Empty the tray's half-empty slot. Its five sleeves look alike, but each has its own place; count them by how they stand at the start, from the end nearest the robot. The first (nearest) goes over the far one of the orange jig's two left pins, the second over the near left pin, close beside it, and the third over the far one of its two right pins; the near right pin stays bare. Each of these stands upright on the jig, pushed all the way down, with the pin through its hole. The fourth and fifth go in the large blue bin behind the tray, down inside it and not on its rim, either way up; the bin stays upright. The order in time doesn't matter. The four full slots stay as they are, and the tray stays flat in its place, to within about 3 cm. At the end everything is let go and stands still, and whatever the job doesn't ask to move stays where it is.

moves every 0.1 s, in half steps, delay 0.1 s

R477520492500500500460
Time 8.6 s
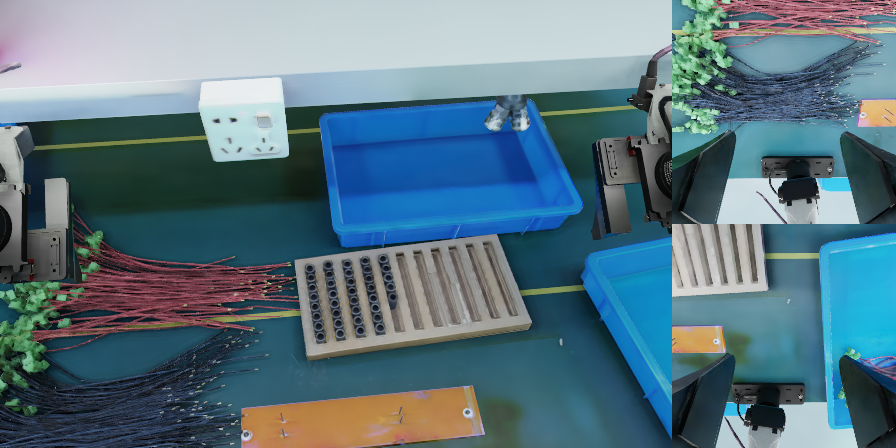C554 R587630341497589545600498509087 L416627321500589545600496508087

R453538486500500500460
R420562473502500500460
R404562469508502499477
R398562470514506499484
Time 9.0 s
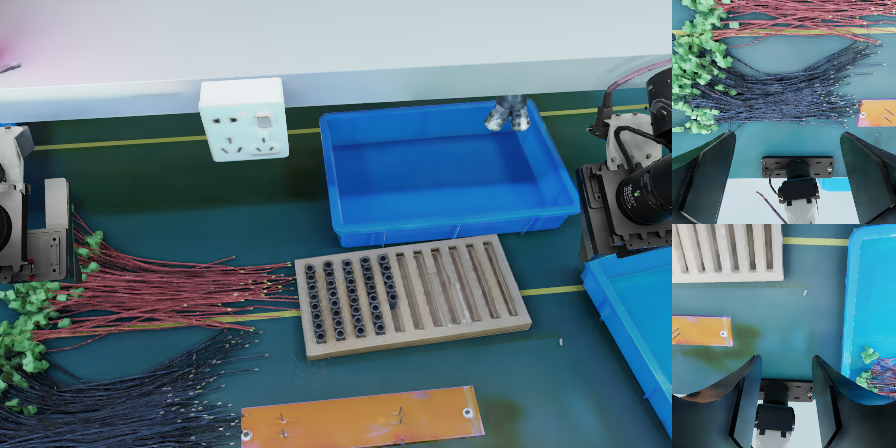C554 R578640337495592538599500514036 L416627321500589545600496508087

R398564478516510499500
R395570484516514499500
R395574488514516501500
R394576494516516503500
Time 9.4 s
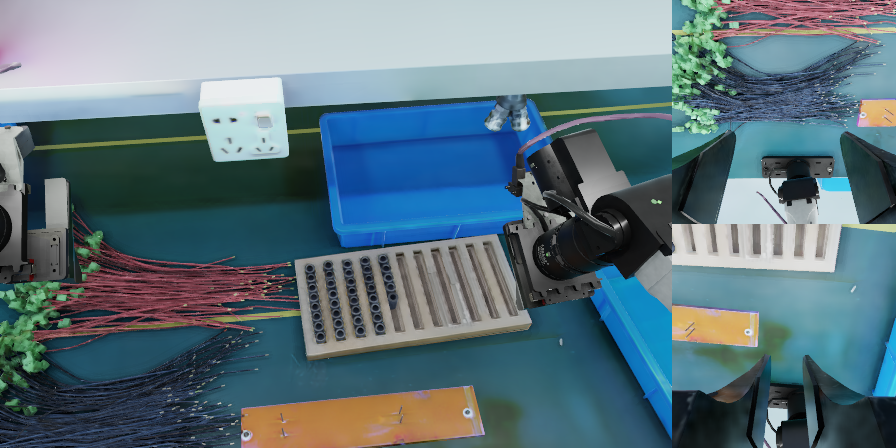C554 R559655329495593536598498520026 L416627321500589545600496508087

R391576502516518503500
R388580522516516503500
R384586539512516503500
R394584577512514505500
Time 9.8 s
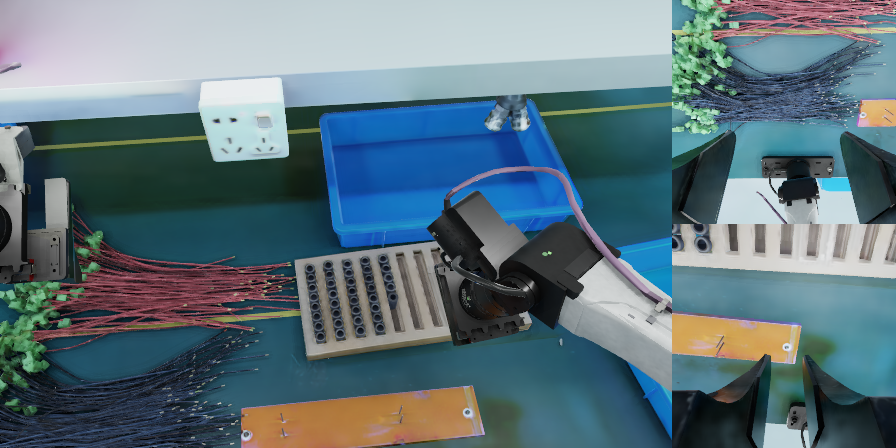C554 R541669325495593537598497521026 L416627321500589545600496508087

R404576604512512505500
R426552630513510507500
R436524649515506509500
R455500636517506510500
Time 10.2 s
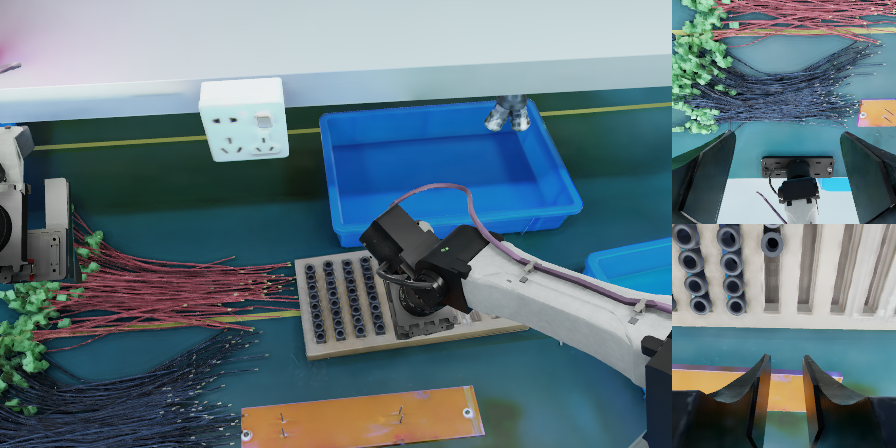C554 R528685336498594535598495518026 L416627321500589545600496508087

R468494611513500507500
R480494562508496503500
R489494533506496501500
R494492518
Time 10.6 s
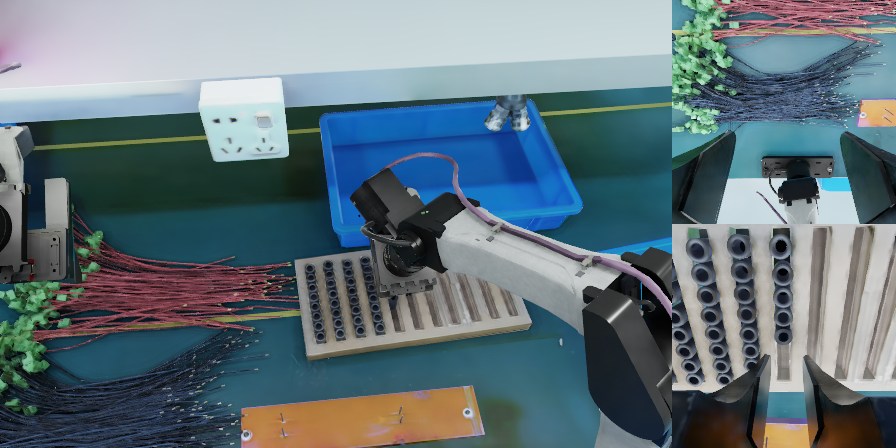C554 R523687351497591540599497514026 L416627321500589545600496508087

R495492514
R495492514
R495492514
R495492514
R495494510
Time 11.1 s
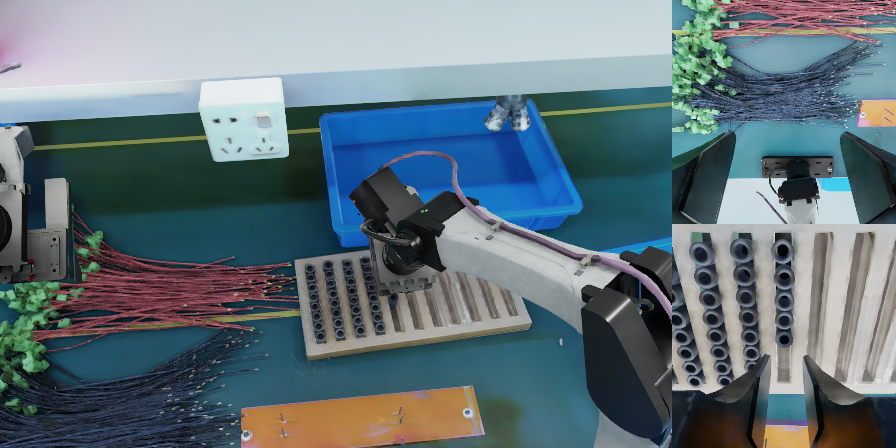C554 R523686352496591541599497515026 L416627321500589545600496508087

R499498506
hold
hold
hold
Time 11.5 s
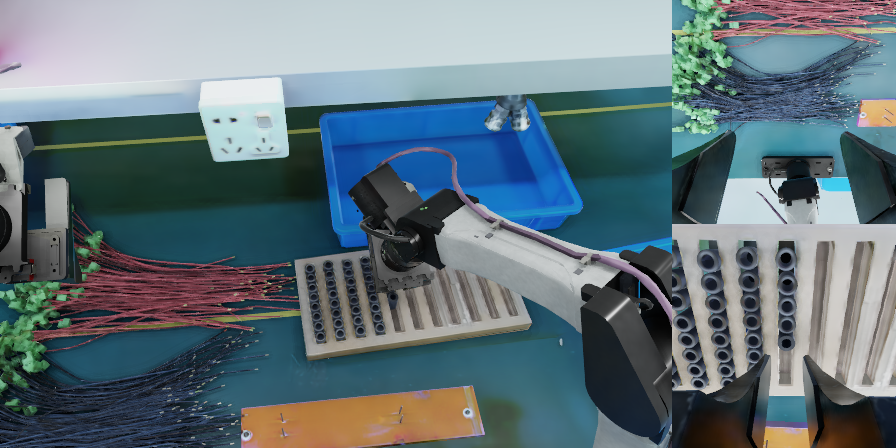C554 R522686353495591542599498516026 L416627321500589545600496508087

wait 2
R500510502
R498518504
R499528506
R500534504
R504536498
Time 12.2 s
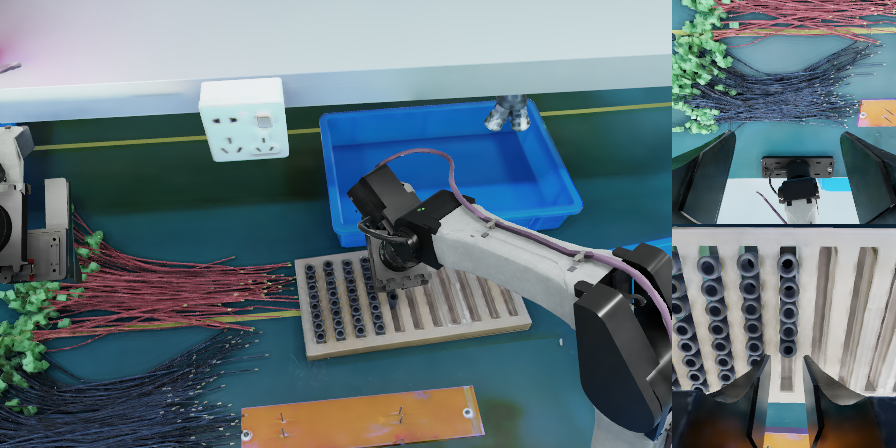C554 R522687354495590542599498516026 L416627321500589545600496508087

R507538495
R509538489
R509534489
R509528489
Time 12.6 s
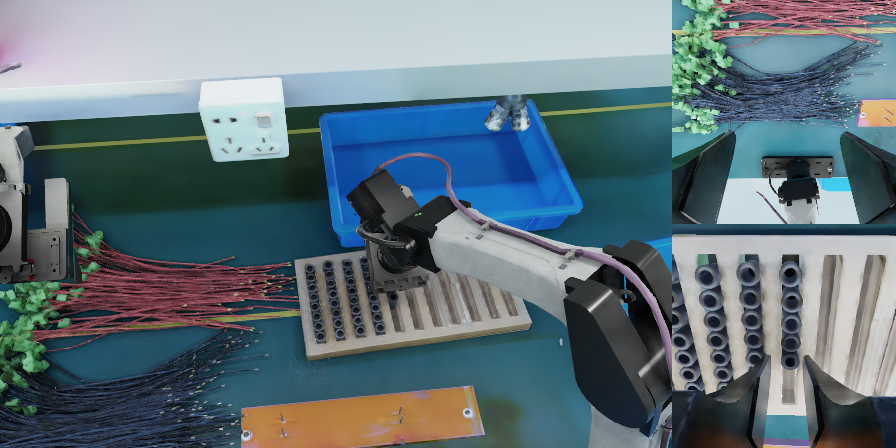C554 R521690355495590543599499516026 L416627321500589545600496508087

R509522489
R509520489
R511520487494498497500
R511520487494498497500
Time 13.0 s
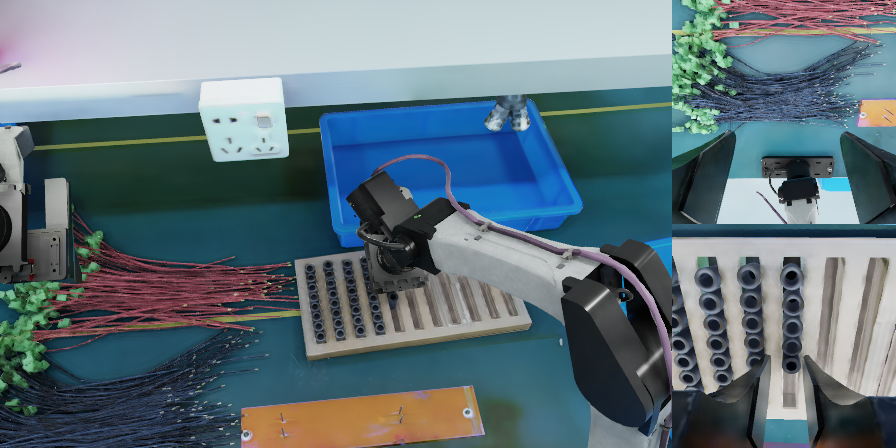C554 R521691356494590544599499516026 L416627321500589545600496508087

R509518487494500497500
R503510490
R499504494
R498502496
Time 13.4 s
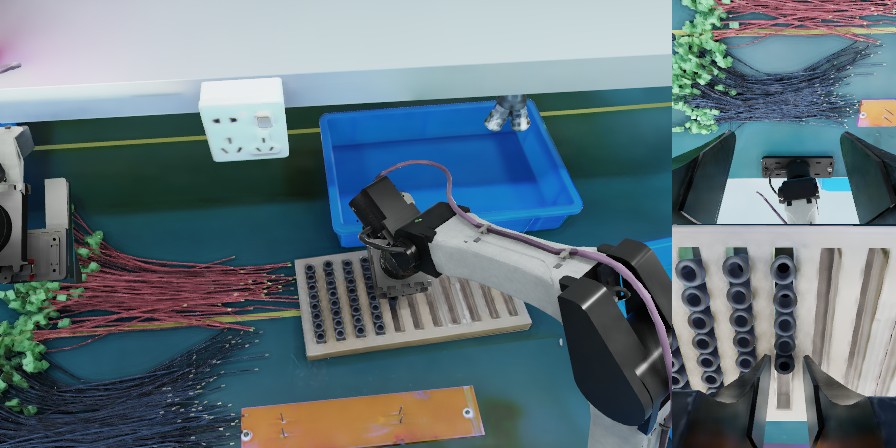C554 R523693354496591542599497516026 L416627321500589545600496508087

R498502496
hold
hold
hold
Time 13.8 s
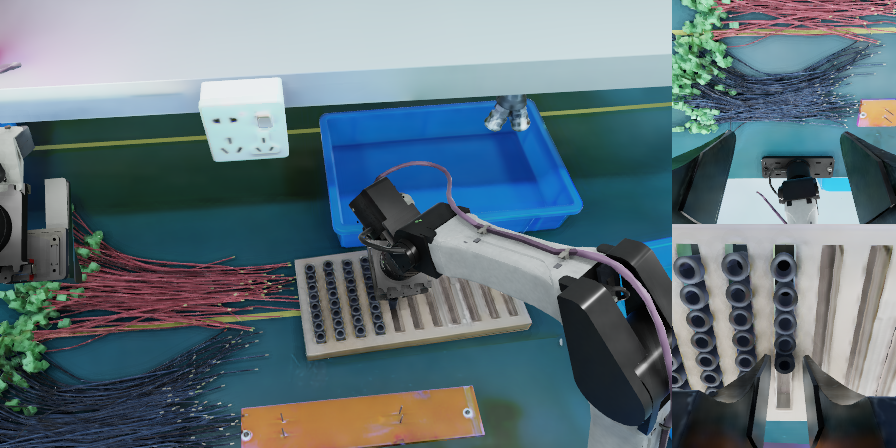C554 R523693354495591541599498516026 L416627321500589545600496508087

hold
R498498500500500500473
R498498500500500500473
R498498500500500500485
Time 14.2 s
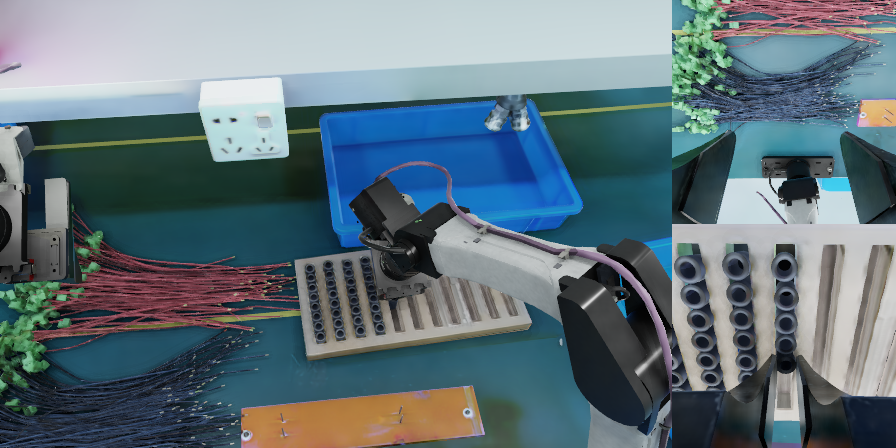C554 R522693354495591541599498516016 L416627321500589545600496508087

R500498500500500500484
R500498500500500500484
R500492500
R500484500
R500474500
R500464500
R500448498
R500436498
R495414487
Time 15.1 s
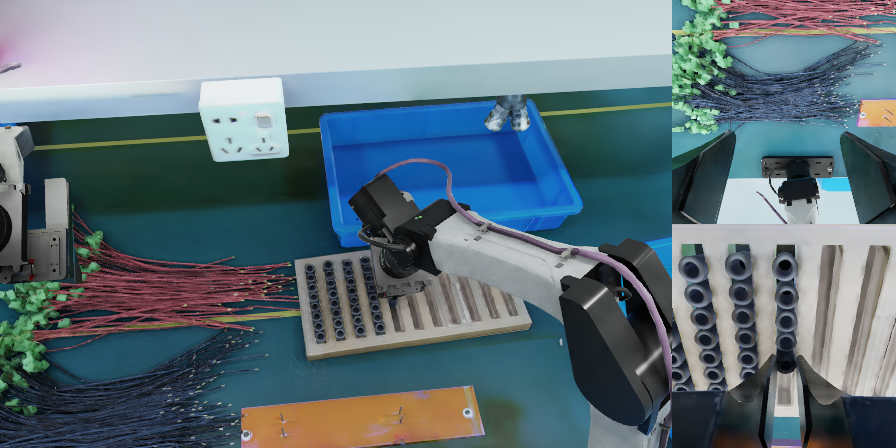C554 R522692354496591541599498516016 L416627321500589545600496508087

R492394477
R463396442
R434406408504504502490
R417430382504506500490
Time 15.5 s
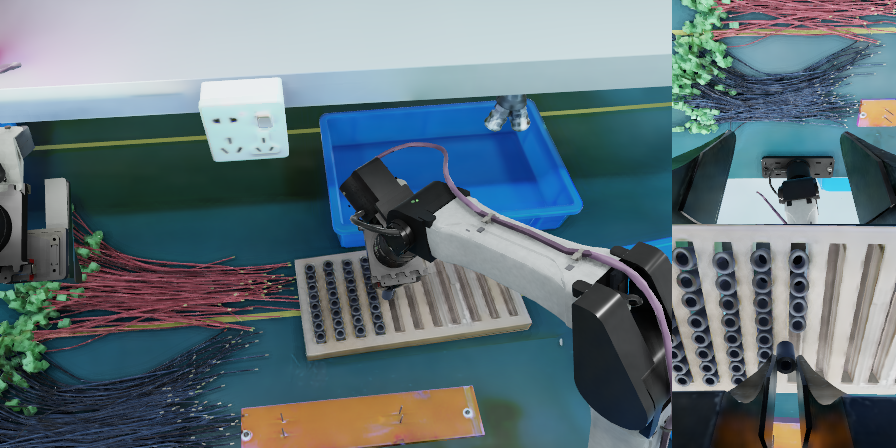C554 R517683351494591540598499517016 L416627321500589545600496508087

R415448378504512498490
R422458388504518496490
R425464399506522497490
R423478402507524495490
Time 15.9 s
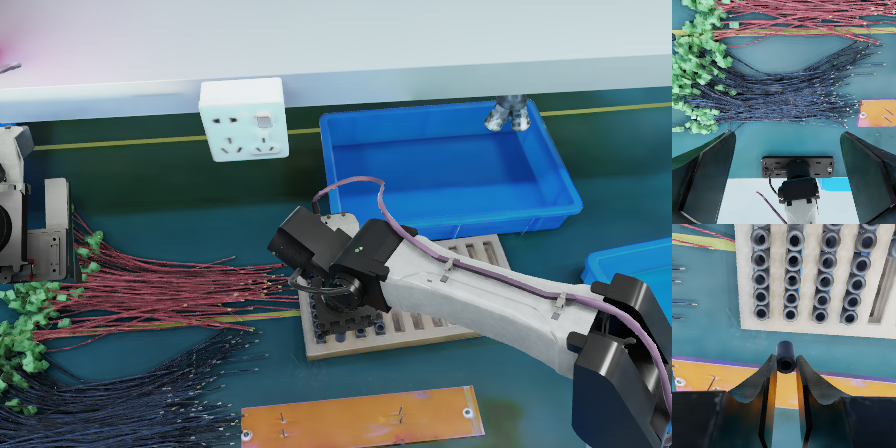C554 R499677331491591540598501521016 L416627321500589545600496508087

R427494399503522490490
R440506406503522488490
R451508417505520490490
R481516448507518491490
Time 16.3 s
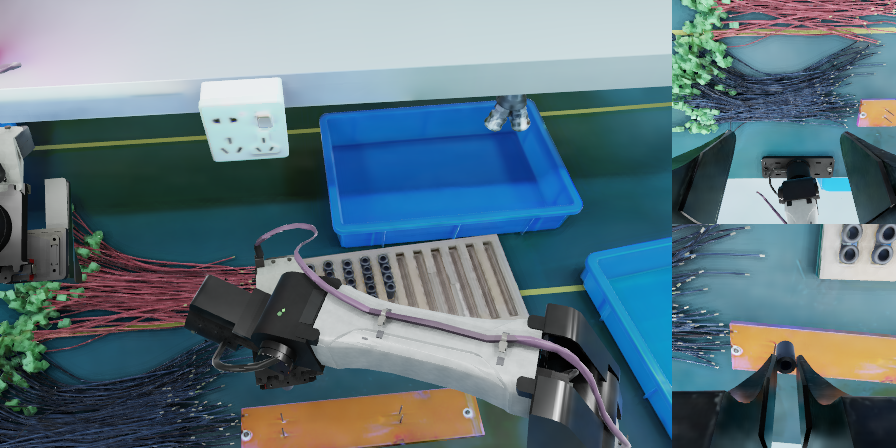C554 R481677313491591540598502517016 L416627321500589545600496508087

R499522472507516491490
R514514495507514491490
R519506508507512491490
R523502512509508491490
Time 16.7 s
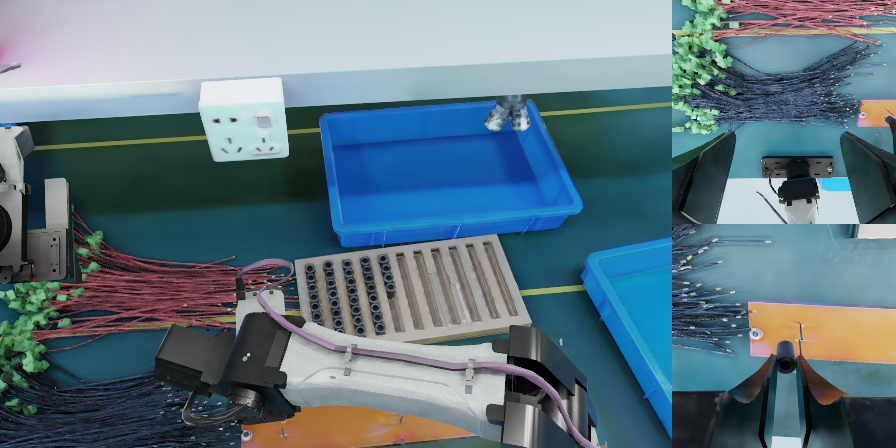C554 R477681305493592539599502514016 L416627321500589545600496508087

R523500512507506491490
R523500512507506489490
R523500510507506489490
R521500508507504491490
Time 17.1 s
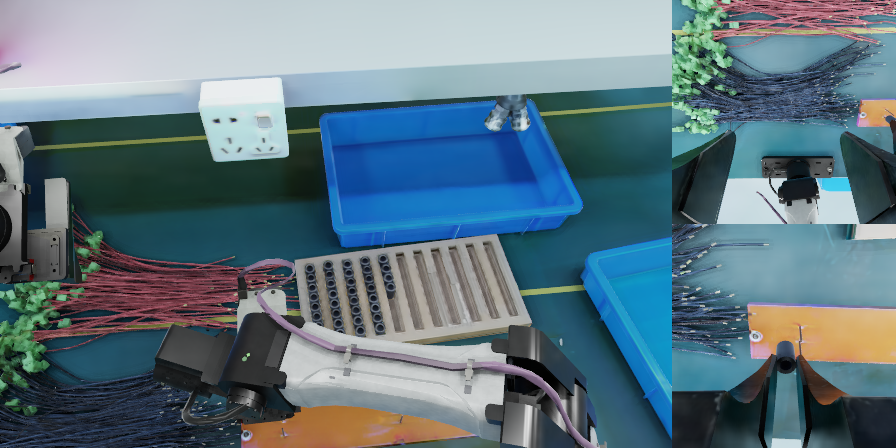C554 R477681306494591541599501512016 L416627321500589545600496508087

R516500505505502492490
R510498503
R506498501
hold
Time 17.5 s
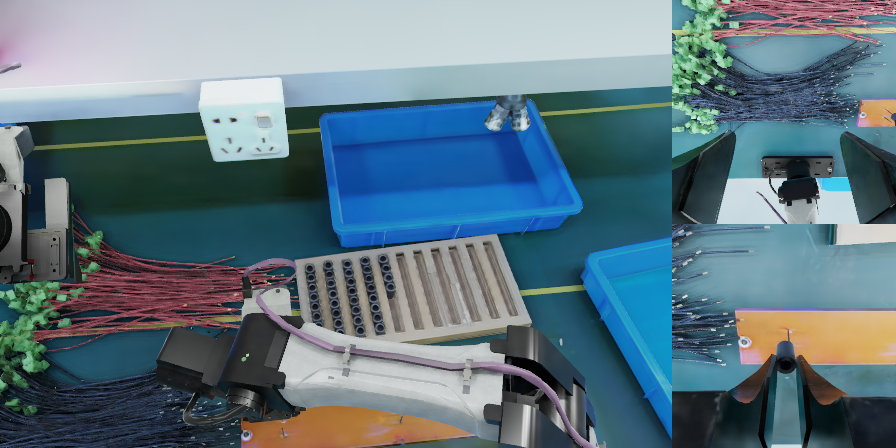C554 R480681307498590543599497510016 L416627321500589545600496508087

hold
R496498500
R496498500
R496498500
R496498500
R496498500
R496498500
R496498500
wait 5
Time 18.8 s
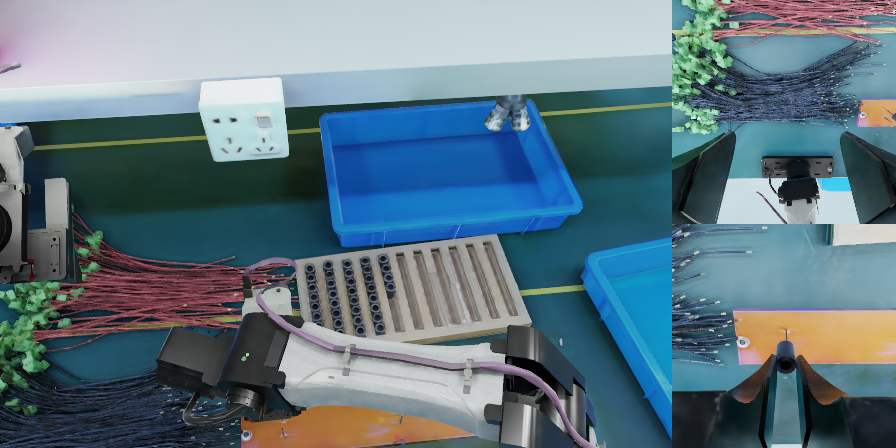C554 R480681307499590543599497510016 L416627321500589545600496508087

R498506500
R498512500498500498490
R500512500
R500516498
R500516498498500496490
R500514498
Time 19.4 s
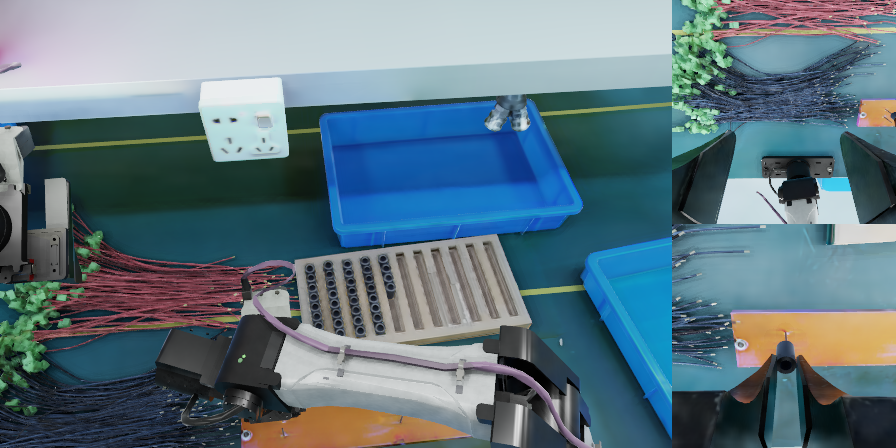C554 R480682307500590543599495510016 L416627321500589545600496508087

R502518498
R502518498498500496490
R502514498
R502518498
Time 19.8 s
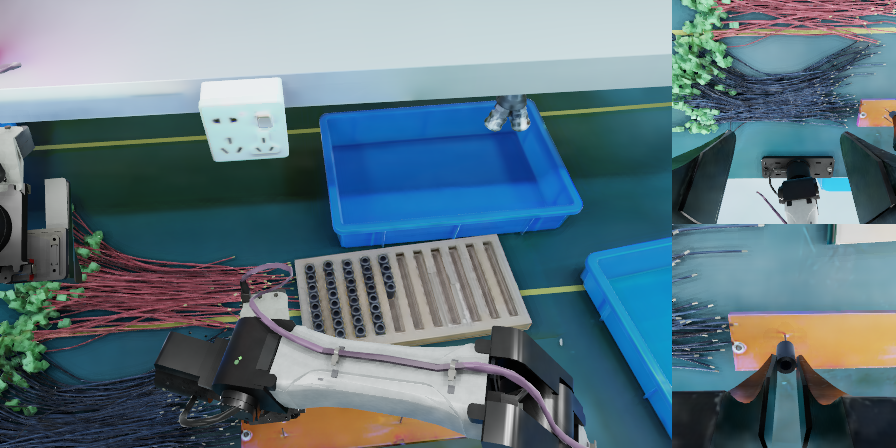C554 R480684307502591542599493510016 L416627321500589545600496508087

R500520500500500502490
R500518500
R500524500
R498522500499500506490
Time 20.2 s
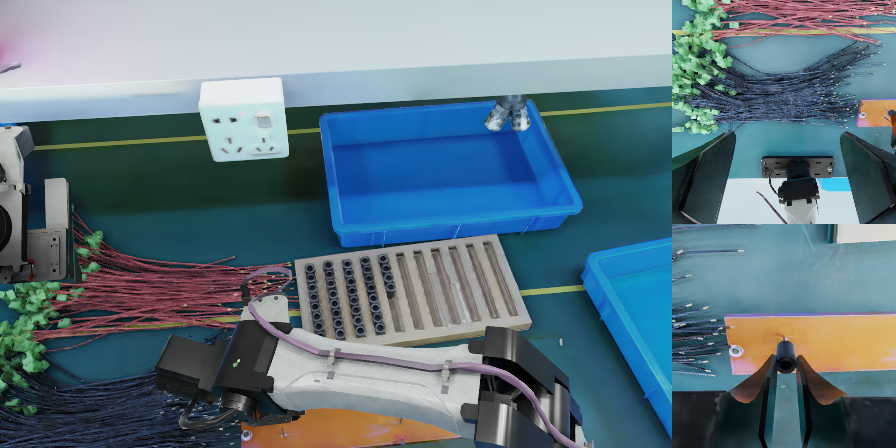C554 R480686307503591542599492510016 L416627321500589545600496508087

R496520500501500508490
R496520500501500508490
R492516501501500510490
R492510501501500510490
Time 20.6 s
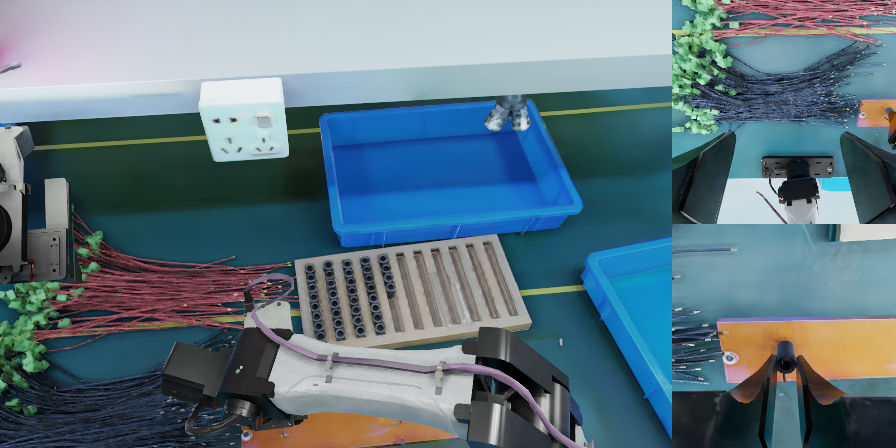C554 R481690306503591542599492510016 L416627321500589545600496508087

R492506501501500510490
R494506499501500510490
R496502500501500508490
R498502498501500508490
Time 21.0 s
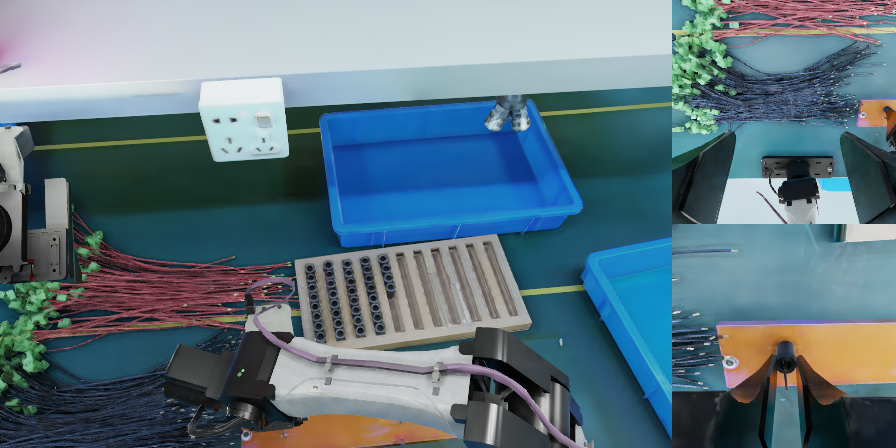C554 R481692307502591542599493510016 L416627321500589545600496508087

R500500500500500500490
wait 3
R498500500500500502514
R498500500500500502511
R498500500500500502509
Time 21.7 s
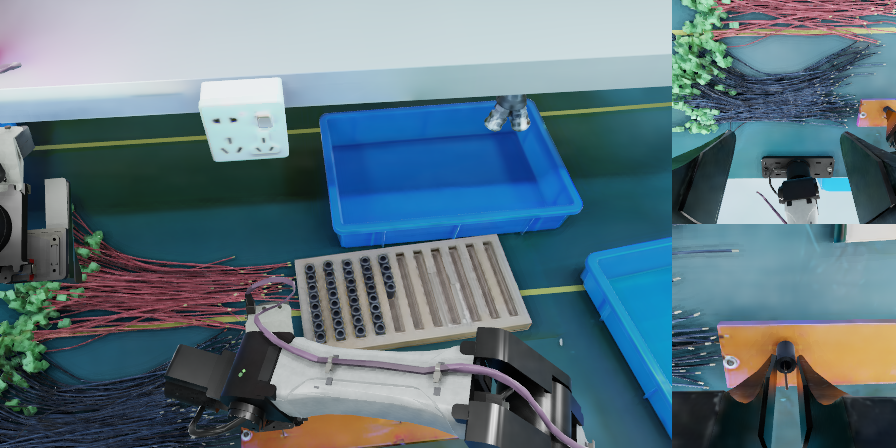C554 R480692307502591542599494510022 L416627321500589545600496508087

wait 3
R498476502
R500450502
R527440539
R562438572
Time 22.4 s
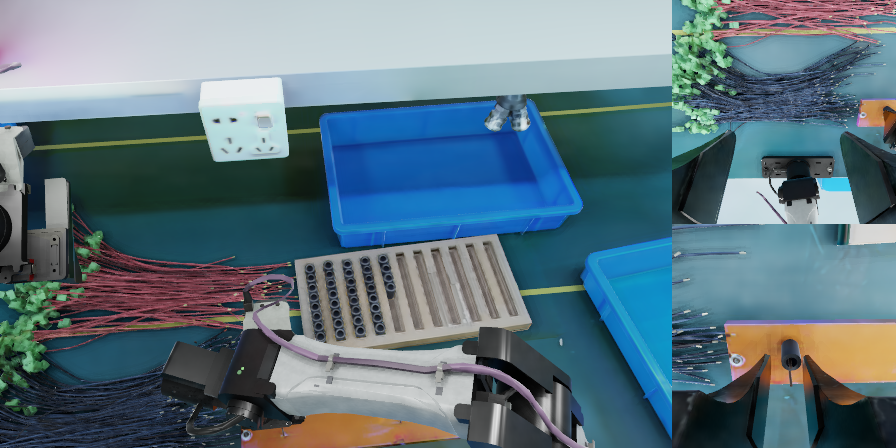C554 R479689307500590543599496510027 L416627321500589545600496508087

R603456606498496496500
R619462622498492500500
R611470623500486504500
R591476621501482510500
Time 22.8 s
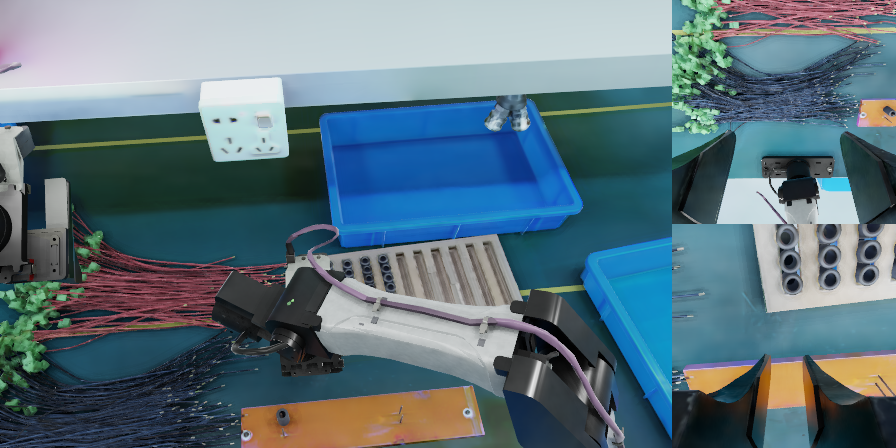C554 R495686325506591542599491505027 L416627321500589545600496508087

R579480620503478512500
R579482622503476512500
R574484615503476512500
R566488609505476513500
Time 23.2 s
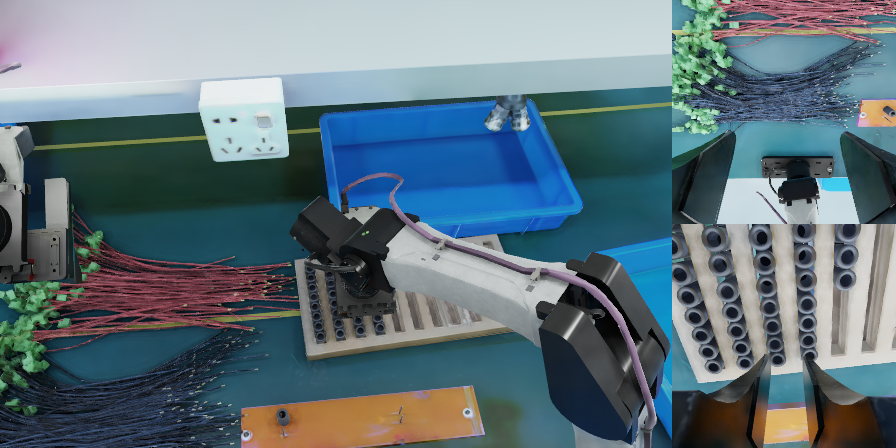C554 R513687345504592540600492506027 L416627321500589545600496508087

R543502576505478513500
R524518548505480511500
R502516520503482508500
R487508507503484508500
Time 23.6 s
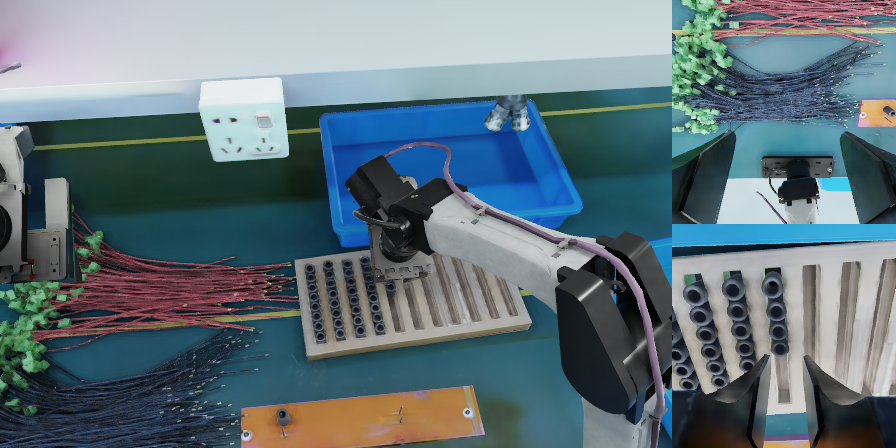C554 R523689358501591541599495509027 L416627321500589545600496508087

R484500504503488508500
R486500503501490506500
R490500499499492506500
R490500499500492504500
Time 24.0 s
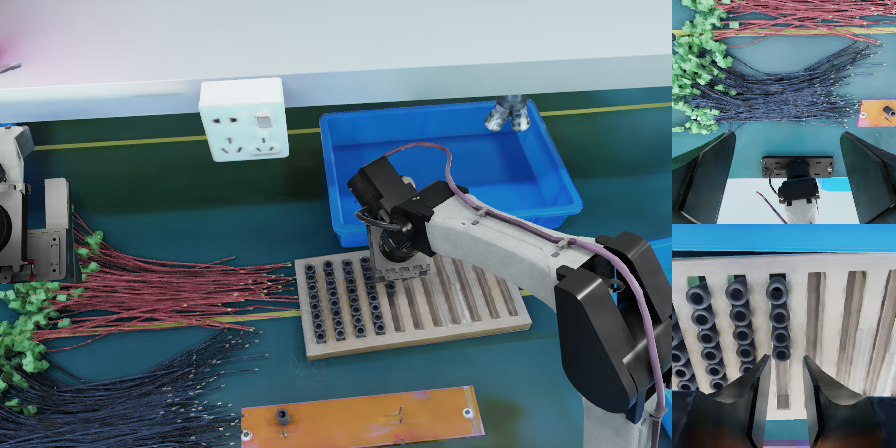C554 R523689359498591541599496513027 L416627321500589545600496508087

R492500499500494504500
R494500499
hold
hold
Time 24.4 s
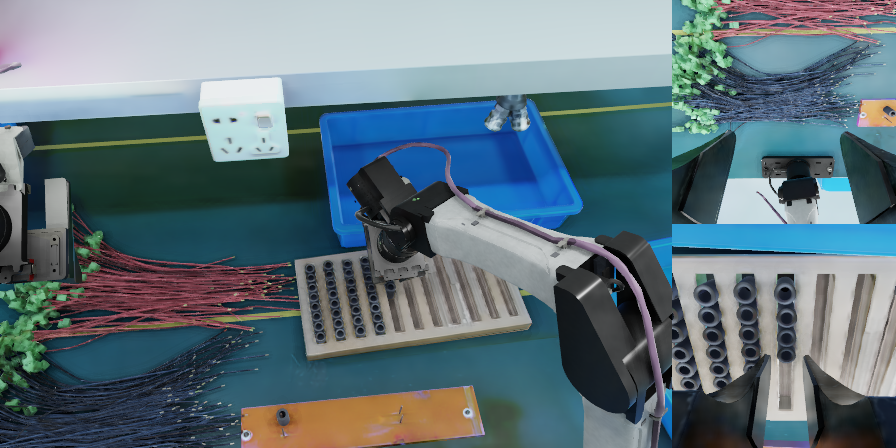C554 R521689359495591541599498516027 L416627321500589545600496508087

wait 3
R500502498
R500506498
R500512498
R500516502
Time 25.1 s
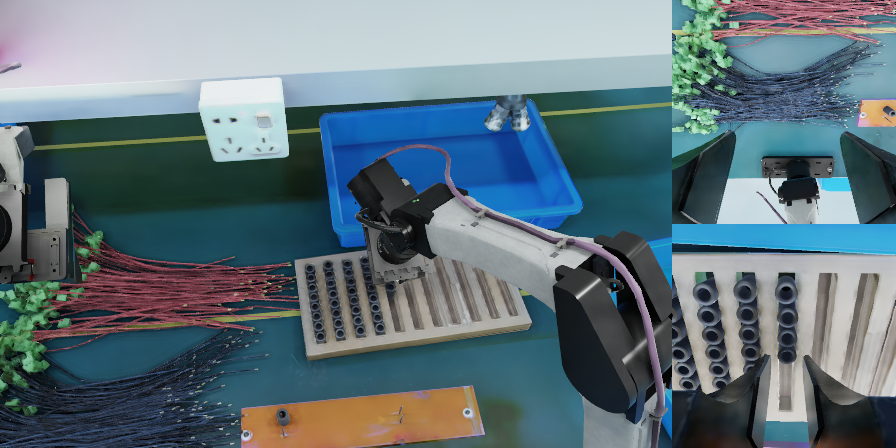C554 R521690359495591541599498516027 L416627321500589545600496508087

R500516504
R500516504
R500514504
R500510502
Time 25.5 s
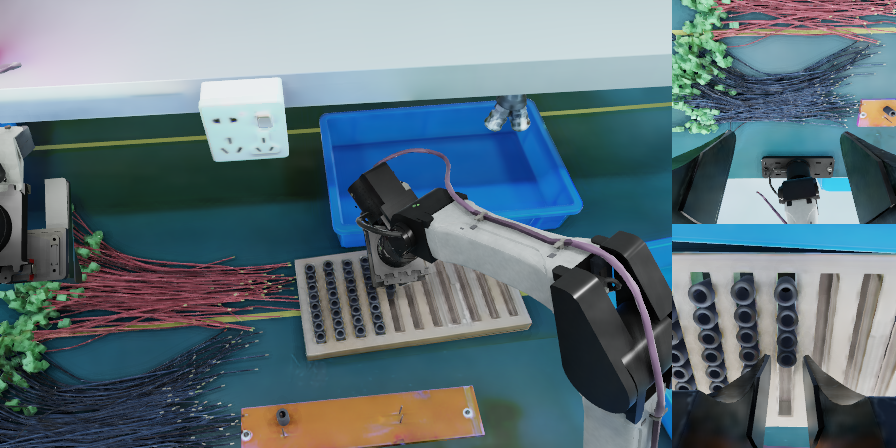C554 R521692358495591541599498516027 L416627321500589545600496508087

R500508502
R500508500
R500508500
R500508500
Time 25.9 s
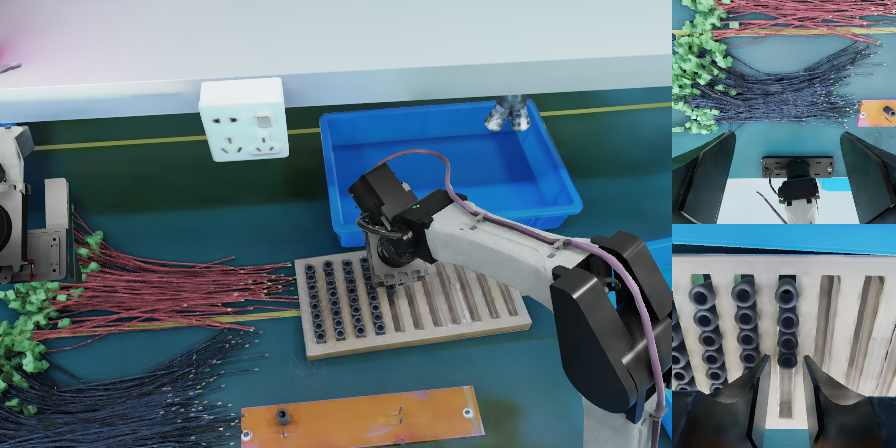C554 R521692359494591542599499516026 L416627321500589545600496508087

R500508500
R500508500
R502508500
R502506500
R502504500
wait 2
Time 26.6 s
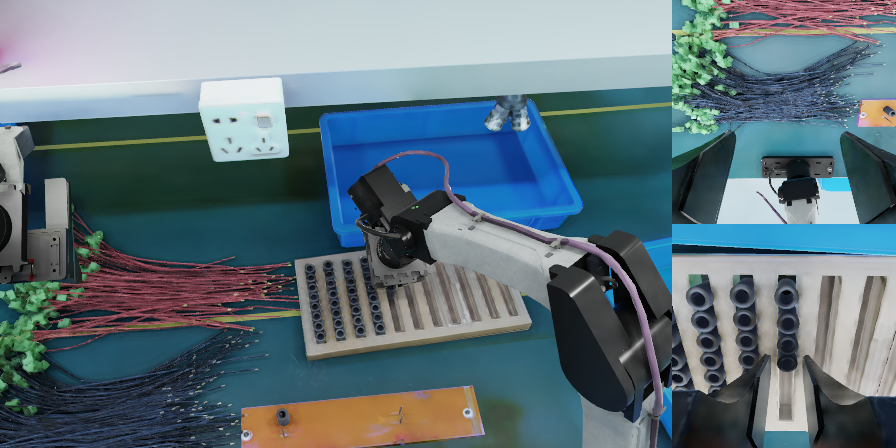C554 R521693359495591541599498516027 L416627321500589545600496508087

hold
hold
R500500500502502500473
R500500500502500500473
R500500500502500500485
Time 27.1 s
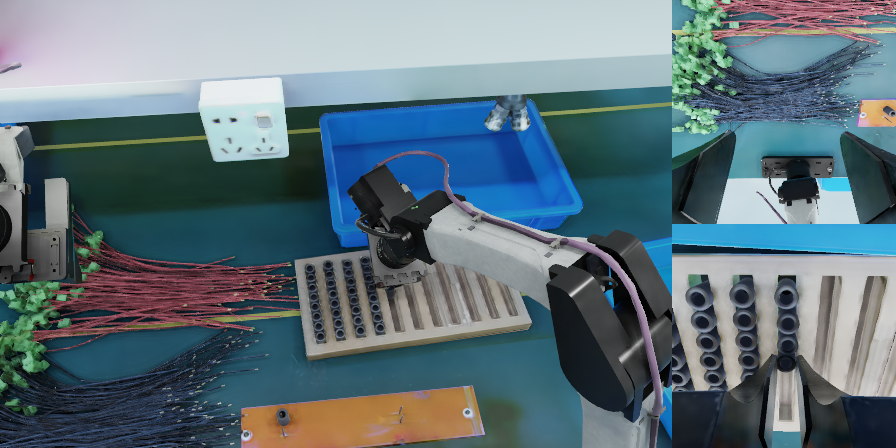C554 R521693359495591541599498516016 L416627321500589545600496508087

R502500500502502500485
R502500500502502500485
R502492500
R502486500
R502474500
R502462498
R502446498
R502428496
R492400481
R481378464
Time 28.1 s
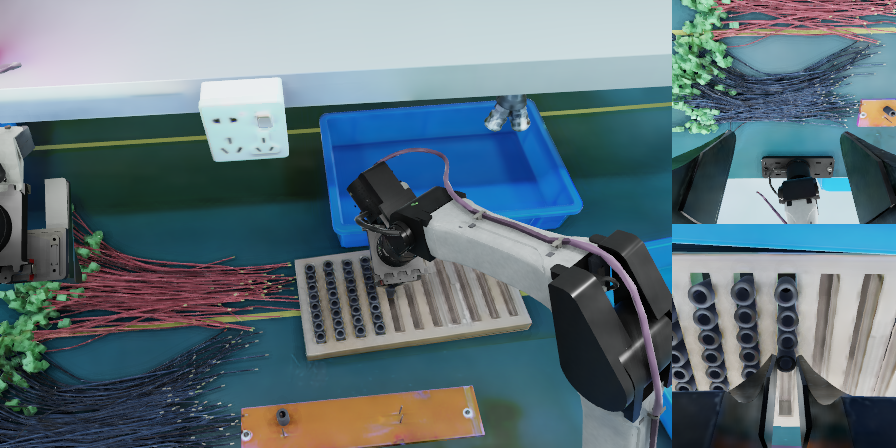C554 R521691359495591540599498516016 L416627321500589545600496508087

R455388422
R428400387504504502490
R414424362504506502490
R419444360502512500490
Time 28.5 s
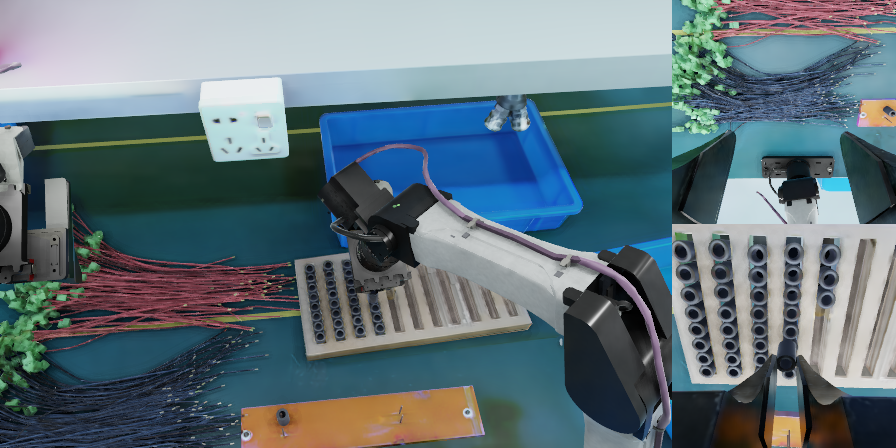C554 R511682348494591541598498519016 L416627321500589545600496508087

R428456369504518500490
R431454377506520501490
R429458381506522501490
R427470381504522498490
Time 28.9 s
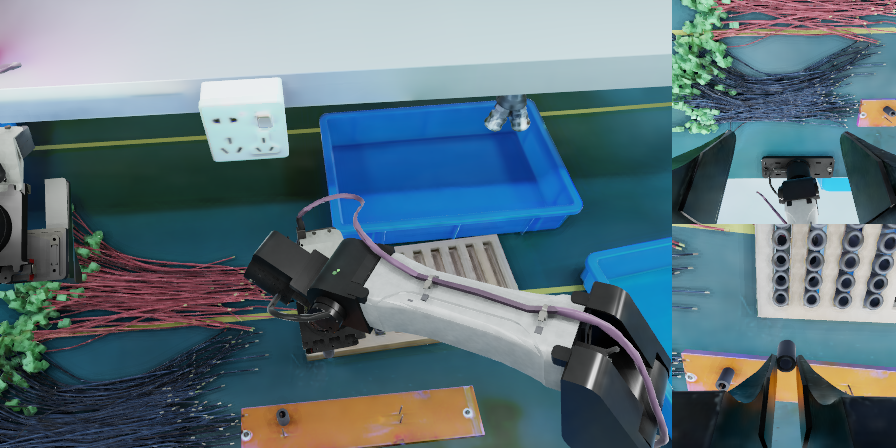C554 R494678325492591541598500519016 L416627321500589545600496508087

R438492390503522494490
R453508399501520490490
R482518432503518490490
R502520460505516490490
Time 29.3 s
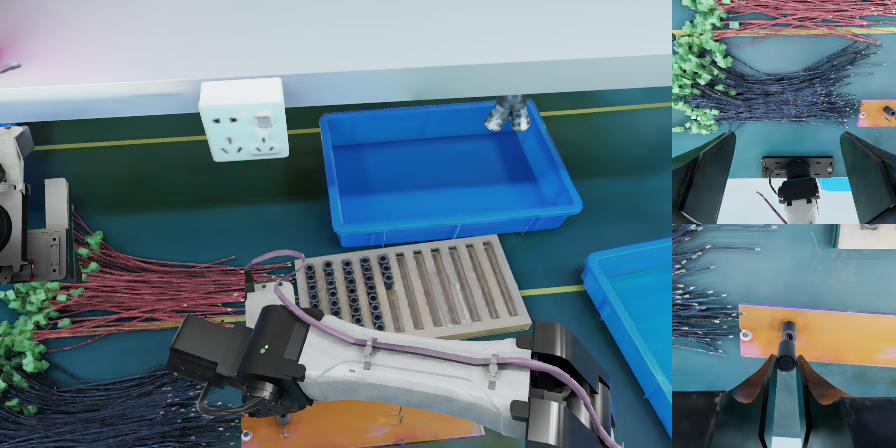C554 R479679305492591541599501516016 L416627321500589545600496508087

R517508488505514490490
R522502502505510490490
R526500506505508490490
R526498504505506488490
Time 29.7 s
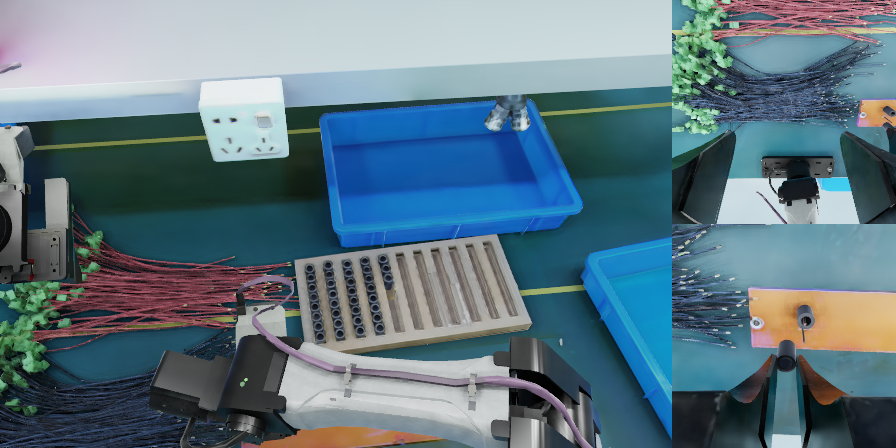C554 R477681301493591542599502512016 L416627321500589545600496508087

R526498504505504488490
R526496504503504488490
R524498506503502490490
R518496504501502492490
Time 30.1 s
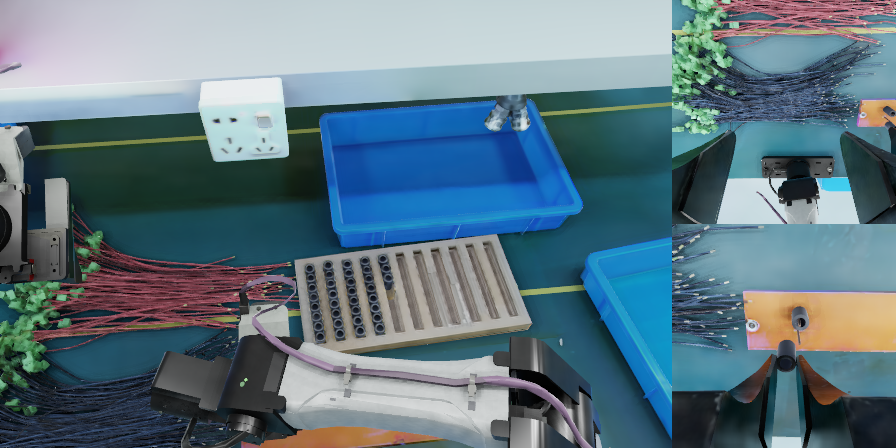C554 R478681301496590543599500510016 L416627321500589545600496508087

R510496501
R504496500
R498496500
R494496501
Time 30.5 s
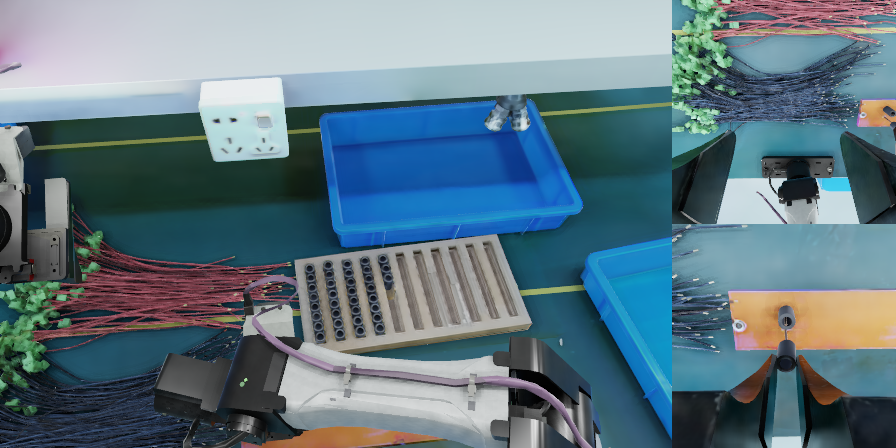C554 R481681301499590543599496510016 L416627321500589545600496508087

R494496501
R494496501
R496498500
R496498500
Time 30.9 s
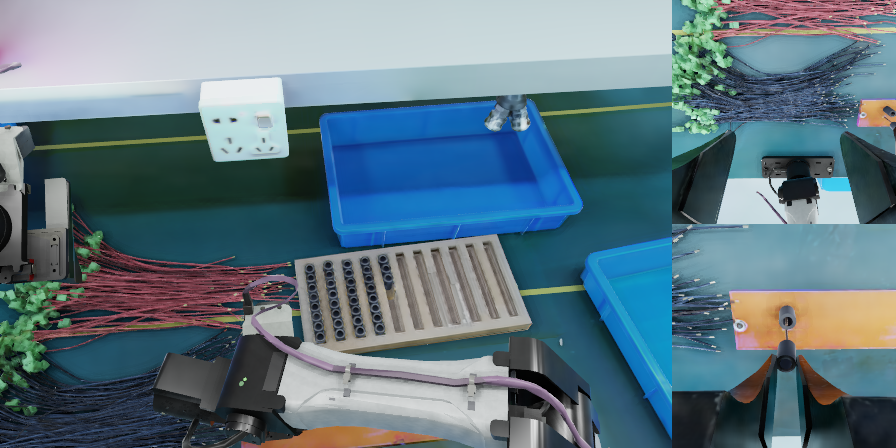C554 R481681301499590543599496510016 L416627321500589545600496508087

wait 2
R498504500
R498510500500500498490
R500516500
R500520500498500496490
R500520500
R500522500498500496490
R500522500
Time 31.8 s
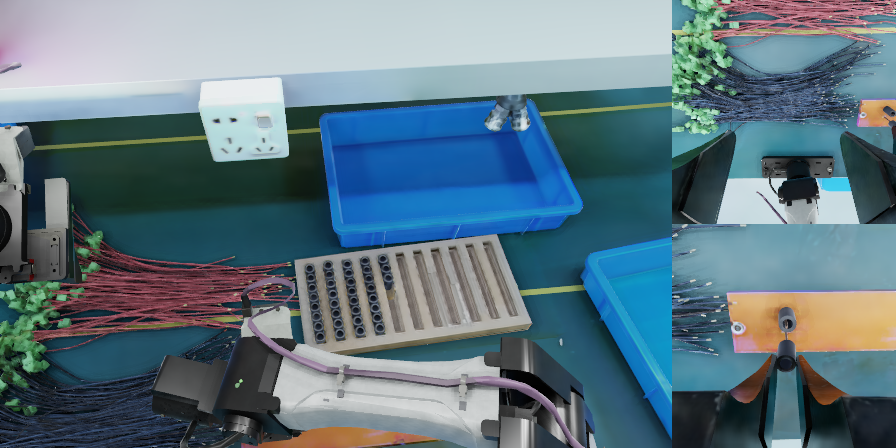C554 R481683301501590543599494510016 L416627321500589545600496508087

R498524500500500500490
R498522500
R498524500502500504490
R498528500
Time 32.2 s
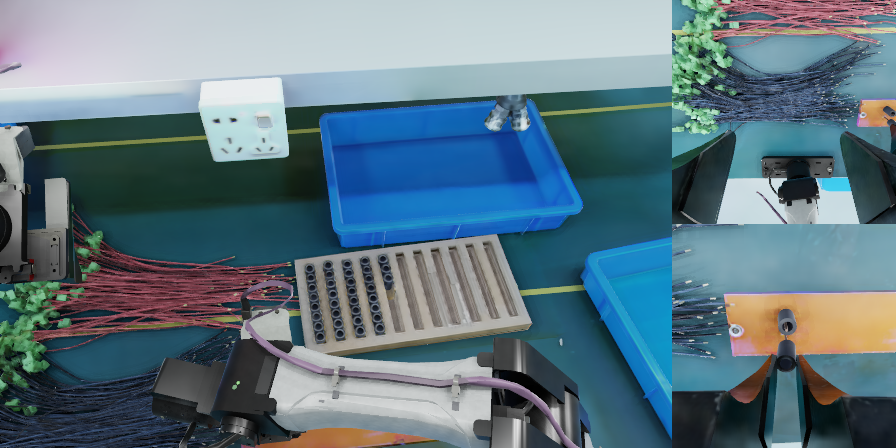C554 R481685301502590543599493510016 L416627321500589545600496508087

R496526502501500506490
R492522501501498508490
R494524501501498508490
R494518501501500508490
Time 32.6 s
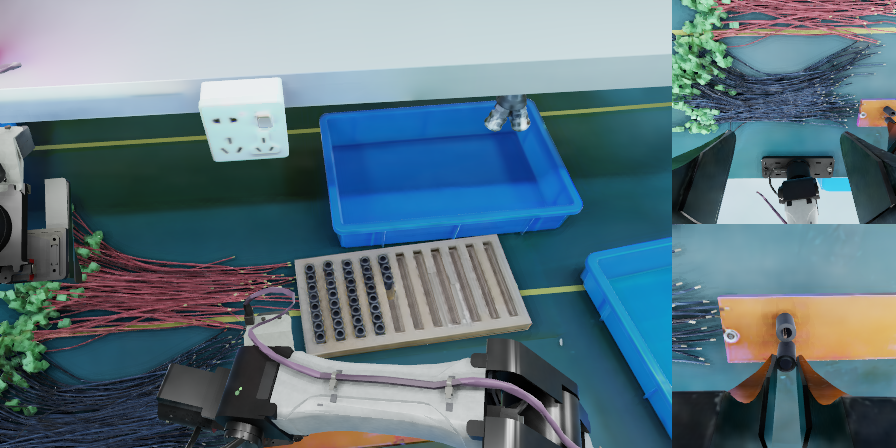C554 R481689301502590543599493510016 L416627321500589545600496508087

R494512501501498508490
R494508501501498508490
R496506502501498508490
R496502502501498506490
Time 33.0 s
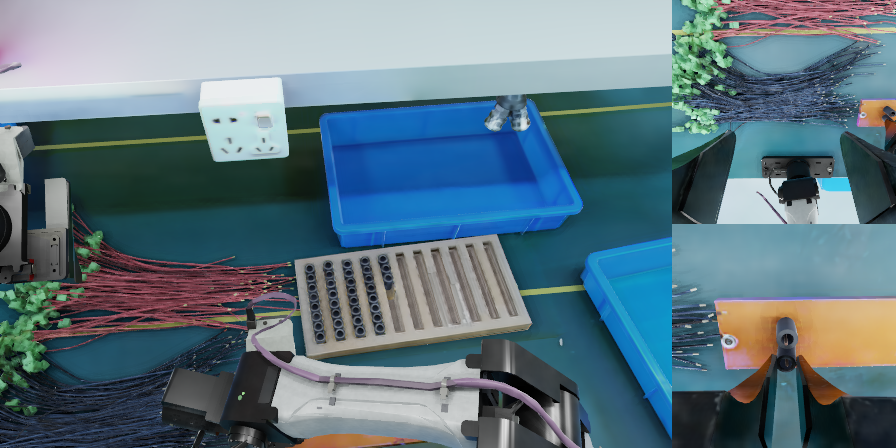C554 R481691301501590543599494510016 L416627321500589545600496508087

R498500500501498506490
hold
R500500500501500506514
R500500500501498506511
R498500502502498504509
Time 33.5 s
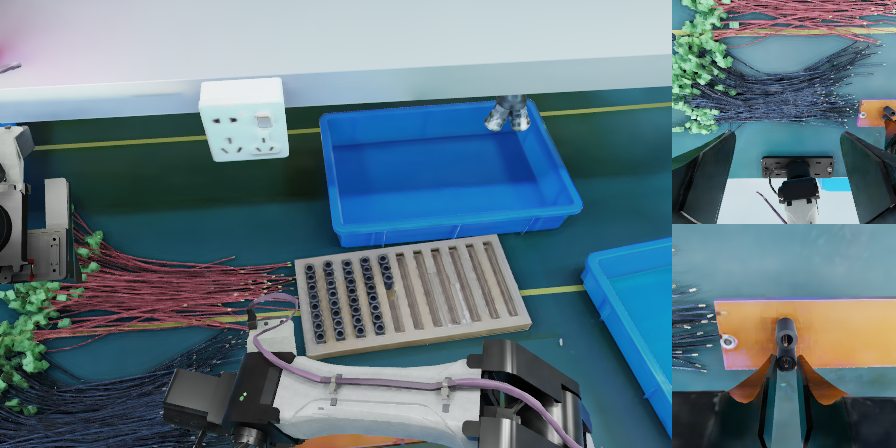C554 R481692301501590543599495510022 L416627321500589545600496508087

R494490501
R492482501501500506500
R494484501
R498462502
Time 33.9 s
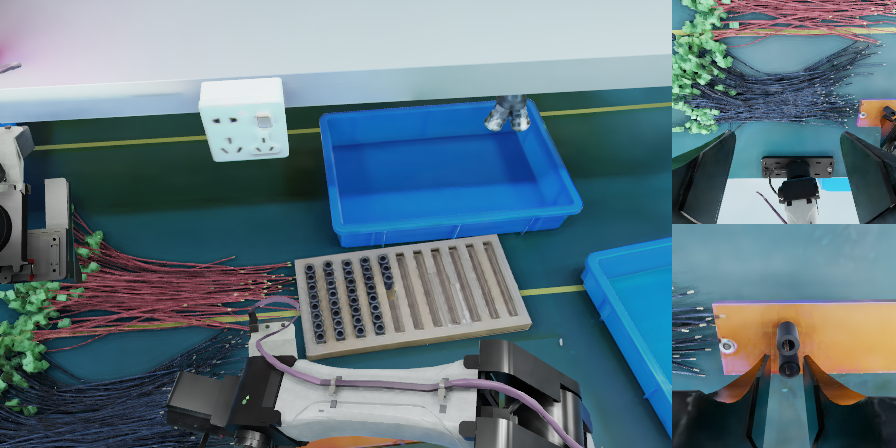C554 R481693301499590543599496510027 L416627321500589545600496508087

R500442502
R521434534
R548434567
R579456604499498494500
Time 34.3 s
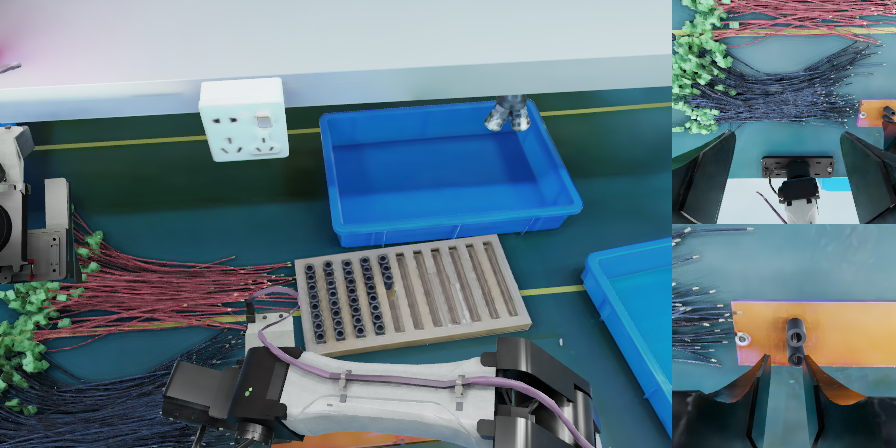C554 R480686304495590544600501509027 L416627321500589545600496508087

R597484620497494490500
R600510618495488487500
R584520614493484493500
R568516613492480499500
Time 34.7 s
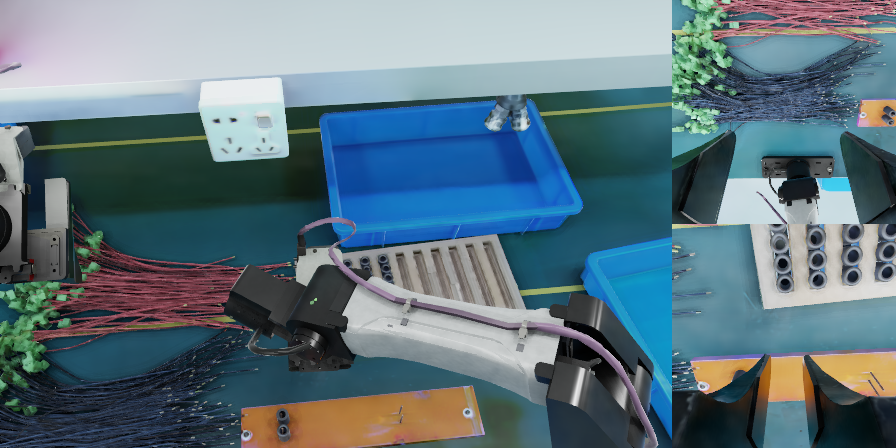C554 R496681325501589545600496505027 L416627321500589545600496508087

R562510616494480503500
R559506618495478506500
R559506618495478506500
R552514607495478506500
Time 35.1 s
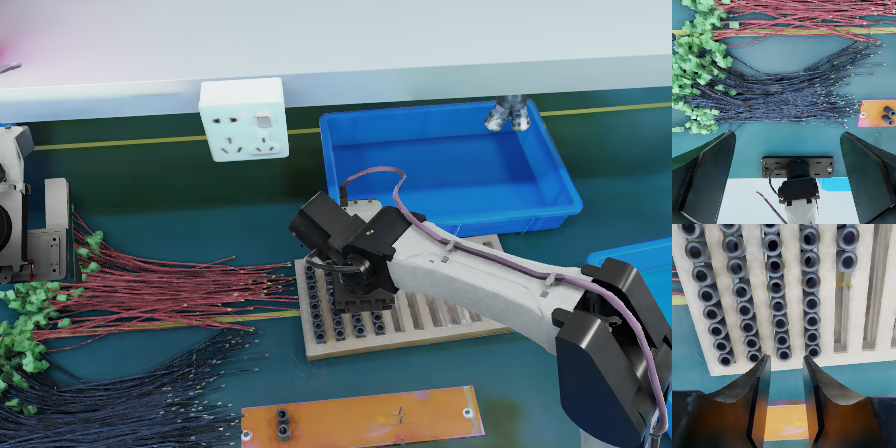C554 R511683346501590544600495507027 L416627321500589545600496508087

R545522601495478506500
R519538574495480506500
R501554554495482506500
R483554529493484505500
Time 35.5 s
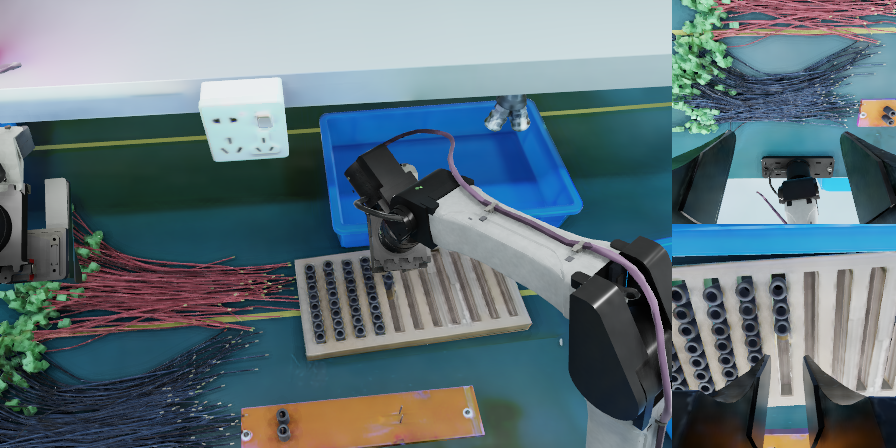C554 R523683361499590544599496509027 L416627321500589545600496508087

R477544512493486505500
R478538502493490505500
R480536500492492503500
R482538496492492503500
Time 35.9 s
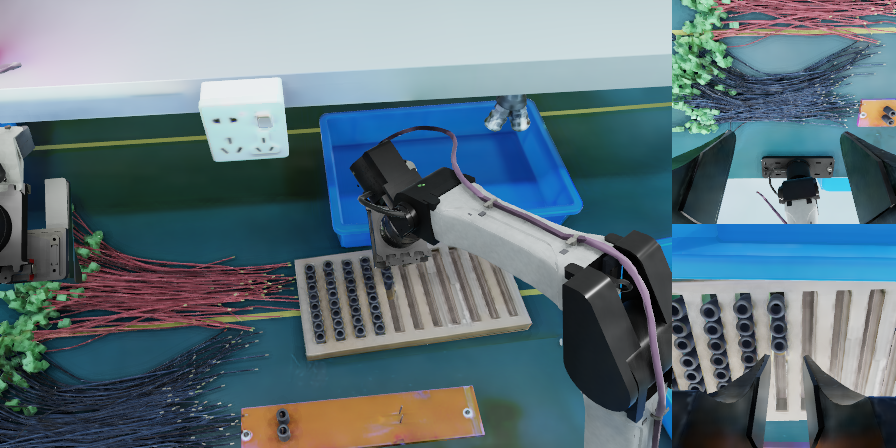C554 R522684363497589545599497512027 L416627321500589545600496508087

R482538496490492503500
R484534497492494501500
R490524497494496501500
R494510499
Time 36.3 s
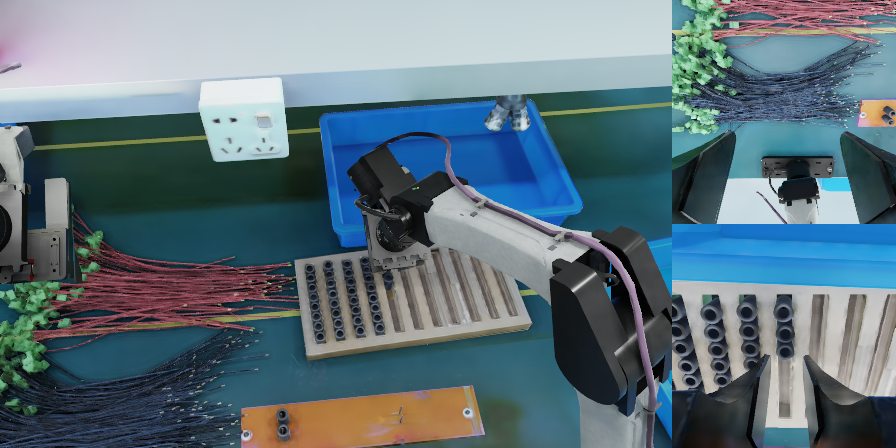C554 R521689363495591542599498515027 L416627321500589545600496508087

hold
hold
hold
hold
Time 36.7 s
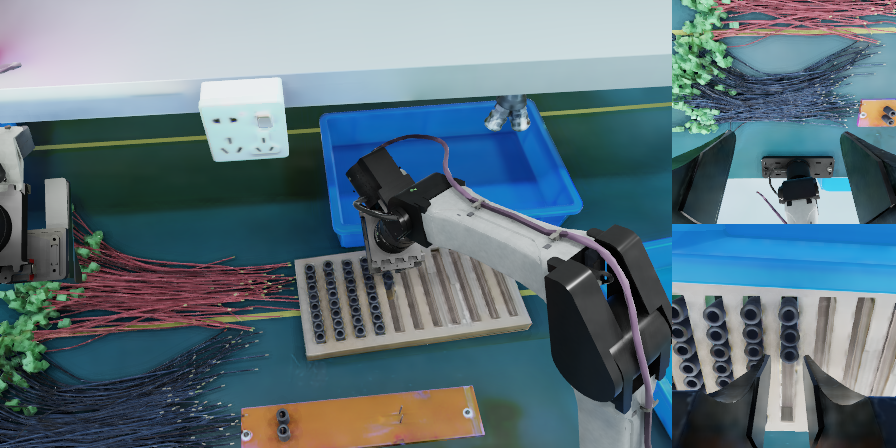C554 R520689363494591542599499516027 L416627321500589545600496508087

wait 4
R504504498
R504508496
R504516498
R502518498
R500516502
R498516504
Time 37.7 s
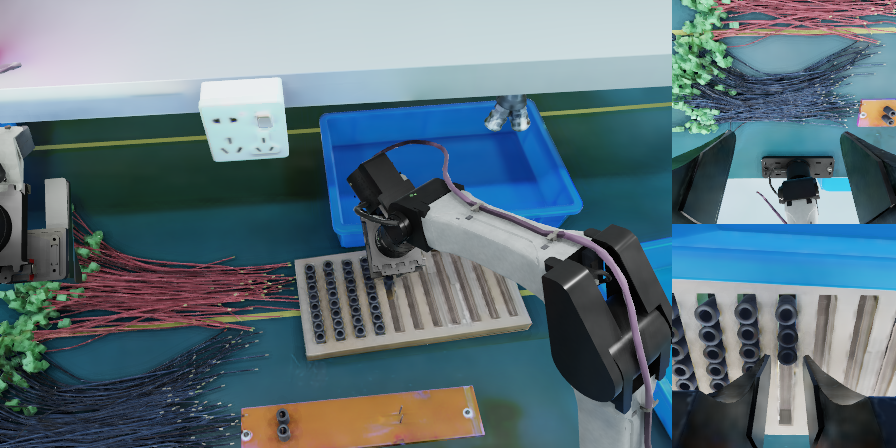C554 R521692362494591541599499516027 L416627321500589545600496508087

R498510504
R500508504
R502508502
R502508500
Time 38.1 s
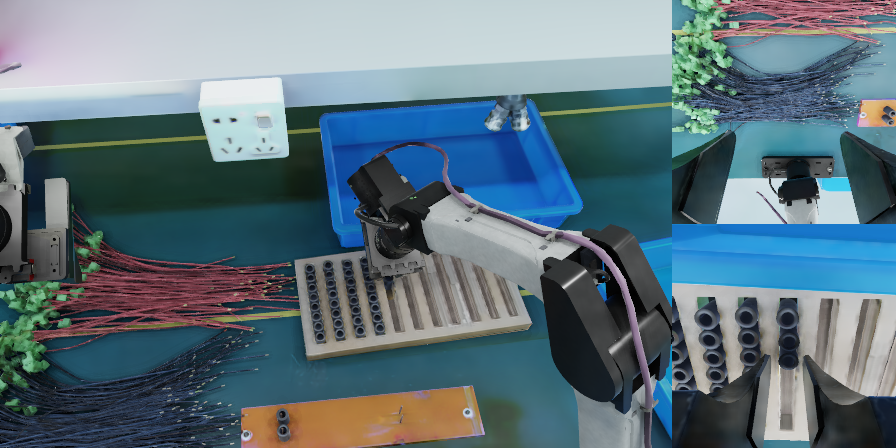C554 R520692363494591542599499516027 L416627321500589545600496508087

R502506500
R502508498
R502508498
R500506498
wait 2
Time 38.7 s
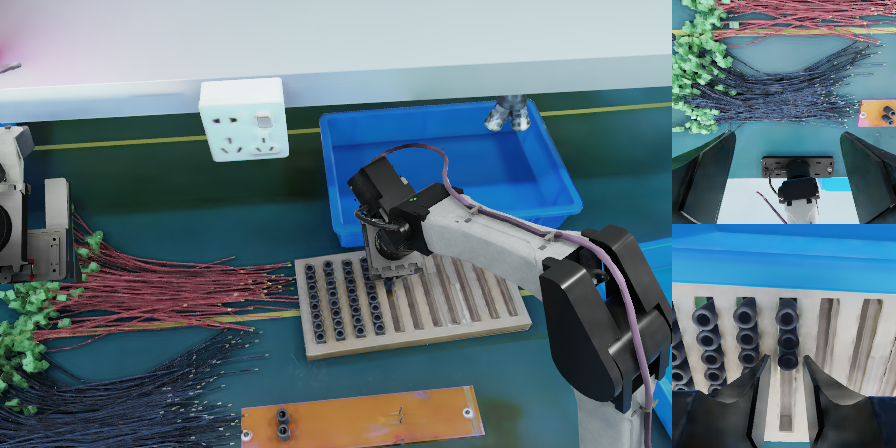C554 R521693362494591542599499516027 L416627321500589545600496508087

hold
hold
hold
R500498502500502498473
R500498502500502498473
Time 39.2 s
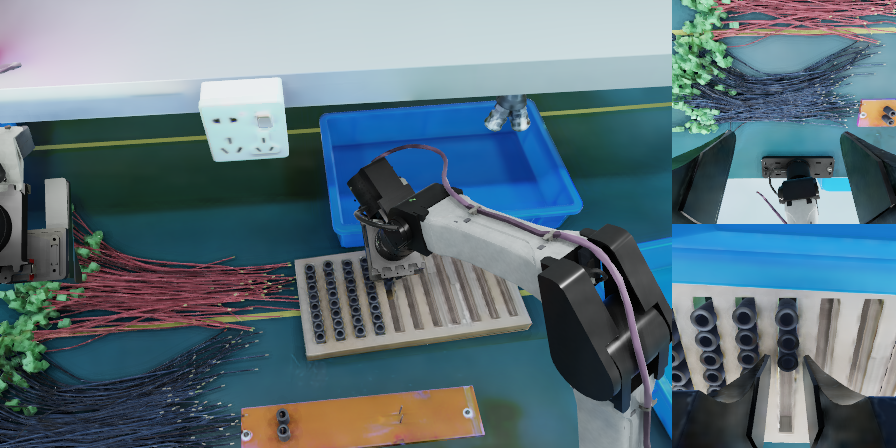C554 R521693362494591541599499516021 L416627321500589545600496508087

R502498502500502498484
R502498504500502498484
R502498504500502498484
R502490502
R502484502
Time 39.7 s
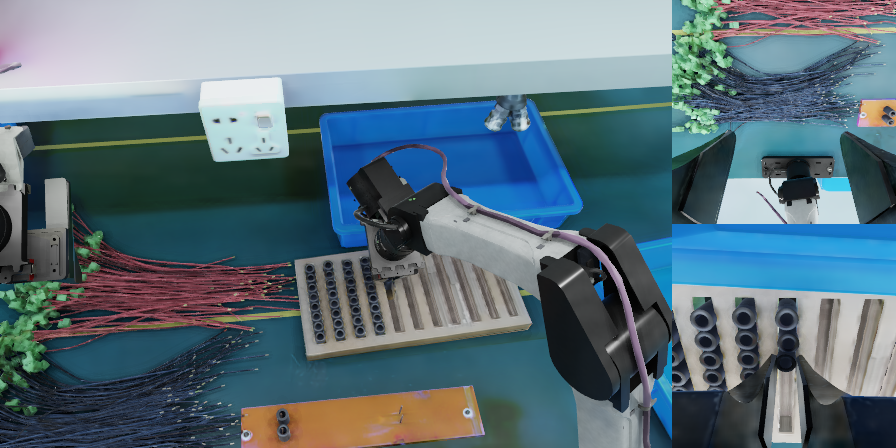C554 R521693362494591541599499516016 L416627321500589545600496508087

R502474502
R504464498
R504452496
R507444493
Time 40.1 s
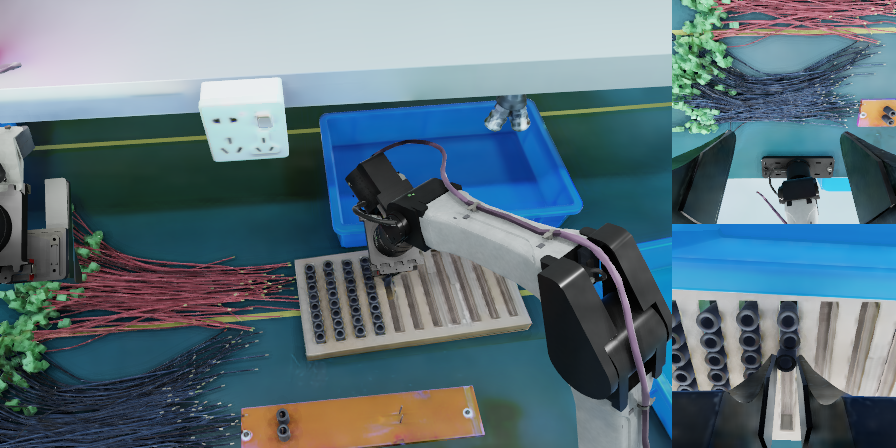C554 R520692363494591542599499516016 L416627321500589545600496508087

R508424475
R510408457
R510412409
R510410370504506502490
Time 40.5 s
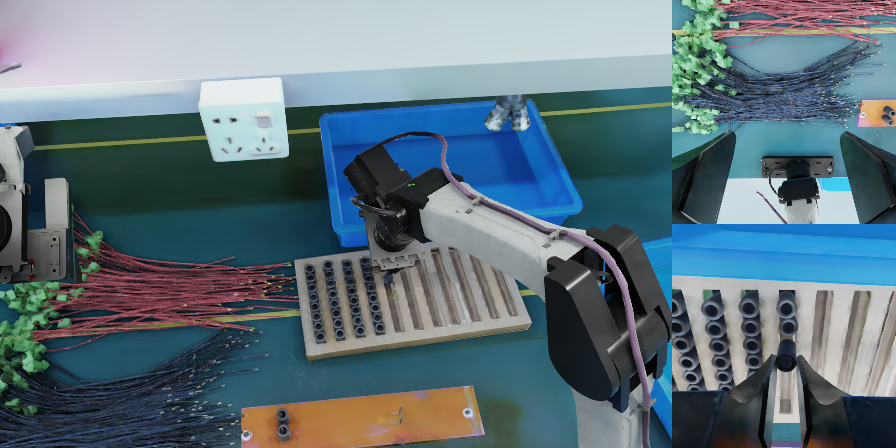C554 R520687361496592540599497516016 L416627321500589545600496508087

R513428340506508505490
R520456329502512502490
R526478332500514500490
R527488336500518500490
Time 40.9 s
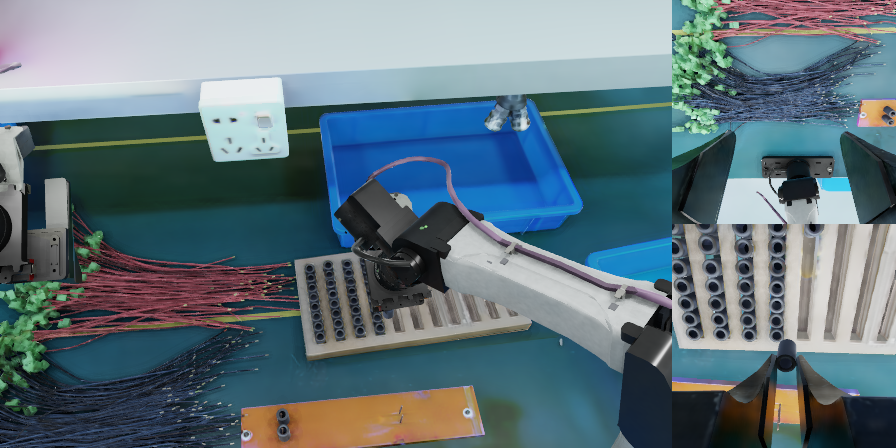C554 R519678338494591542598498518016 L416627321500589545600496508087

R526494352500518500490
R526498368502518502490
R527510408502518500490
R530522440502516500490
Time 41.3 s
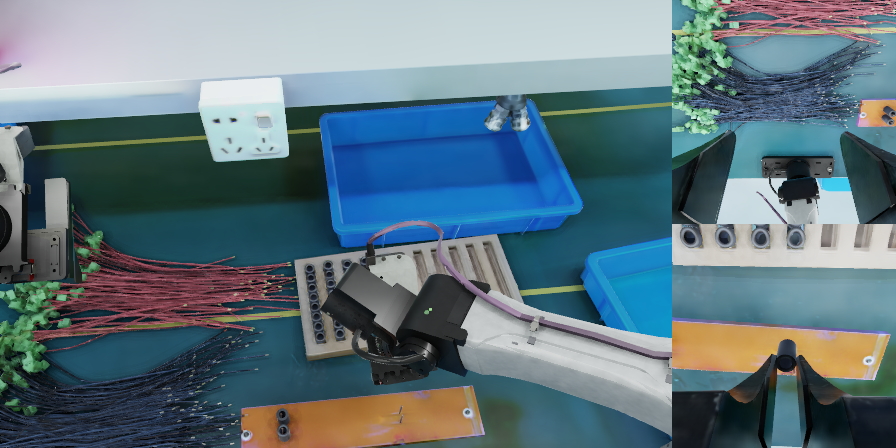C554 R518679315495591541599498517016 L416627321500589545600496508087

R527514472502516500490
R523502488504512502490
R516488497506508505490
R516488497506506503490
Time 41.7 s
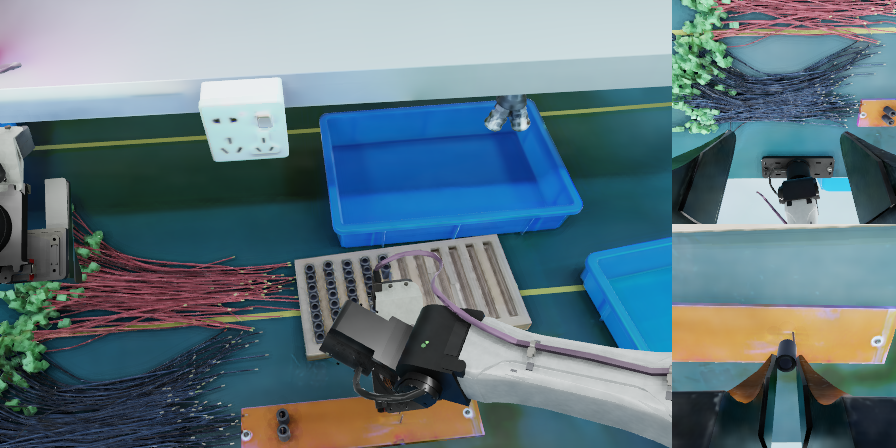C554 R520683310499591540599496512016 L416627321500589545600496508087

R516488497504506502490
R516488497504504502490
R512488497
R510492497
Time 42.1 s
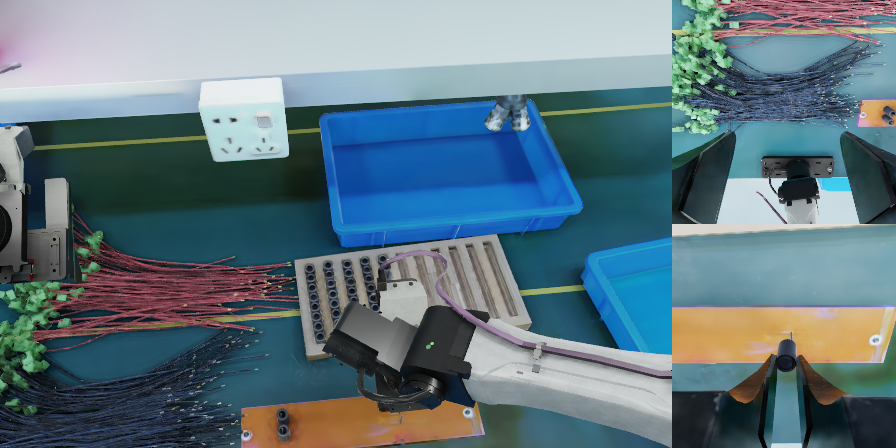C554 R521682310498591542599497510016 L416627321500589545600496508087

R506498499
R504502496
R502502498
hold
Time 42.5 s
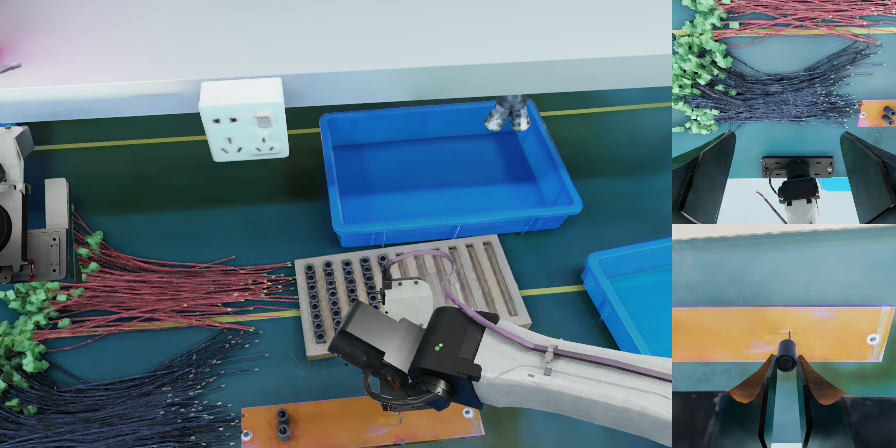C554 R522681310498590543600498509016 L416627321500589545600496508087

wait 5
R502506498
R502512498498500496490
R502518496497500494490
R504524496495500491490
R504530496495500489490
R506532497493500487490
R504532496497500492490
R502532498
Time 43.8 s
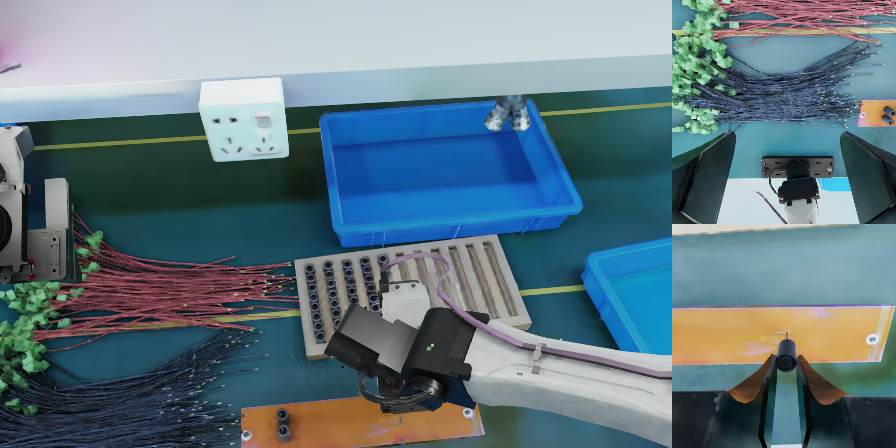C554 R522683309501591542599495510016 L416627321500589545600496508087

R502528498500500498490
R496528504502500502490
R494530503502500504490
R493526505
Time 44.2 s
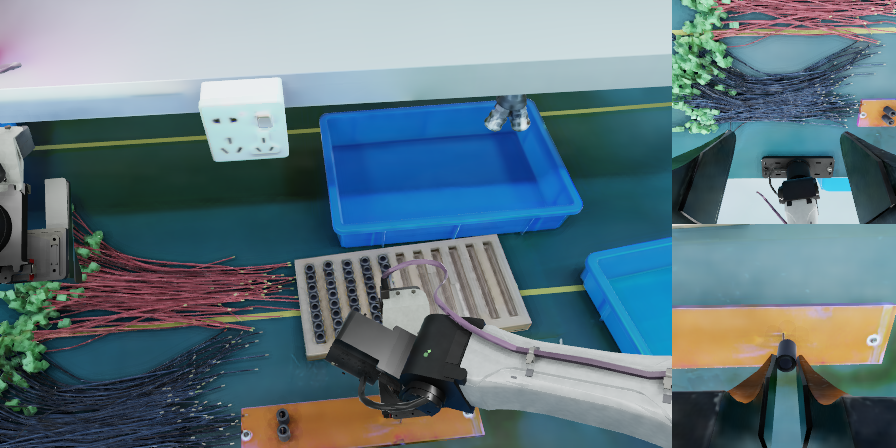C554 R523686309501591541599494510016 L416627321500589545600496508087

R493524505503500506490
R493524505503500506490
R493522505503500506490
R493516505503500506490
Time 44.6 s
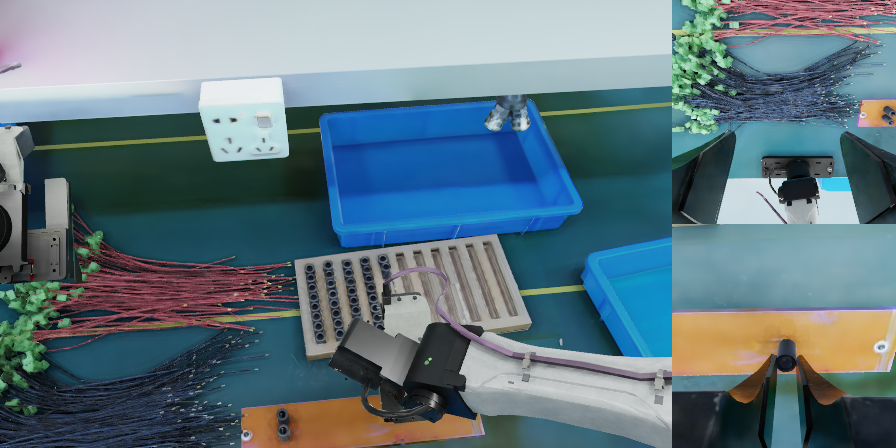C554 R523690309500591542599496509016 L416627321500589545600496508087

R493514505
R493510505
R493504505
R493502505
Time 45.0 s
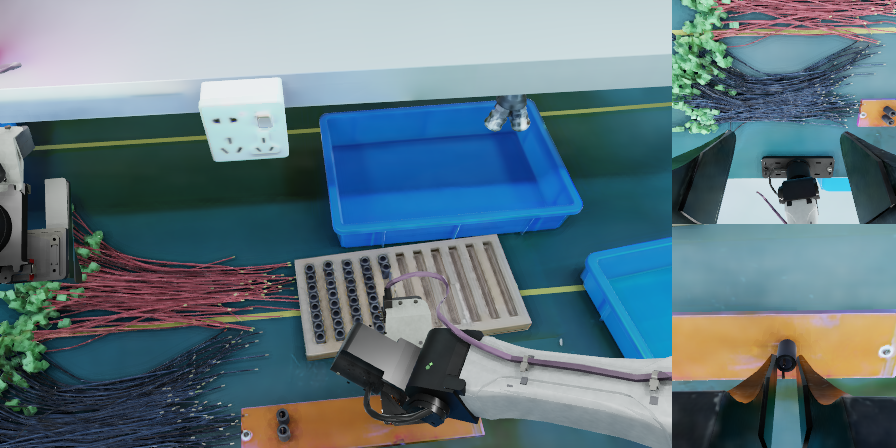C554 R523692309499591542600496509016 L416627321500589545600496508087

R493502505
R496502504
R496502504
R496502504
R496502504
R496502504
R500500500500500500490
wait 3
R500500500500500500514
R500500500500500500510
R500500500500500500509
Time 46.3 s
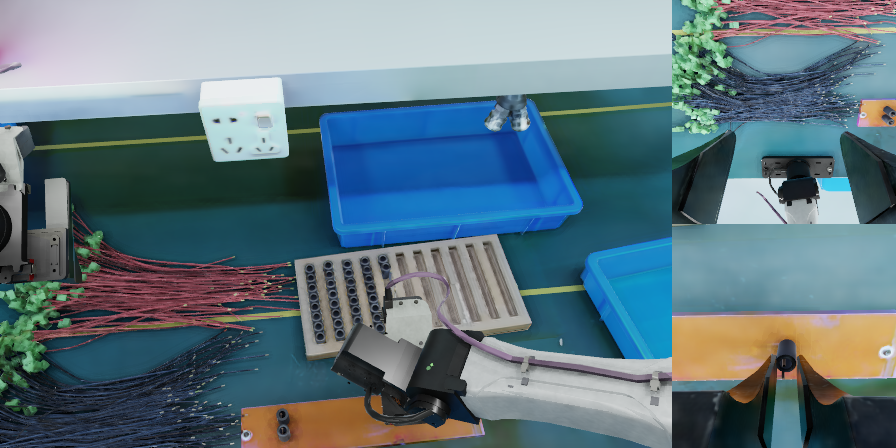C554 R523692308499591542600497509022 L416627321500589545600496508087

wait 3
R498474502
R498452502
R494438540
R493428574504498500500
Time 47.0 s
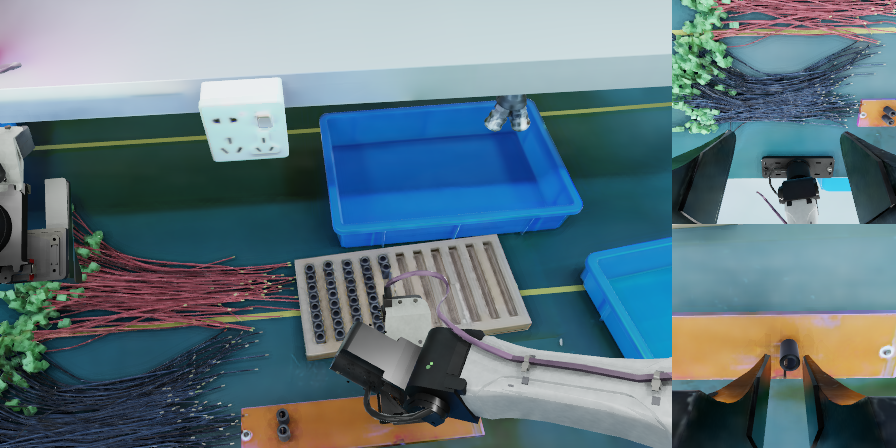C554 R522690309498590543600498509026 L416627321500589545600496508087

R498448612512496499500
R500474629516492496500
R497500636519486494500
R484502649524484496500
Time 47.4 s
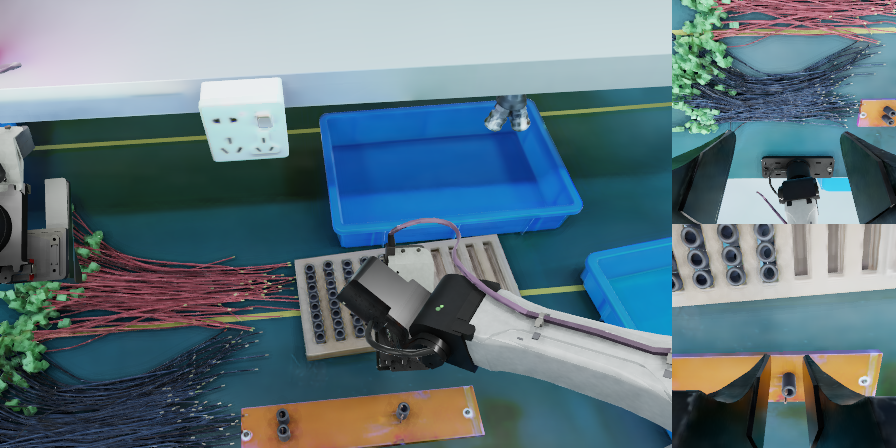C554 R522682326498588548600499507026 L416627321500589545600496508087

R471490662532484503500
R462480671535484507500
R463486663533484507500
R467494656531486507500
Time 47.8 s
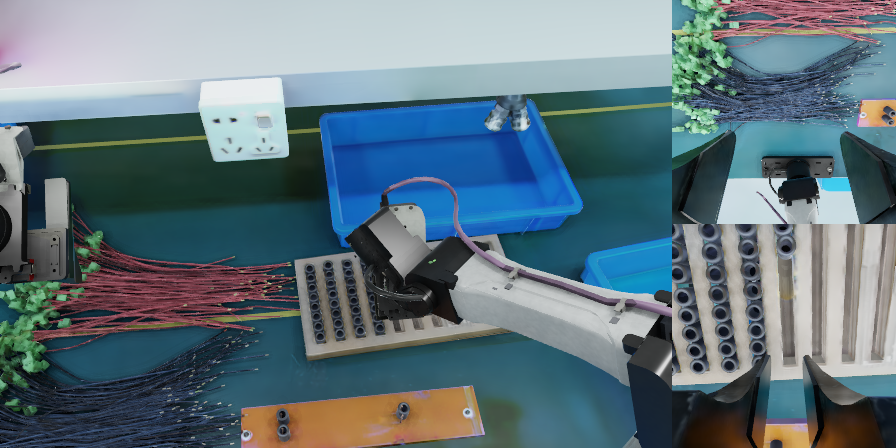C554 R522684348497582557599496510026 L416627321500589545600496508087

R475510616524488506500
R480520585516488505500
R477512552509490507500
R475504534507490509500
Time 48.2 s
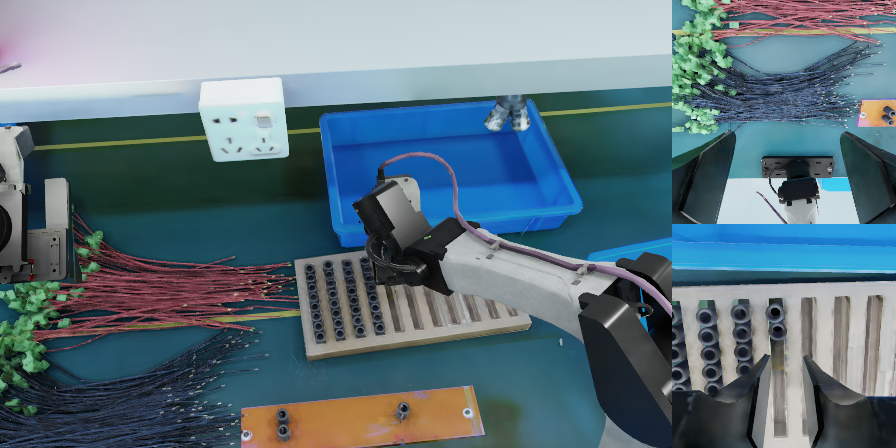C554 R523687363497577564599494512026 L416627321500589545600496508087

R474498522505492509500
R474496518503492508500
R476500516501494508500
R477500514501494508500
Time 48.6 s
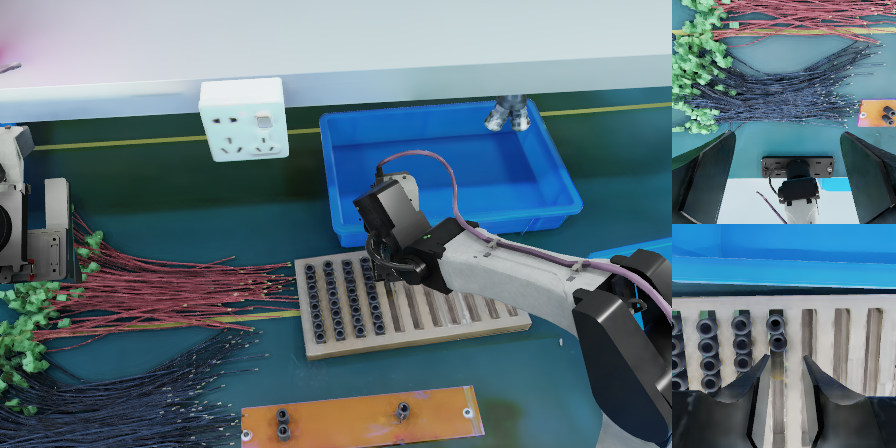C554 R522687365496575566599494513026 L416627321500589545600496508087

R479498514501494508500
R485496511501496506500
R491494509
R496496504
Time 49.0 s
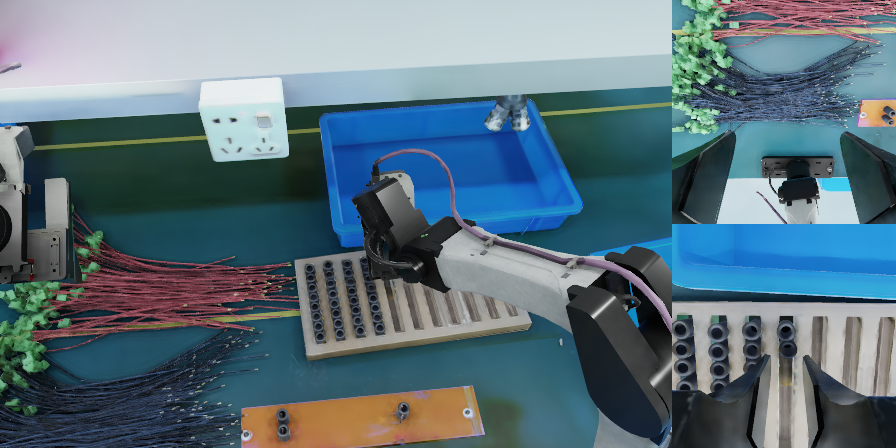C554 R520688366492575566599497516026 L416627321500589545600496508087

R500500500
R502504498
R502504498
R502504498
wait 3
R506508505
R507516511
R507522509
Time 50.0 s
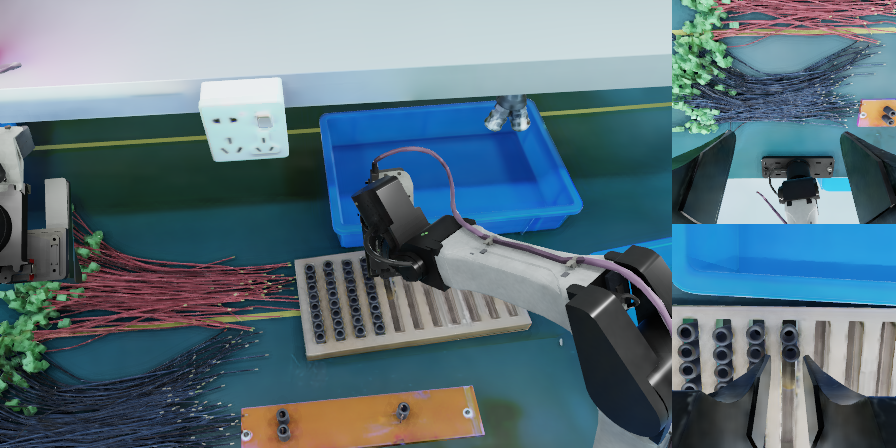C554 R519688367491575566599498516026 L416627321500589545600496508087

R504526504
R500522500
R500522496
R503522492
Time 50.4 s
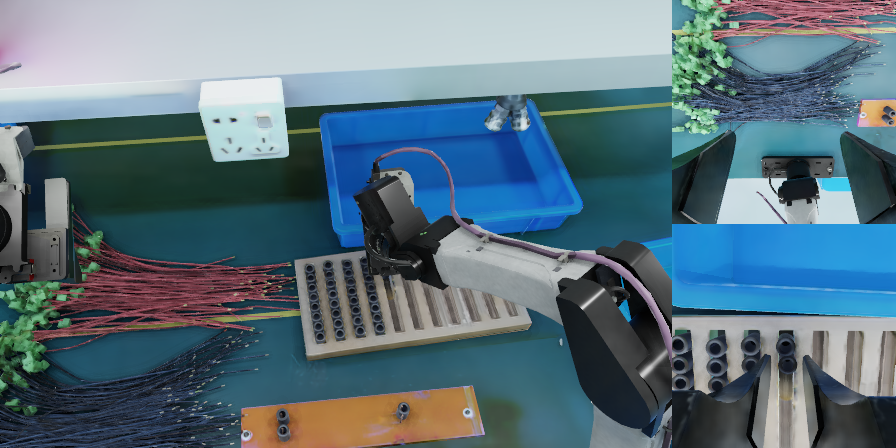C554 R519689369491574567599498515026 L416627321500589545600496508087

R505522488
R507520489
R507518487
R507518487
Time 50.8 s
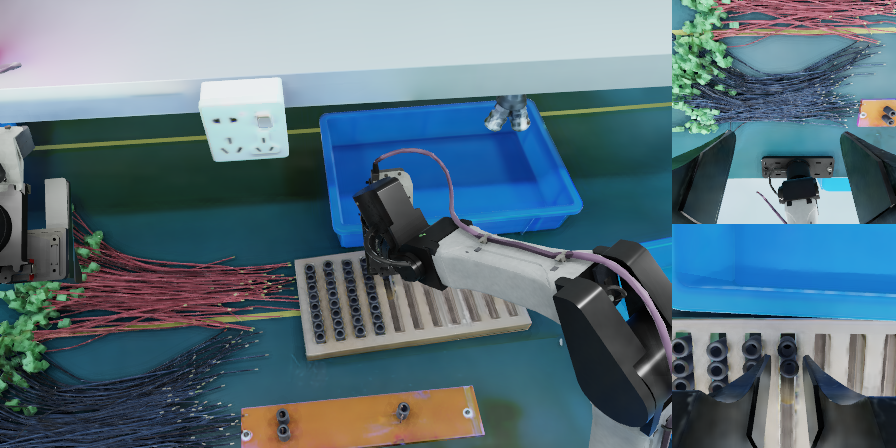C554 R519690370491573567599499515026 L416627321500589545600496508087

R507518487
R505514488
R503506494
hold
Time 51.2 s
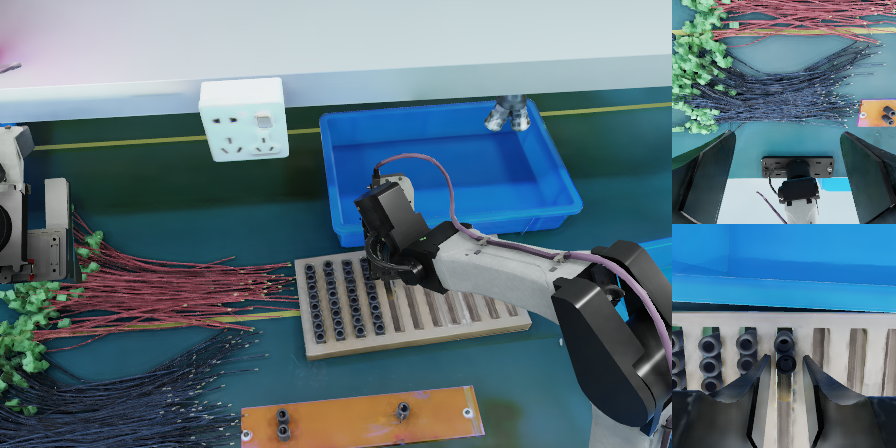C554 R520692368491575566599498515026 L416627321500589545600496508087

hold
hold
R500500500500500500473
R500500500500500500473
R500500500500500500485
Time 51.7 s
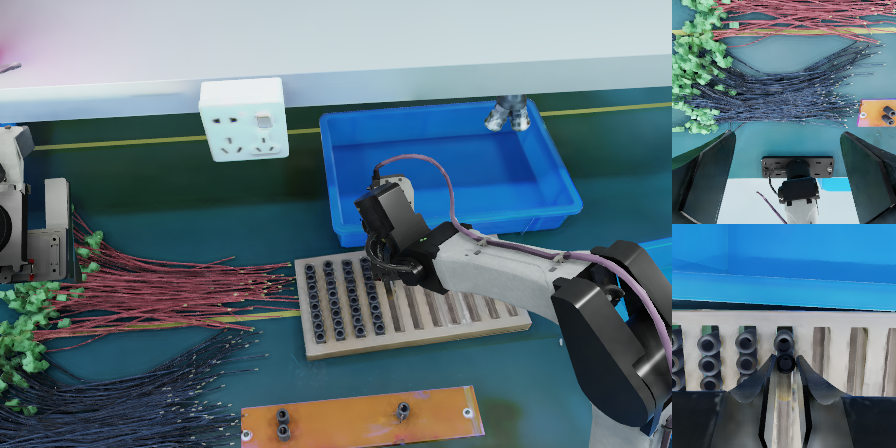C554 R520692368491575566599498516016 L416627321500589545600496508087

R500500500500500500485
R500500500500500500485
R500492500
R500486500
R500476498
R500464498
R500452496
R501438494
R501408488504500500490
R504382482508502501490
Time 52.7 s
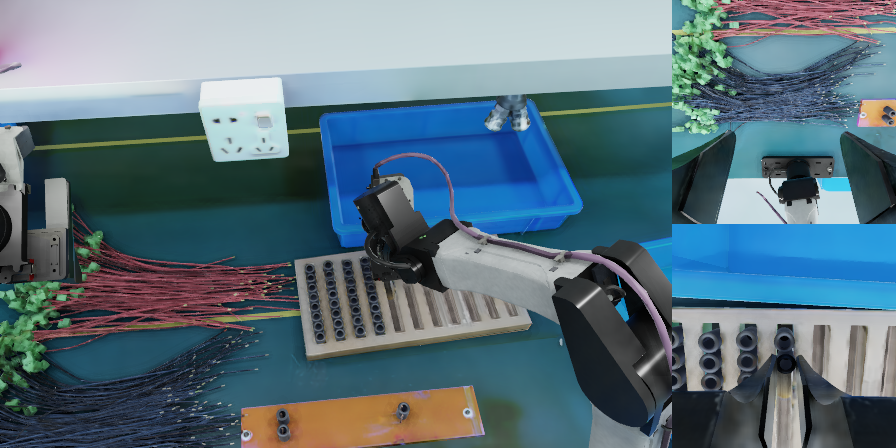C554 R520691368491576565599497516016 L416627321500589545600496508087

R505346488518502504490
R508320499526504504490
R506352547532504503490
R506396589532504501490
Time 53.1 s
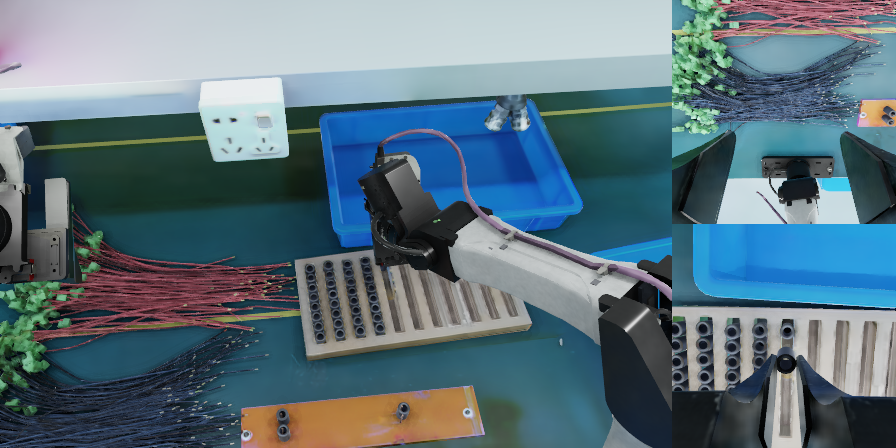C554 R519675368488571569599500517016 L416627321500589545600496508087

R507446621530504499490
R506478647528506499490
R499490659522504500490
R489482660518500502490
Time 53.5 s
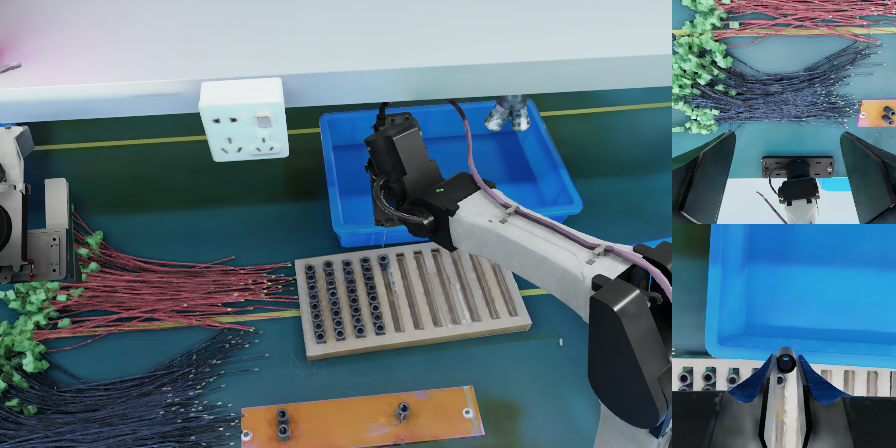C554 R520671384490564576599497515016 L416627321500589545600496508087

R479474657518498506490
R478478651514496505490
R482520625508496505490
R488562603
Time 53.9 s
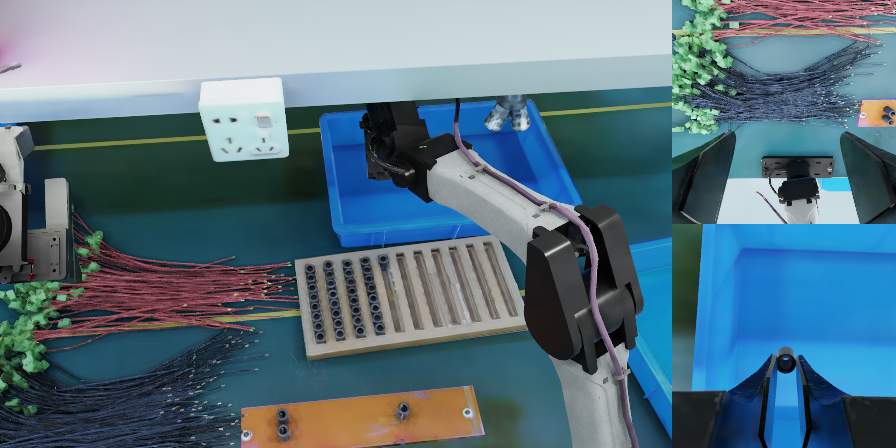C554 R518671410490557581599498514016 L416627321500589545600496508087

R496592566496496498490
R493594552
R491562531
R487520531510498505490
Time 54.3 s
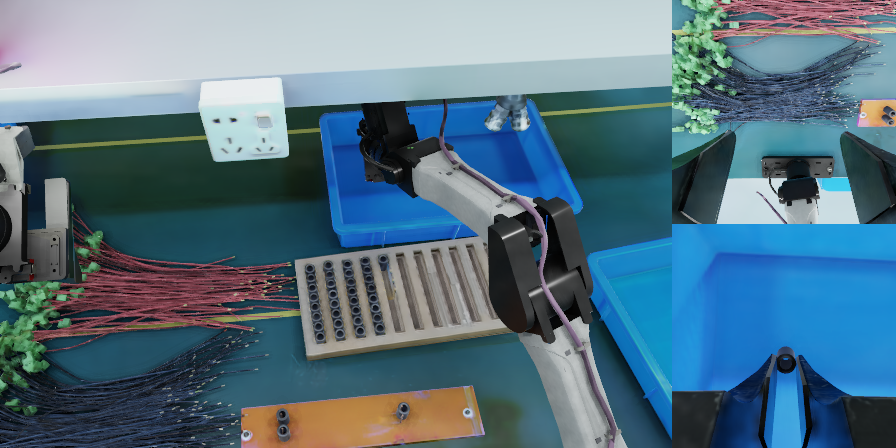C554 R519690419491562578599496515016 L416627321500589545600496508087

R487490527511498507490
R490490521510498505490
R492490517508500505490
R495490516508500505490
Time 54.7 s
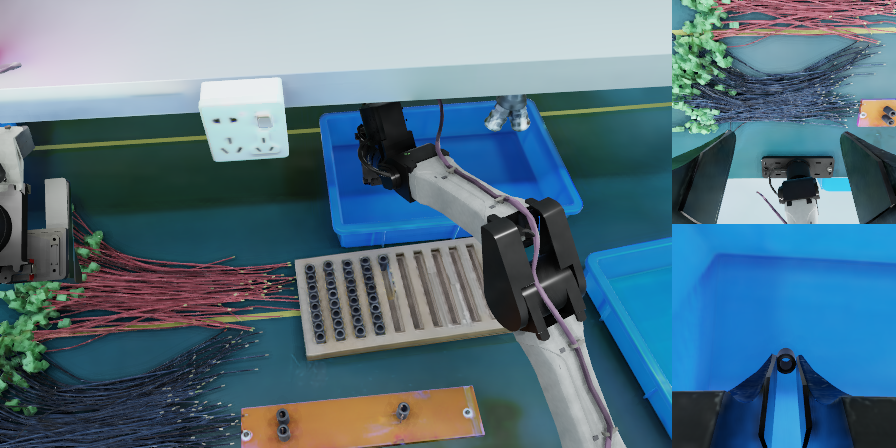C554 R518691421490561579599497516016 L416627321500589545600496508087

R495492516506500505490
R495492514506500505490
R497494512
R497490510
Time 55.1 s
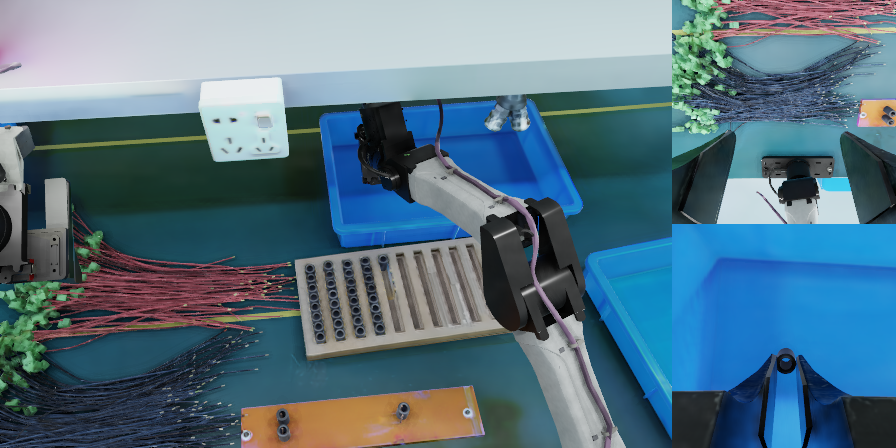C554 R517691422489559580599497516016 L416627321500589545600496508087

R499490508
R499490506
R500492504
R498494502
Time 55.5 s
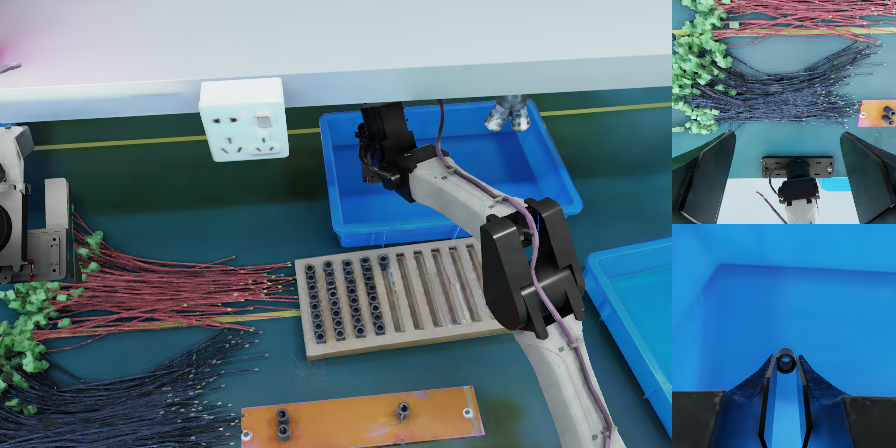C554 R517691423489558580599498516016 L416627321500589545600496508087

R498496500
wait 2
R498498500500500500514
R498498500500500500510
R498498500500500500509
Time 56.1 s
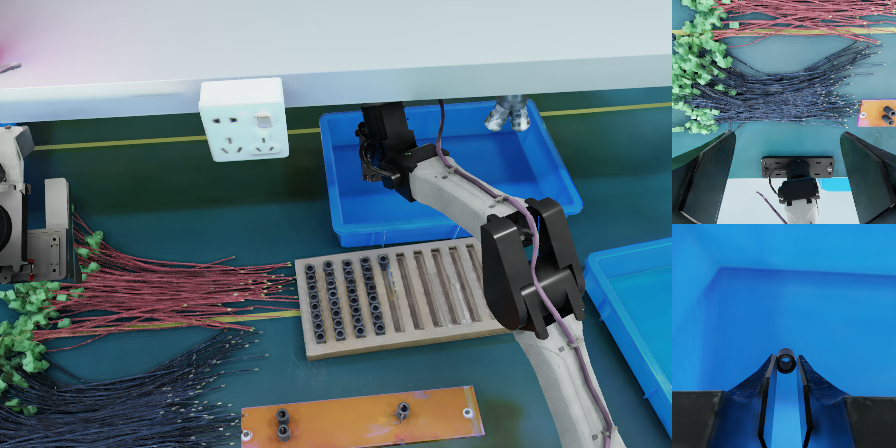C554 R517690423488558581599498516021 L416627321500589545600496508087

hold
R500504496
R500504496
R502486482
R503466466
R508430440
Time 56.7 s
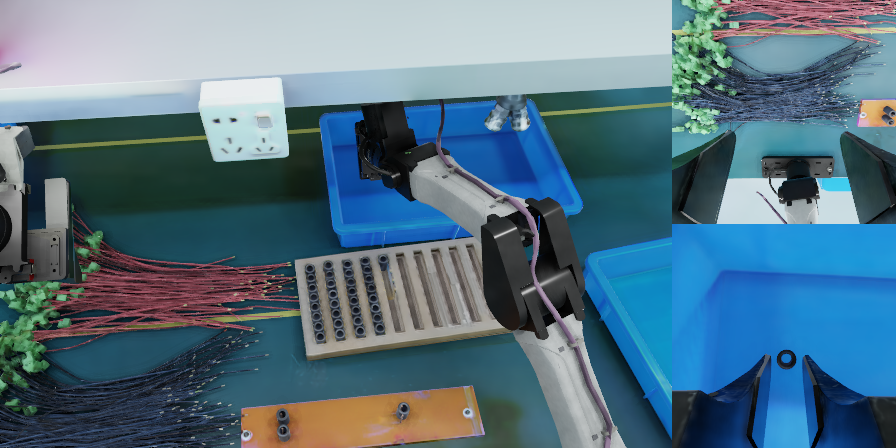C554 R517691423488558581599498516026 L416627321500589545600496508087

R511384421
R507348398508502503500
R501340378510502505500
R503384356504504502500
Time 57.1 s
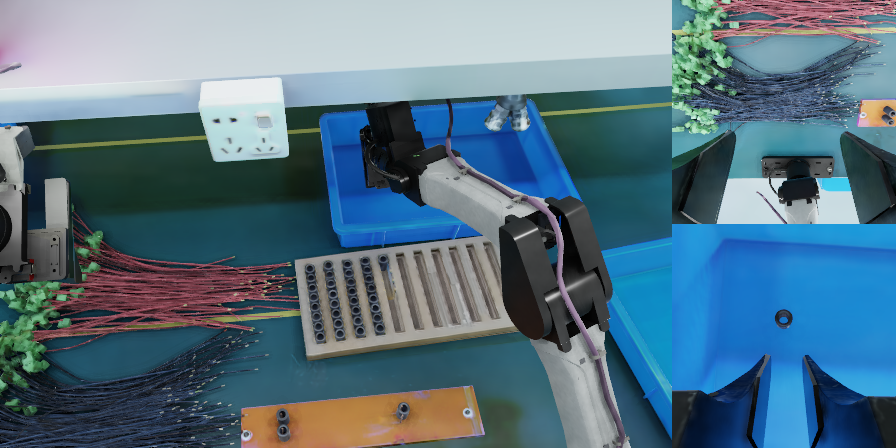C554 R519682412488560579599498517026 L416627321500589545600496508087

R508432348498506500500
R514470345486508495500
R518480345480510494500
R522490353476510494500
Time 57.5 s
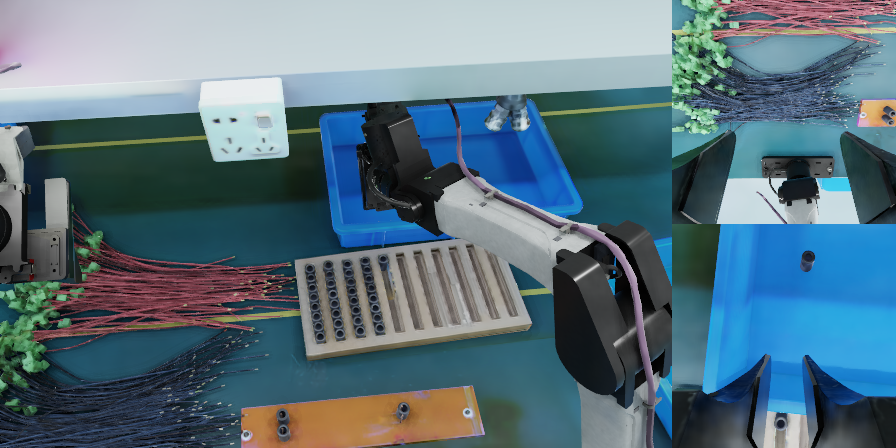C554 R516672390485562577598499520026 L416627321500589545600496508087

R528504354473510491500
R533552405473510489500
R536594453473512487500
R538604485481510488500
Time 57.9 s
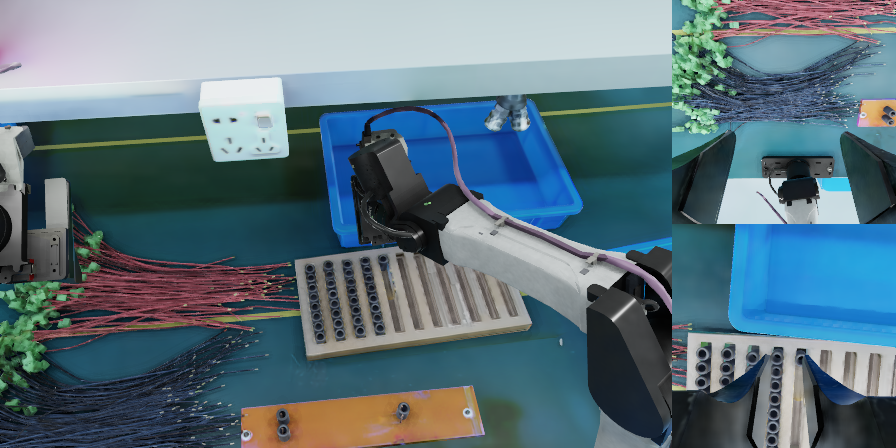C554 R514673374485569571598501520026 L416627321500589545600496508087

R532604497485508491500
R527574494491506493500
R516534496496504498500
R509508495
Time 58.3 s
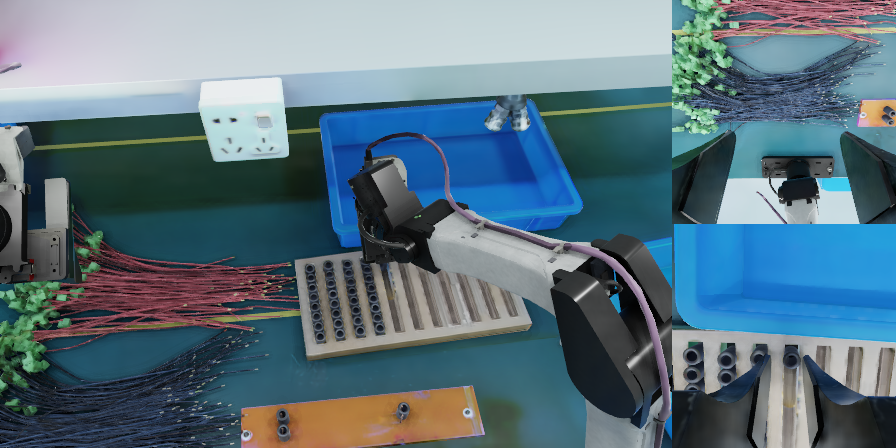C554 R518687373490575566598497517026 L416627321500589545600496508087

R509506493
R511508491
R513510489
R511508489
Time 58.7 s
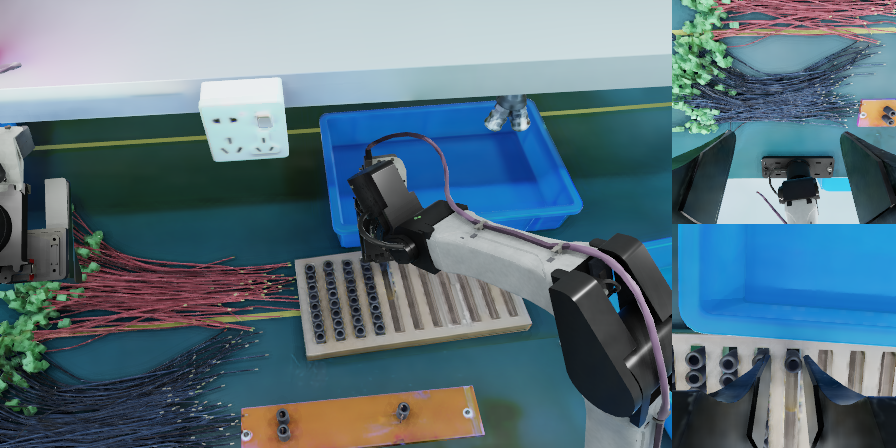C554 R517687373490574567598498517026 L416627321500589545600496508087

R511504491
R506496497
R504494498
R504492500
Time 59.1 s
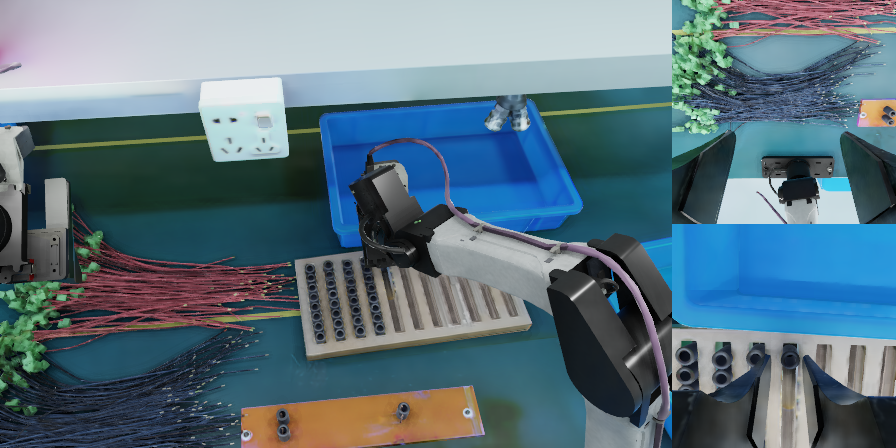C554 R518689372491575565599497517026 L416627321500589545600496508087

R504492500
R502492500
R502492500
R500492498
R500492498
R500492500
R500494500
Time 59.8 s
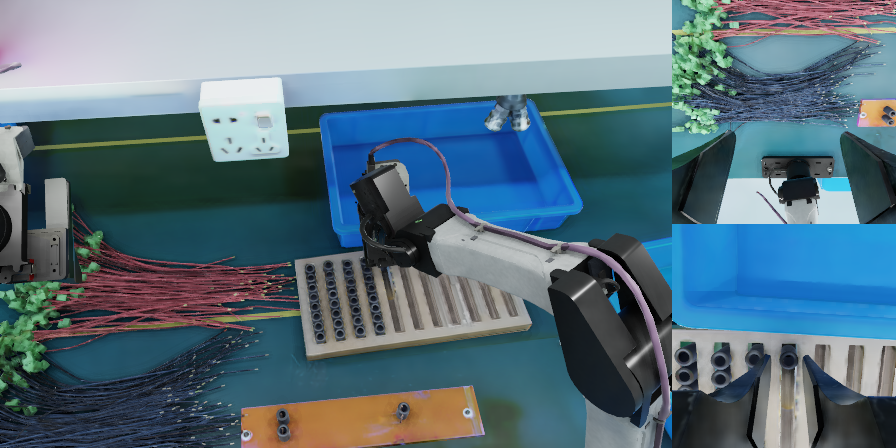C554 R518688372491575566599498516026 L416627321500589545600496508087

R502496498
hold
hold
hold
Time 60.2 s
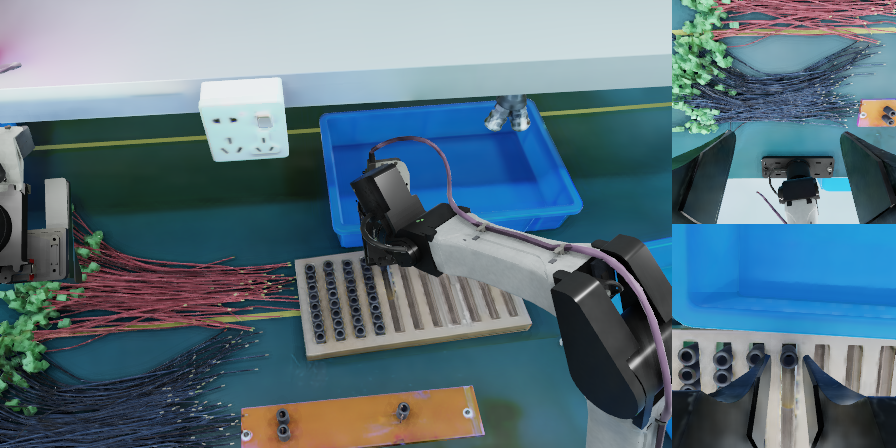C554 R518688372491574566599498516026 L416627321500589545600496508087

hold
R502504498
R504508498
R506510499
R506518499
R504522500
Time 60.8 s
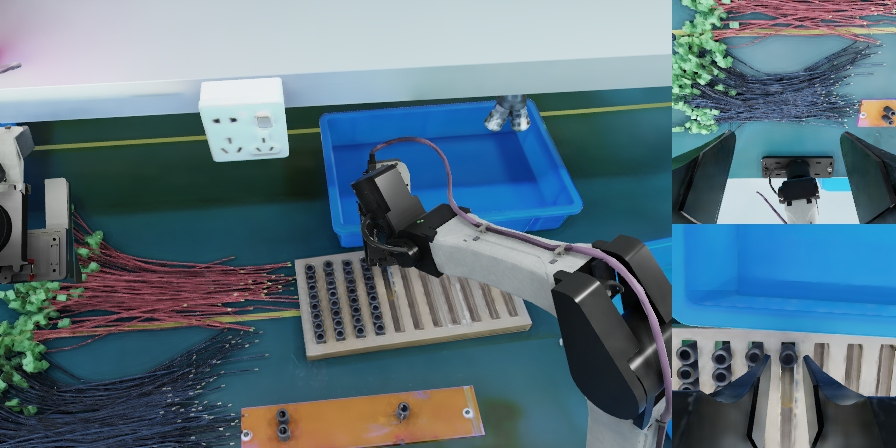C554 R519688372491575566599498516026 L416627321500589545600496508087

R502520504
R497516510
R495510514
R493508515
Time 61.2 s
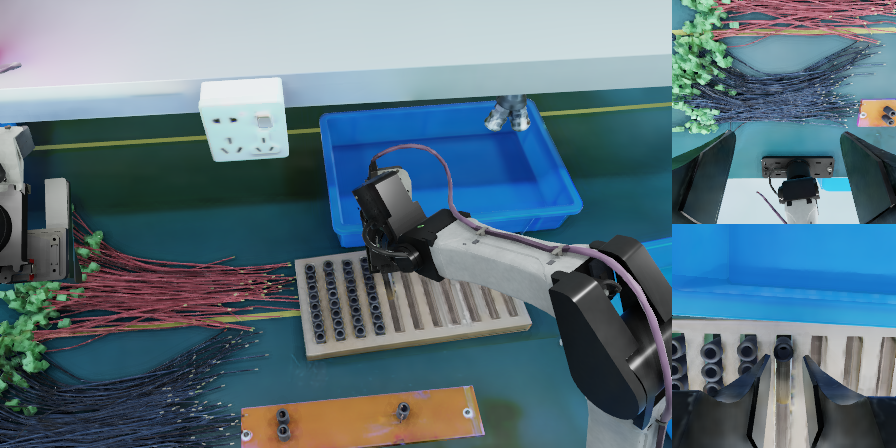C554 R520691370492576564599497516026 L416627321500589545600496508087

R495508514
R495508514
R495510512
R495508512
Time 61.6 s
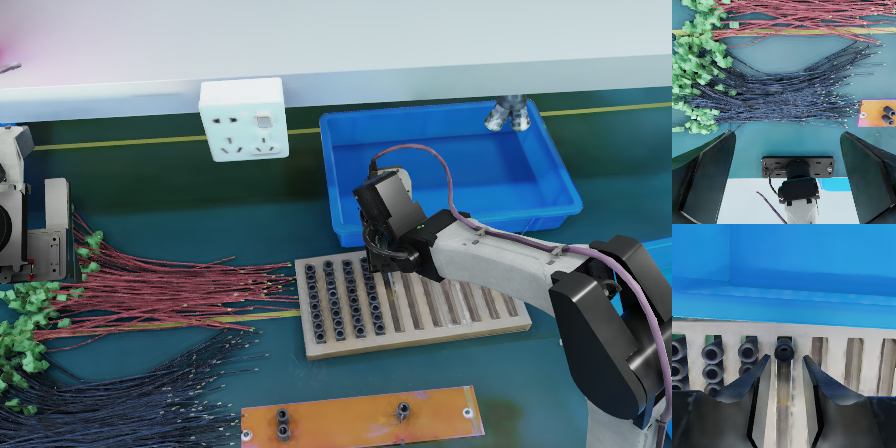C554 R520690371492576565599497516026 L416627321500589545600496508087

R495510510
R497510508
R500512504
R500514502
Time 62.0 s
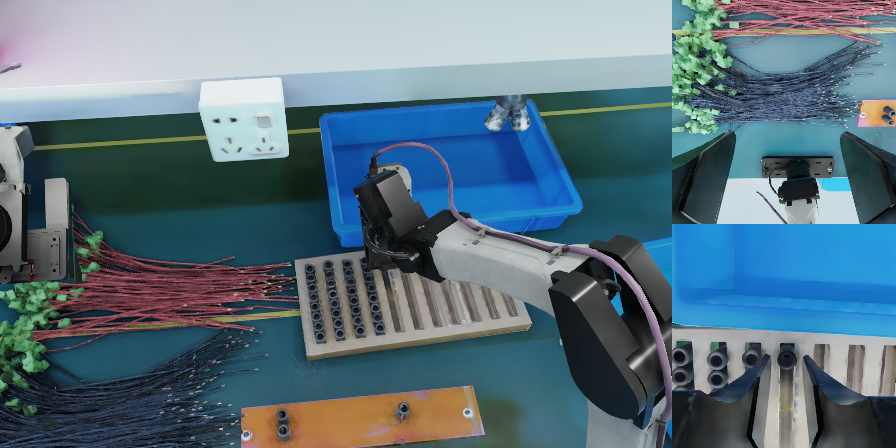C554 R519690372490574567599498516026 L416627321500589545600496508087

R502514498
R502514498
R502508498
R500504498
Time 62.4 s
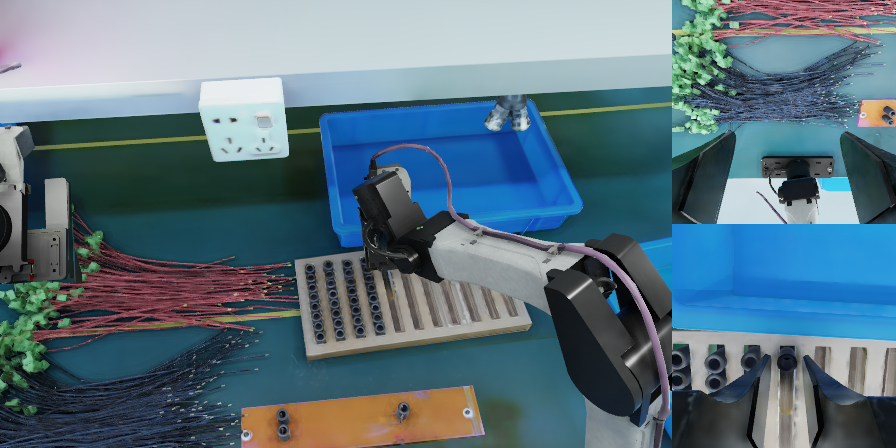C554 R519691372491574566599498516026 L416627321500589545600496508087

hold
hold
R500500498498500500474
R500500498498500500474
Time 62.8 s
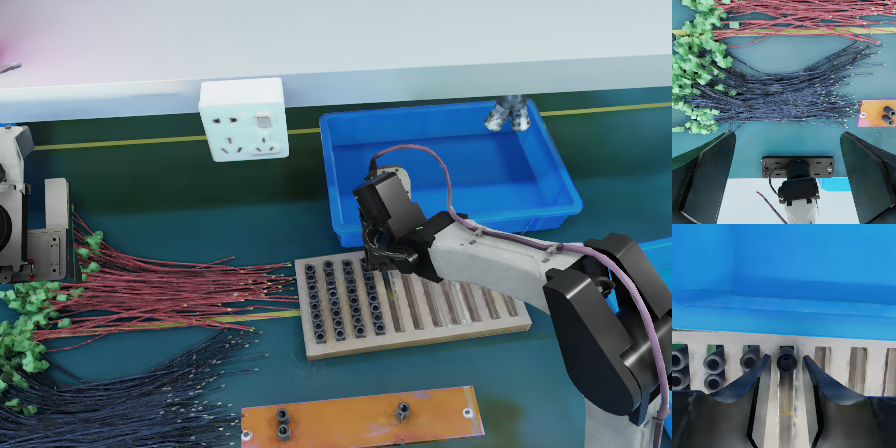C554 R519691372491574566599498516021 L416627321500589545600496508087

R500500498498500500485
R500500498500500500485
R500500498500500500485
R500494498
R500486498
R500476498
R500466498
R500450496
R501436494
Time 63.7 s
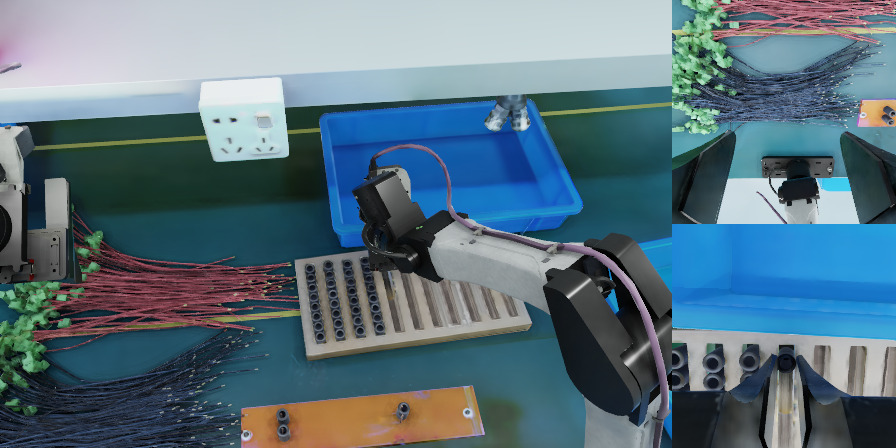C554 R519691372491575565599497516016 L416627321500589545600496508087

R499406490506500503490
R499378484514500503490
R501338484524500506490
R507308489533502507490
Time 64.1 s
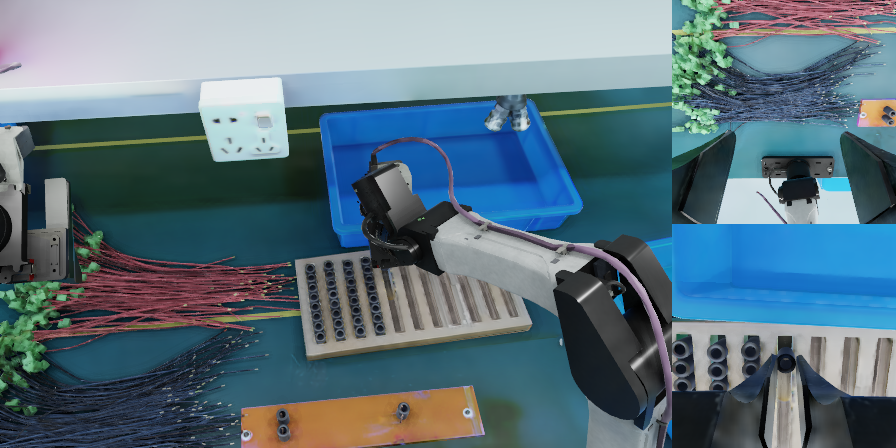C554 R520686370492576564599497516016 L416627321500589545600496508087

R502336540539502508490
R498382586540500506490
R499442624530500503490
R498480648526500500490
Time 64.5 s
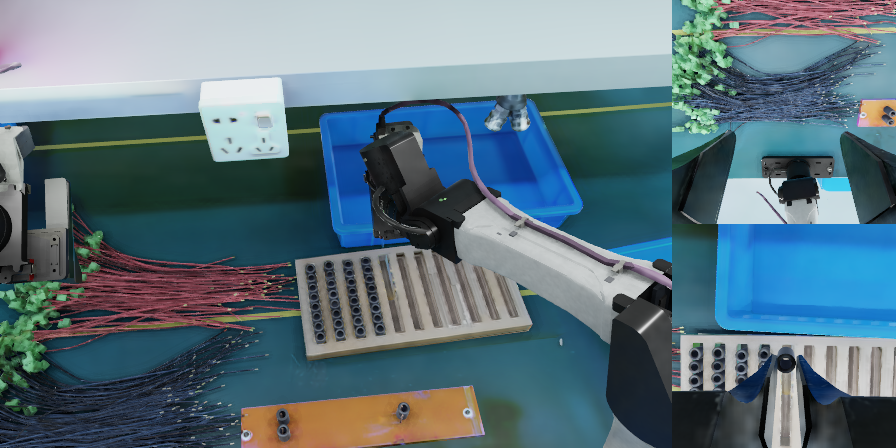C554 R519667376489565575599499515016 L416627321500589545600496508087

R493502658518498502490
R484504653516494503490
R473518636516490505490
R471536620513490507490
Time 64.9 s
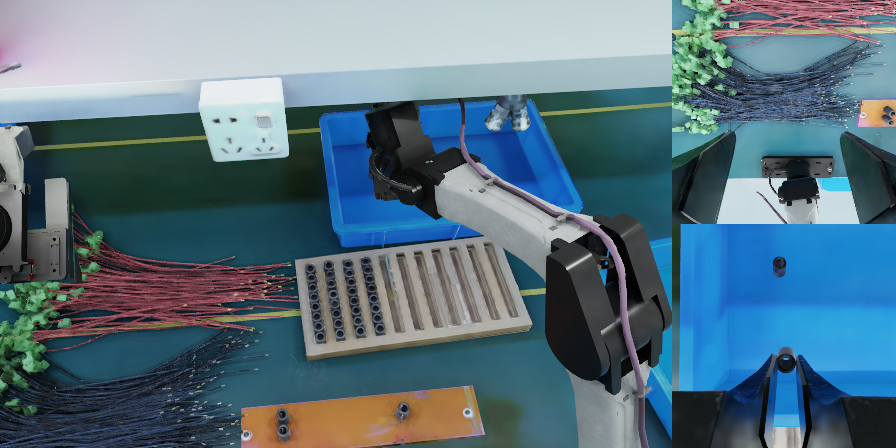C554 R522673400494563578599496511016 L416627321500589545600496508087

R474556588511488507490
R473564570511490507490
R476542546511490507490
R474516538515490507490
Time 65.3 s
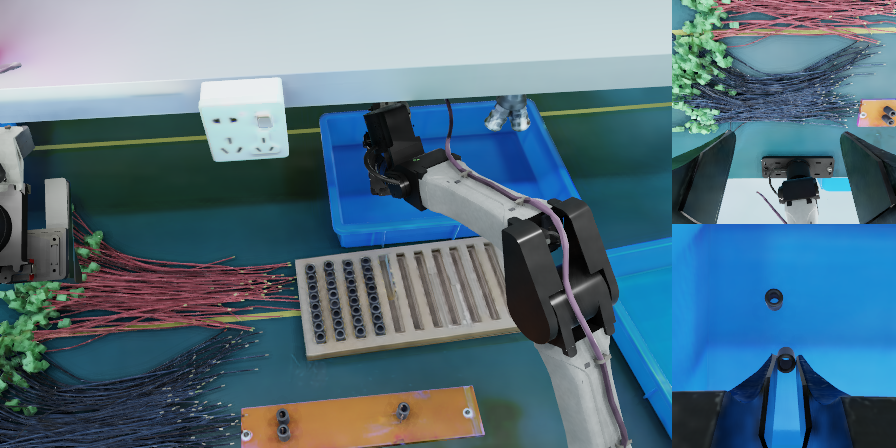C554 R521689411494564577599495512016 L416627321500589545600496508087

R473486530517492510490
R478486522513492507490
R480486516509492507490
R483488512508492505490
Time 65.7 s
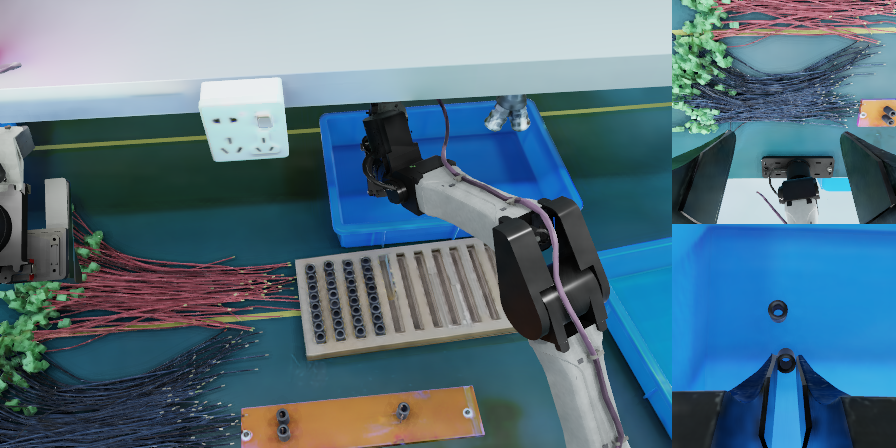C554 R520690414492561579599496512016 L416627321500589545600496508087

R485490513508494505490
R485490513508494505490
R487492511506494505490
R491492507504496502490
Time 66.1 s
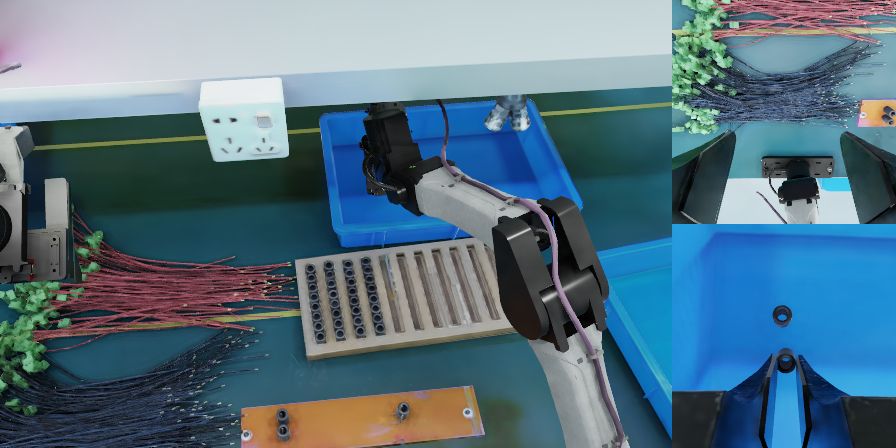C554 R519690414490559580599497514016 L416627321500589545600496508087

R496494504
R498494502
R498496502
hold
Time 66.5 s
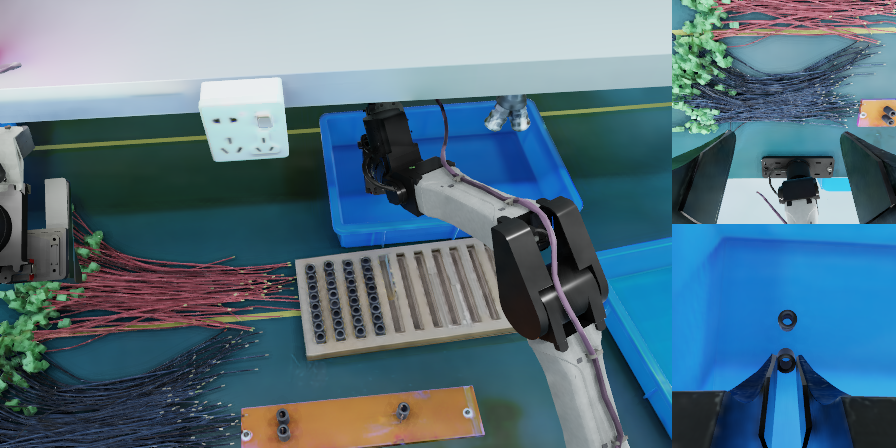C554 R518690415489558580599498515016 L416627321500589545600496508087

hold
hold
hold
hold
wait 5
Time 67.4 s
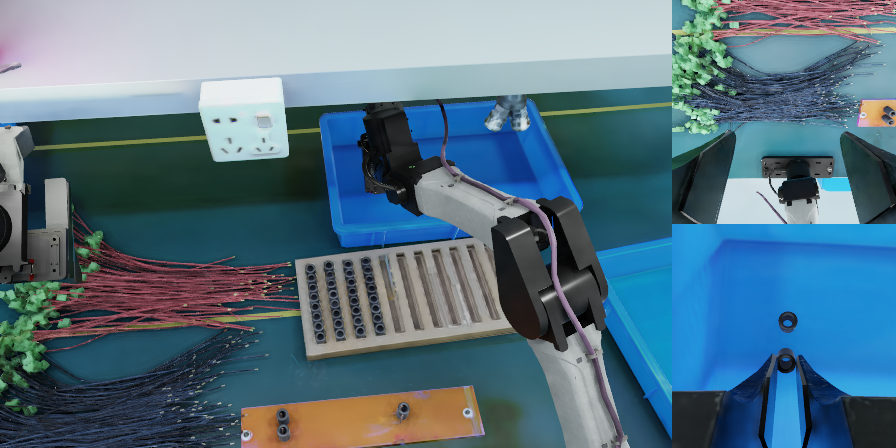C554 R518689415489558581599498515016 L416627321500589545600496508087

hold
hold
R502500498500500500540
R502500498500500500540
R502500498500500500534
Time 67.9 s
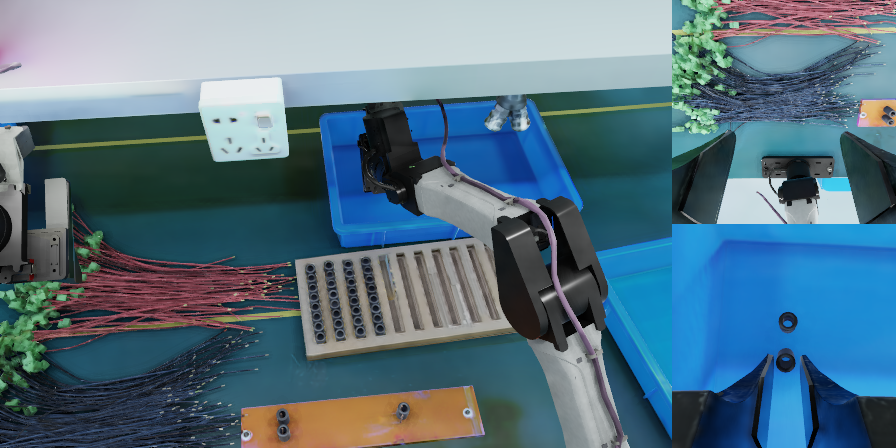C554 R518689415489558581599498515037 L416627321500589545600496508087

hold
hold
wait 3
R503482484
R505464470
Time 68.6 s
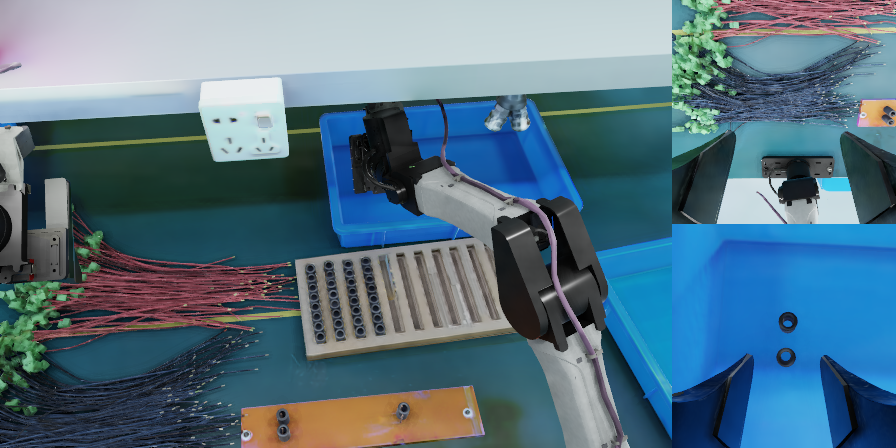C554 R518689415489558581599498515056 L416627321500589545600496508087

R507428444
R509378427
R509346400508502505500
R507346376508502505500
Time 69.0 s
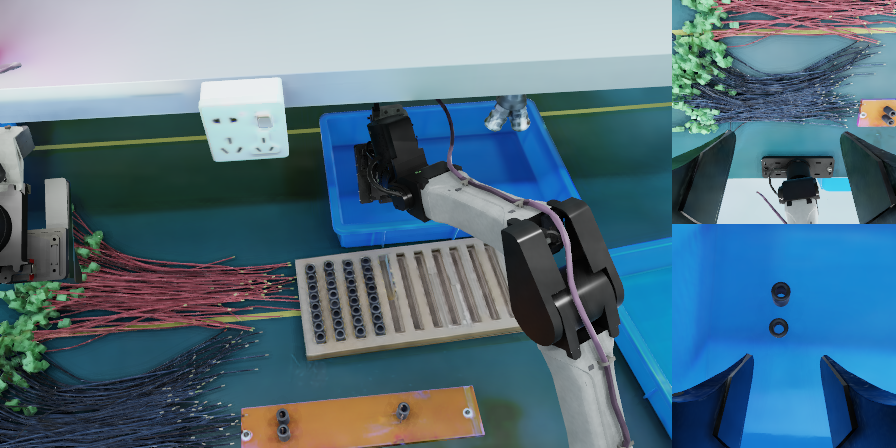C554 R520686408489561579599497516056 L416627321500589545600496508087

R513392355
R522442347
R528478368494508497500
R528486394496510498500
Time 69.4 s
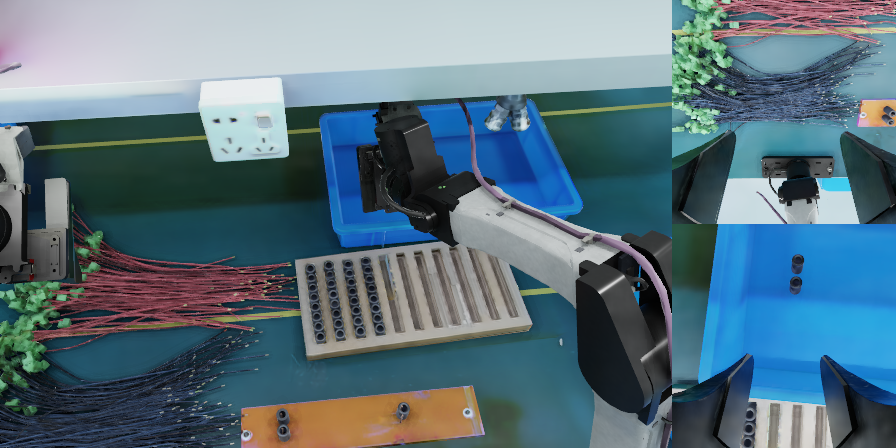C554 R520669387485557581598499519056 L416627321500589545600496508087

R522482438498510498500
R519480466500510498500
R518480484500508500500
R517484486500508500500
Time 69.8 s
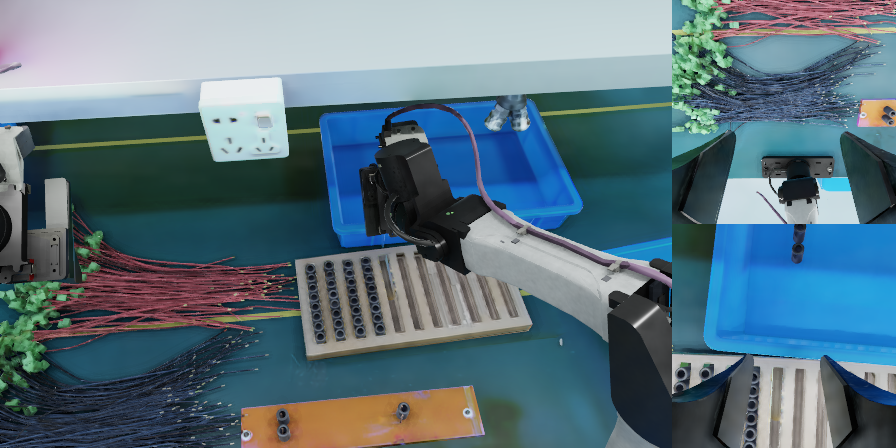C554 R521669379486558580598498518056 L416627321500589545600496508087

R518484484500508500500
R518486484500508500500
R513486485
R509490489
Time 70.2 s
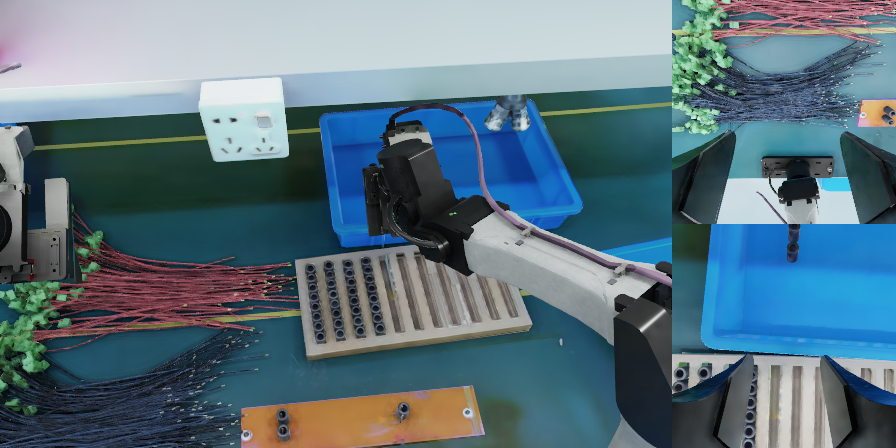C554 R522667378488557581599498516056 L416627321500589545600496508087

R503498494
R500506496
R500506498
R500506500
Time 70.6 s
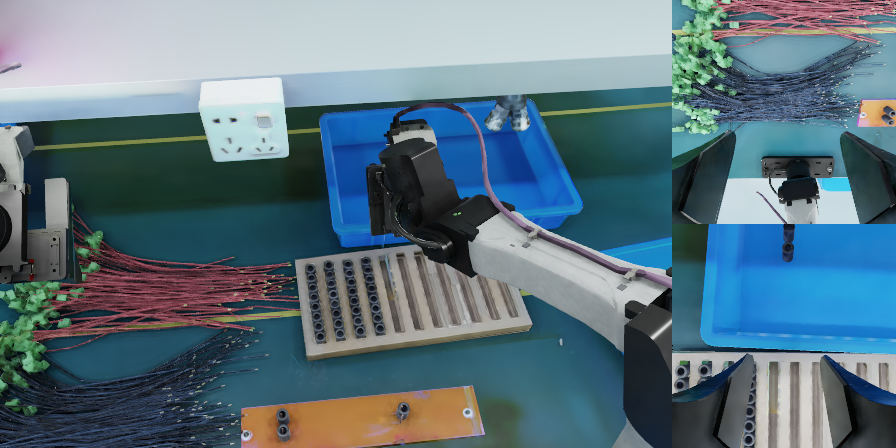C554 R523666377489557581599498514056 L416627321500589545600496508087

R498504500
hold
hold
hold
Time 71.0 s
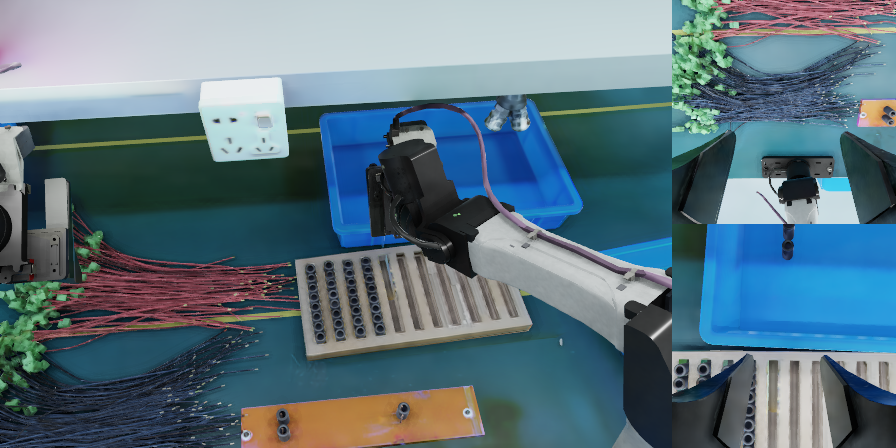C554 R523666377490558581599498514056 L416627321500589545600496508087

hold
hold
hold
hold
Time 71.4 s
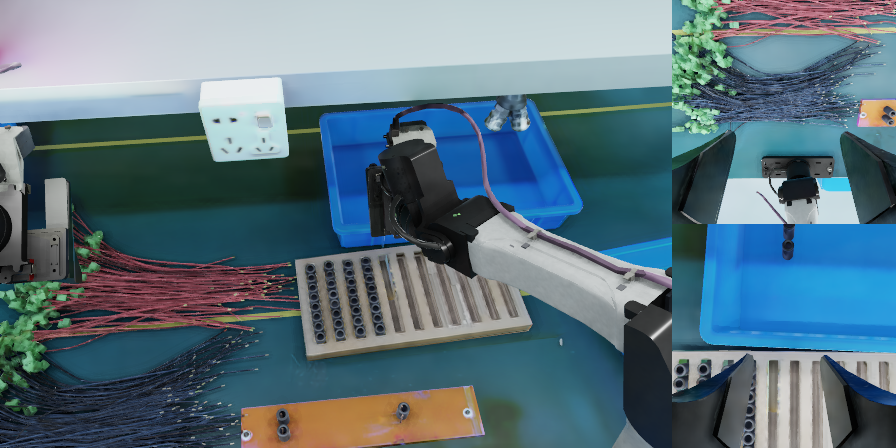C554 R523666377490558581599498514056 L416627321500589545600496508087

hold
hold
hold
hold
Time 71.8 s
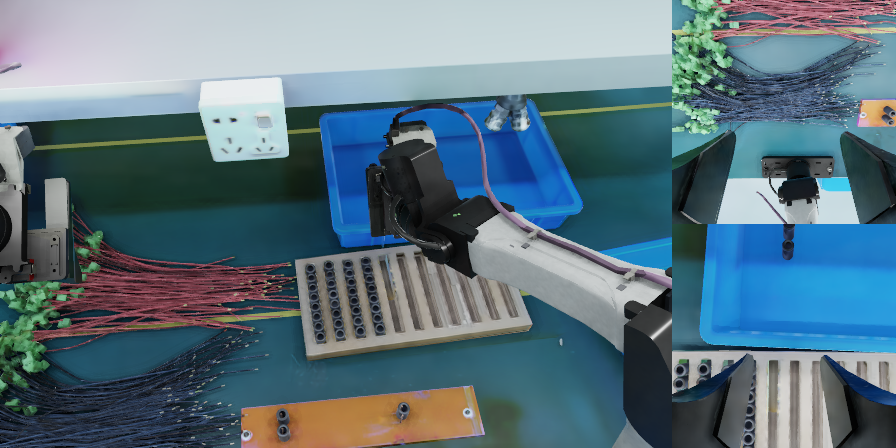C554 R523666377490558581599498514056 L416627321500589545600496508087

done
